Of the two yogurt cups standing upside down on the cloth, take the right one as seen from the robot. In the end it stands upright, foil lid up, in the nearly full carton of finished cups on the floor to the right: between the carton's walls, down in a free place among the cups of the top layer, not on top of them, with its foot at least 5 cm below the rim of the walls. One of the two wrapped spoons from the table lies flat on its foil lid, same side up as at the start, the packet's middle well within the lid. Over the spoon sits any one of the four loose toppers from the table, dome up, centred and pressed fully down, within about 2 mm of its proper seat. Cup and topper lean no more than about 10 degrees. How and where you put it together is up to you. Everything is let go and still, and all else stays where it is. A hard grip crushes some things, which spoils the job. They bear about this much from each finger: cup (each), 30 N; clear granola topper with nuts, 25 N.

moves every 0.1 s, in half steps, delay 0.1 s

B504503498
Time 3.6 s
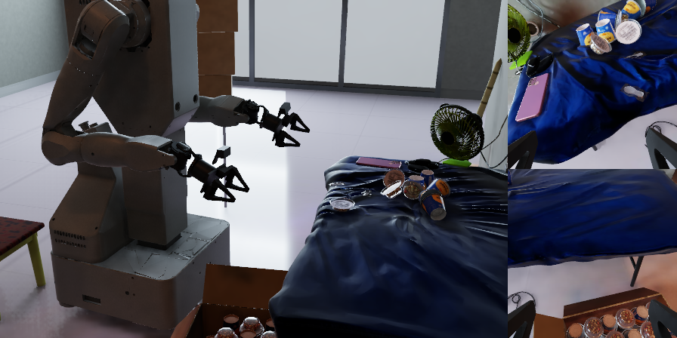C520 R490661627584540462459499409089e348646697 L544655744588534466455534417089e402645815 E500564

B508507499
B511510500
B514512500
B515513500
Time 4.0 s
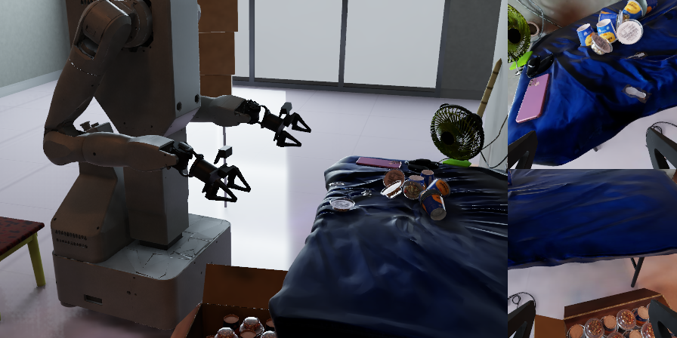C520 R492661627584540462459499409089e350646698 L546655744588534466455534417089e403645815 E500564

B515513500
B515514500
B515514500
B515514500
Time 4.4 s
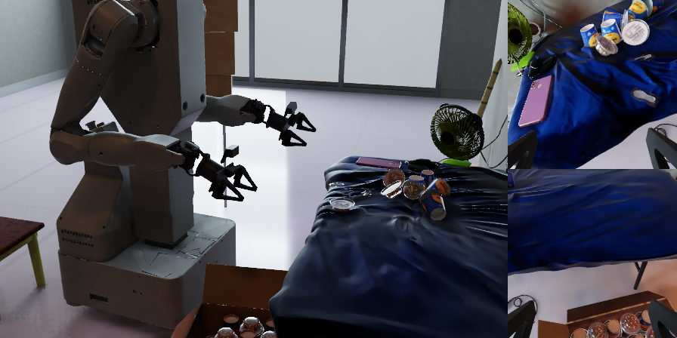C520 R497661629584540462459499409089e355646699 L551655746588534466455534417089e408645817 E500564

B515514500
B515514500
B515513500
B515513500
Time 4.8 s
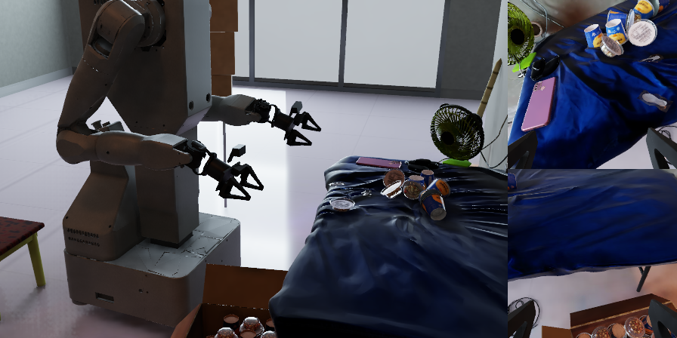C520 R501661631584540462459499409089e359646701 L556655748588534466455534417089e413645818 E500564

B515513500
B515514500
B515514500
B515514500
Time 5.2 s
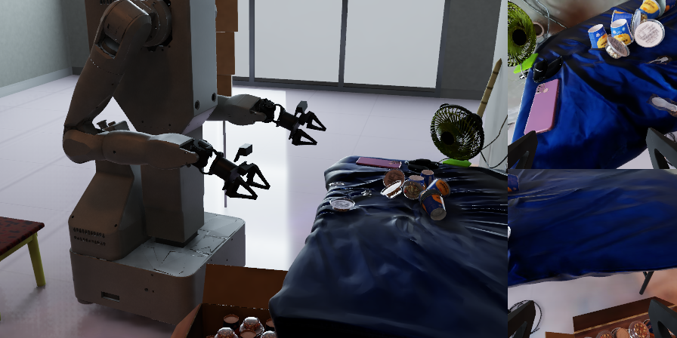C520 R506661632584540462459499409089e364646702 L560655749588534466455534417089e417645820 E500564

B515514500
B515514500
B515513500
B515513500
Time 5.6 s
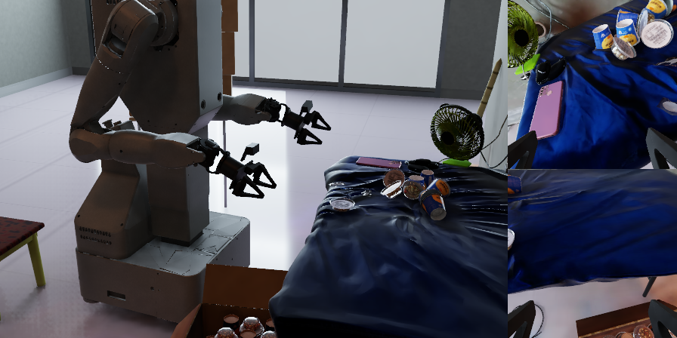C520 R511661634584540462459499409089e369646704 L565655751588534466455534417089e422645821 E500564

B516513500
B516514500
B516514500
B515514500
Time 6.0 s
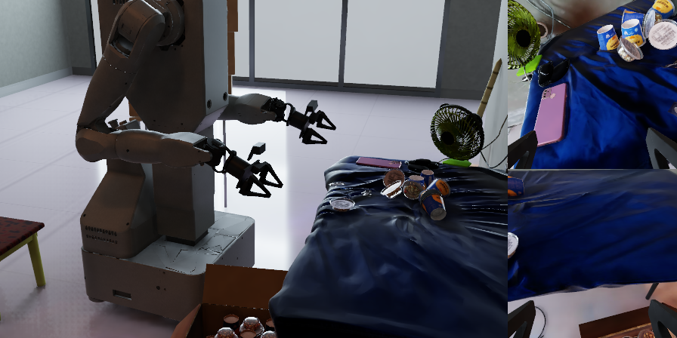C520 R515661635584540462459499409089e373646705 L570655752588534466455534417089e427645823 E500564

B515514500
B515514500
B515513500
B515513500
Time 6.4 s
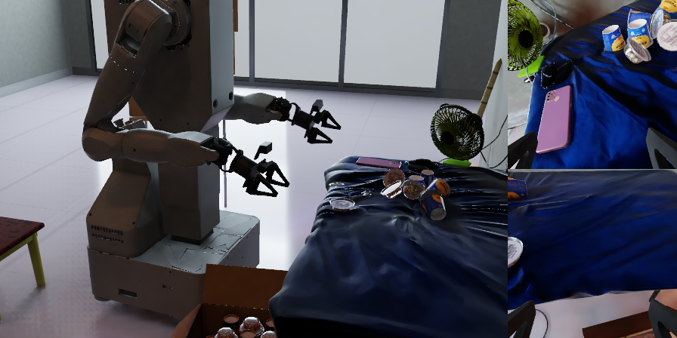C520 R520661637584540462459499409089e378646707 L574655754588534466455534417089e432645825 E500564

B515513500
B515514500
B515514500
B515514500
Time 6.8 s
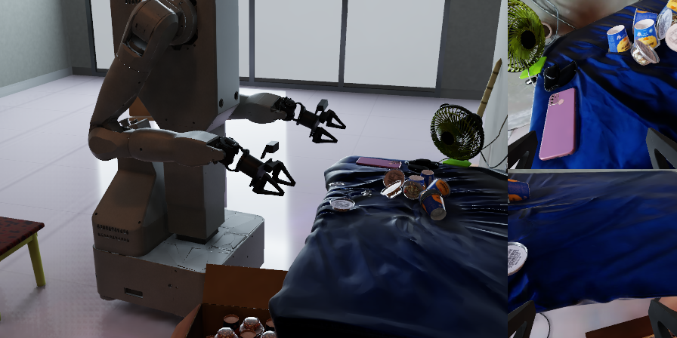C520 R525661638584540462459499409089e383646709 L579655755588534466455534417089e436645826 E500564

B515514500
B515514500
B515514500
B515513500
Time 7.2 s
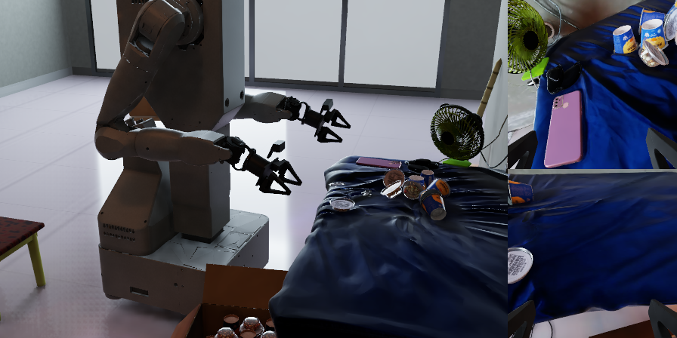C520 R530661640584540462459499409089e388646710 L584655757588534466455534417089e441645828 E500564

B515513500
B515513500
B515513500
B515514500
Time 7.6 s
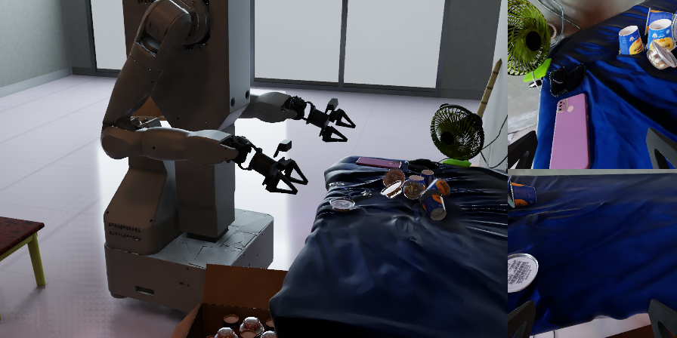C520 R534661642584540462459499409089e392646712 L589655759588534466455534417089e446645829 E500564

B515514500
B515514500
B516514500
B516514500
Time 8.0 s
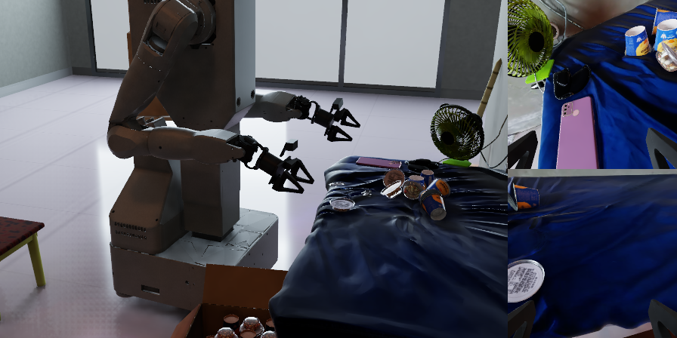C520 R538661643584540462459499409089e396646713 L593655760588534466455534417089e450645831 E500564

B516514500
B515514500
B515513500
B515513500
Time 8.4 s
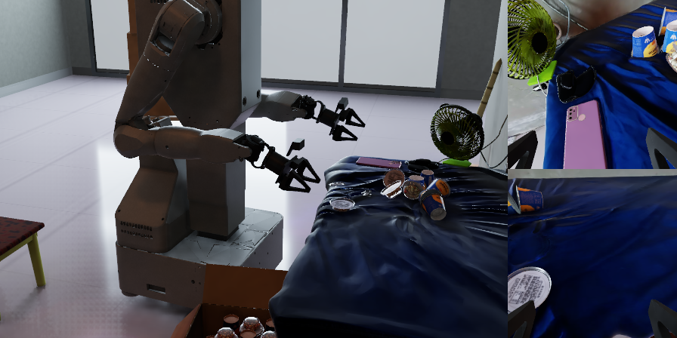C520 R544661645584540462459499409089e402646715 L598655762588534466455534417089e455645832 E500564

B515513500
B515513500
B515514500
B515514500
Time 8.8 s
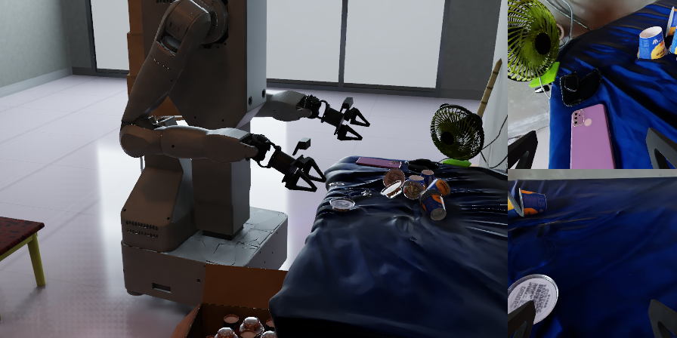C520 R549661646584540462459499409089e406646716 L603655763588534466455534417089e460645834 E500564

B515514500
B515514500
B515514500
B515513500
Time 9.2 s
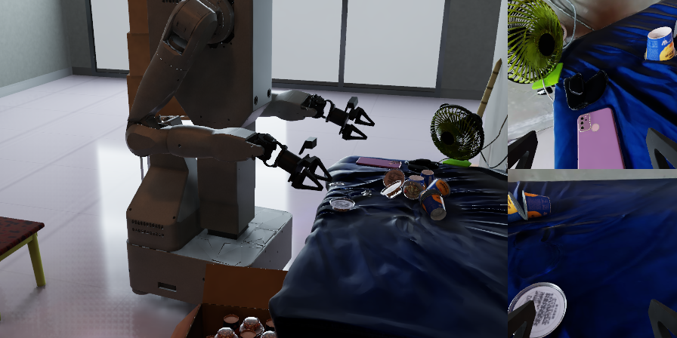C520 R553661648584540462459499409089e411646718 L607655765588534466455534417089e464645835 E500564

B515513500
B515513500
B515514499
B515514500
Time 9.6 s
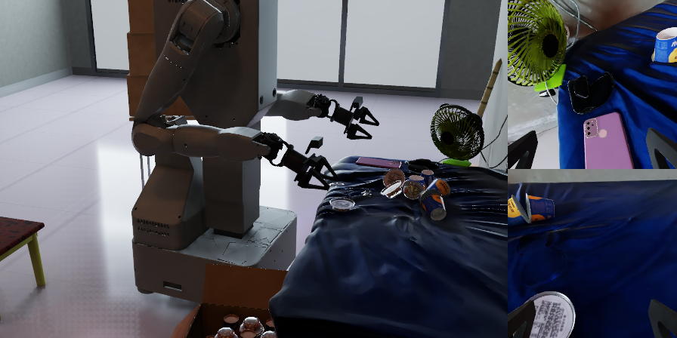C520 R558661649584540462459499409089e416646720 L612655766588534466455534417089e469645837 E500564

B512511500
B508507500
B504504500
hold
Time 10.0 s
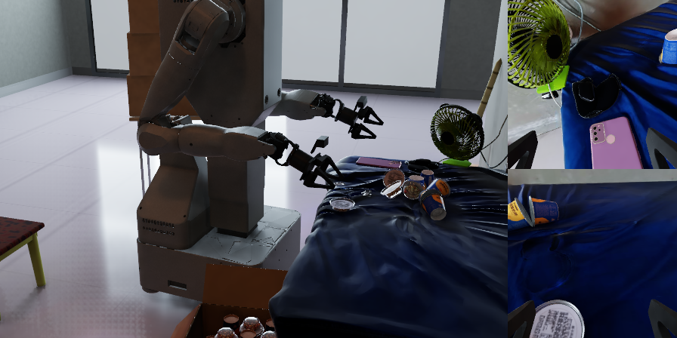C520 R562661651584540462459499409089e419646721 L616655768588534466455534417089e473645838 E500564

hold
hold
L502500490505506502471
L504500479510512504471
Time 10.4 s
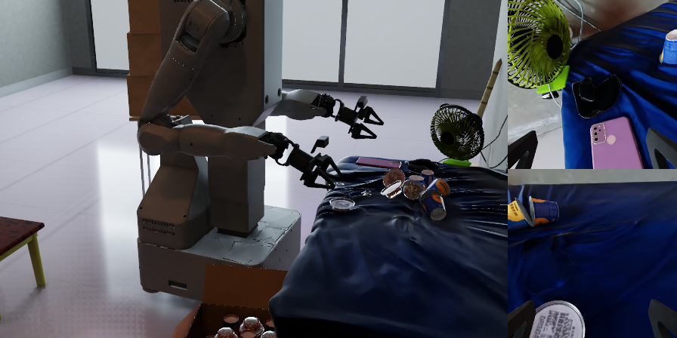C520 R562661651584540462459499409089e420646721 L616655768588534466455534417089e473645838 E500564

L509498466518520506484
L515492454522526506500
L519490448526530504500
L522488449526530504500
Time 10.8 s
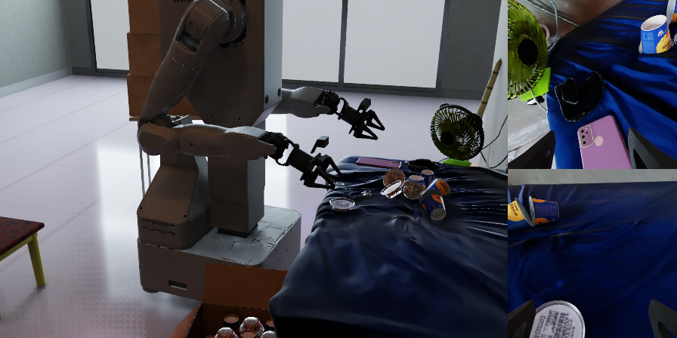C520 R562661651584540462459499409089e420646721 L616656760580544459441540430059e485645845 E500564

L522490449527530506500
L523492451528530505500
L525488450528530505500
L525486452528530505500
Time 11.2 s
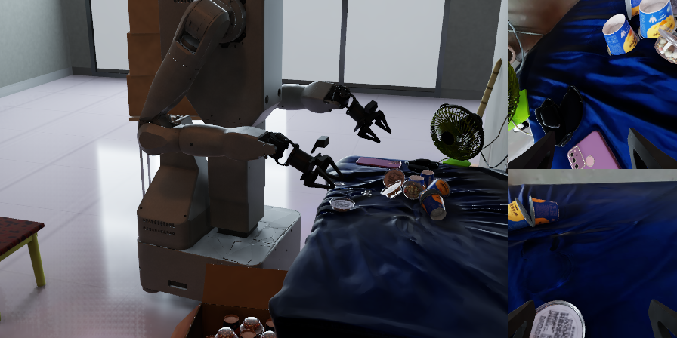C520 R562661651584540462459499409089e420646721 L618656750568555452427546449059e504645852 E500564

L527488452527530506500
L526488448528532505500
L527490447531534506500e635470484
L528488443534536507500e641466473
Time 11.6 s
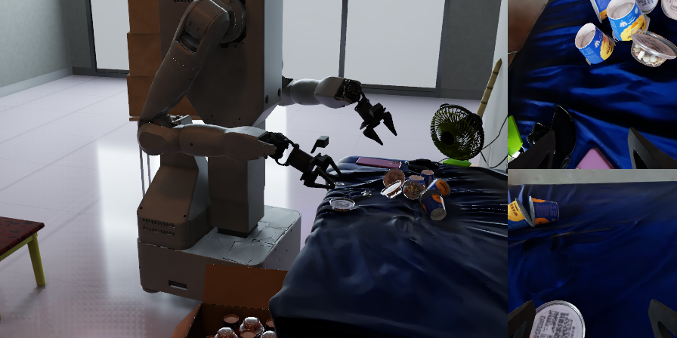C520 R562661651584540462459499409089e420646721 L619656740554568449416548475059e529640854 E500564

L532486438534536507500e647460463
L530486433536540509500e654452454
L531486430539542510500e659446445
L535486429541544511500e662440431
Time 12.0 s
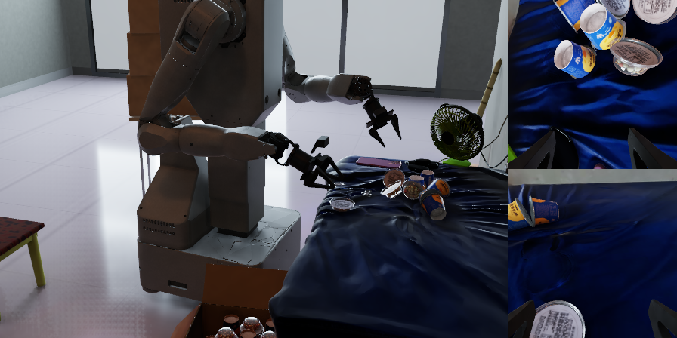C520 R562661651584540462459499409089e420646721 L620656731542577451411546496059e546636850 E500564

L536484422544548512500e663436418
L537484417549550512500e663432403
L539482414551554513500e660430386
L540482409553556512500e658426370
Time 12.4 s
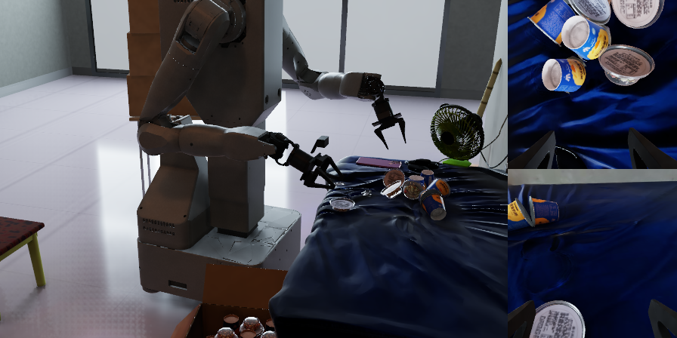C520 R562661651584540462459499409089e420646721 L622656724530585457410540517059e560631843 E500564

L539480403554560514500e653424354
L540478400556562515500e649416343
L542476400558562514500e645408334
L543474397560562514500e639398326
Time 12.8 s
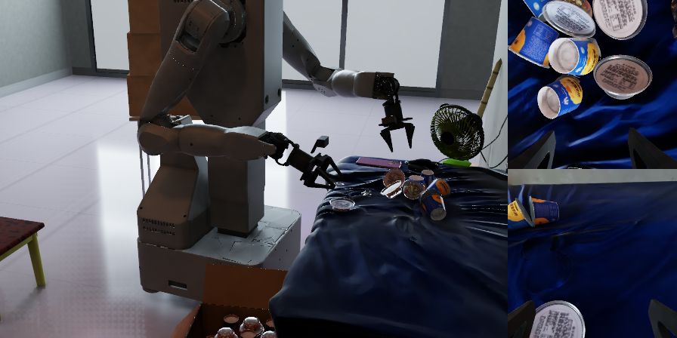C520 R562661651584540462459499409089e420646721 L624657715517592465413531539059e573626832 E500564

L543472397560564514500e631390318
L543472397562564513500e624384311
L543482406557560511500e607388322
L542492415552554510500e590394334
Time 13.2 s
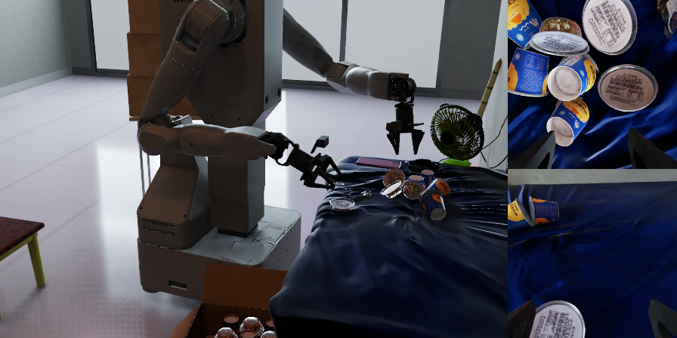C520 R562661651584540462459499409089e420646721 L626658705506598479422518560059e585618817 E500564

L536504432542542506500e569412366
L534510451529530503500e551430400
L527512467520518500500e534448436
L519508483508506499500e519470468
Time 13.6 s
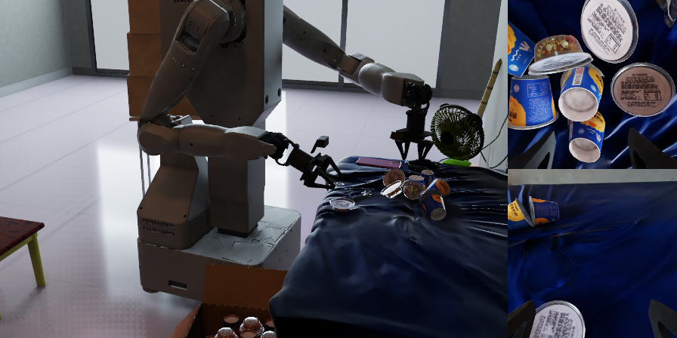C520 R562661651584540462459499409089e420646721 L629661696500600498436502577059e593609801 E500564

L508504492
L505512502
L504518505
L501520502e508488503
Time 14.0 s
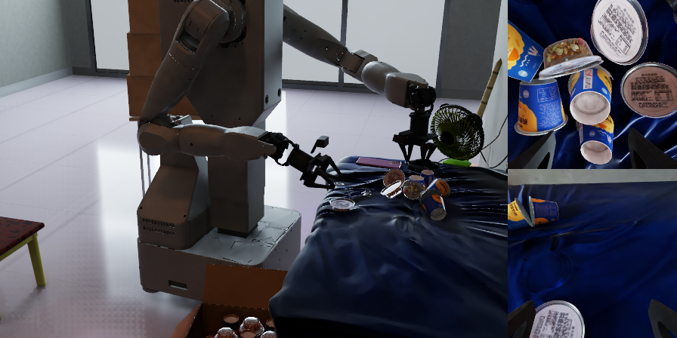C520 R562661651583540462459499409089e420646721 L630661694500600499437501578059e595605797 E500564

L498520501e510486502
L502510504
L513492499
L511492500
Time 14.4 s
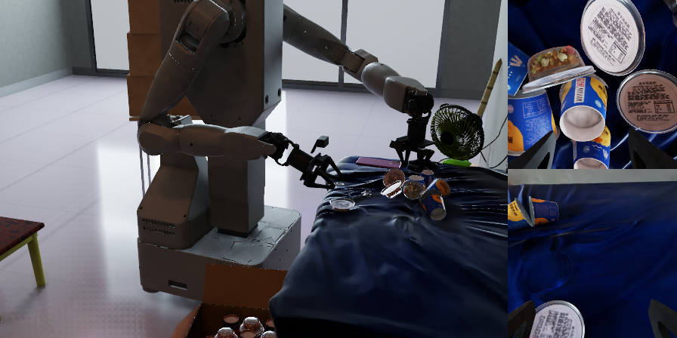C520 R562661651583540462459499409089e420646721 L629666694499600500438499579059e596604797 E500564

L507496501
L503500503
hold
hold
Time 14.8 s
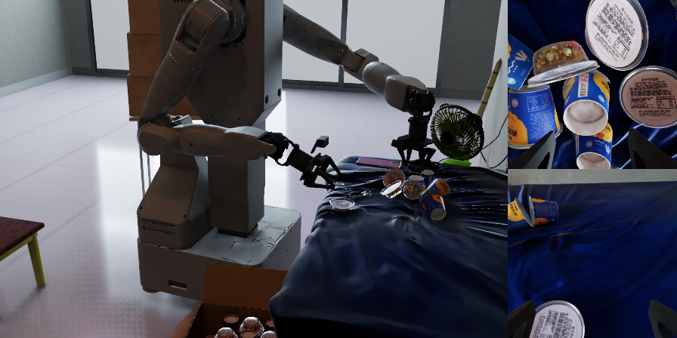C520 R562661651583540462459499409089e420646721 L629666695499600500438500578059e596604797 E500564

hold
L504508498
L506516498
L506528498
L501534497
L495532498
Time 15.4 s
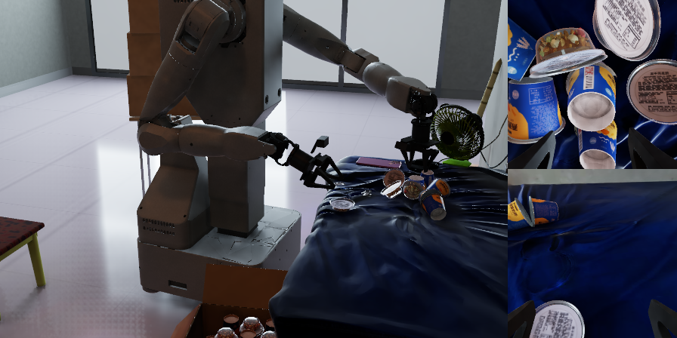C520 R562661651583540462459499409089e420646721 L633668695501600499436501577059e596604797 E500564

L490528498e500498496
L493526499e503496497
L496522500
L503512497
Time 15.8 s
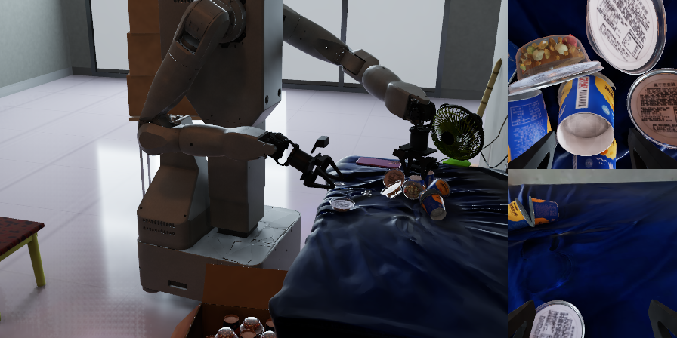C520 R562661651583540462459499409089e420646721 L632674696499600500437499577059e596605797 E500564

L498508494
L494512496
L495516498
L495516498
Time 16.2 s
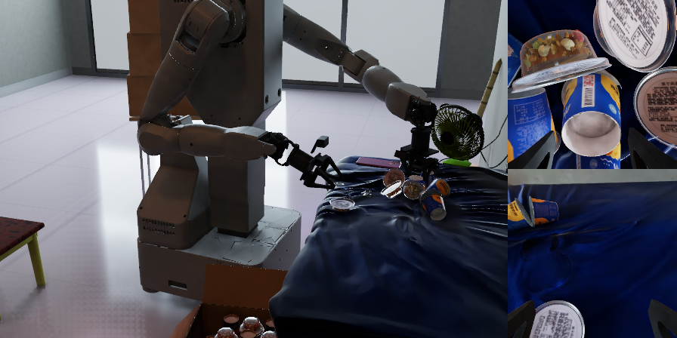C520 R562661651583540462459499409089e420646721 L633674695500600500436500577059e596605796 E500564

L493514499
L491510499
L492506497
L493506499
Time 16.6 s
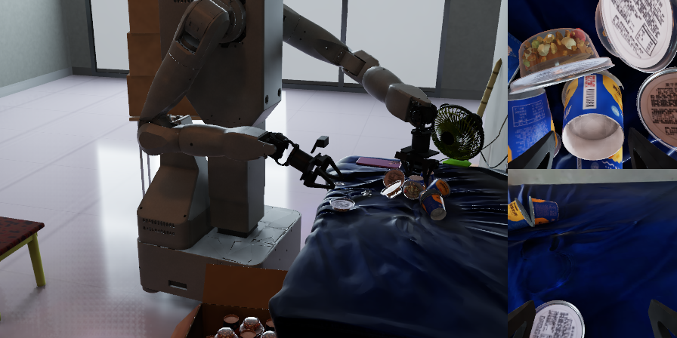C520 R562661651583540462459499409089e420646721 L633675695500600500436500577059e595605796 E500564

L492506497
L493504499
L496504500
hold
hold
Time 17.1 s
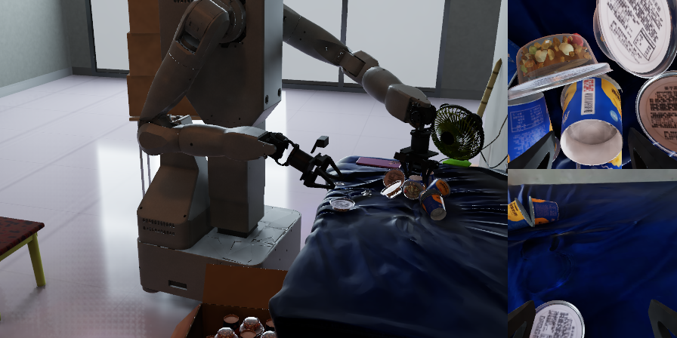C520 R562661651583540462459499409089e420646721 L632676695500600500437500577059e595606796 E500564

hold
hold
L497504499
L493506499
L493506499
L495504498
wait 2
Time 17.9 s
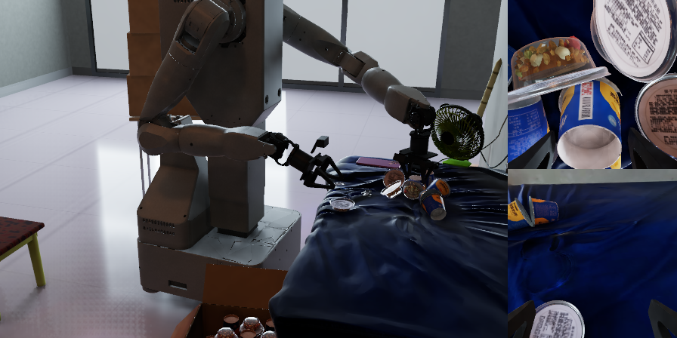C520 R562661651583540462459499409089e420646721 L632677695500600500437500578059e595606796 E500564

L500500500500500500495
L500500500500500500495
L500500500500500500491
L500500500500500500491
L500500500500500500491
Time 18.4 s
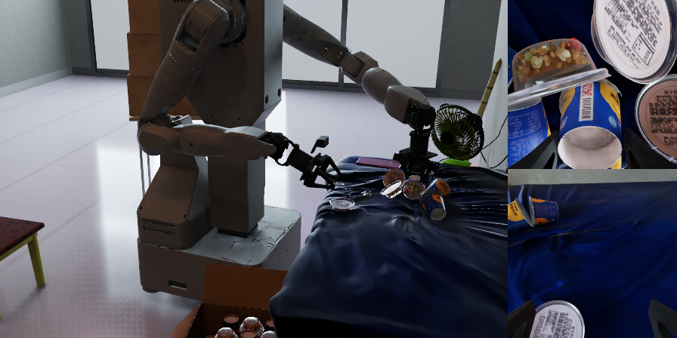C520 R562661651583540462459499409089e420646721 L632677694500600500437500578051e595606796 E500564

L500500500500500500491
L500500500500500500495
L498500501500500500495
L502500506500500500495
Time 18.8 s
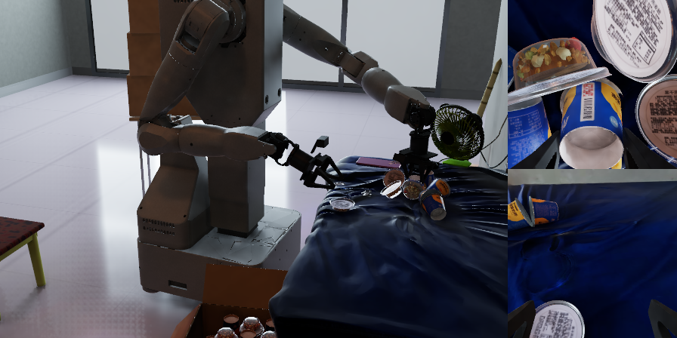C520 R562661651583540462459499409089e420646721 L632677694500600499437500578050e595606796 E500564

L506500508500500500506
L508500509
L508498509
L512498512
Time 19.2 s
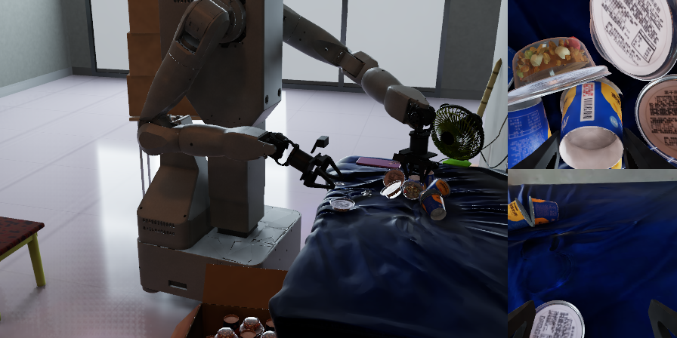C520 R562661651583540462459499409089e420646721 L632677695500600499437500578050e595606796 E500564

L514498513
L511498511
L508500508
L507498506
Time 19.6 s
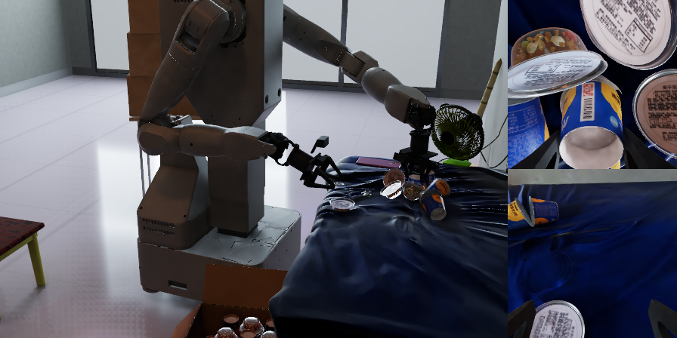C520 R562661651583540462459499409089e420646721 L632677696500600499437500578050e595606797 E500564

L506498504
L506498504
L506498504
L505500502
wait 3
L502500504
L503500507
L502500510
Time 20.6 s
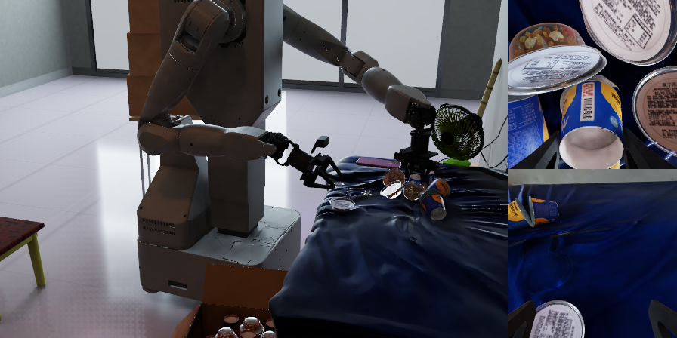C520 R562661651583540462459499409089e420646721 L633677697500600499437500578050e595606797 E500564

L502500510
L501500506
hold
hold
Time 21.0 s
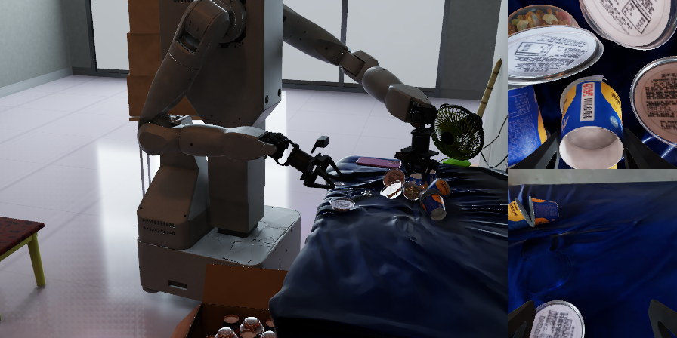C520 R562661651583540462459499409089e420646721 L634677698500600500437500578050e595606799 E500564

L497502497
L497502497
L497500497
hold
L497500497
L497498497
L496490495
L498484494
Re494500485 L502472495
Re491500484 L507462495
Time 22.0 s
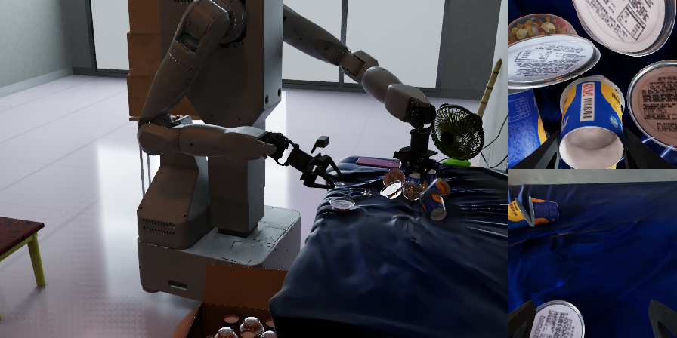C520 R562661651583540462458499409089e420646721 L633676698499600500438500578050e596605799 E500564

R503498501499494498500 L514446492
R505496502501490497500 L518434490
R509490507502480495500 L517422493
R511484506501474493500 L511416495e527450506
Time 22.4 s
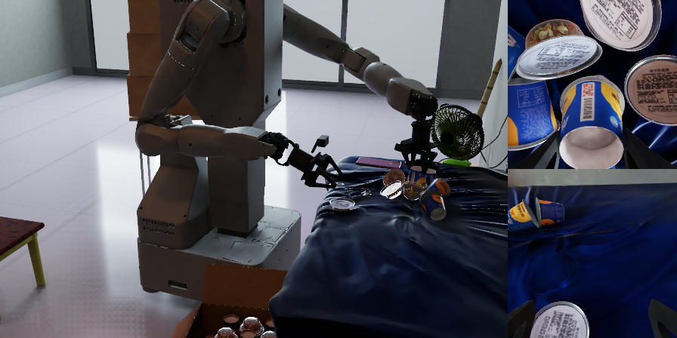C520 R562661652585539465462500408089e418645718 L633670697499600500438499578050e597603798 E500564

R506490499500482496500 L509440496e524456505
R507492501500480496500 L507440497494498501500
R515486511503472492500 L497438499492496506500
R517482510502464490500 L482448503482494514500
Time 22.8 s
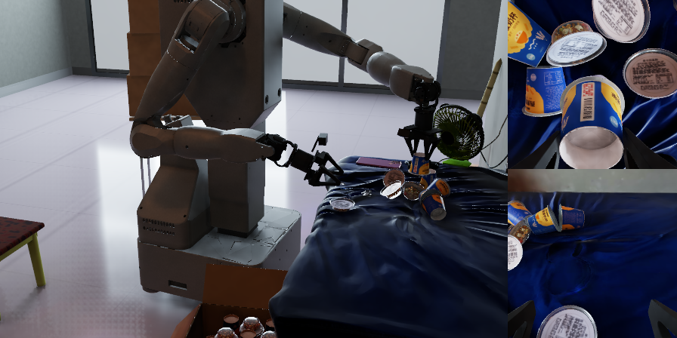C520 R564658653591536479476503403089e416645710 L634657696500600498438501578050e601596799 E500564

R516480502502466490500 L477462503477492517500
R517480504502466490500 L474480505472490521500e490516554
R518480507502466490500 L465500510473490524500e485526556
R518482507501466491500 L463502509472490525500
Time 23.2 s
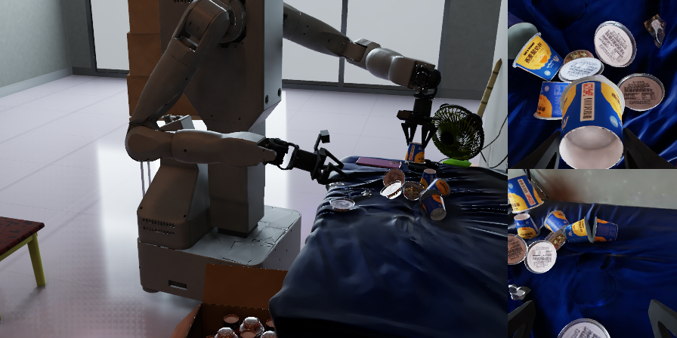C520 R568654657595529507505508400089e415644694 L628648695486597480433506574050e600597808 E500564

R517482504501466491500 L464494507469488524500
R517480504502466490500 L464492507471490523500
R518480506502466490500 L462498508472490525500
R519480505502466490500 L461498506472490525500
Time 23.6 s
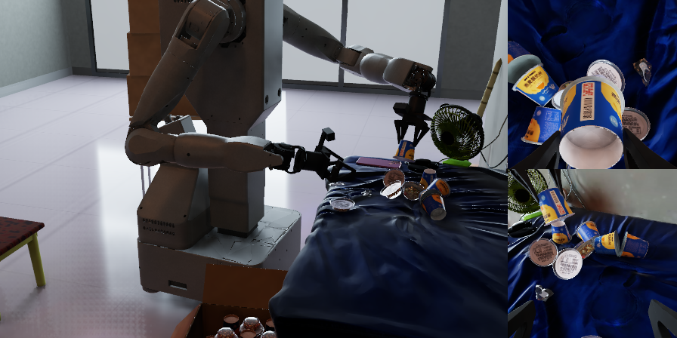C520 R570651659593522530529509405089e418643681 L621646695473587459427509568050e595605818 E500564

R518480507502466490500 L461498506469490524500
R519480503502466490500 L461498506471492523500
R519480503502466490500 L461498506472492525500
R520478502502466490500 L460496504472492525500
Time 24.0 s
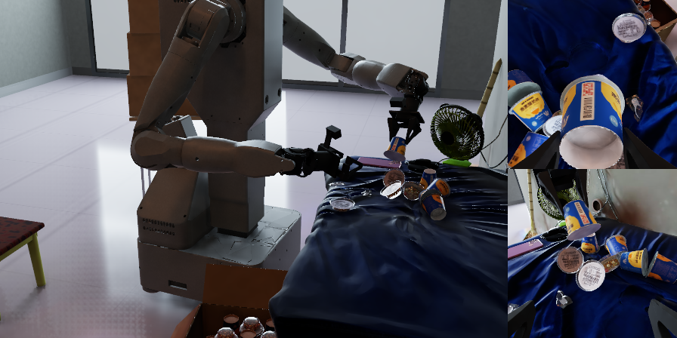C520 R573647662583515553553509415089e425643669 L614644695463571440421510561050e587613826 E500564

R520476502502468490500 L460492504469490524500
R520476502502468490500 L460494504469490524500
R519478503502468490500 L458496505472490525500
R520478502502466490500 L460498504472492525500
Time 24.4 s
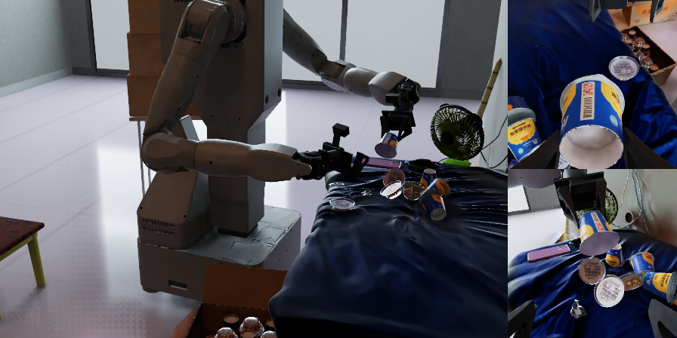C520 R576643665568509572572507431089e435642659 L607641695458549424416509553050e578621832 E500564

R520476502502466490500 L460494504469492524500e438548518
R522474501502468488500 L462492503469490524500e435548515
R523474503503470488500 L460492502470490526500
R525480513503478492500 L451494497470492526500
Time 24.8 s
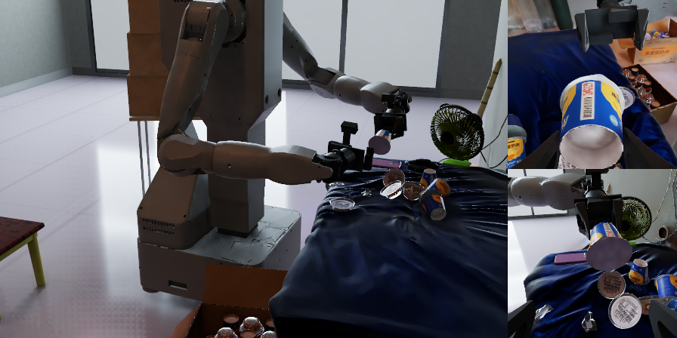C520 R578640667549503587587503451089e448641652 L602639697457526413411506545050e568629836 E500564

R526484521502484495500 L457492497471492523500
R516488517503492497500 L477494497482494514500
R512496519 L487496499491498508500
R510502518e501496493 L495490498492498506500
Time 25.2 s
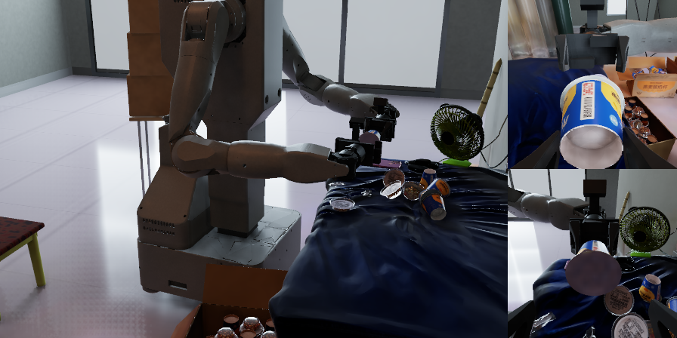C520 R582637671539500592592500461089e456641650 L594640697459507409409500541050e558635838 E500564

R510502519e502494490 L497486499490498507500
R506500519 L495490498492498506500
R507494506 L493496499495498504500
R506494508 L497496499
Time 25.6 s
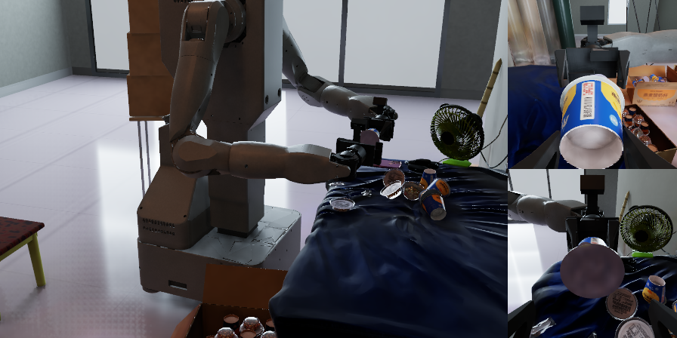C520 R584639675540500592592502460089e456641650 L594638697460502409409500540050e556636838 E500564

R507496512 L502492499
R507498517 L504492498
R506498515 L504492498
R505498507 L503494497
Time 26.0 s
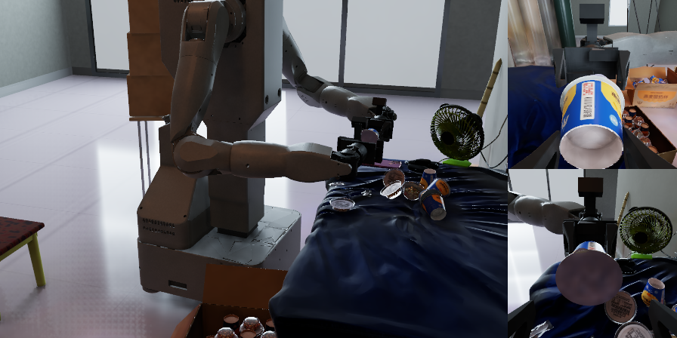C520 R585638677540500592592501460089e457642651 L593638697460501408408499540050e556637838 E500564

L501496497
hold
hold
hold
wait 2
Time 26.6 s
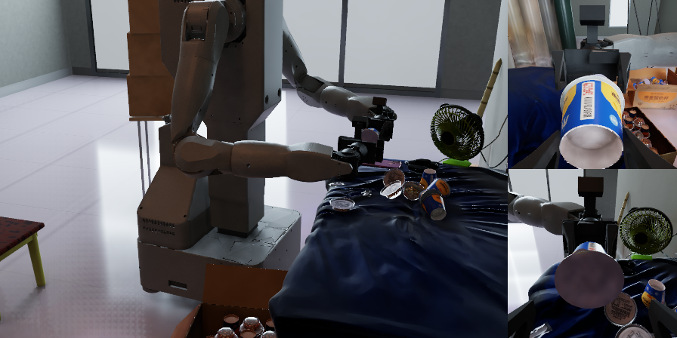C520 R585638678540500592592500460089e458642651 L593638697460501408408499540050e556637838 E500564

hold
R501500508
R505502517
R508502529
R511502532
R509498527
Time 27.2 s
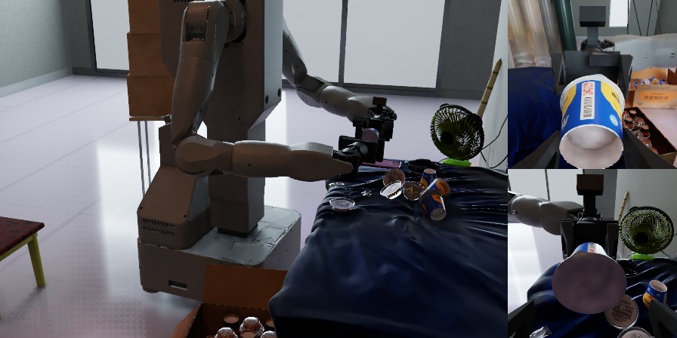C520 R586638681540500592592501460089e458642652 L593638697460501408408499540050e556637838 E500564

R509498520
R507498517
R507500517
R506500519
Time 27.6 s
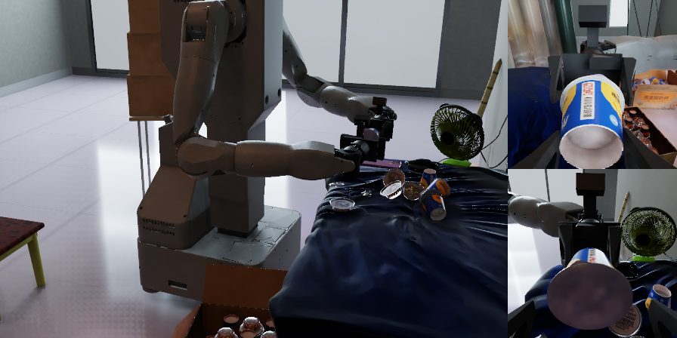C520 R588638685540500592592501460089e459643654 L593638697460501408408499540050e556637838 E500564

R505500513
R505498511
R505498513
R505498511
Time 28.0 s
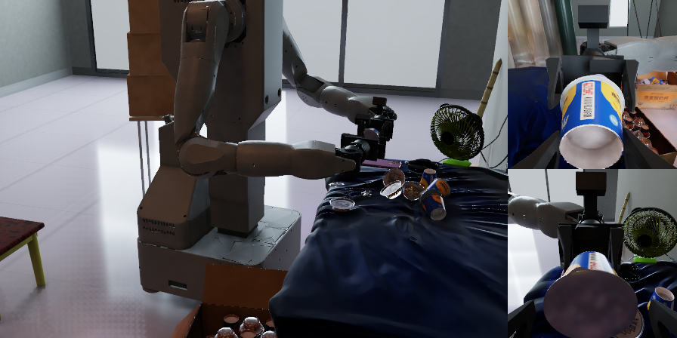C520 R589638687540500592592501460089e460644655 L593638697460501408408499540050e556637838 E500564

R501500508499498498495
R501500502499498498495
R500500500500500500491
R500500500500500500491
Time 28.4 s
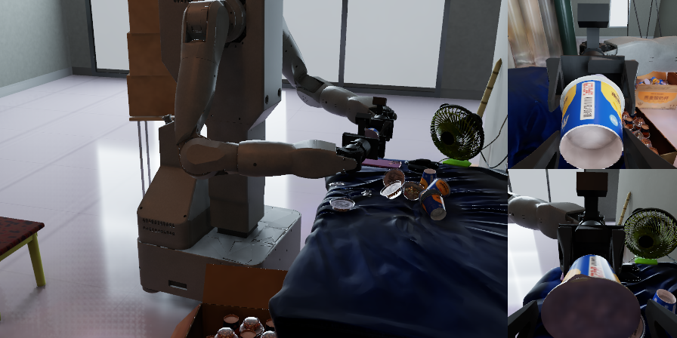C520 R589638688540500592592500460083e461644655 L593638697460501408408499540050e556637838 E500564

R498500501500500500491
R500500500500500500491
R500500500500500500491
R500502500500500500491
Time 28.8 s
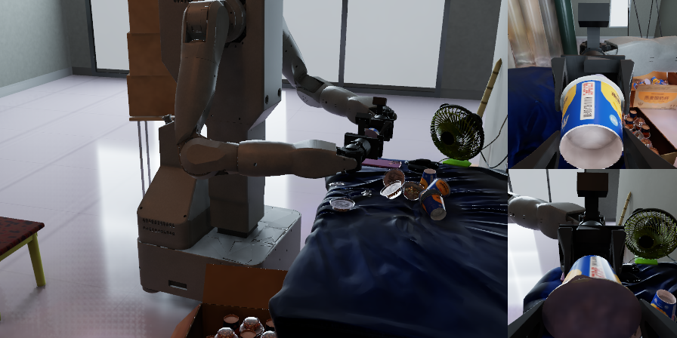C520 R589638688539500592592500461071e461644655 L593638697461501408408499539050e556637838 E500564

R500502500500500500495
R500500500500500500495
R500500500500500500495
R500500500500500500505
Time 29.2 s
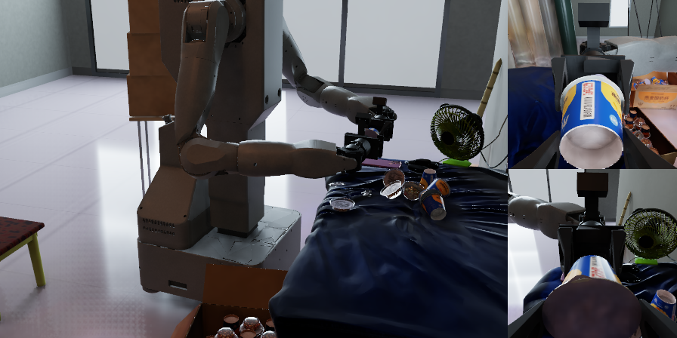C520 R589638688540500592592500460071e461644655 L593638697461501408408499539050e556637838 E500564

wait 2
L500500500500500500515
L500500500500500500515
L500502500500500500511
hold
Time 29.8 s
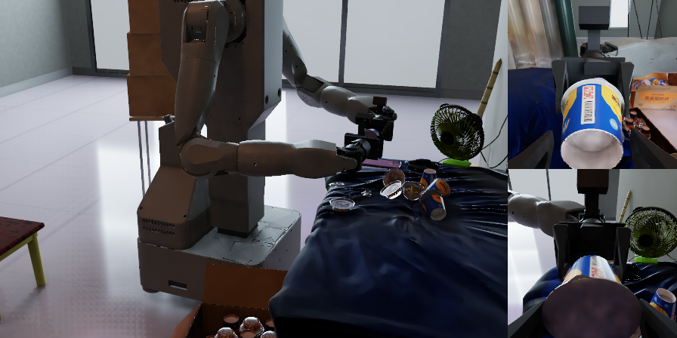C520 R589638688540501592592500460071e461644655 L593637697461500408408499539063e556637838 E500564

hold
hold
R492500482 L499502503
R484500461 L500502504
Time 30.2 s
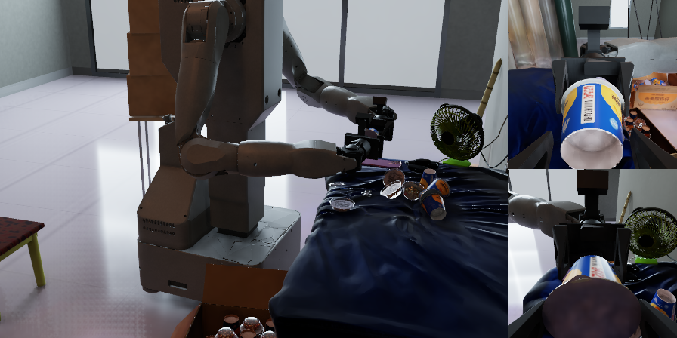C520 R589638688540500592592500460071e461644655 L593637697461500408408499539063e556637838 E500564

R474504439494500501500 L502502506
R471512426486500504500 L503500507
R475510441488500503500 L503500507
R476516443479500507500 L502502506501502497500
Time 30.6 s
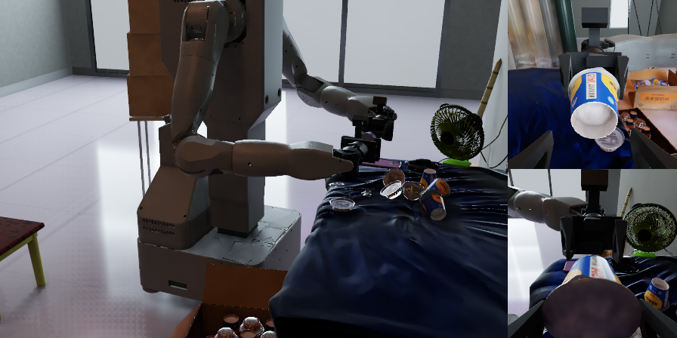C520 R585639678539504592592500461071e457641650 L594637697461500408408499539063e556637838 E500564

R473522442470498511500 L501504506505502496500
R467526433462496512500 L492510497511506489527
R468522429459496511500 L487514486518510481527
R468520431459496511500 L480516474522514475516
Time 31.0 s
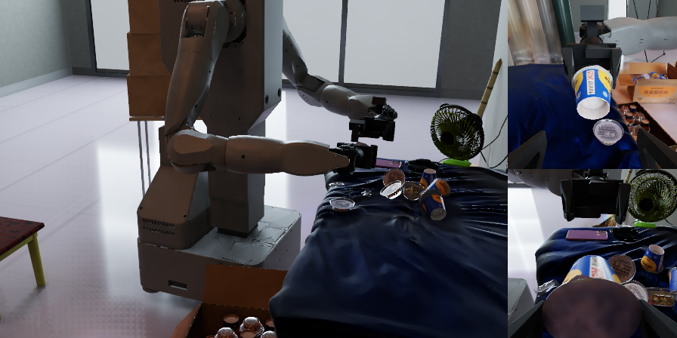C520 R579644667537525590593499462071e453634640 L593639697459506409409502542081e557636838 E500564

R469520433460496513500 L480512469525514472500
R470522435460496513500 L480512467525516472500
R470522435460496513500 L479510466525516472500
R471518432460496513500e485438443 L480510463524516470500
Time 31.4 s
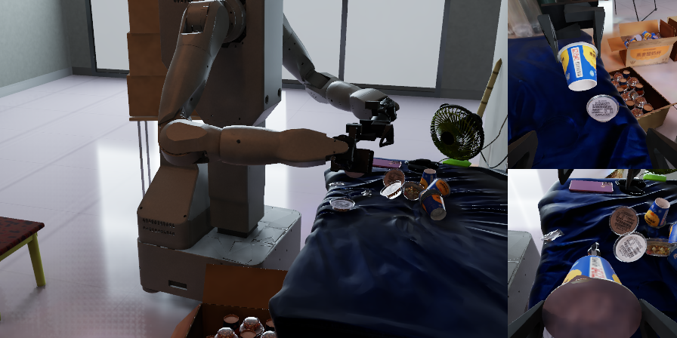C520 R574649656532548582594497465071e450626631 L588644692454528416414508550089e564632835 E500564

R471520432460496513500e485436445 L477510462524516470500
R471518427459496511500 L478510464525516472500
R473516427459496511500 L478510464525514472500
R473518431459496511500 L480510463525514472500
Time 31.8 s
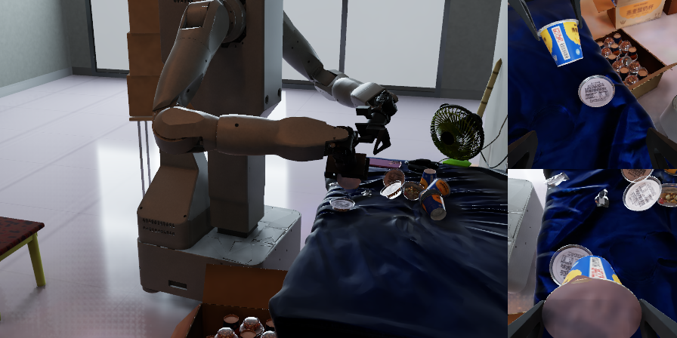C520 R568655642523573564595497469071e447614621 L583650685453555430423514563089e574628826 E500564

R471518432460496513500 L477510462525516472500
R469518433460496513500 L477510462525516472500
R470516430459496511500 L481508460524516470500
R473516431459496511500 L481510460524516470500
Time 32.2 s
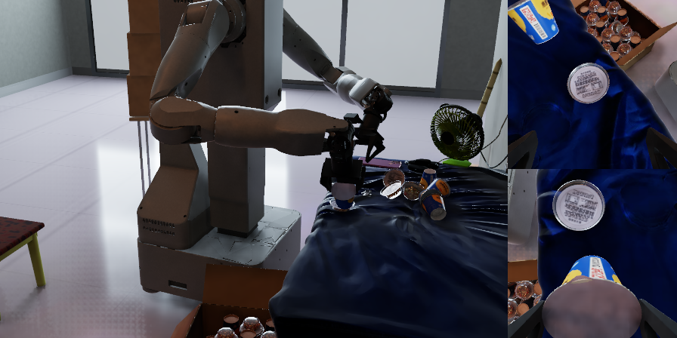C520 R562660630515589543596498472071e446607616 L577654679459575448434516573089e581623814 E500564

R473518431460496513500 L481510460525516472500
R474516433462496512500 L480508458525514472500
R474514433461496510500e497466482 L480510458525514472500
R477520440465498510500e498472486 L480508458525516472500
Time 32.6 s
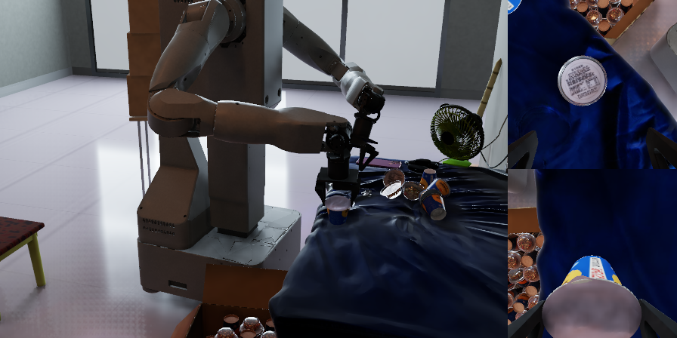C520 R556666617505598518597499476071e445602613 L572658673471590467445512583089e588616799 E500564

R481522445471498508500 L480510458525516472500
R491528463482498503500 L480508458524514470500e507462399
R497538477490500502500 L478508457524514470500e502460397
R498542490 L477516462522514475500
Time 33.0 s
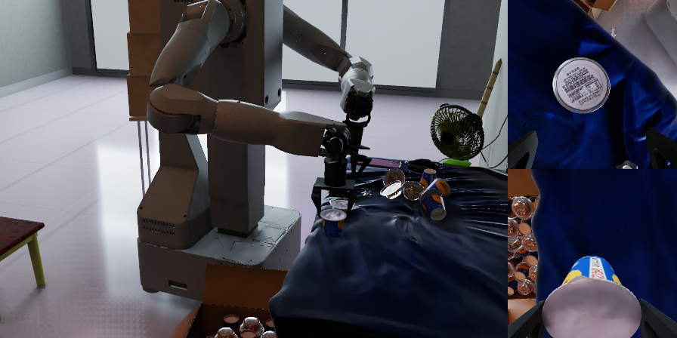C520 R553670610501600502597500478071e445599611 L569662667485598485455507589089e591609783 E500564

R501538497 L480518469518512481500
R502522499 L492508477510506487500
R500510496 L500512489504502494500
R502510495 L506520498
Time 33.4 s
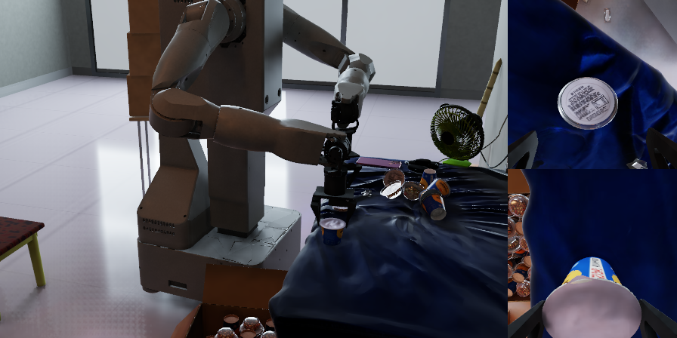C520 R552676609500600501597501477071e446602613 L563665661497600498463501593089e589604768 E500564

R501510493 L505524502503500497500
R501510493 L500522500
R500512496 L498518501
R500510496 L497514499
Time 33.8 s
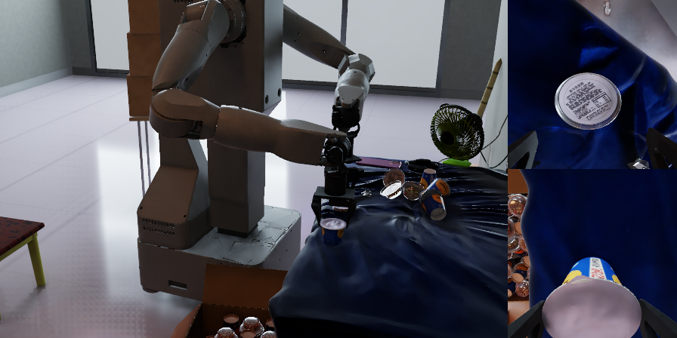C520 R553676609500600501597500477071e446602613 L565669661500600500462500593089e589605767 E500564

R500510496 L498516501
R498510494 L500520500
R498510496 L498518501
R498510496 L498510501
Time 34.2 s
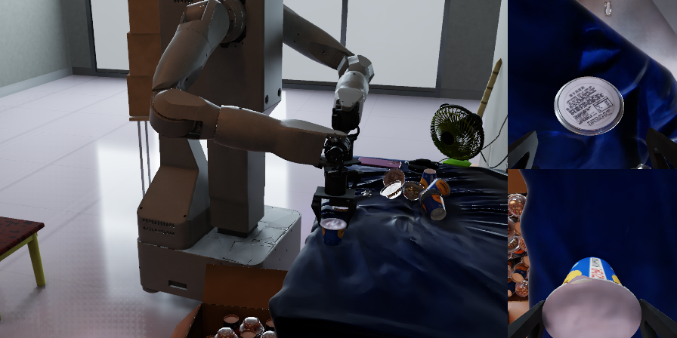C520 R553676609500600501597500477071e446602613 L565670661500600499462500593089e588605767 E500564

R498510496 L498504501
R498510496
R498510494
R498510496
R498510496
R498510496
R498510496
R498510496
R498510496
R498510496
R498510496
R498510496
R498510494497500499517 L502510499
R498510496497500499517 L504518500
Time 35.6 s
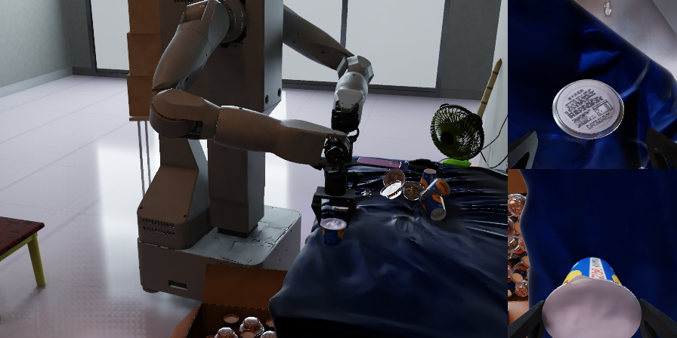C520 R553677609501600500597500477073e446602613 L565672661500600499463500593089e587606767 E500564

R495506498501500502512 L504530500
R498496501 L503538501
R503492497 L500540500
R501492497 L498538501e477530501
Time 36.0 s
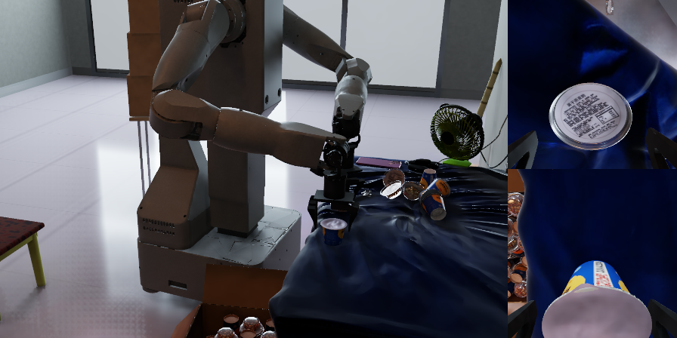C520 R552679609500600500597500477087e446603613 L567677661500600499463501593089e586608767 E500564

R500486500 L497530499e478530500
R500478500 L494526501
R501466497 L494514501501500502495
R501464497 L499502498500500500495
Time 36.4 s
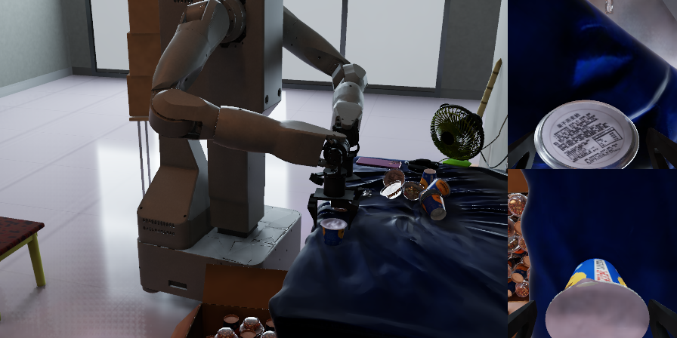C520 R552677609500600501597501477087e446602613 L566684661500600500463500593088e583613768 E500564

R503466497 L501498497500500500492
R503472497 L501498497500500500492
R501480497 L501498497500500500492e492510501
R500482500 L499498498500500500492e492512501
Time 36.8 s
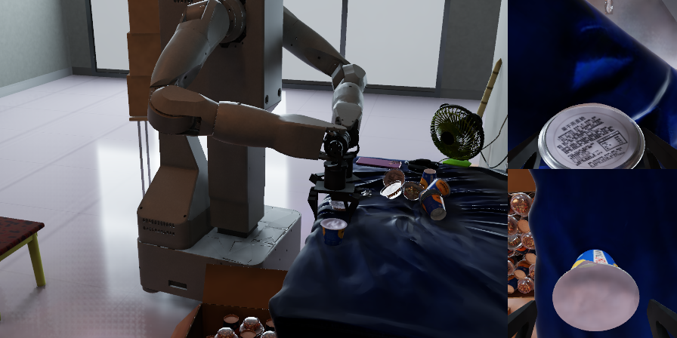C520 R552672609500600500597500477087e445600612 L566684661500600500463501593078e582613767 E500564

R500480500 L496502502501498502495
R502478499 L497502503501500502495
R503478497 L500500500500500500506
R501482497
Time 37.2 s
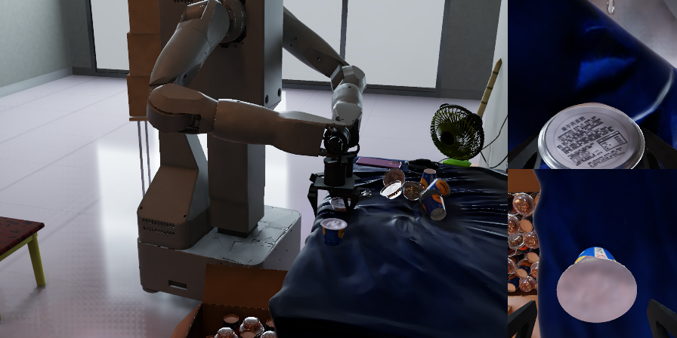C520 R552669609500600501597501477087e445598611 L566684661500600499463501593077e581614768 E500564

R502488499
R502492499
R502494499
R502494499
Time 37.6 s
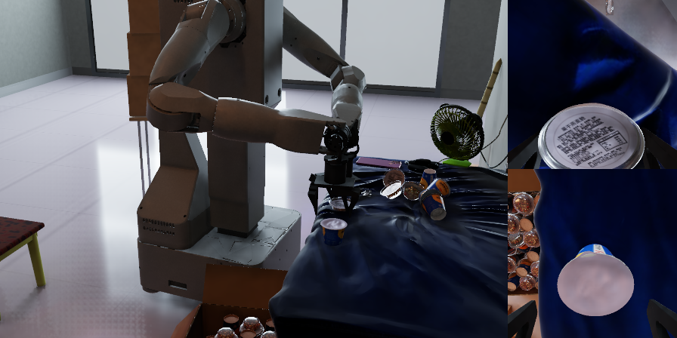C520 R552668609500600500597500477087e445598611 L566684661500600499463500593077e581615768 E500564

R502496499
R500496500
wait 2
L502480506
L504460509
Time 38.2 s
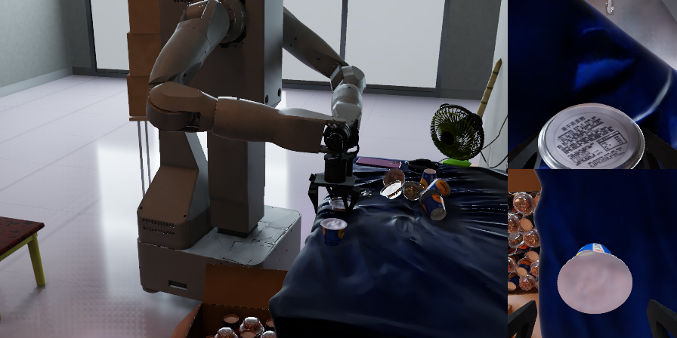C520 R552667608500600500597500477087e445597611 L566684661500600499463500593077e581615768 E500564

L511438515498500501500
L524426520494500501500
L526440519494498501500
R502500506 L530454535486498504500
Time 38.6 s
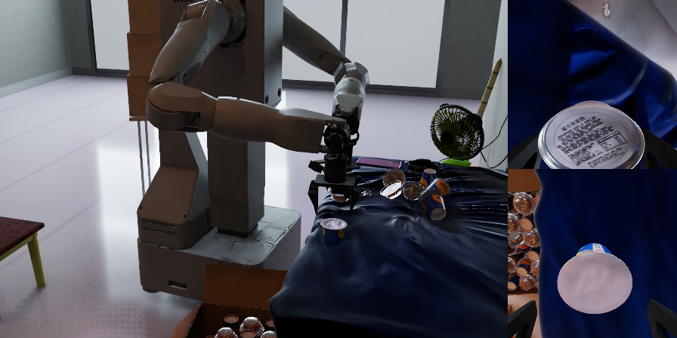C520 R552667608500600500597500477087e445597611 L566673664498600497464502593077e585612772 E500564

R505500511 L530460546480500509500
R504500509 L521474545483500507500
R516498528501502497495e511504500 L531488552483498507500
R514500527501502497495e510502498 L519496533487498505500e509502561
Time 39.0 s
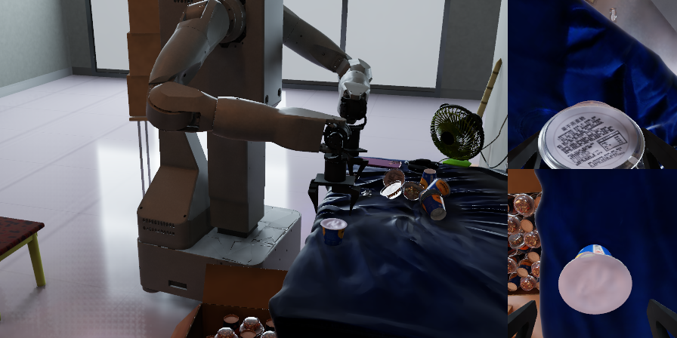C520 R552667609500600500597500476086e445598611 L572666671494599486463511592077e590611786 E500564

R522498541505502496492 L512488543481500510500
R520498531504502498492 L521490534483500507500
R527498547506504498492 L525482544480500509500
R532496565506504498492 L526490552480498509500
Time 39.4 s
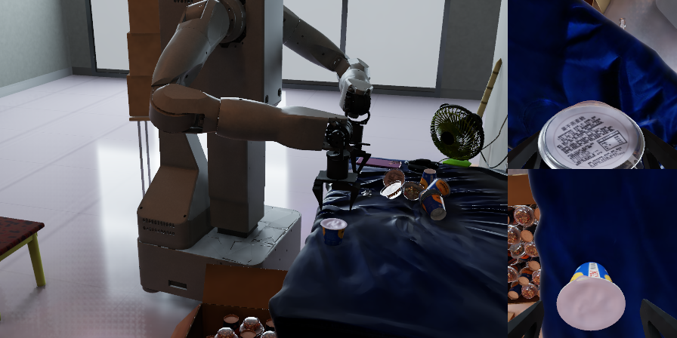C520 R555667616501600502596500473075e447599611 L574663676489596474463520591077e590613799 E500564

R534498575507504497492 L524490557479498511500
R538500577507504497492 L527490558479498511500
R538498573507506497492 L525488554476500510500
R538498573507506495492e534520509 L525486554476500510500
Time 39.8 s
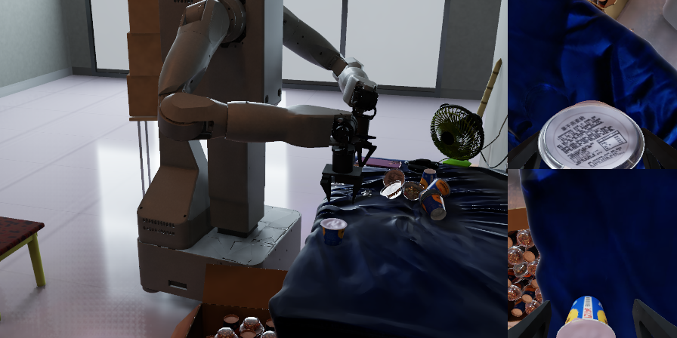C520 R561666628502600507595500469063e452605614 L579660685482590459461532586077e588615816 E500564

R536496574507504495492e534518507 L524488557479498511500
R537492571507504495492 L525488554479498511500
R542490567507506495492 L525486553478498509500
R539494575507506497492 L525486554476500510500
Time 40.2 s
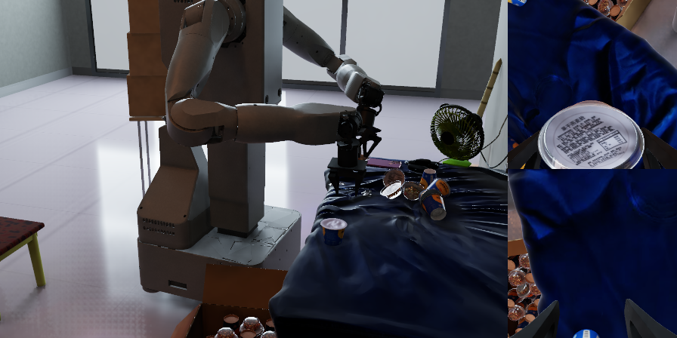C520 R567666642505599511594499465050e458609616 L584656694476580445458543580077e584614832 E500564

R536498578507504497493 L524486555477500512500e468496577
R537498576507504495500 L525488554479498511500e467496571
R538496573507504495500e540522518 L523488553479498511500
R536496574506506498500e543520519 L520488552476500510500
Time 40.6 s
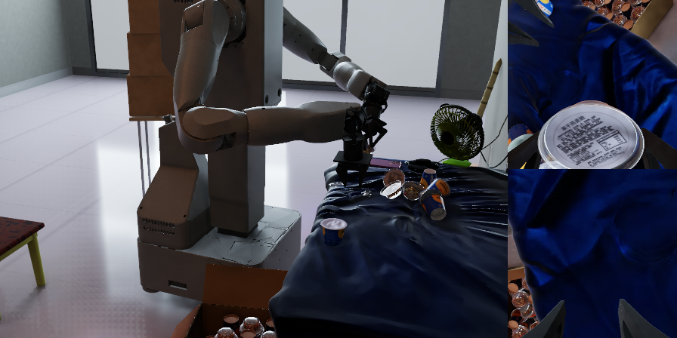C520 R573666655507599515592499461042e465615621 L589652704471567432454552572077e579613846 E500564

R537492571506506498500 L523488553476500510500
R541490571507504495500 L529486553478498509500
R537494576507504495500 L530486555479498511500
R533498577507504497500 L529484553477498512500
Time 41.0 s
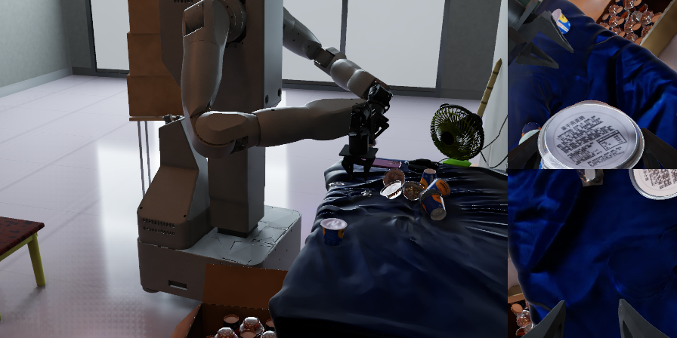C520 R579665667509598518590499457042e471619624 L592649712466555423452560564077e575611856 E500564

R534502575507504497500 L530484555477498512500
R538504573507504495500 L531484556474498511500
R534506564505504496500 L526486552478498509500
R529522562 L530486555477498512500
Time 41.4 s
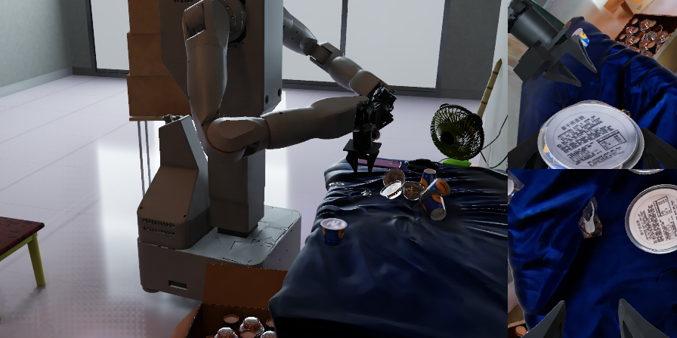C520 R586665682512597523589499453042e479625631 L597644723462535415446567552077e570607865 E500564

R530532559502502499500 L531480558473498514500e473496529
R524530546 L529484546478496509500e476500521
R517530540e513534546 L522492545482498510500
R514532529e506534545 L514494542481500510500
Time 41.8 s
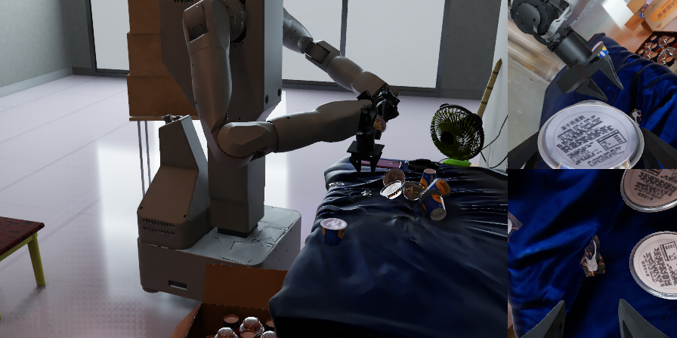C520 R591669692513596523588499452042e484630638 L604640732461518410441570539077e566606870 E500564

R510538528 L519488540481498510500
R499530529 L516496528490498507500
R503524516 L516492522491498504500
R504522505 L512490517490500502500e487514501
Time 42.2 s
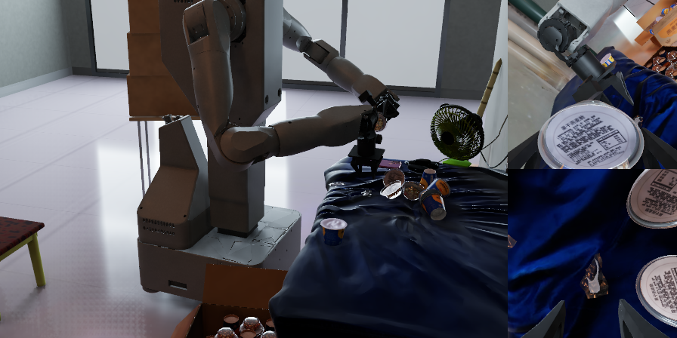C520 R592675697513596524588500452042e485635644 L605639739460506409437570532077e564605872 E500564

R505524502e494522531 L511490515493500503500e485518500
R501522506e492526536 L507498512493500505500
R500522515 L499502507495500504500
R496522515
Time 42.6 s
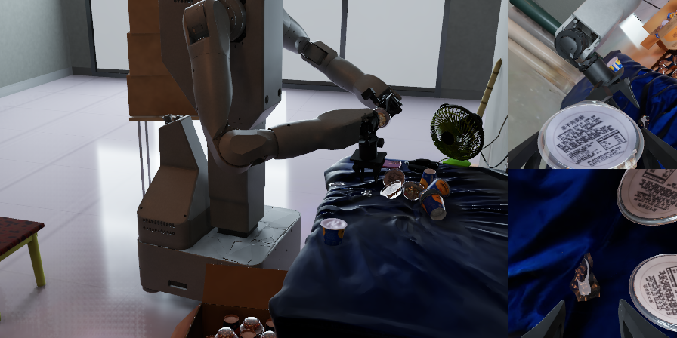C520 R593678696514596523587498452042e484638648 L608637742460501408436571529077e562607873 E500564

R500520504 Le487518495
R500518500 L502494499e486522493
R499512503e493514520 L498498496
R499508503e495512519 L491508495
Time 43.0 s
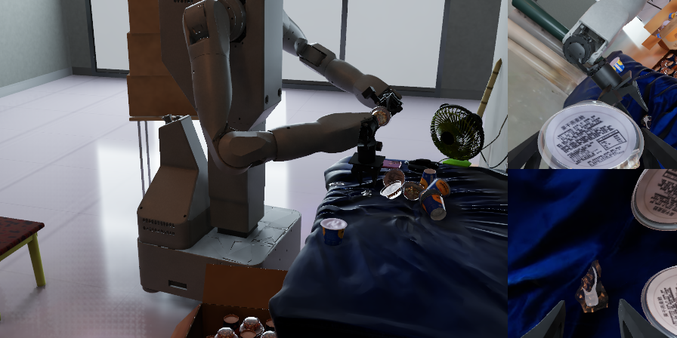C520 R593681696513596523588499452042e483639650 L609636743461501408436572528077e561609872 E500564

R499506507 L497504497
R497506508 L504496498
R500504504 L504494500
R499504503
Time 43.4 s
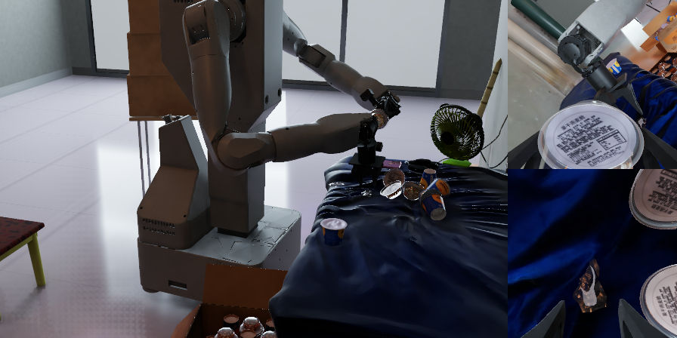C520 R593681696514596523588499452042e483640652 L607638743460501408435571529077e560610872 E500564

R500502504
hold
hold
hold
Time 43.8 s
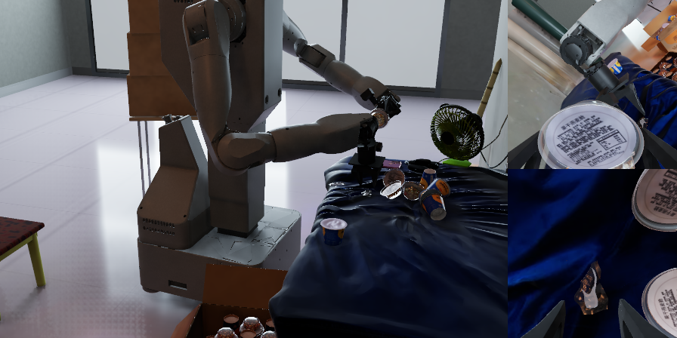C520 R593681697514596523588499452042e483640652 L608637743460500408435571528077e560610872 E500564

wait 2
R500504500500494500500
R501508502500488500500
R500514504500482500500
R502514504500478500500
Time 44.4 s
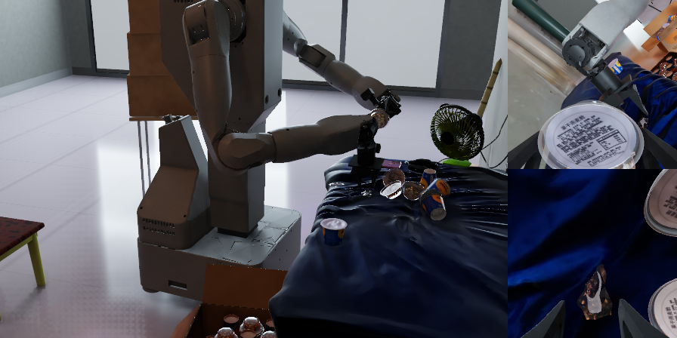C520 R592683698512596524590500457042e483640652 L608637743460500408435571528077e560610872 E500564

R504514500500480500500
R504514500500486500500
R504510500500490500500
R503510503
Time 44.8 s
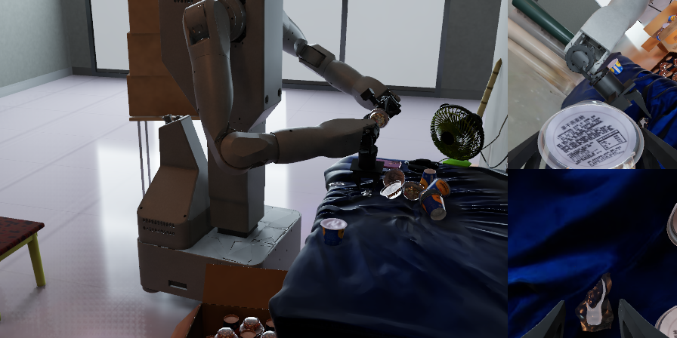C520 R592687698508596525595500469042e485640652 L608637743460500408435571528077e560610872 E500564

R503510501
R502508499
R502508499
R503508501
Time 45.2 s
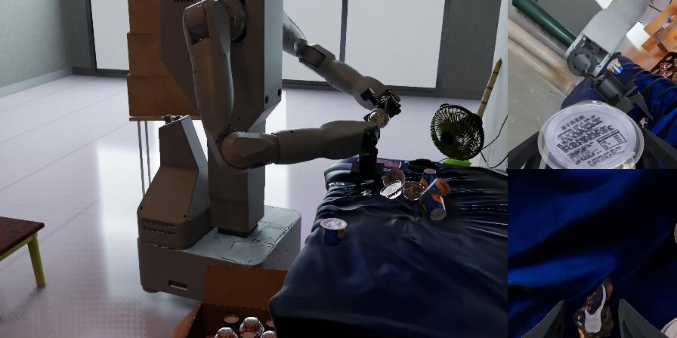C520 R593688698508596525596500471042e485640652 L608637743460500408435571528077e560610872 E500564

R503506501
R503504501
R503504501
R503504501
R501504502
R503504501
R502504499
R503504501
R501504502
R503504501
R502504499
R502504499
R503504501
R502502499
R502500499
R502500499499500498495
R500500500499500498495
R500500500499500498491
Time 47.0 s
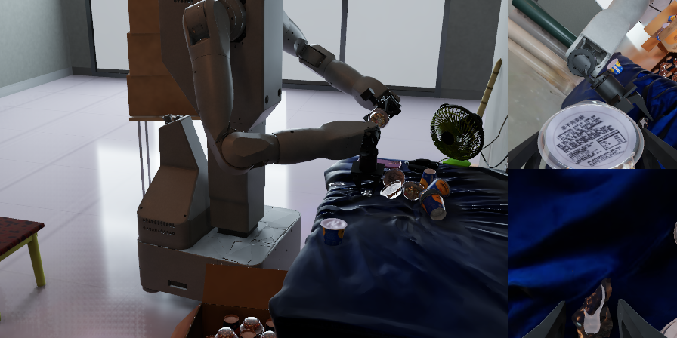C520 R593688698508596526596500471040e485640652 L608637743460500408435571528077e560610872 E500564

R500500500500500500491
R500500500500500500491
R500500500499500498491
R502500499499500498491
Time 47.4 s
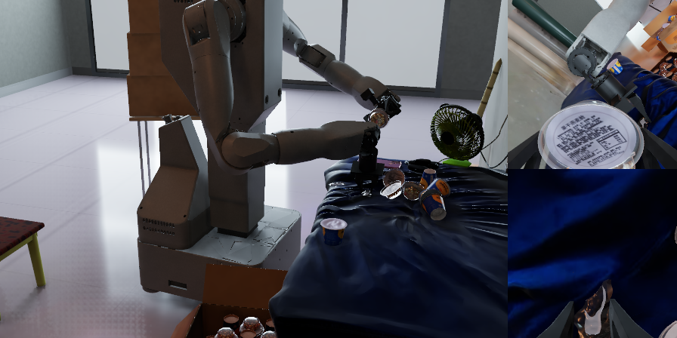C520 R593688699508596526596500471027e485640652 L608637743460500408435571528077e560610872 E500564

R499500498498500501491
R499500498498500501491
R499500498500500500495
R499500498500500500495
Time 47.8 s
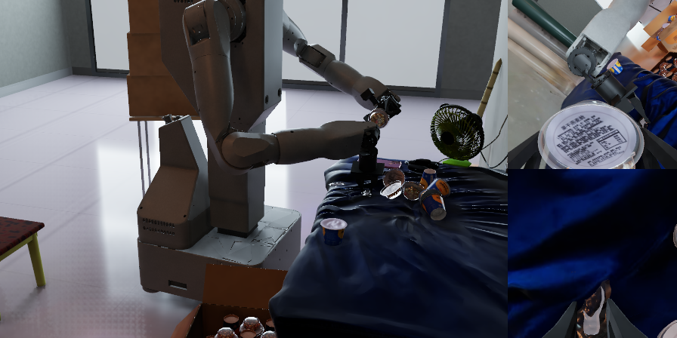C520 R593688699509596526596499471023e485640652 L608637743460500408435571528077e560610872 E500564

R500500500500500500495
R500500500500500500505
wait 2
R499488498
R499476498
R495448489
R491426480
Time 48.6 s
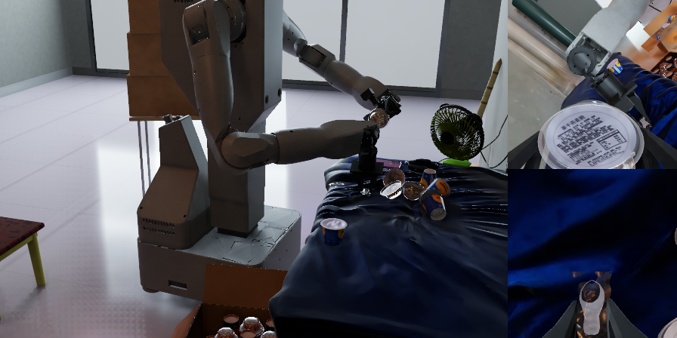C520 R592687699508596526596500471023e485639651 L608637743460500408435571528077e560610872 E500564

R492404462
R489398448
R478414433e485448424
R470434424e474444420
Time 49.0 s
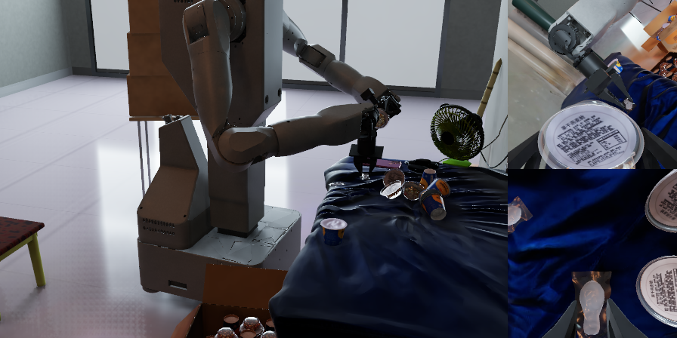C520 R589670693508596526596500471023e484634643 L608637743460500408435571528077e560610872 E500564

R468462414
R468482416
R466496430
R462500436e456460453
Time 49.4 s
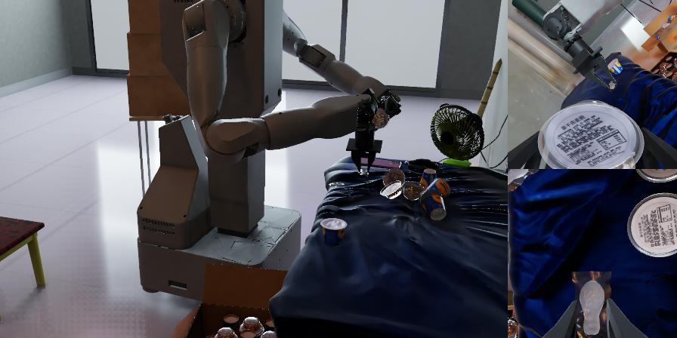C520 R584662677509596525595498470023e477625631 L608637743460500408435571528077e560610872 E500564

R463498433e456454449
R464494420
R471490417
R467494429
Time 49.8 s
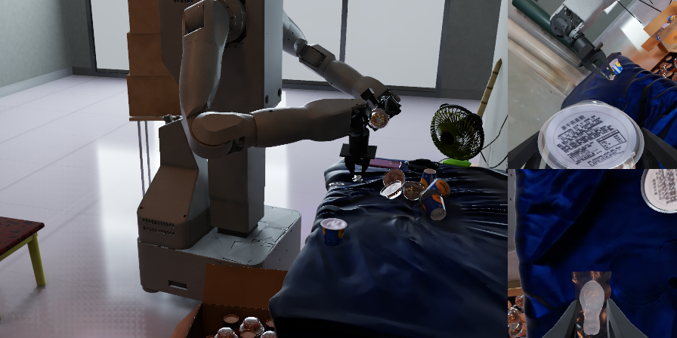C520 R578663666509596525596499471023e469619624 L608637743460500408435571528077e560610872 E500564

R461502434e457458466
R462502431e458454463
R464496422
R468494420
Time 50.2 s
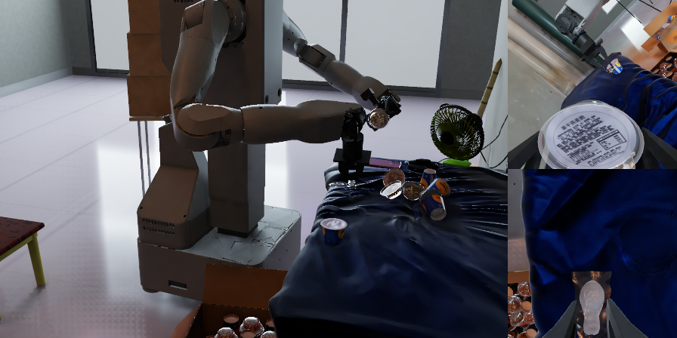C520 R571662652509596526596499472023e460612618 L608637743460500408435571528077e560610872 E500564

R464498426
R463502429
R462500427
R464496426
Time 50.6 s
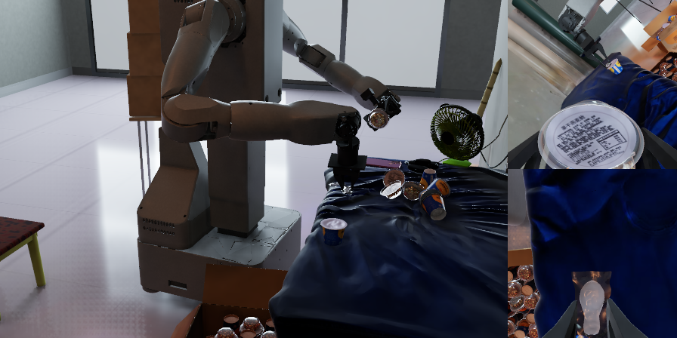C520 R565662637509596526596499472023e453605614 L608637743460500408435571528077e560610872 E500564

R464496426
R464498426
R465500428
R465500428
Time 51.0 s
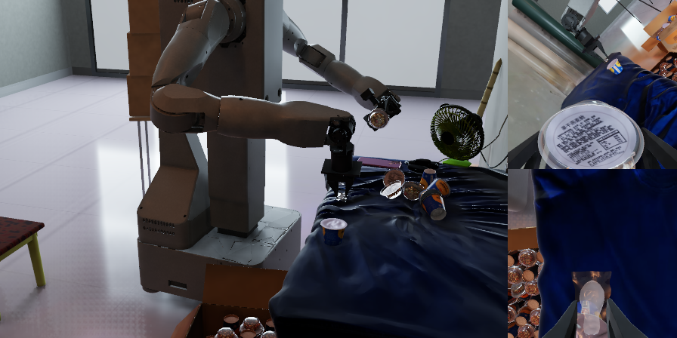C520 R559661624509596525596499472023e447598611 L608637743460500408435571528077e560610872 E500564

R467500434
R475510446
R481516460
R487516475
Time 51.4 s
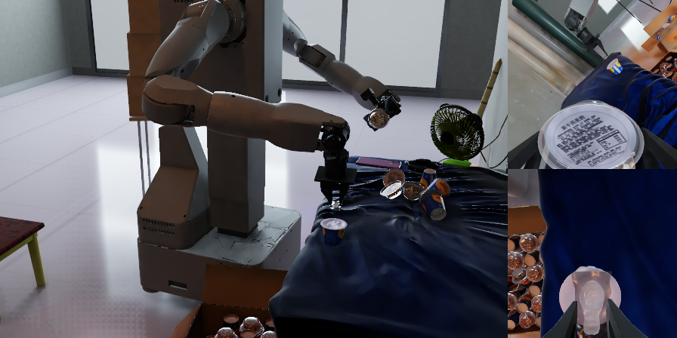C520 R554662611509597525596499471023e443593609 L608637743460500408435571528077e560610872 E500564

R491518489
R498520494
R500520500
R501518502
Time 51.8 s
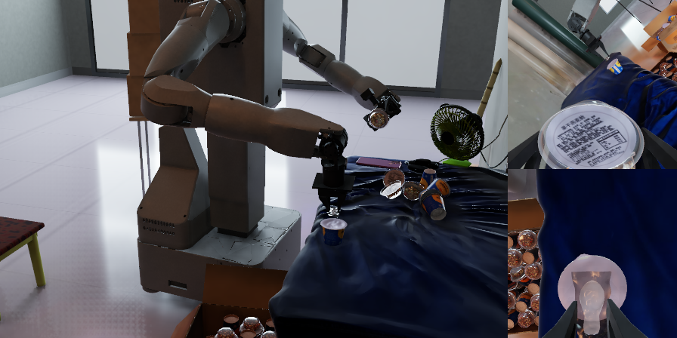C520 R553666608509597525596499471023e442593609 L608637743460500408435571528077e560610872 E500564

R501514506
R501514502
R501514502
R501516502
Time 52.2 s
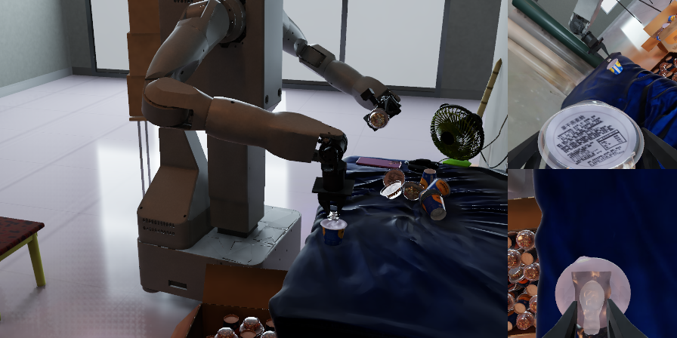C520 R553669608509596525596499471023e442595610 L608637743460500408435571528077e560610872 E500564

R502510504
R502504504
hold
hold
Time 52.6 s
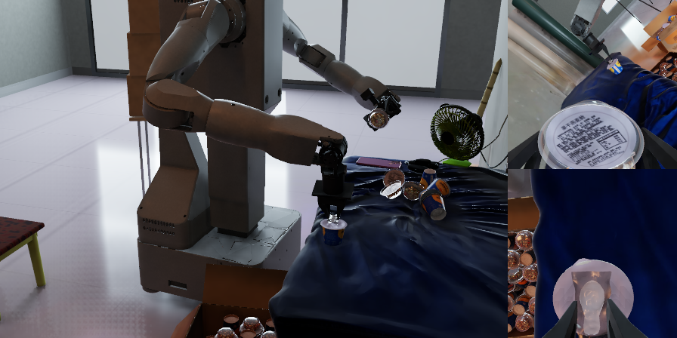C520 R553670609509596525596499471023e443596610 L608637743460500408435571528077e560610872 E500564

hold
R503500501
R503504501
R504508500
R504512498
R502510499
R502506499
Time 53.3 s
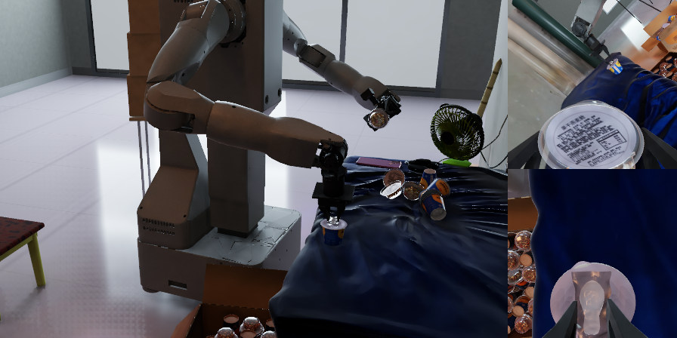C520 R553672609508596526596500471023e443597611 L608637743460500408435571528077e560610872 E500564

R502502499500500500514
R501502497500500500514
R502500499500500500510
hold
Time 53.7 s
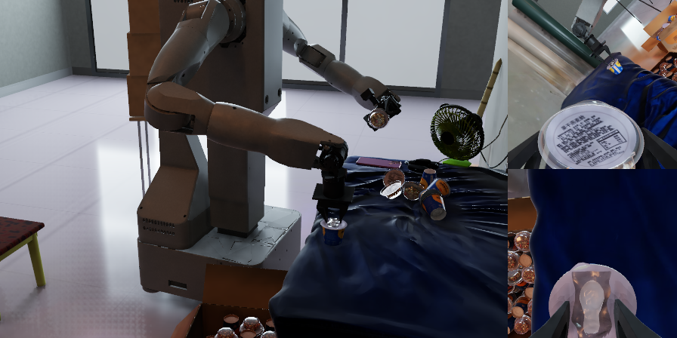C520 R553673609508596526596500471035e443597611 L608637743460500408435571528077e560610872 E500564

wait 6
R500488500
R500474500
R505460511506500498500
R510446519511500495500 Le489518494
R518450538522502491529 Le485522491
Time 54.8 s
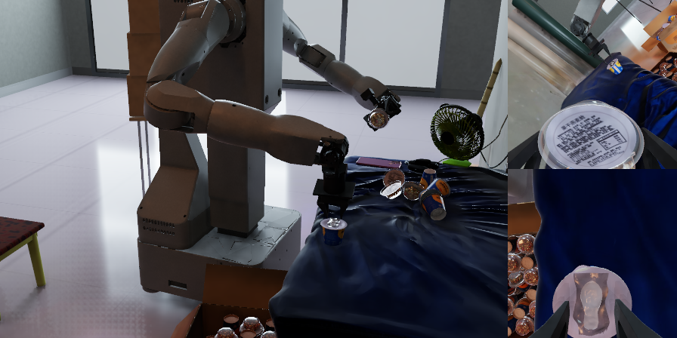C520 R554668611509595529596500471035e443597611 L608637743460501408436571528077e560610872 E500564

R525460553530502489529 L495502498
R527470563534502488517 L493510499
R526478571537502489500 L501500502
R514492548523502492500 L506494499e485522491
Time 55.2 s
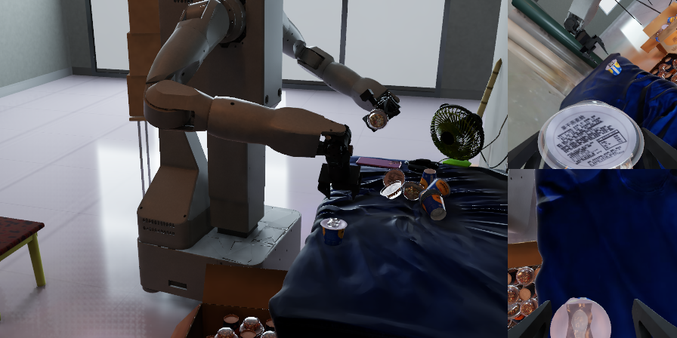C520 R559659620517587547595498469063e444597611 L607638742460500408435570528077e558613871 E500564

R515490546523500492500 L501496491e482532484
R523478553528502490500 L490504481
R520480542522502491500 L485510485
R518486547523502492500 L486502473
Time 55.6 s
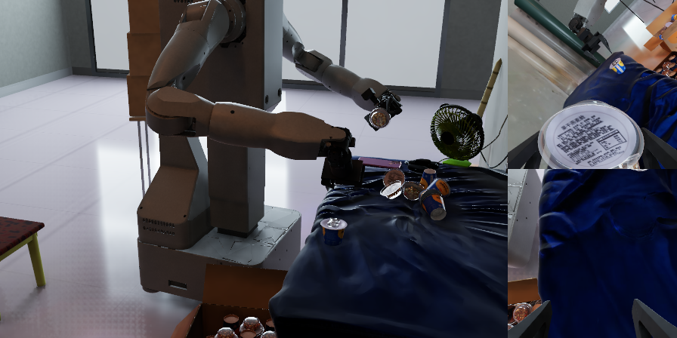C520 R563655629523576561594498467063e444601613 L608637741461500408435571527077e556617869 E500564

R521480559530502489500 L486498456e484546463
R519484544523500492500 L490496465e481544465
R517488545523500492500e508538523 L481494451
R523478553530502489500 L471508443
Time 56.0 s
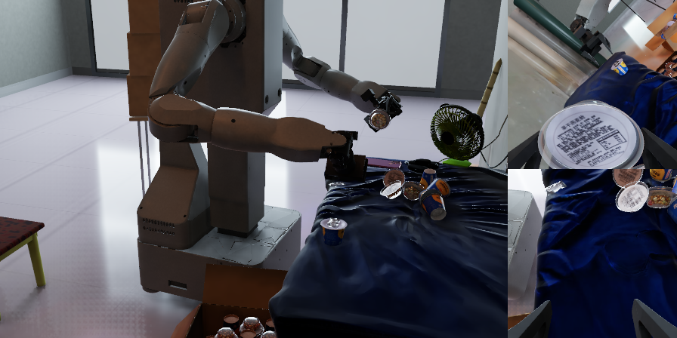C520 R567652638528565571594497466063e445606616 L607636735461500408436572527077e555622864 E500564

R519482544525502492500 L485500461
R515492550525500492500 L485490454
R522482556530502489500 L487490445e487542449
R517484540523502492500 L493492457e486538456
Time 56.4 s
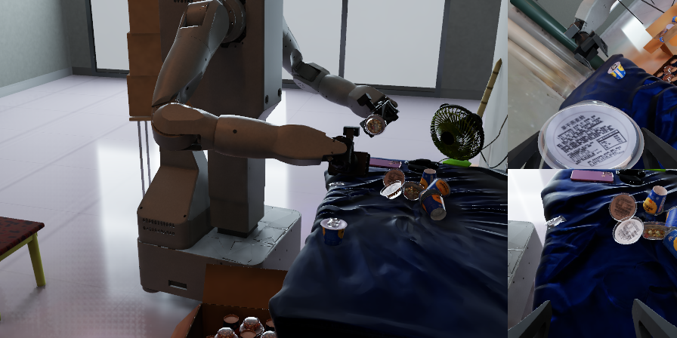C520 R571648647532548582594498465063e447613620 L602638725461501408435570529077e553627858 E500564

R520484546523502492500 L483490451
R523476553530502489500 L478500444
R519480540525502492500 L488500462
R518486547525502492500 L487492455
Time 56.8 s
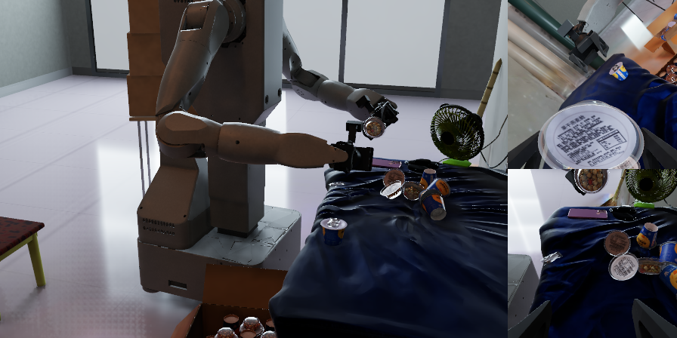C520 R576643656536531588593498463063e449620626 L599638716460501408435570529077e552633850 E500564

R523480553530504489500 L487492445
R519484540523502492500 L493492459e491526458
R518488547521500493500 L488488453e490528452
R521482550525502492500 L485496445
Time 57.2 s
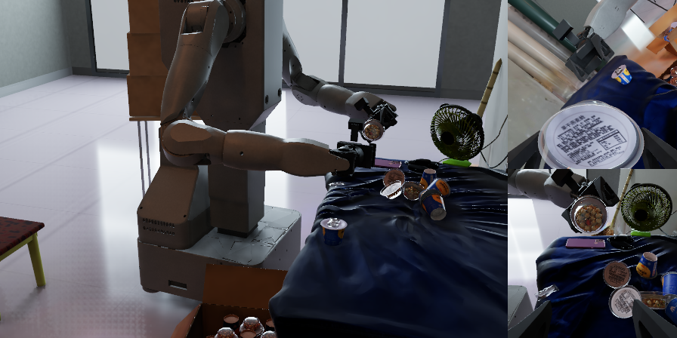C520 R579640665538514591592499462063e452627632 L596637707460500408435571528077e551637843 E500564

R517482534518502492500 L490498461
R514492538511500495500 L490494461
R512496534507500497500e509522527 L494494461
R513492531507502497500e509522527 L497494462
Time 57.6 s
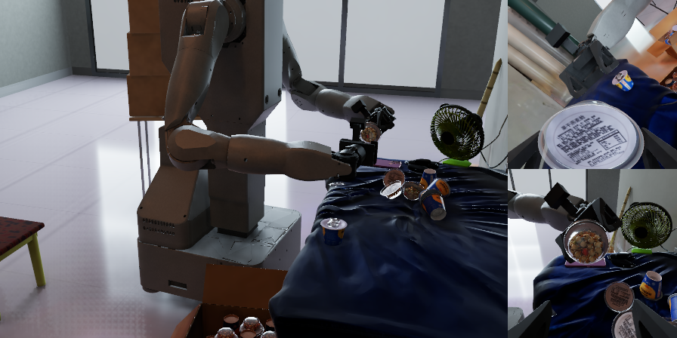C520 R583638672539503592592500461063e454632637 L592638699460500408435570529077e549641836 E500564

R512496534 L497490468
R508500529 L497494477
R508500523 L503496486
R507496517 L504498489
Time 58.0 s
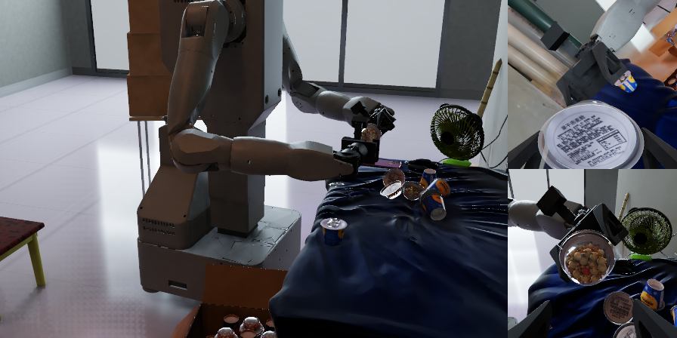C520 R585638677540500592592500460063e456635641 L591637693460500408435571528077e550642832 E500564

R504496515 L503498492
R504496515 L502498495
R506498515 L506496498
R507498517 L506496499
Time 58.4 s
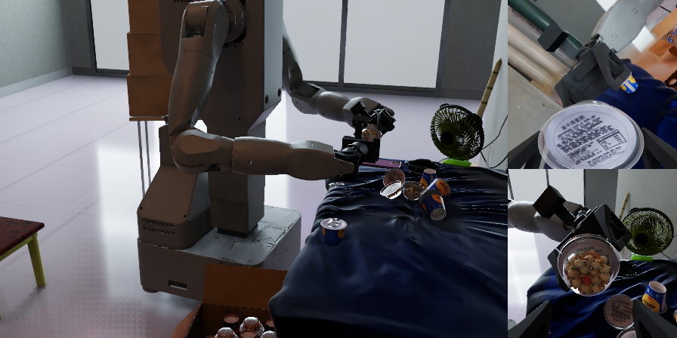C520 R586638680540500592592500460063e456635642 L590637692460500408435571528077e550642831 E500564

R506496513 L507496501
R501494506 L507496501
L504498500
L503498501
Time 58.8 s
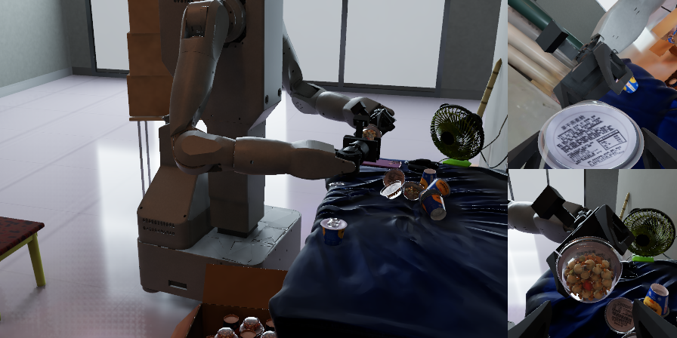C520 R587638682540500592592500460063e457636642 L591637692460500408435571528077e550642831 E500564

hold
hold
hold
hold
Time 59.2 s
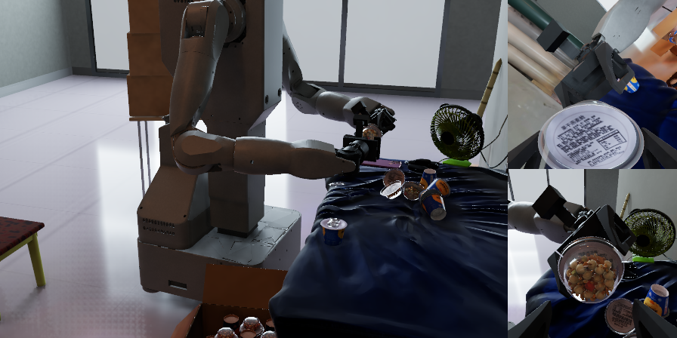C520 R587637682540500592592500460063e457636642 L591637692460500408435571528077e550642831 E500564

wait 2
R503500507
R506500515
R510498524
R511496530
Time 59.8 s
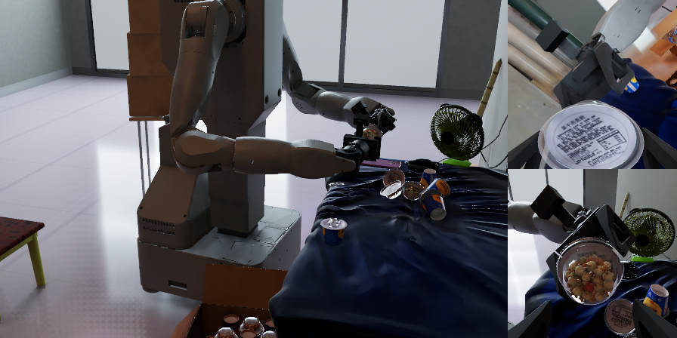C520 R587638683540500592592500460063e457636643 L591637692460500408435571528077e550642831 E500564

R508494525
R508496518
R508498514
R507498517
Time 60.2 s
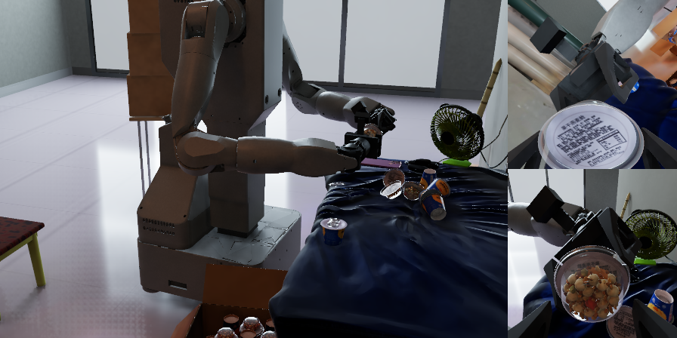C520 R589637687540500592592500460063e459637644 L591637692460500408435571528077e550642831 E500564

R507498517
R507498517
R507500517
R505498511500500500495
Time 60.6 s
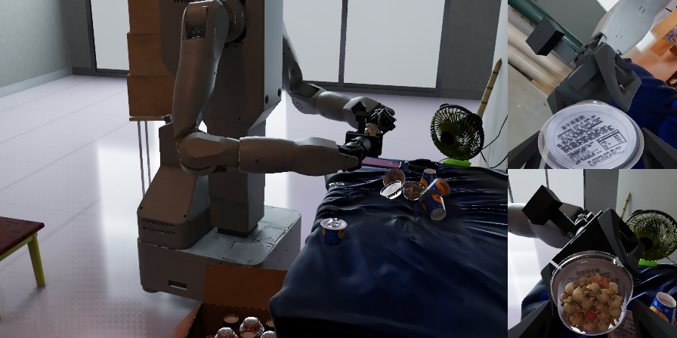C520 R590637690540500592592500460063e460638645 L591637692460500408435571528077e550642831 E500564

R502498506500500500495
R501498502500500500492
R500500500500500500492
R502500499500500500492
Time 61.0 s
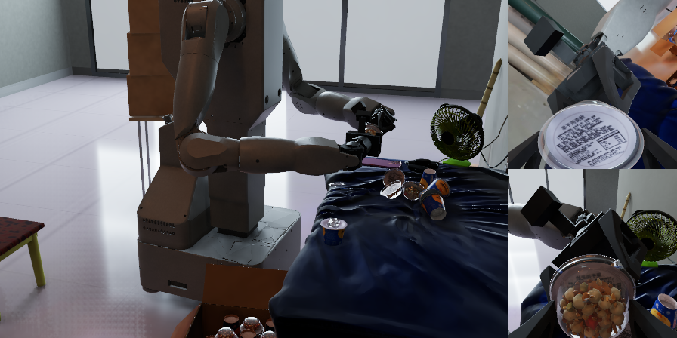C520 R590637691540500592592500460055e460638646 L591637692460500408435571528077e550642831 E500564

R501500502499498498492
R500500500500498500492
R500500500500500500495
R498500501500500500495
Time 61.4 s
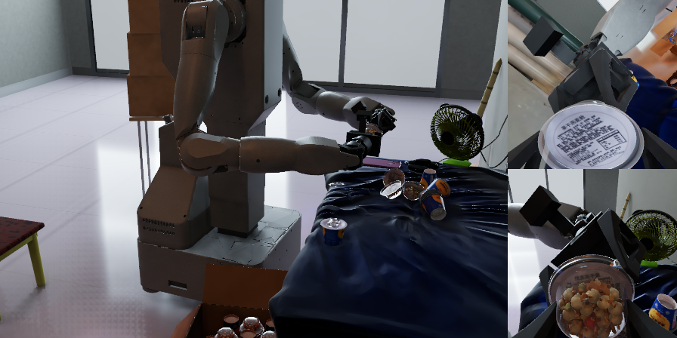C520 R591637691540500592592500460050e460638645 L591637692461500408435571528077e550642831 E500564

R498502501500500500506
hold
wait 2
L499500498498500501514
L500500500498500501513
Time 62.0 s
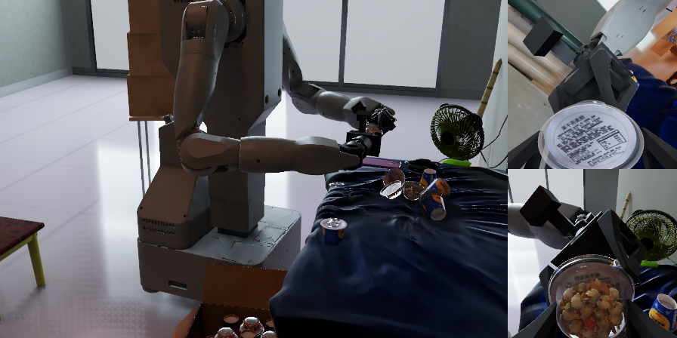C520 R591637691540500592592500460050e460638645 L591637692461500408435571528079e550642831 E500564

L500502500500500500510
hold
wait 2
R494500487 L512500523
R491500473 L523500549
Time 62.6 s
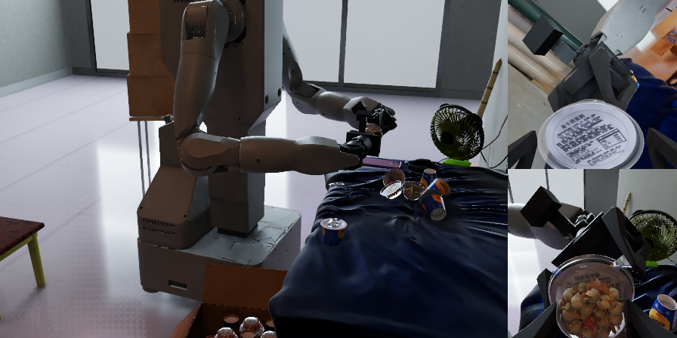C520 R591637691540500592592500460050e460638645 L591637692460499408435571528089e550642831 E500564

R480504454496500502500 L531500567
R475506437493500503500 L532508575
R471514427482500508500 L526508571
R470518426472500510500 L525508568
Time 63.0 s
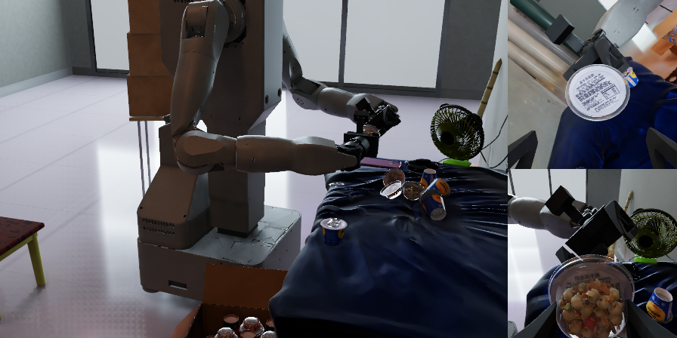C520 R587636684539503592592499461050e457635641 L597636703461499408435571527089e551639839 E500564

R468520425464498513500 L525506570
R467516427462496512500 L530504570
R470514426460496513500 L517506545e492494521
R471512427460496513500 L505508517e487506501
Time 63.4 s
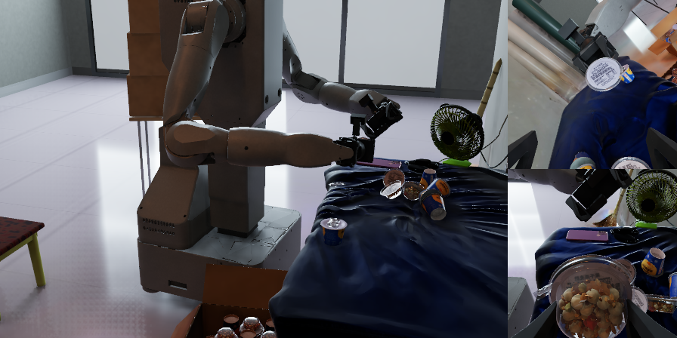C520 R581641672537524590593498463050e453627632 L601636714460498408435571527089e552635846 E500564

R469514428460498513500 L495504498
R468516429462498512500 L487506495
R467516427460496513500 L493504499
R469516426461496515500 L496504502
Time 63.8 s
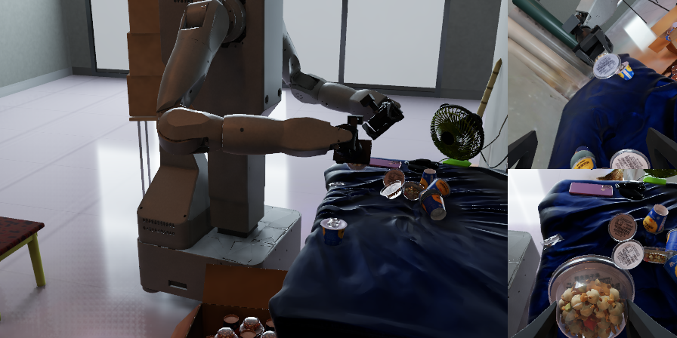C520 R575645657531553579594496466050e450615621 L603636717461499408435571527089e550636847 E500564

R471510427462498512500e491454469
R470510426462498512500e488456472 Le489512489
R468514429462498512500 Le488514488
R468514429461496515500
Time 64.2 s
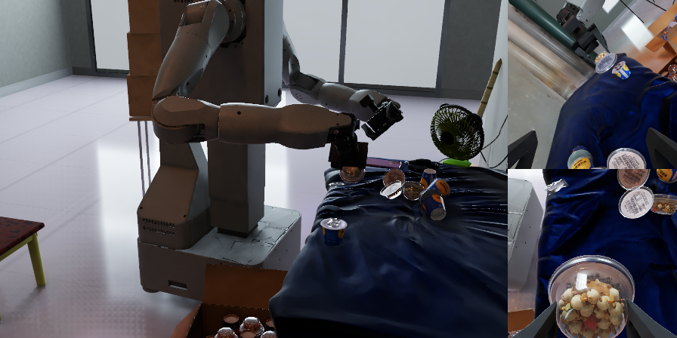C520 R569648643523575562595496470050e448606615 L603637717460500408435571528089e550636847 E500564

R469510428460496513500 L498500496
R473508427461498510500
R471508427462498512500 L504498500
R469512426462498514500 L500498500
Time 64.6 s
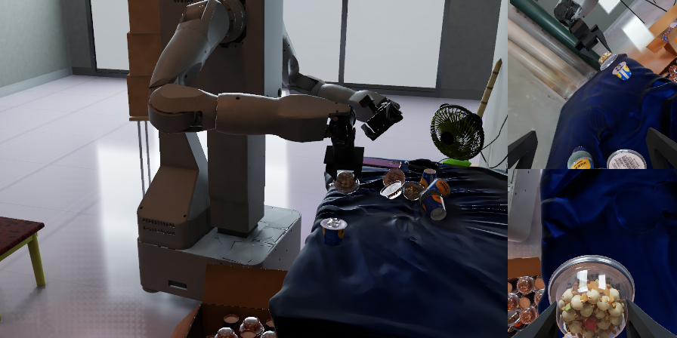C520 R563651632516589543596496473050e446599611 L602637717460500408435571528089e549637846 E500564

R471510427462498512500 Le488512488
R471508427462498512500 Le487512486
R472512434463498511500
R477514440469498509500 L495506498
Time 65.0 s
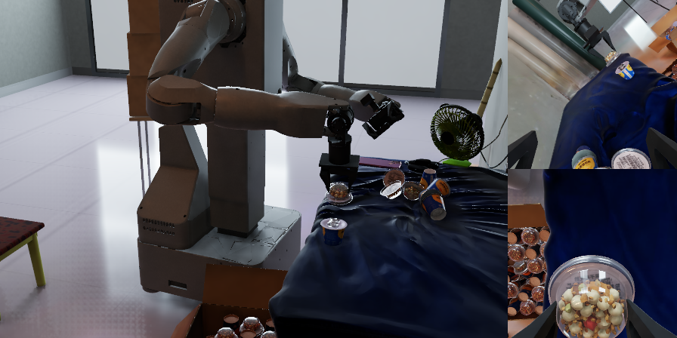C520 R557655618506598518597499476050e445593609 L603636717461499408435571527089e548638844 E500564

R485508465483500505500
R491516478489500505500
R494526481490500502500
R494524487494500502500 Le490510487
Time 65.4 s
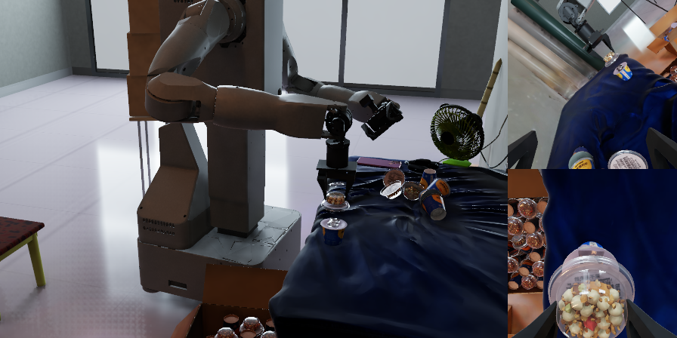C520 R553658610501600502598499478050e445592608 L602637717461499408435571527089e547639844 E500564

R498524494 Le487512486
R498524496
R499526498e504500498
R499524498e504498498
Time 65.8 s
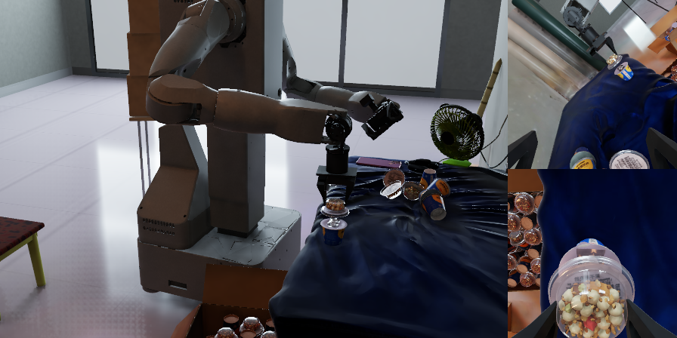C520 R553662609500600500598500478050e445593608 L602636717461499408435571527089e546640843 E500564

R500512496
R506504489
R503510492 Le491510489
R499516494 Le490510487
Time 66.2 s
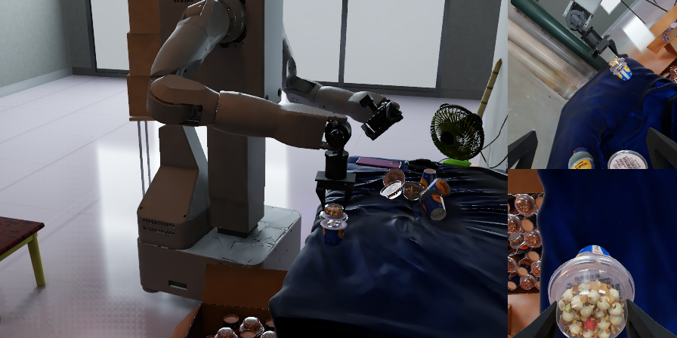C520 R553665610500600501598500478050e446593608 L602637717461499408435571528089e546640843 E500564

R500510496
R499506498
R499504498
R501502497
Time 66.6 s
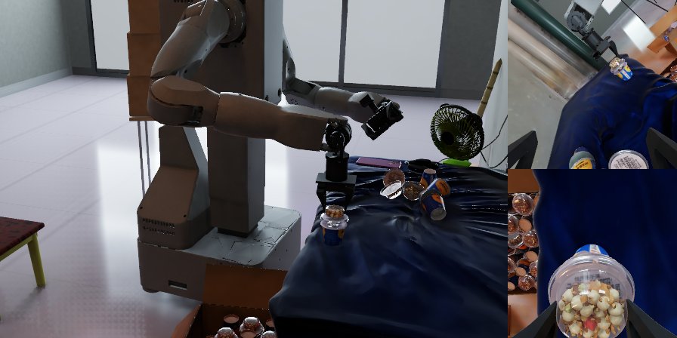C520 R553667609500600500597500477050e446593609 L602637717461499408435571527089e544641841 E500564

R500502496
R498502496
R499502498
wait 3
R499506498
R499510498
R497516499
R498518501
R498516501
R499514503
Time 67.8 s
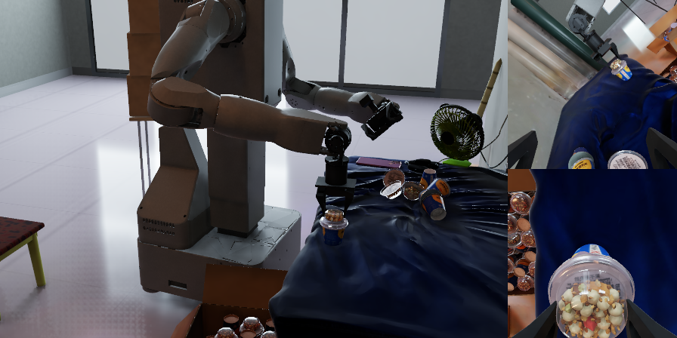C520 R553669608500600500597500477050e446594609 L602637717461499408435571528089e544641841 E500564

R500514500
R498516501
R498516501
R499514503
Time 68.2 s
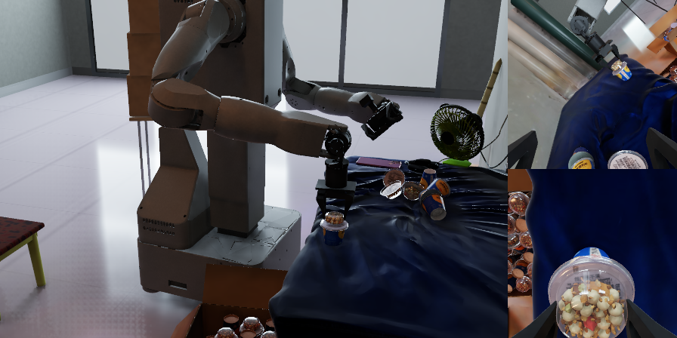C520 R553671608501600500597499477050e446595609 L602637717461499408435571528089e544641841 E500564

R499512503
R496512502
R498510501
R498512501
R497512503
R497510503
R498510501
R499512503
R496512502
R496510502
R499512503
R499512503
R497510503
R496510502
R497512503
R499506503
R499502503
R496492502
R497480503
R498468501
R500456500
R503456497
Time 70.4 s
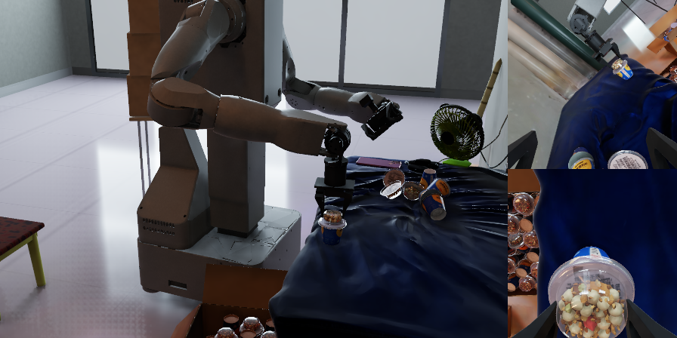C520 R552669609499600501597501478050e446594609 L602637717461499408435571528089e544641841 E500564

R505460496
R504476498
R500488500
R502492499
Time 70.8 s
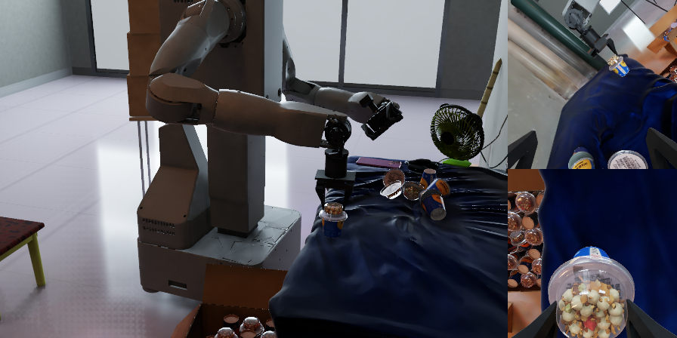C520 R552664608500600500597500478050e445592608 L602637717461499408435571528089e544641841 E500564

R502492499
R502494499
R502494499
R502494499
R502494499
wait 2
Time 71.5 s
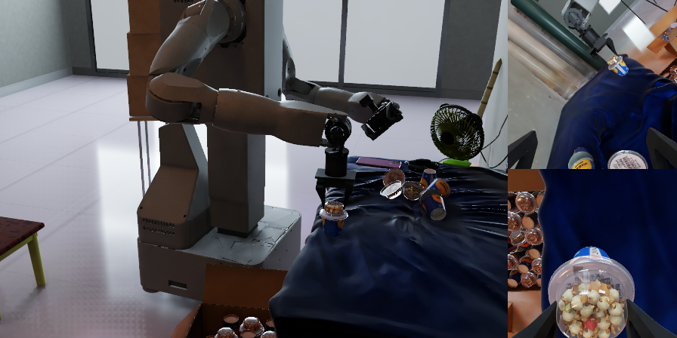C520 R552663608500600500597500478050e445591608 L602637717461499408435571528089e544641841 E500564

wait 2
R478500499500502500500
R456502499500504500500
R430502493498506501500
R415508489497506503500
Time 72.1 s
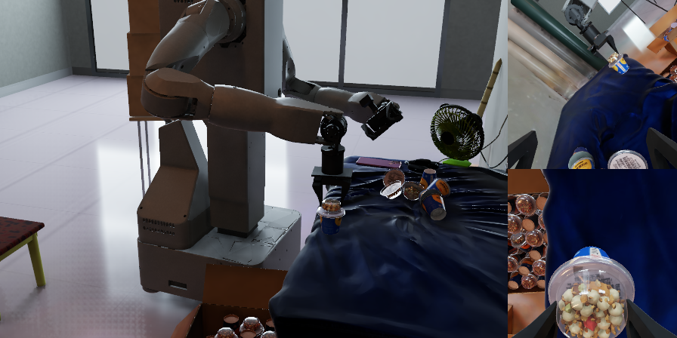C520 R549662609502600501597498476050e441587607 L602637717461499408435571527089e544641841 E500564

R414506491497504503500
R415504489499506503500
R415504490499506503500
R412502487497506503500
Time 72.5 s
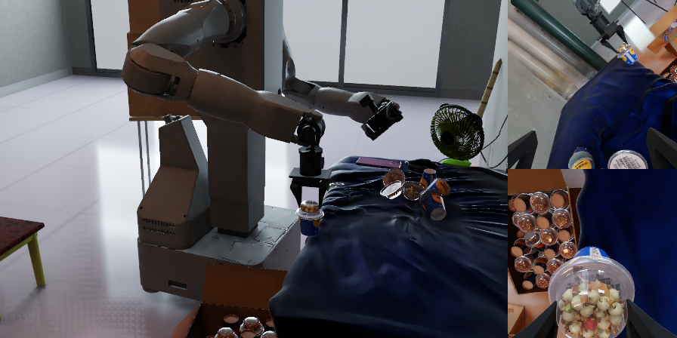C520 R536662608502600501596498472050e432573605 L602637717461499408435571527089e544641841 E500564

R437504490
R436502493498502505500
R431504497501504502500
R417500494499506503500
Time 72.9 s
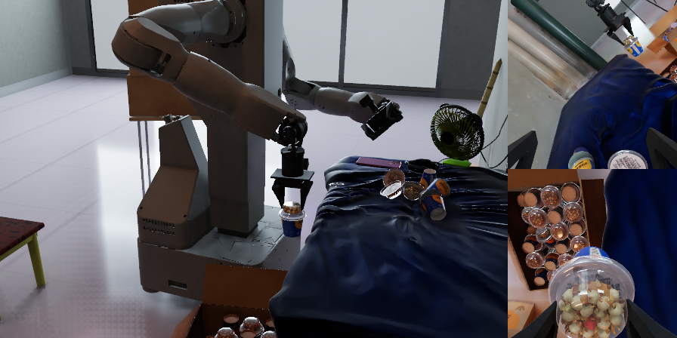C520 R523662607502600500595498469050e427556604 L602637717461499408435571527089e544641841 E500564

R435500486497504503500
R443504494499504503500
R440512502500508500500
R422516505501508502500
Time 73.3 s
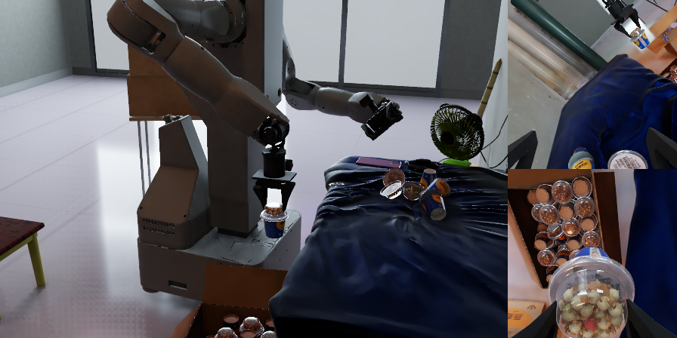C520 R511663606502600500593498464050e424542605 L602637717461499408435571527089e544641841 E500564

R428526505499512503500e501452506
R437536511499514503500e503476503
R437548520499516503500
R436556529502518504500
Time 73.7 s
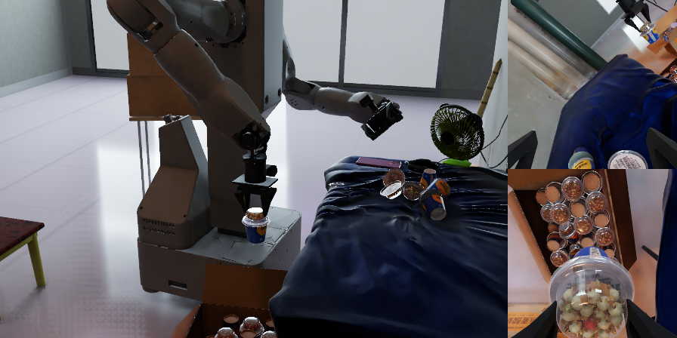C520 R498668607502600499590498456050e424534606 L602637717461499408435571528089e544641841 E500564

R447556529503518501500
R453558529502518499500
R467540520501512502500
R463540520501512502500
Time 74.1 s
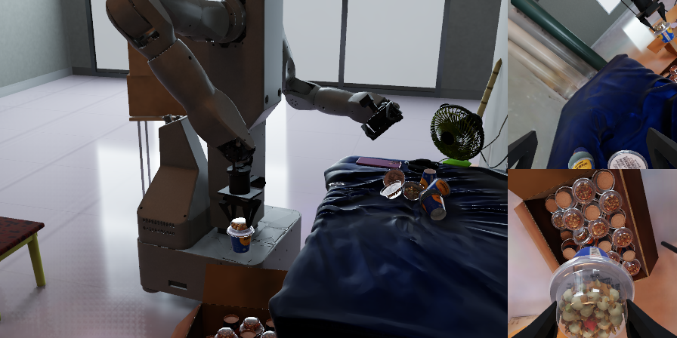C520 R488678612501600499584499446050e423537606 L602637717461499408435571528089e544641841 E500564

R463548520500516500500
R449558524501520502500
R461544521503512501500
R466544523503514501500
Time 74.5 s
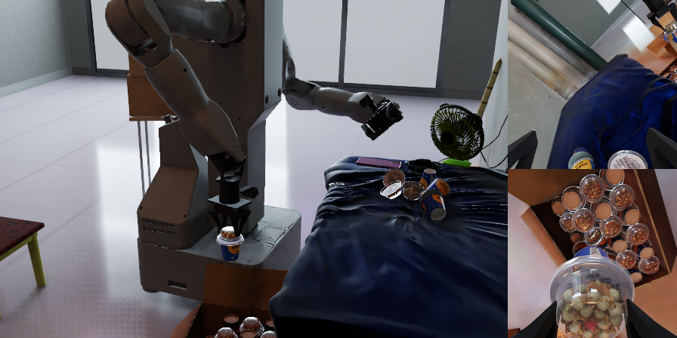C520 R481686616501600500578499437050e422541606 L602637717461499408435571528089e544641841 E500564

R465550519500518500500
R458562524500522500500
R458570535503524501500
R466572536501526502500
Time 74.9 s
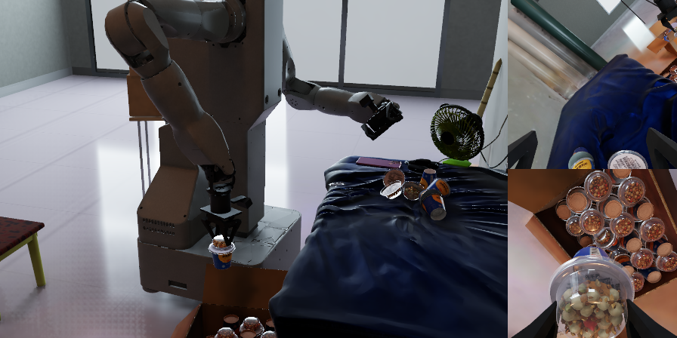C520 R475695620501600499569498427050e421547606 L602637717461499408435571528089e544641841 E500564

R475562528501524502500
R478564531503526501500
R477568532503528501500
R476564525500524500500
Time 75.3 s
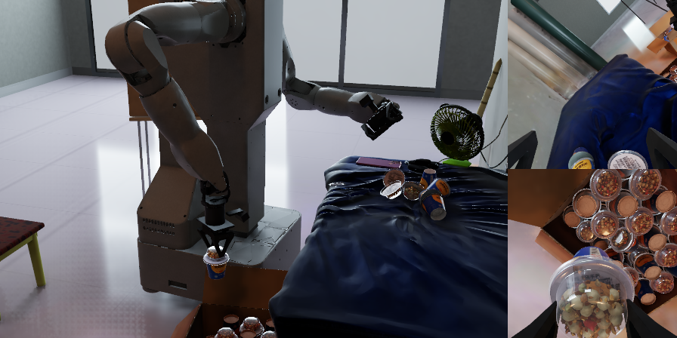C520 R471707625501600499554499416050e420558607 L602637717461499408435571528089e544641841 E500564

R476566536501524502500
R476568536501528502500
R478564531503526501500
R478566531503522501500
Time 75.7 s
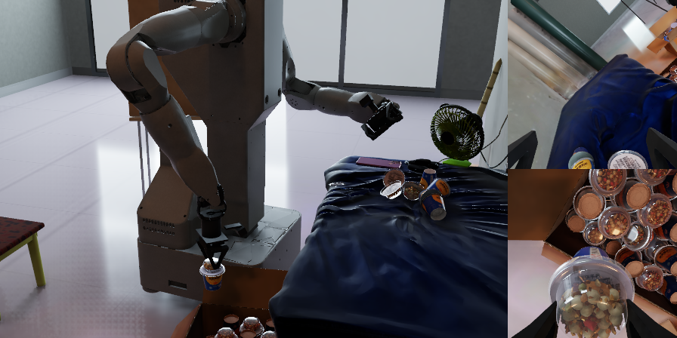C520 R468719629501600499537499407050e419569609 L602637717461499408435571528089e544641841 E500564

R478566529500522500500
R481560521500518500500
R484552524503512501500
R489544515503506501500
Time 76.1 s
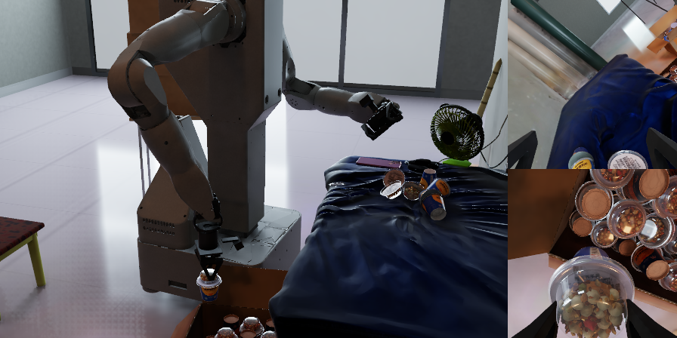C520 R465730633501600499524499403050e419579612 L602637717461499408435571528089e544641841 E500564

R491538508500504500500
R492532506
R492526508500504500500
R492518506
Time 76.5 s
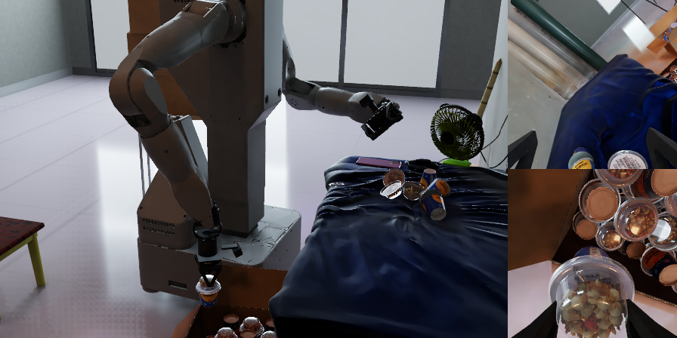C520 R464736634501600499521499402050e419585614 L602637717461499408435571528089e544641841 E500564

R492516508e491516510
R493516505
R487520506
R481522510
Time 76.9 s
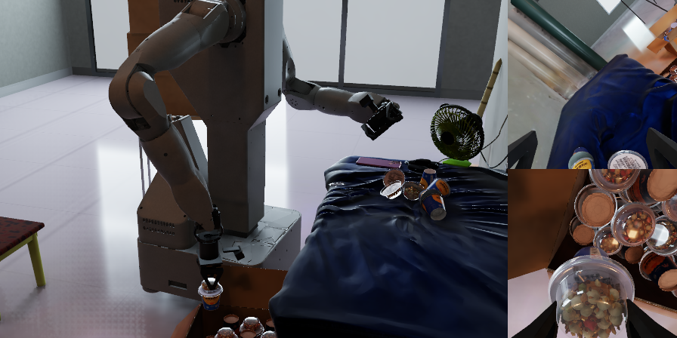C520 R466738634502600499520498402050e418587615 L602637717461499408435571528089e544641841 E500564

R490518507
R493512505
R493506503
R493504503
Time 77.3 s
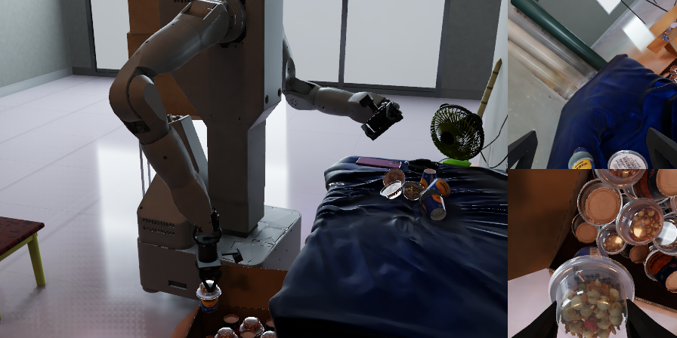C520 R465740635501600499520499402050e418589616 L602637717461499408435571528089e544641841 E500564

R493504503
R494504502
R496502502
hold
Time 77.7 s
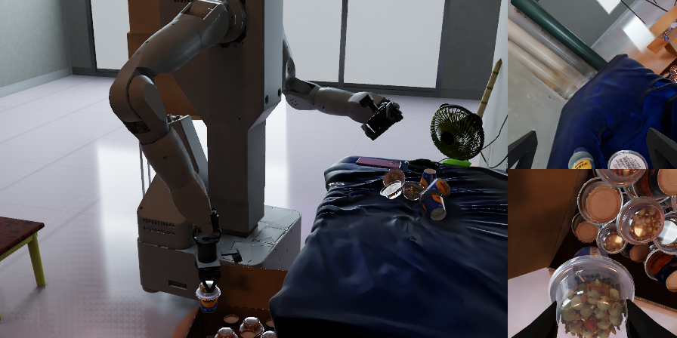C520 R464741635501600499520499402050e418589616 L602637717461499408435571528089e544641841 E500564

hold
hold
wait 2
R504510498
R507522495
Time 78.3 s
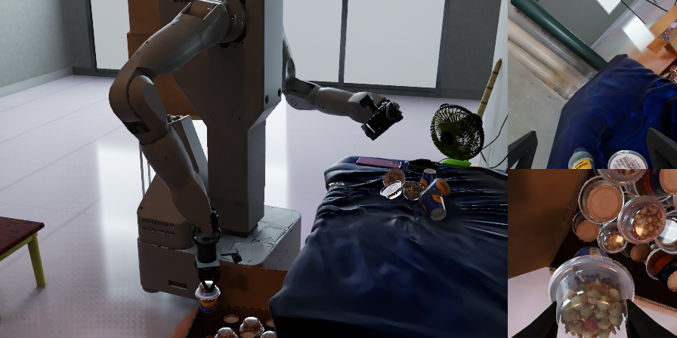C520 R464741635501600499520499402050e418590616 L602637717461499408435571528089e544641841 E500564

R511536495
R514540498
R517532499
R512526502
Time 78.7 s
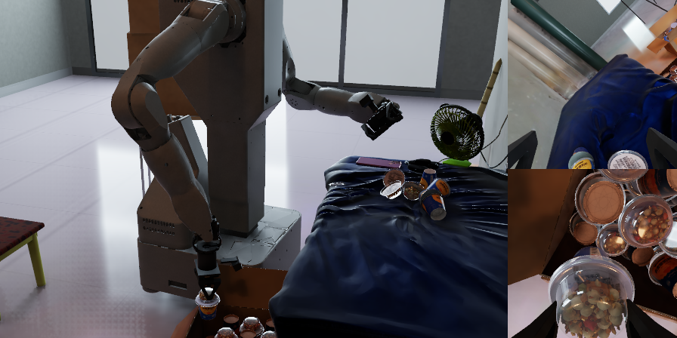C520 R464747634500600499520499402050e419595619 L602637717461499408435571528089e544641841 E500564

R506524499
R505522496
R507518497
R509514501
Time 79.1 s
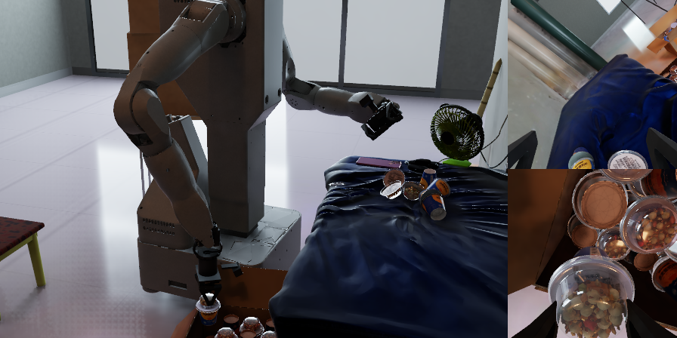C520 R464752634500600499520499402050e419599620 L602637717461499408435571528089e544641841 E500564

R509514501
R506516499
R504516500
R505510502
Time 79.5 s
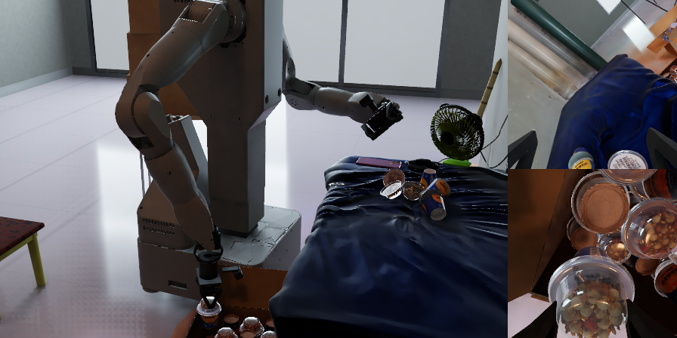C520 R464754634500600499520499402050e420601622 L602637717461499408435571528089e544641841 E500564

R507504501
R506500499
R506500498
R504500498
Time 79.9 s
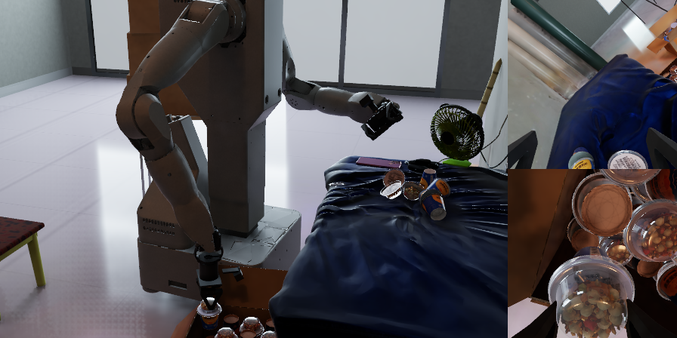C520 R465755634500600499520499402050e420603622 L602637717461499408435571528089e544641841 E500564

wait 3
R502504499
R504508498
R504516498
R504522500
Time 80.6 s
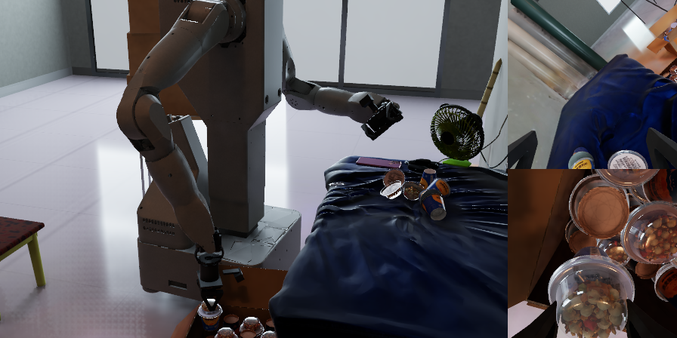C520 R465756633500600499520499402050e420603622 L602637717461499408435571528089e544641841 E500564

R501528502
R502530504
R499530503
R497528503
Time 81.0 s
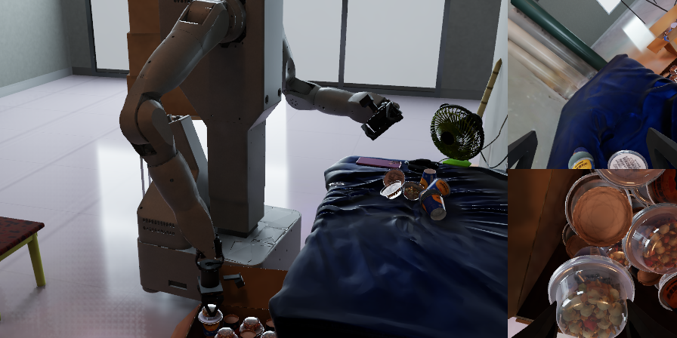C520 R466761633500600499520499402050e422608625 L602637717461499408435571528089e544641841 E500564

R497530503
R497528503
R502520504
R502516504
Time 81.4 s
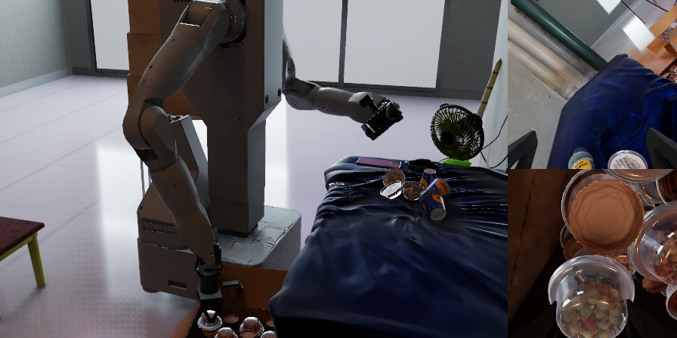C520 R465767633500600499520499402050e423612627 L602637717461499408435571528089e544641841 E500564

R501514502
R499516498
R501514502
R502514504
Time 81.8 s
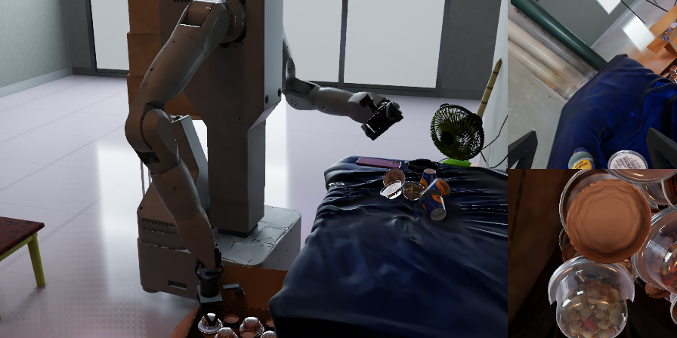C520 R465769633500600499520499402050e424614629 L602637717461499408435571528089e544641841 E500564

R500514504
R499510503
R498504501
R499502503
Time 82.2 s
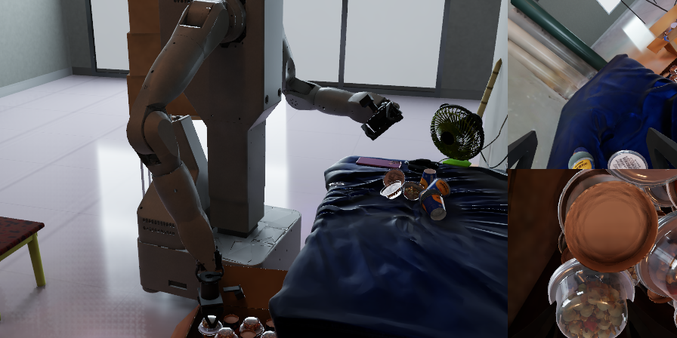C520 R465771633501600499520499402050e425616630 L602637717461499408435571528089e544641841 E500564

R497502503
R497502503
R499502503
R499502503
R499502503
R497502503
R499502503
hold
R499502503
R498502501
R498502501501500502514
R499502503501500502514
R499502503500500500509
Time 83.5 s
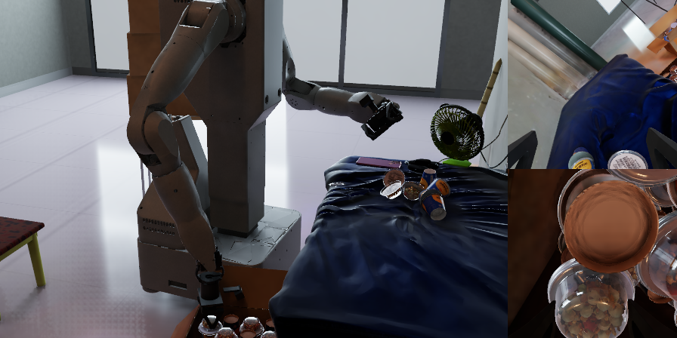C520 R465771633500600499520499402058e425616630 L602637717461499408435571528089e544641841 E500564

hold
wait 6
R501494497
R499488498
R498474496
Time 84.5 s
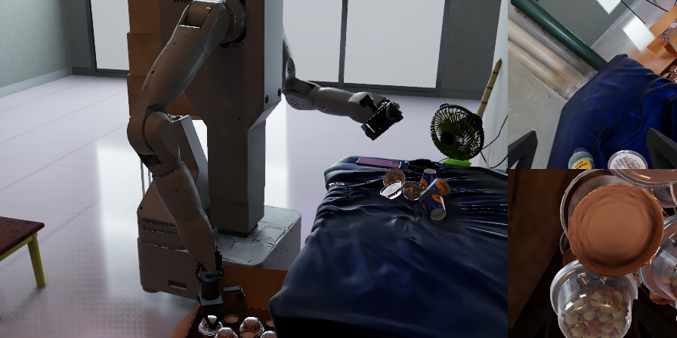C520 R466771634501600500520500402063e425616630 L602637717461499408435571528089e544641841 E500564

R498464494
R497446493
R495432489
R493414490
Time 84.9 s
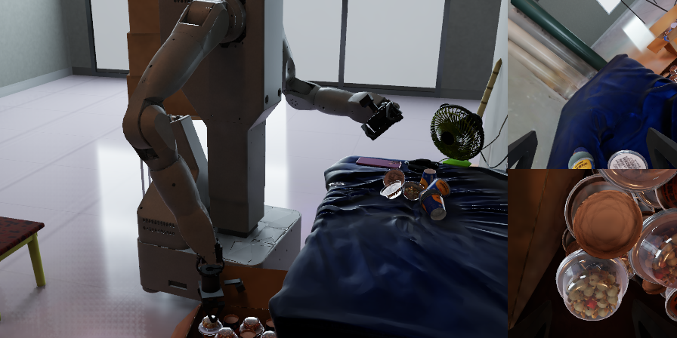C520 R466763634501600500520500402063e423609626 L602637717461499408435571528089e544641841 E500564

R492404486
R492404486
R492408486
R493428490
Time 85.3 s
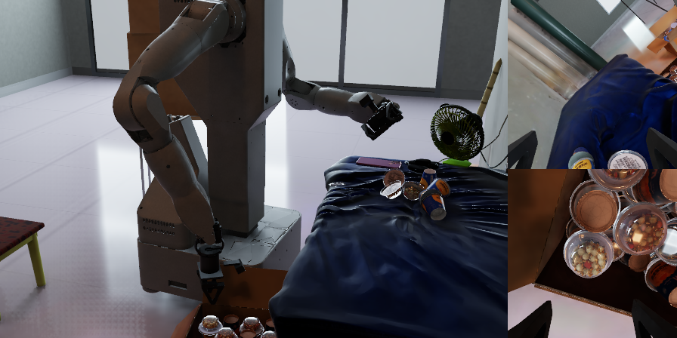C520 R466746632501600500520499402063e419595618 L602637717461499408435571528089e544641841 E500564

R493446494
R495474498
R496490502
hold
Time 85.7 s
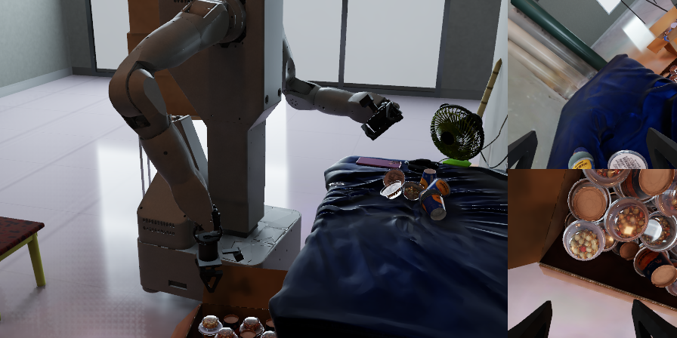C520 R465737630501600499520499402063e418586614 L602637717461499408435571528089e544641841 E500564

hold
hold
hold
hold
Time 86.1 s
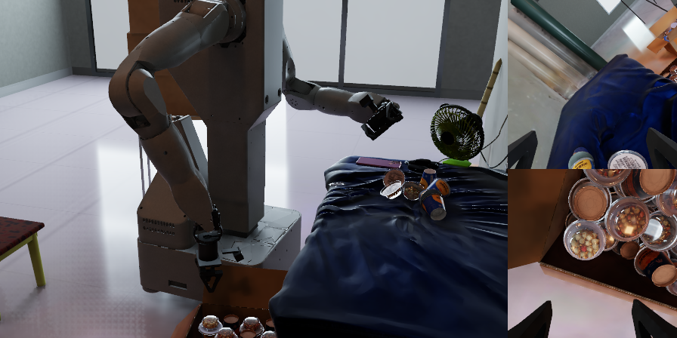C520 R465737630501600499520499402063e418585614 L602637717461499408435571528089e544641841 E500564

hold
hold
hold
hold
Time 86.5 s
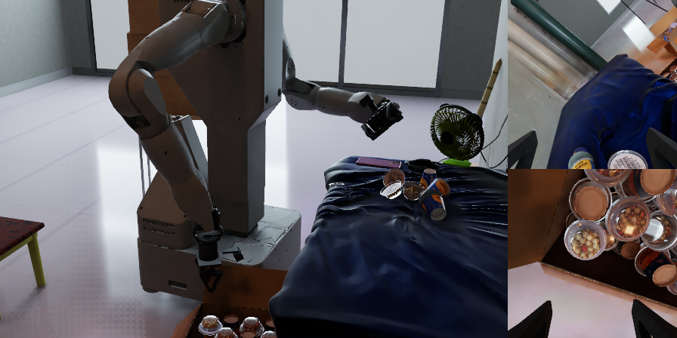C520 R465737631501600499520499402063e418585614 L602637717461499408435571528089e544641841 E500564

hold
hold
hold
hold
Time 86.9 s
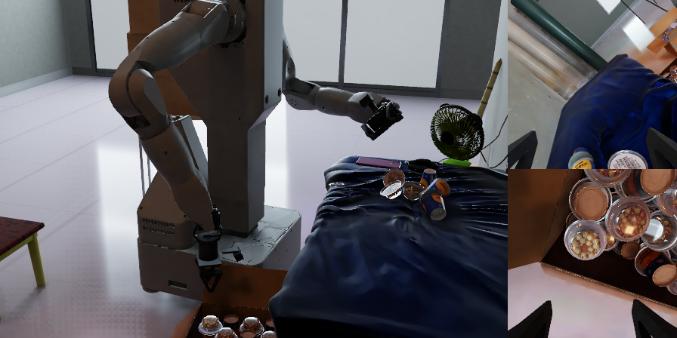C520 R465737631501600499520499402063e418585614 L602637717461499408435571528089e544641841 E500564

done
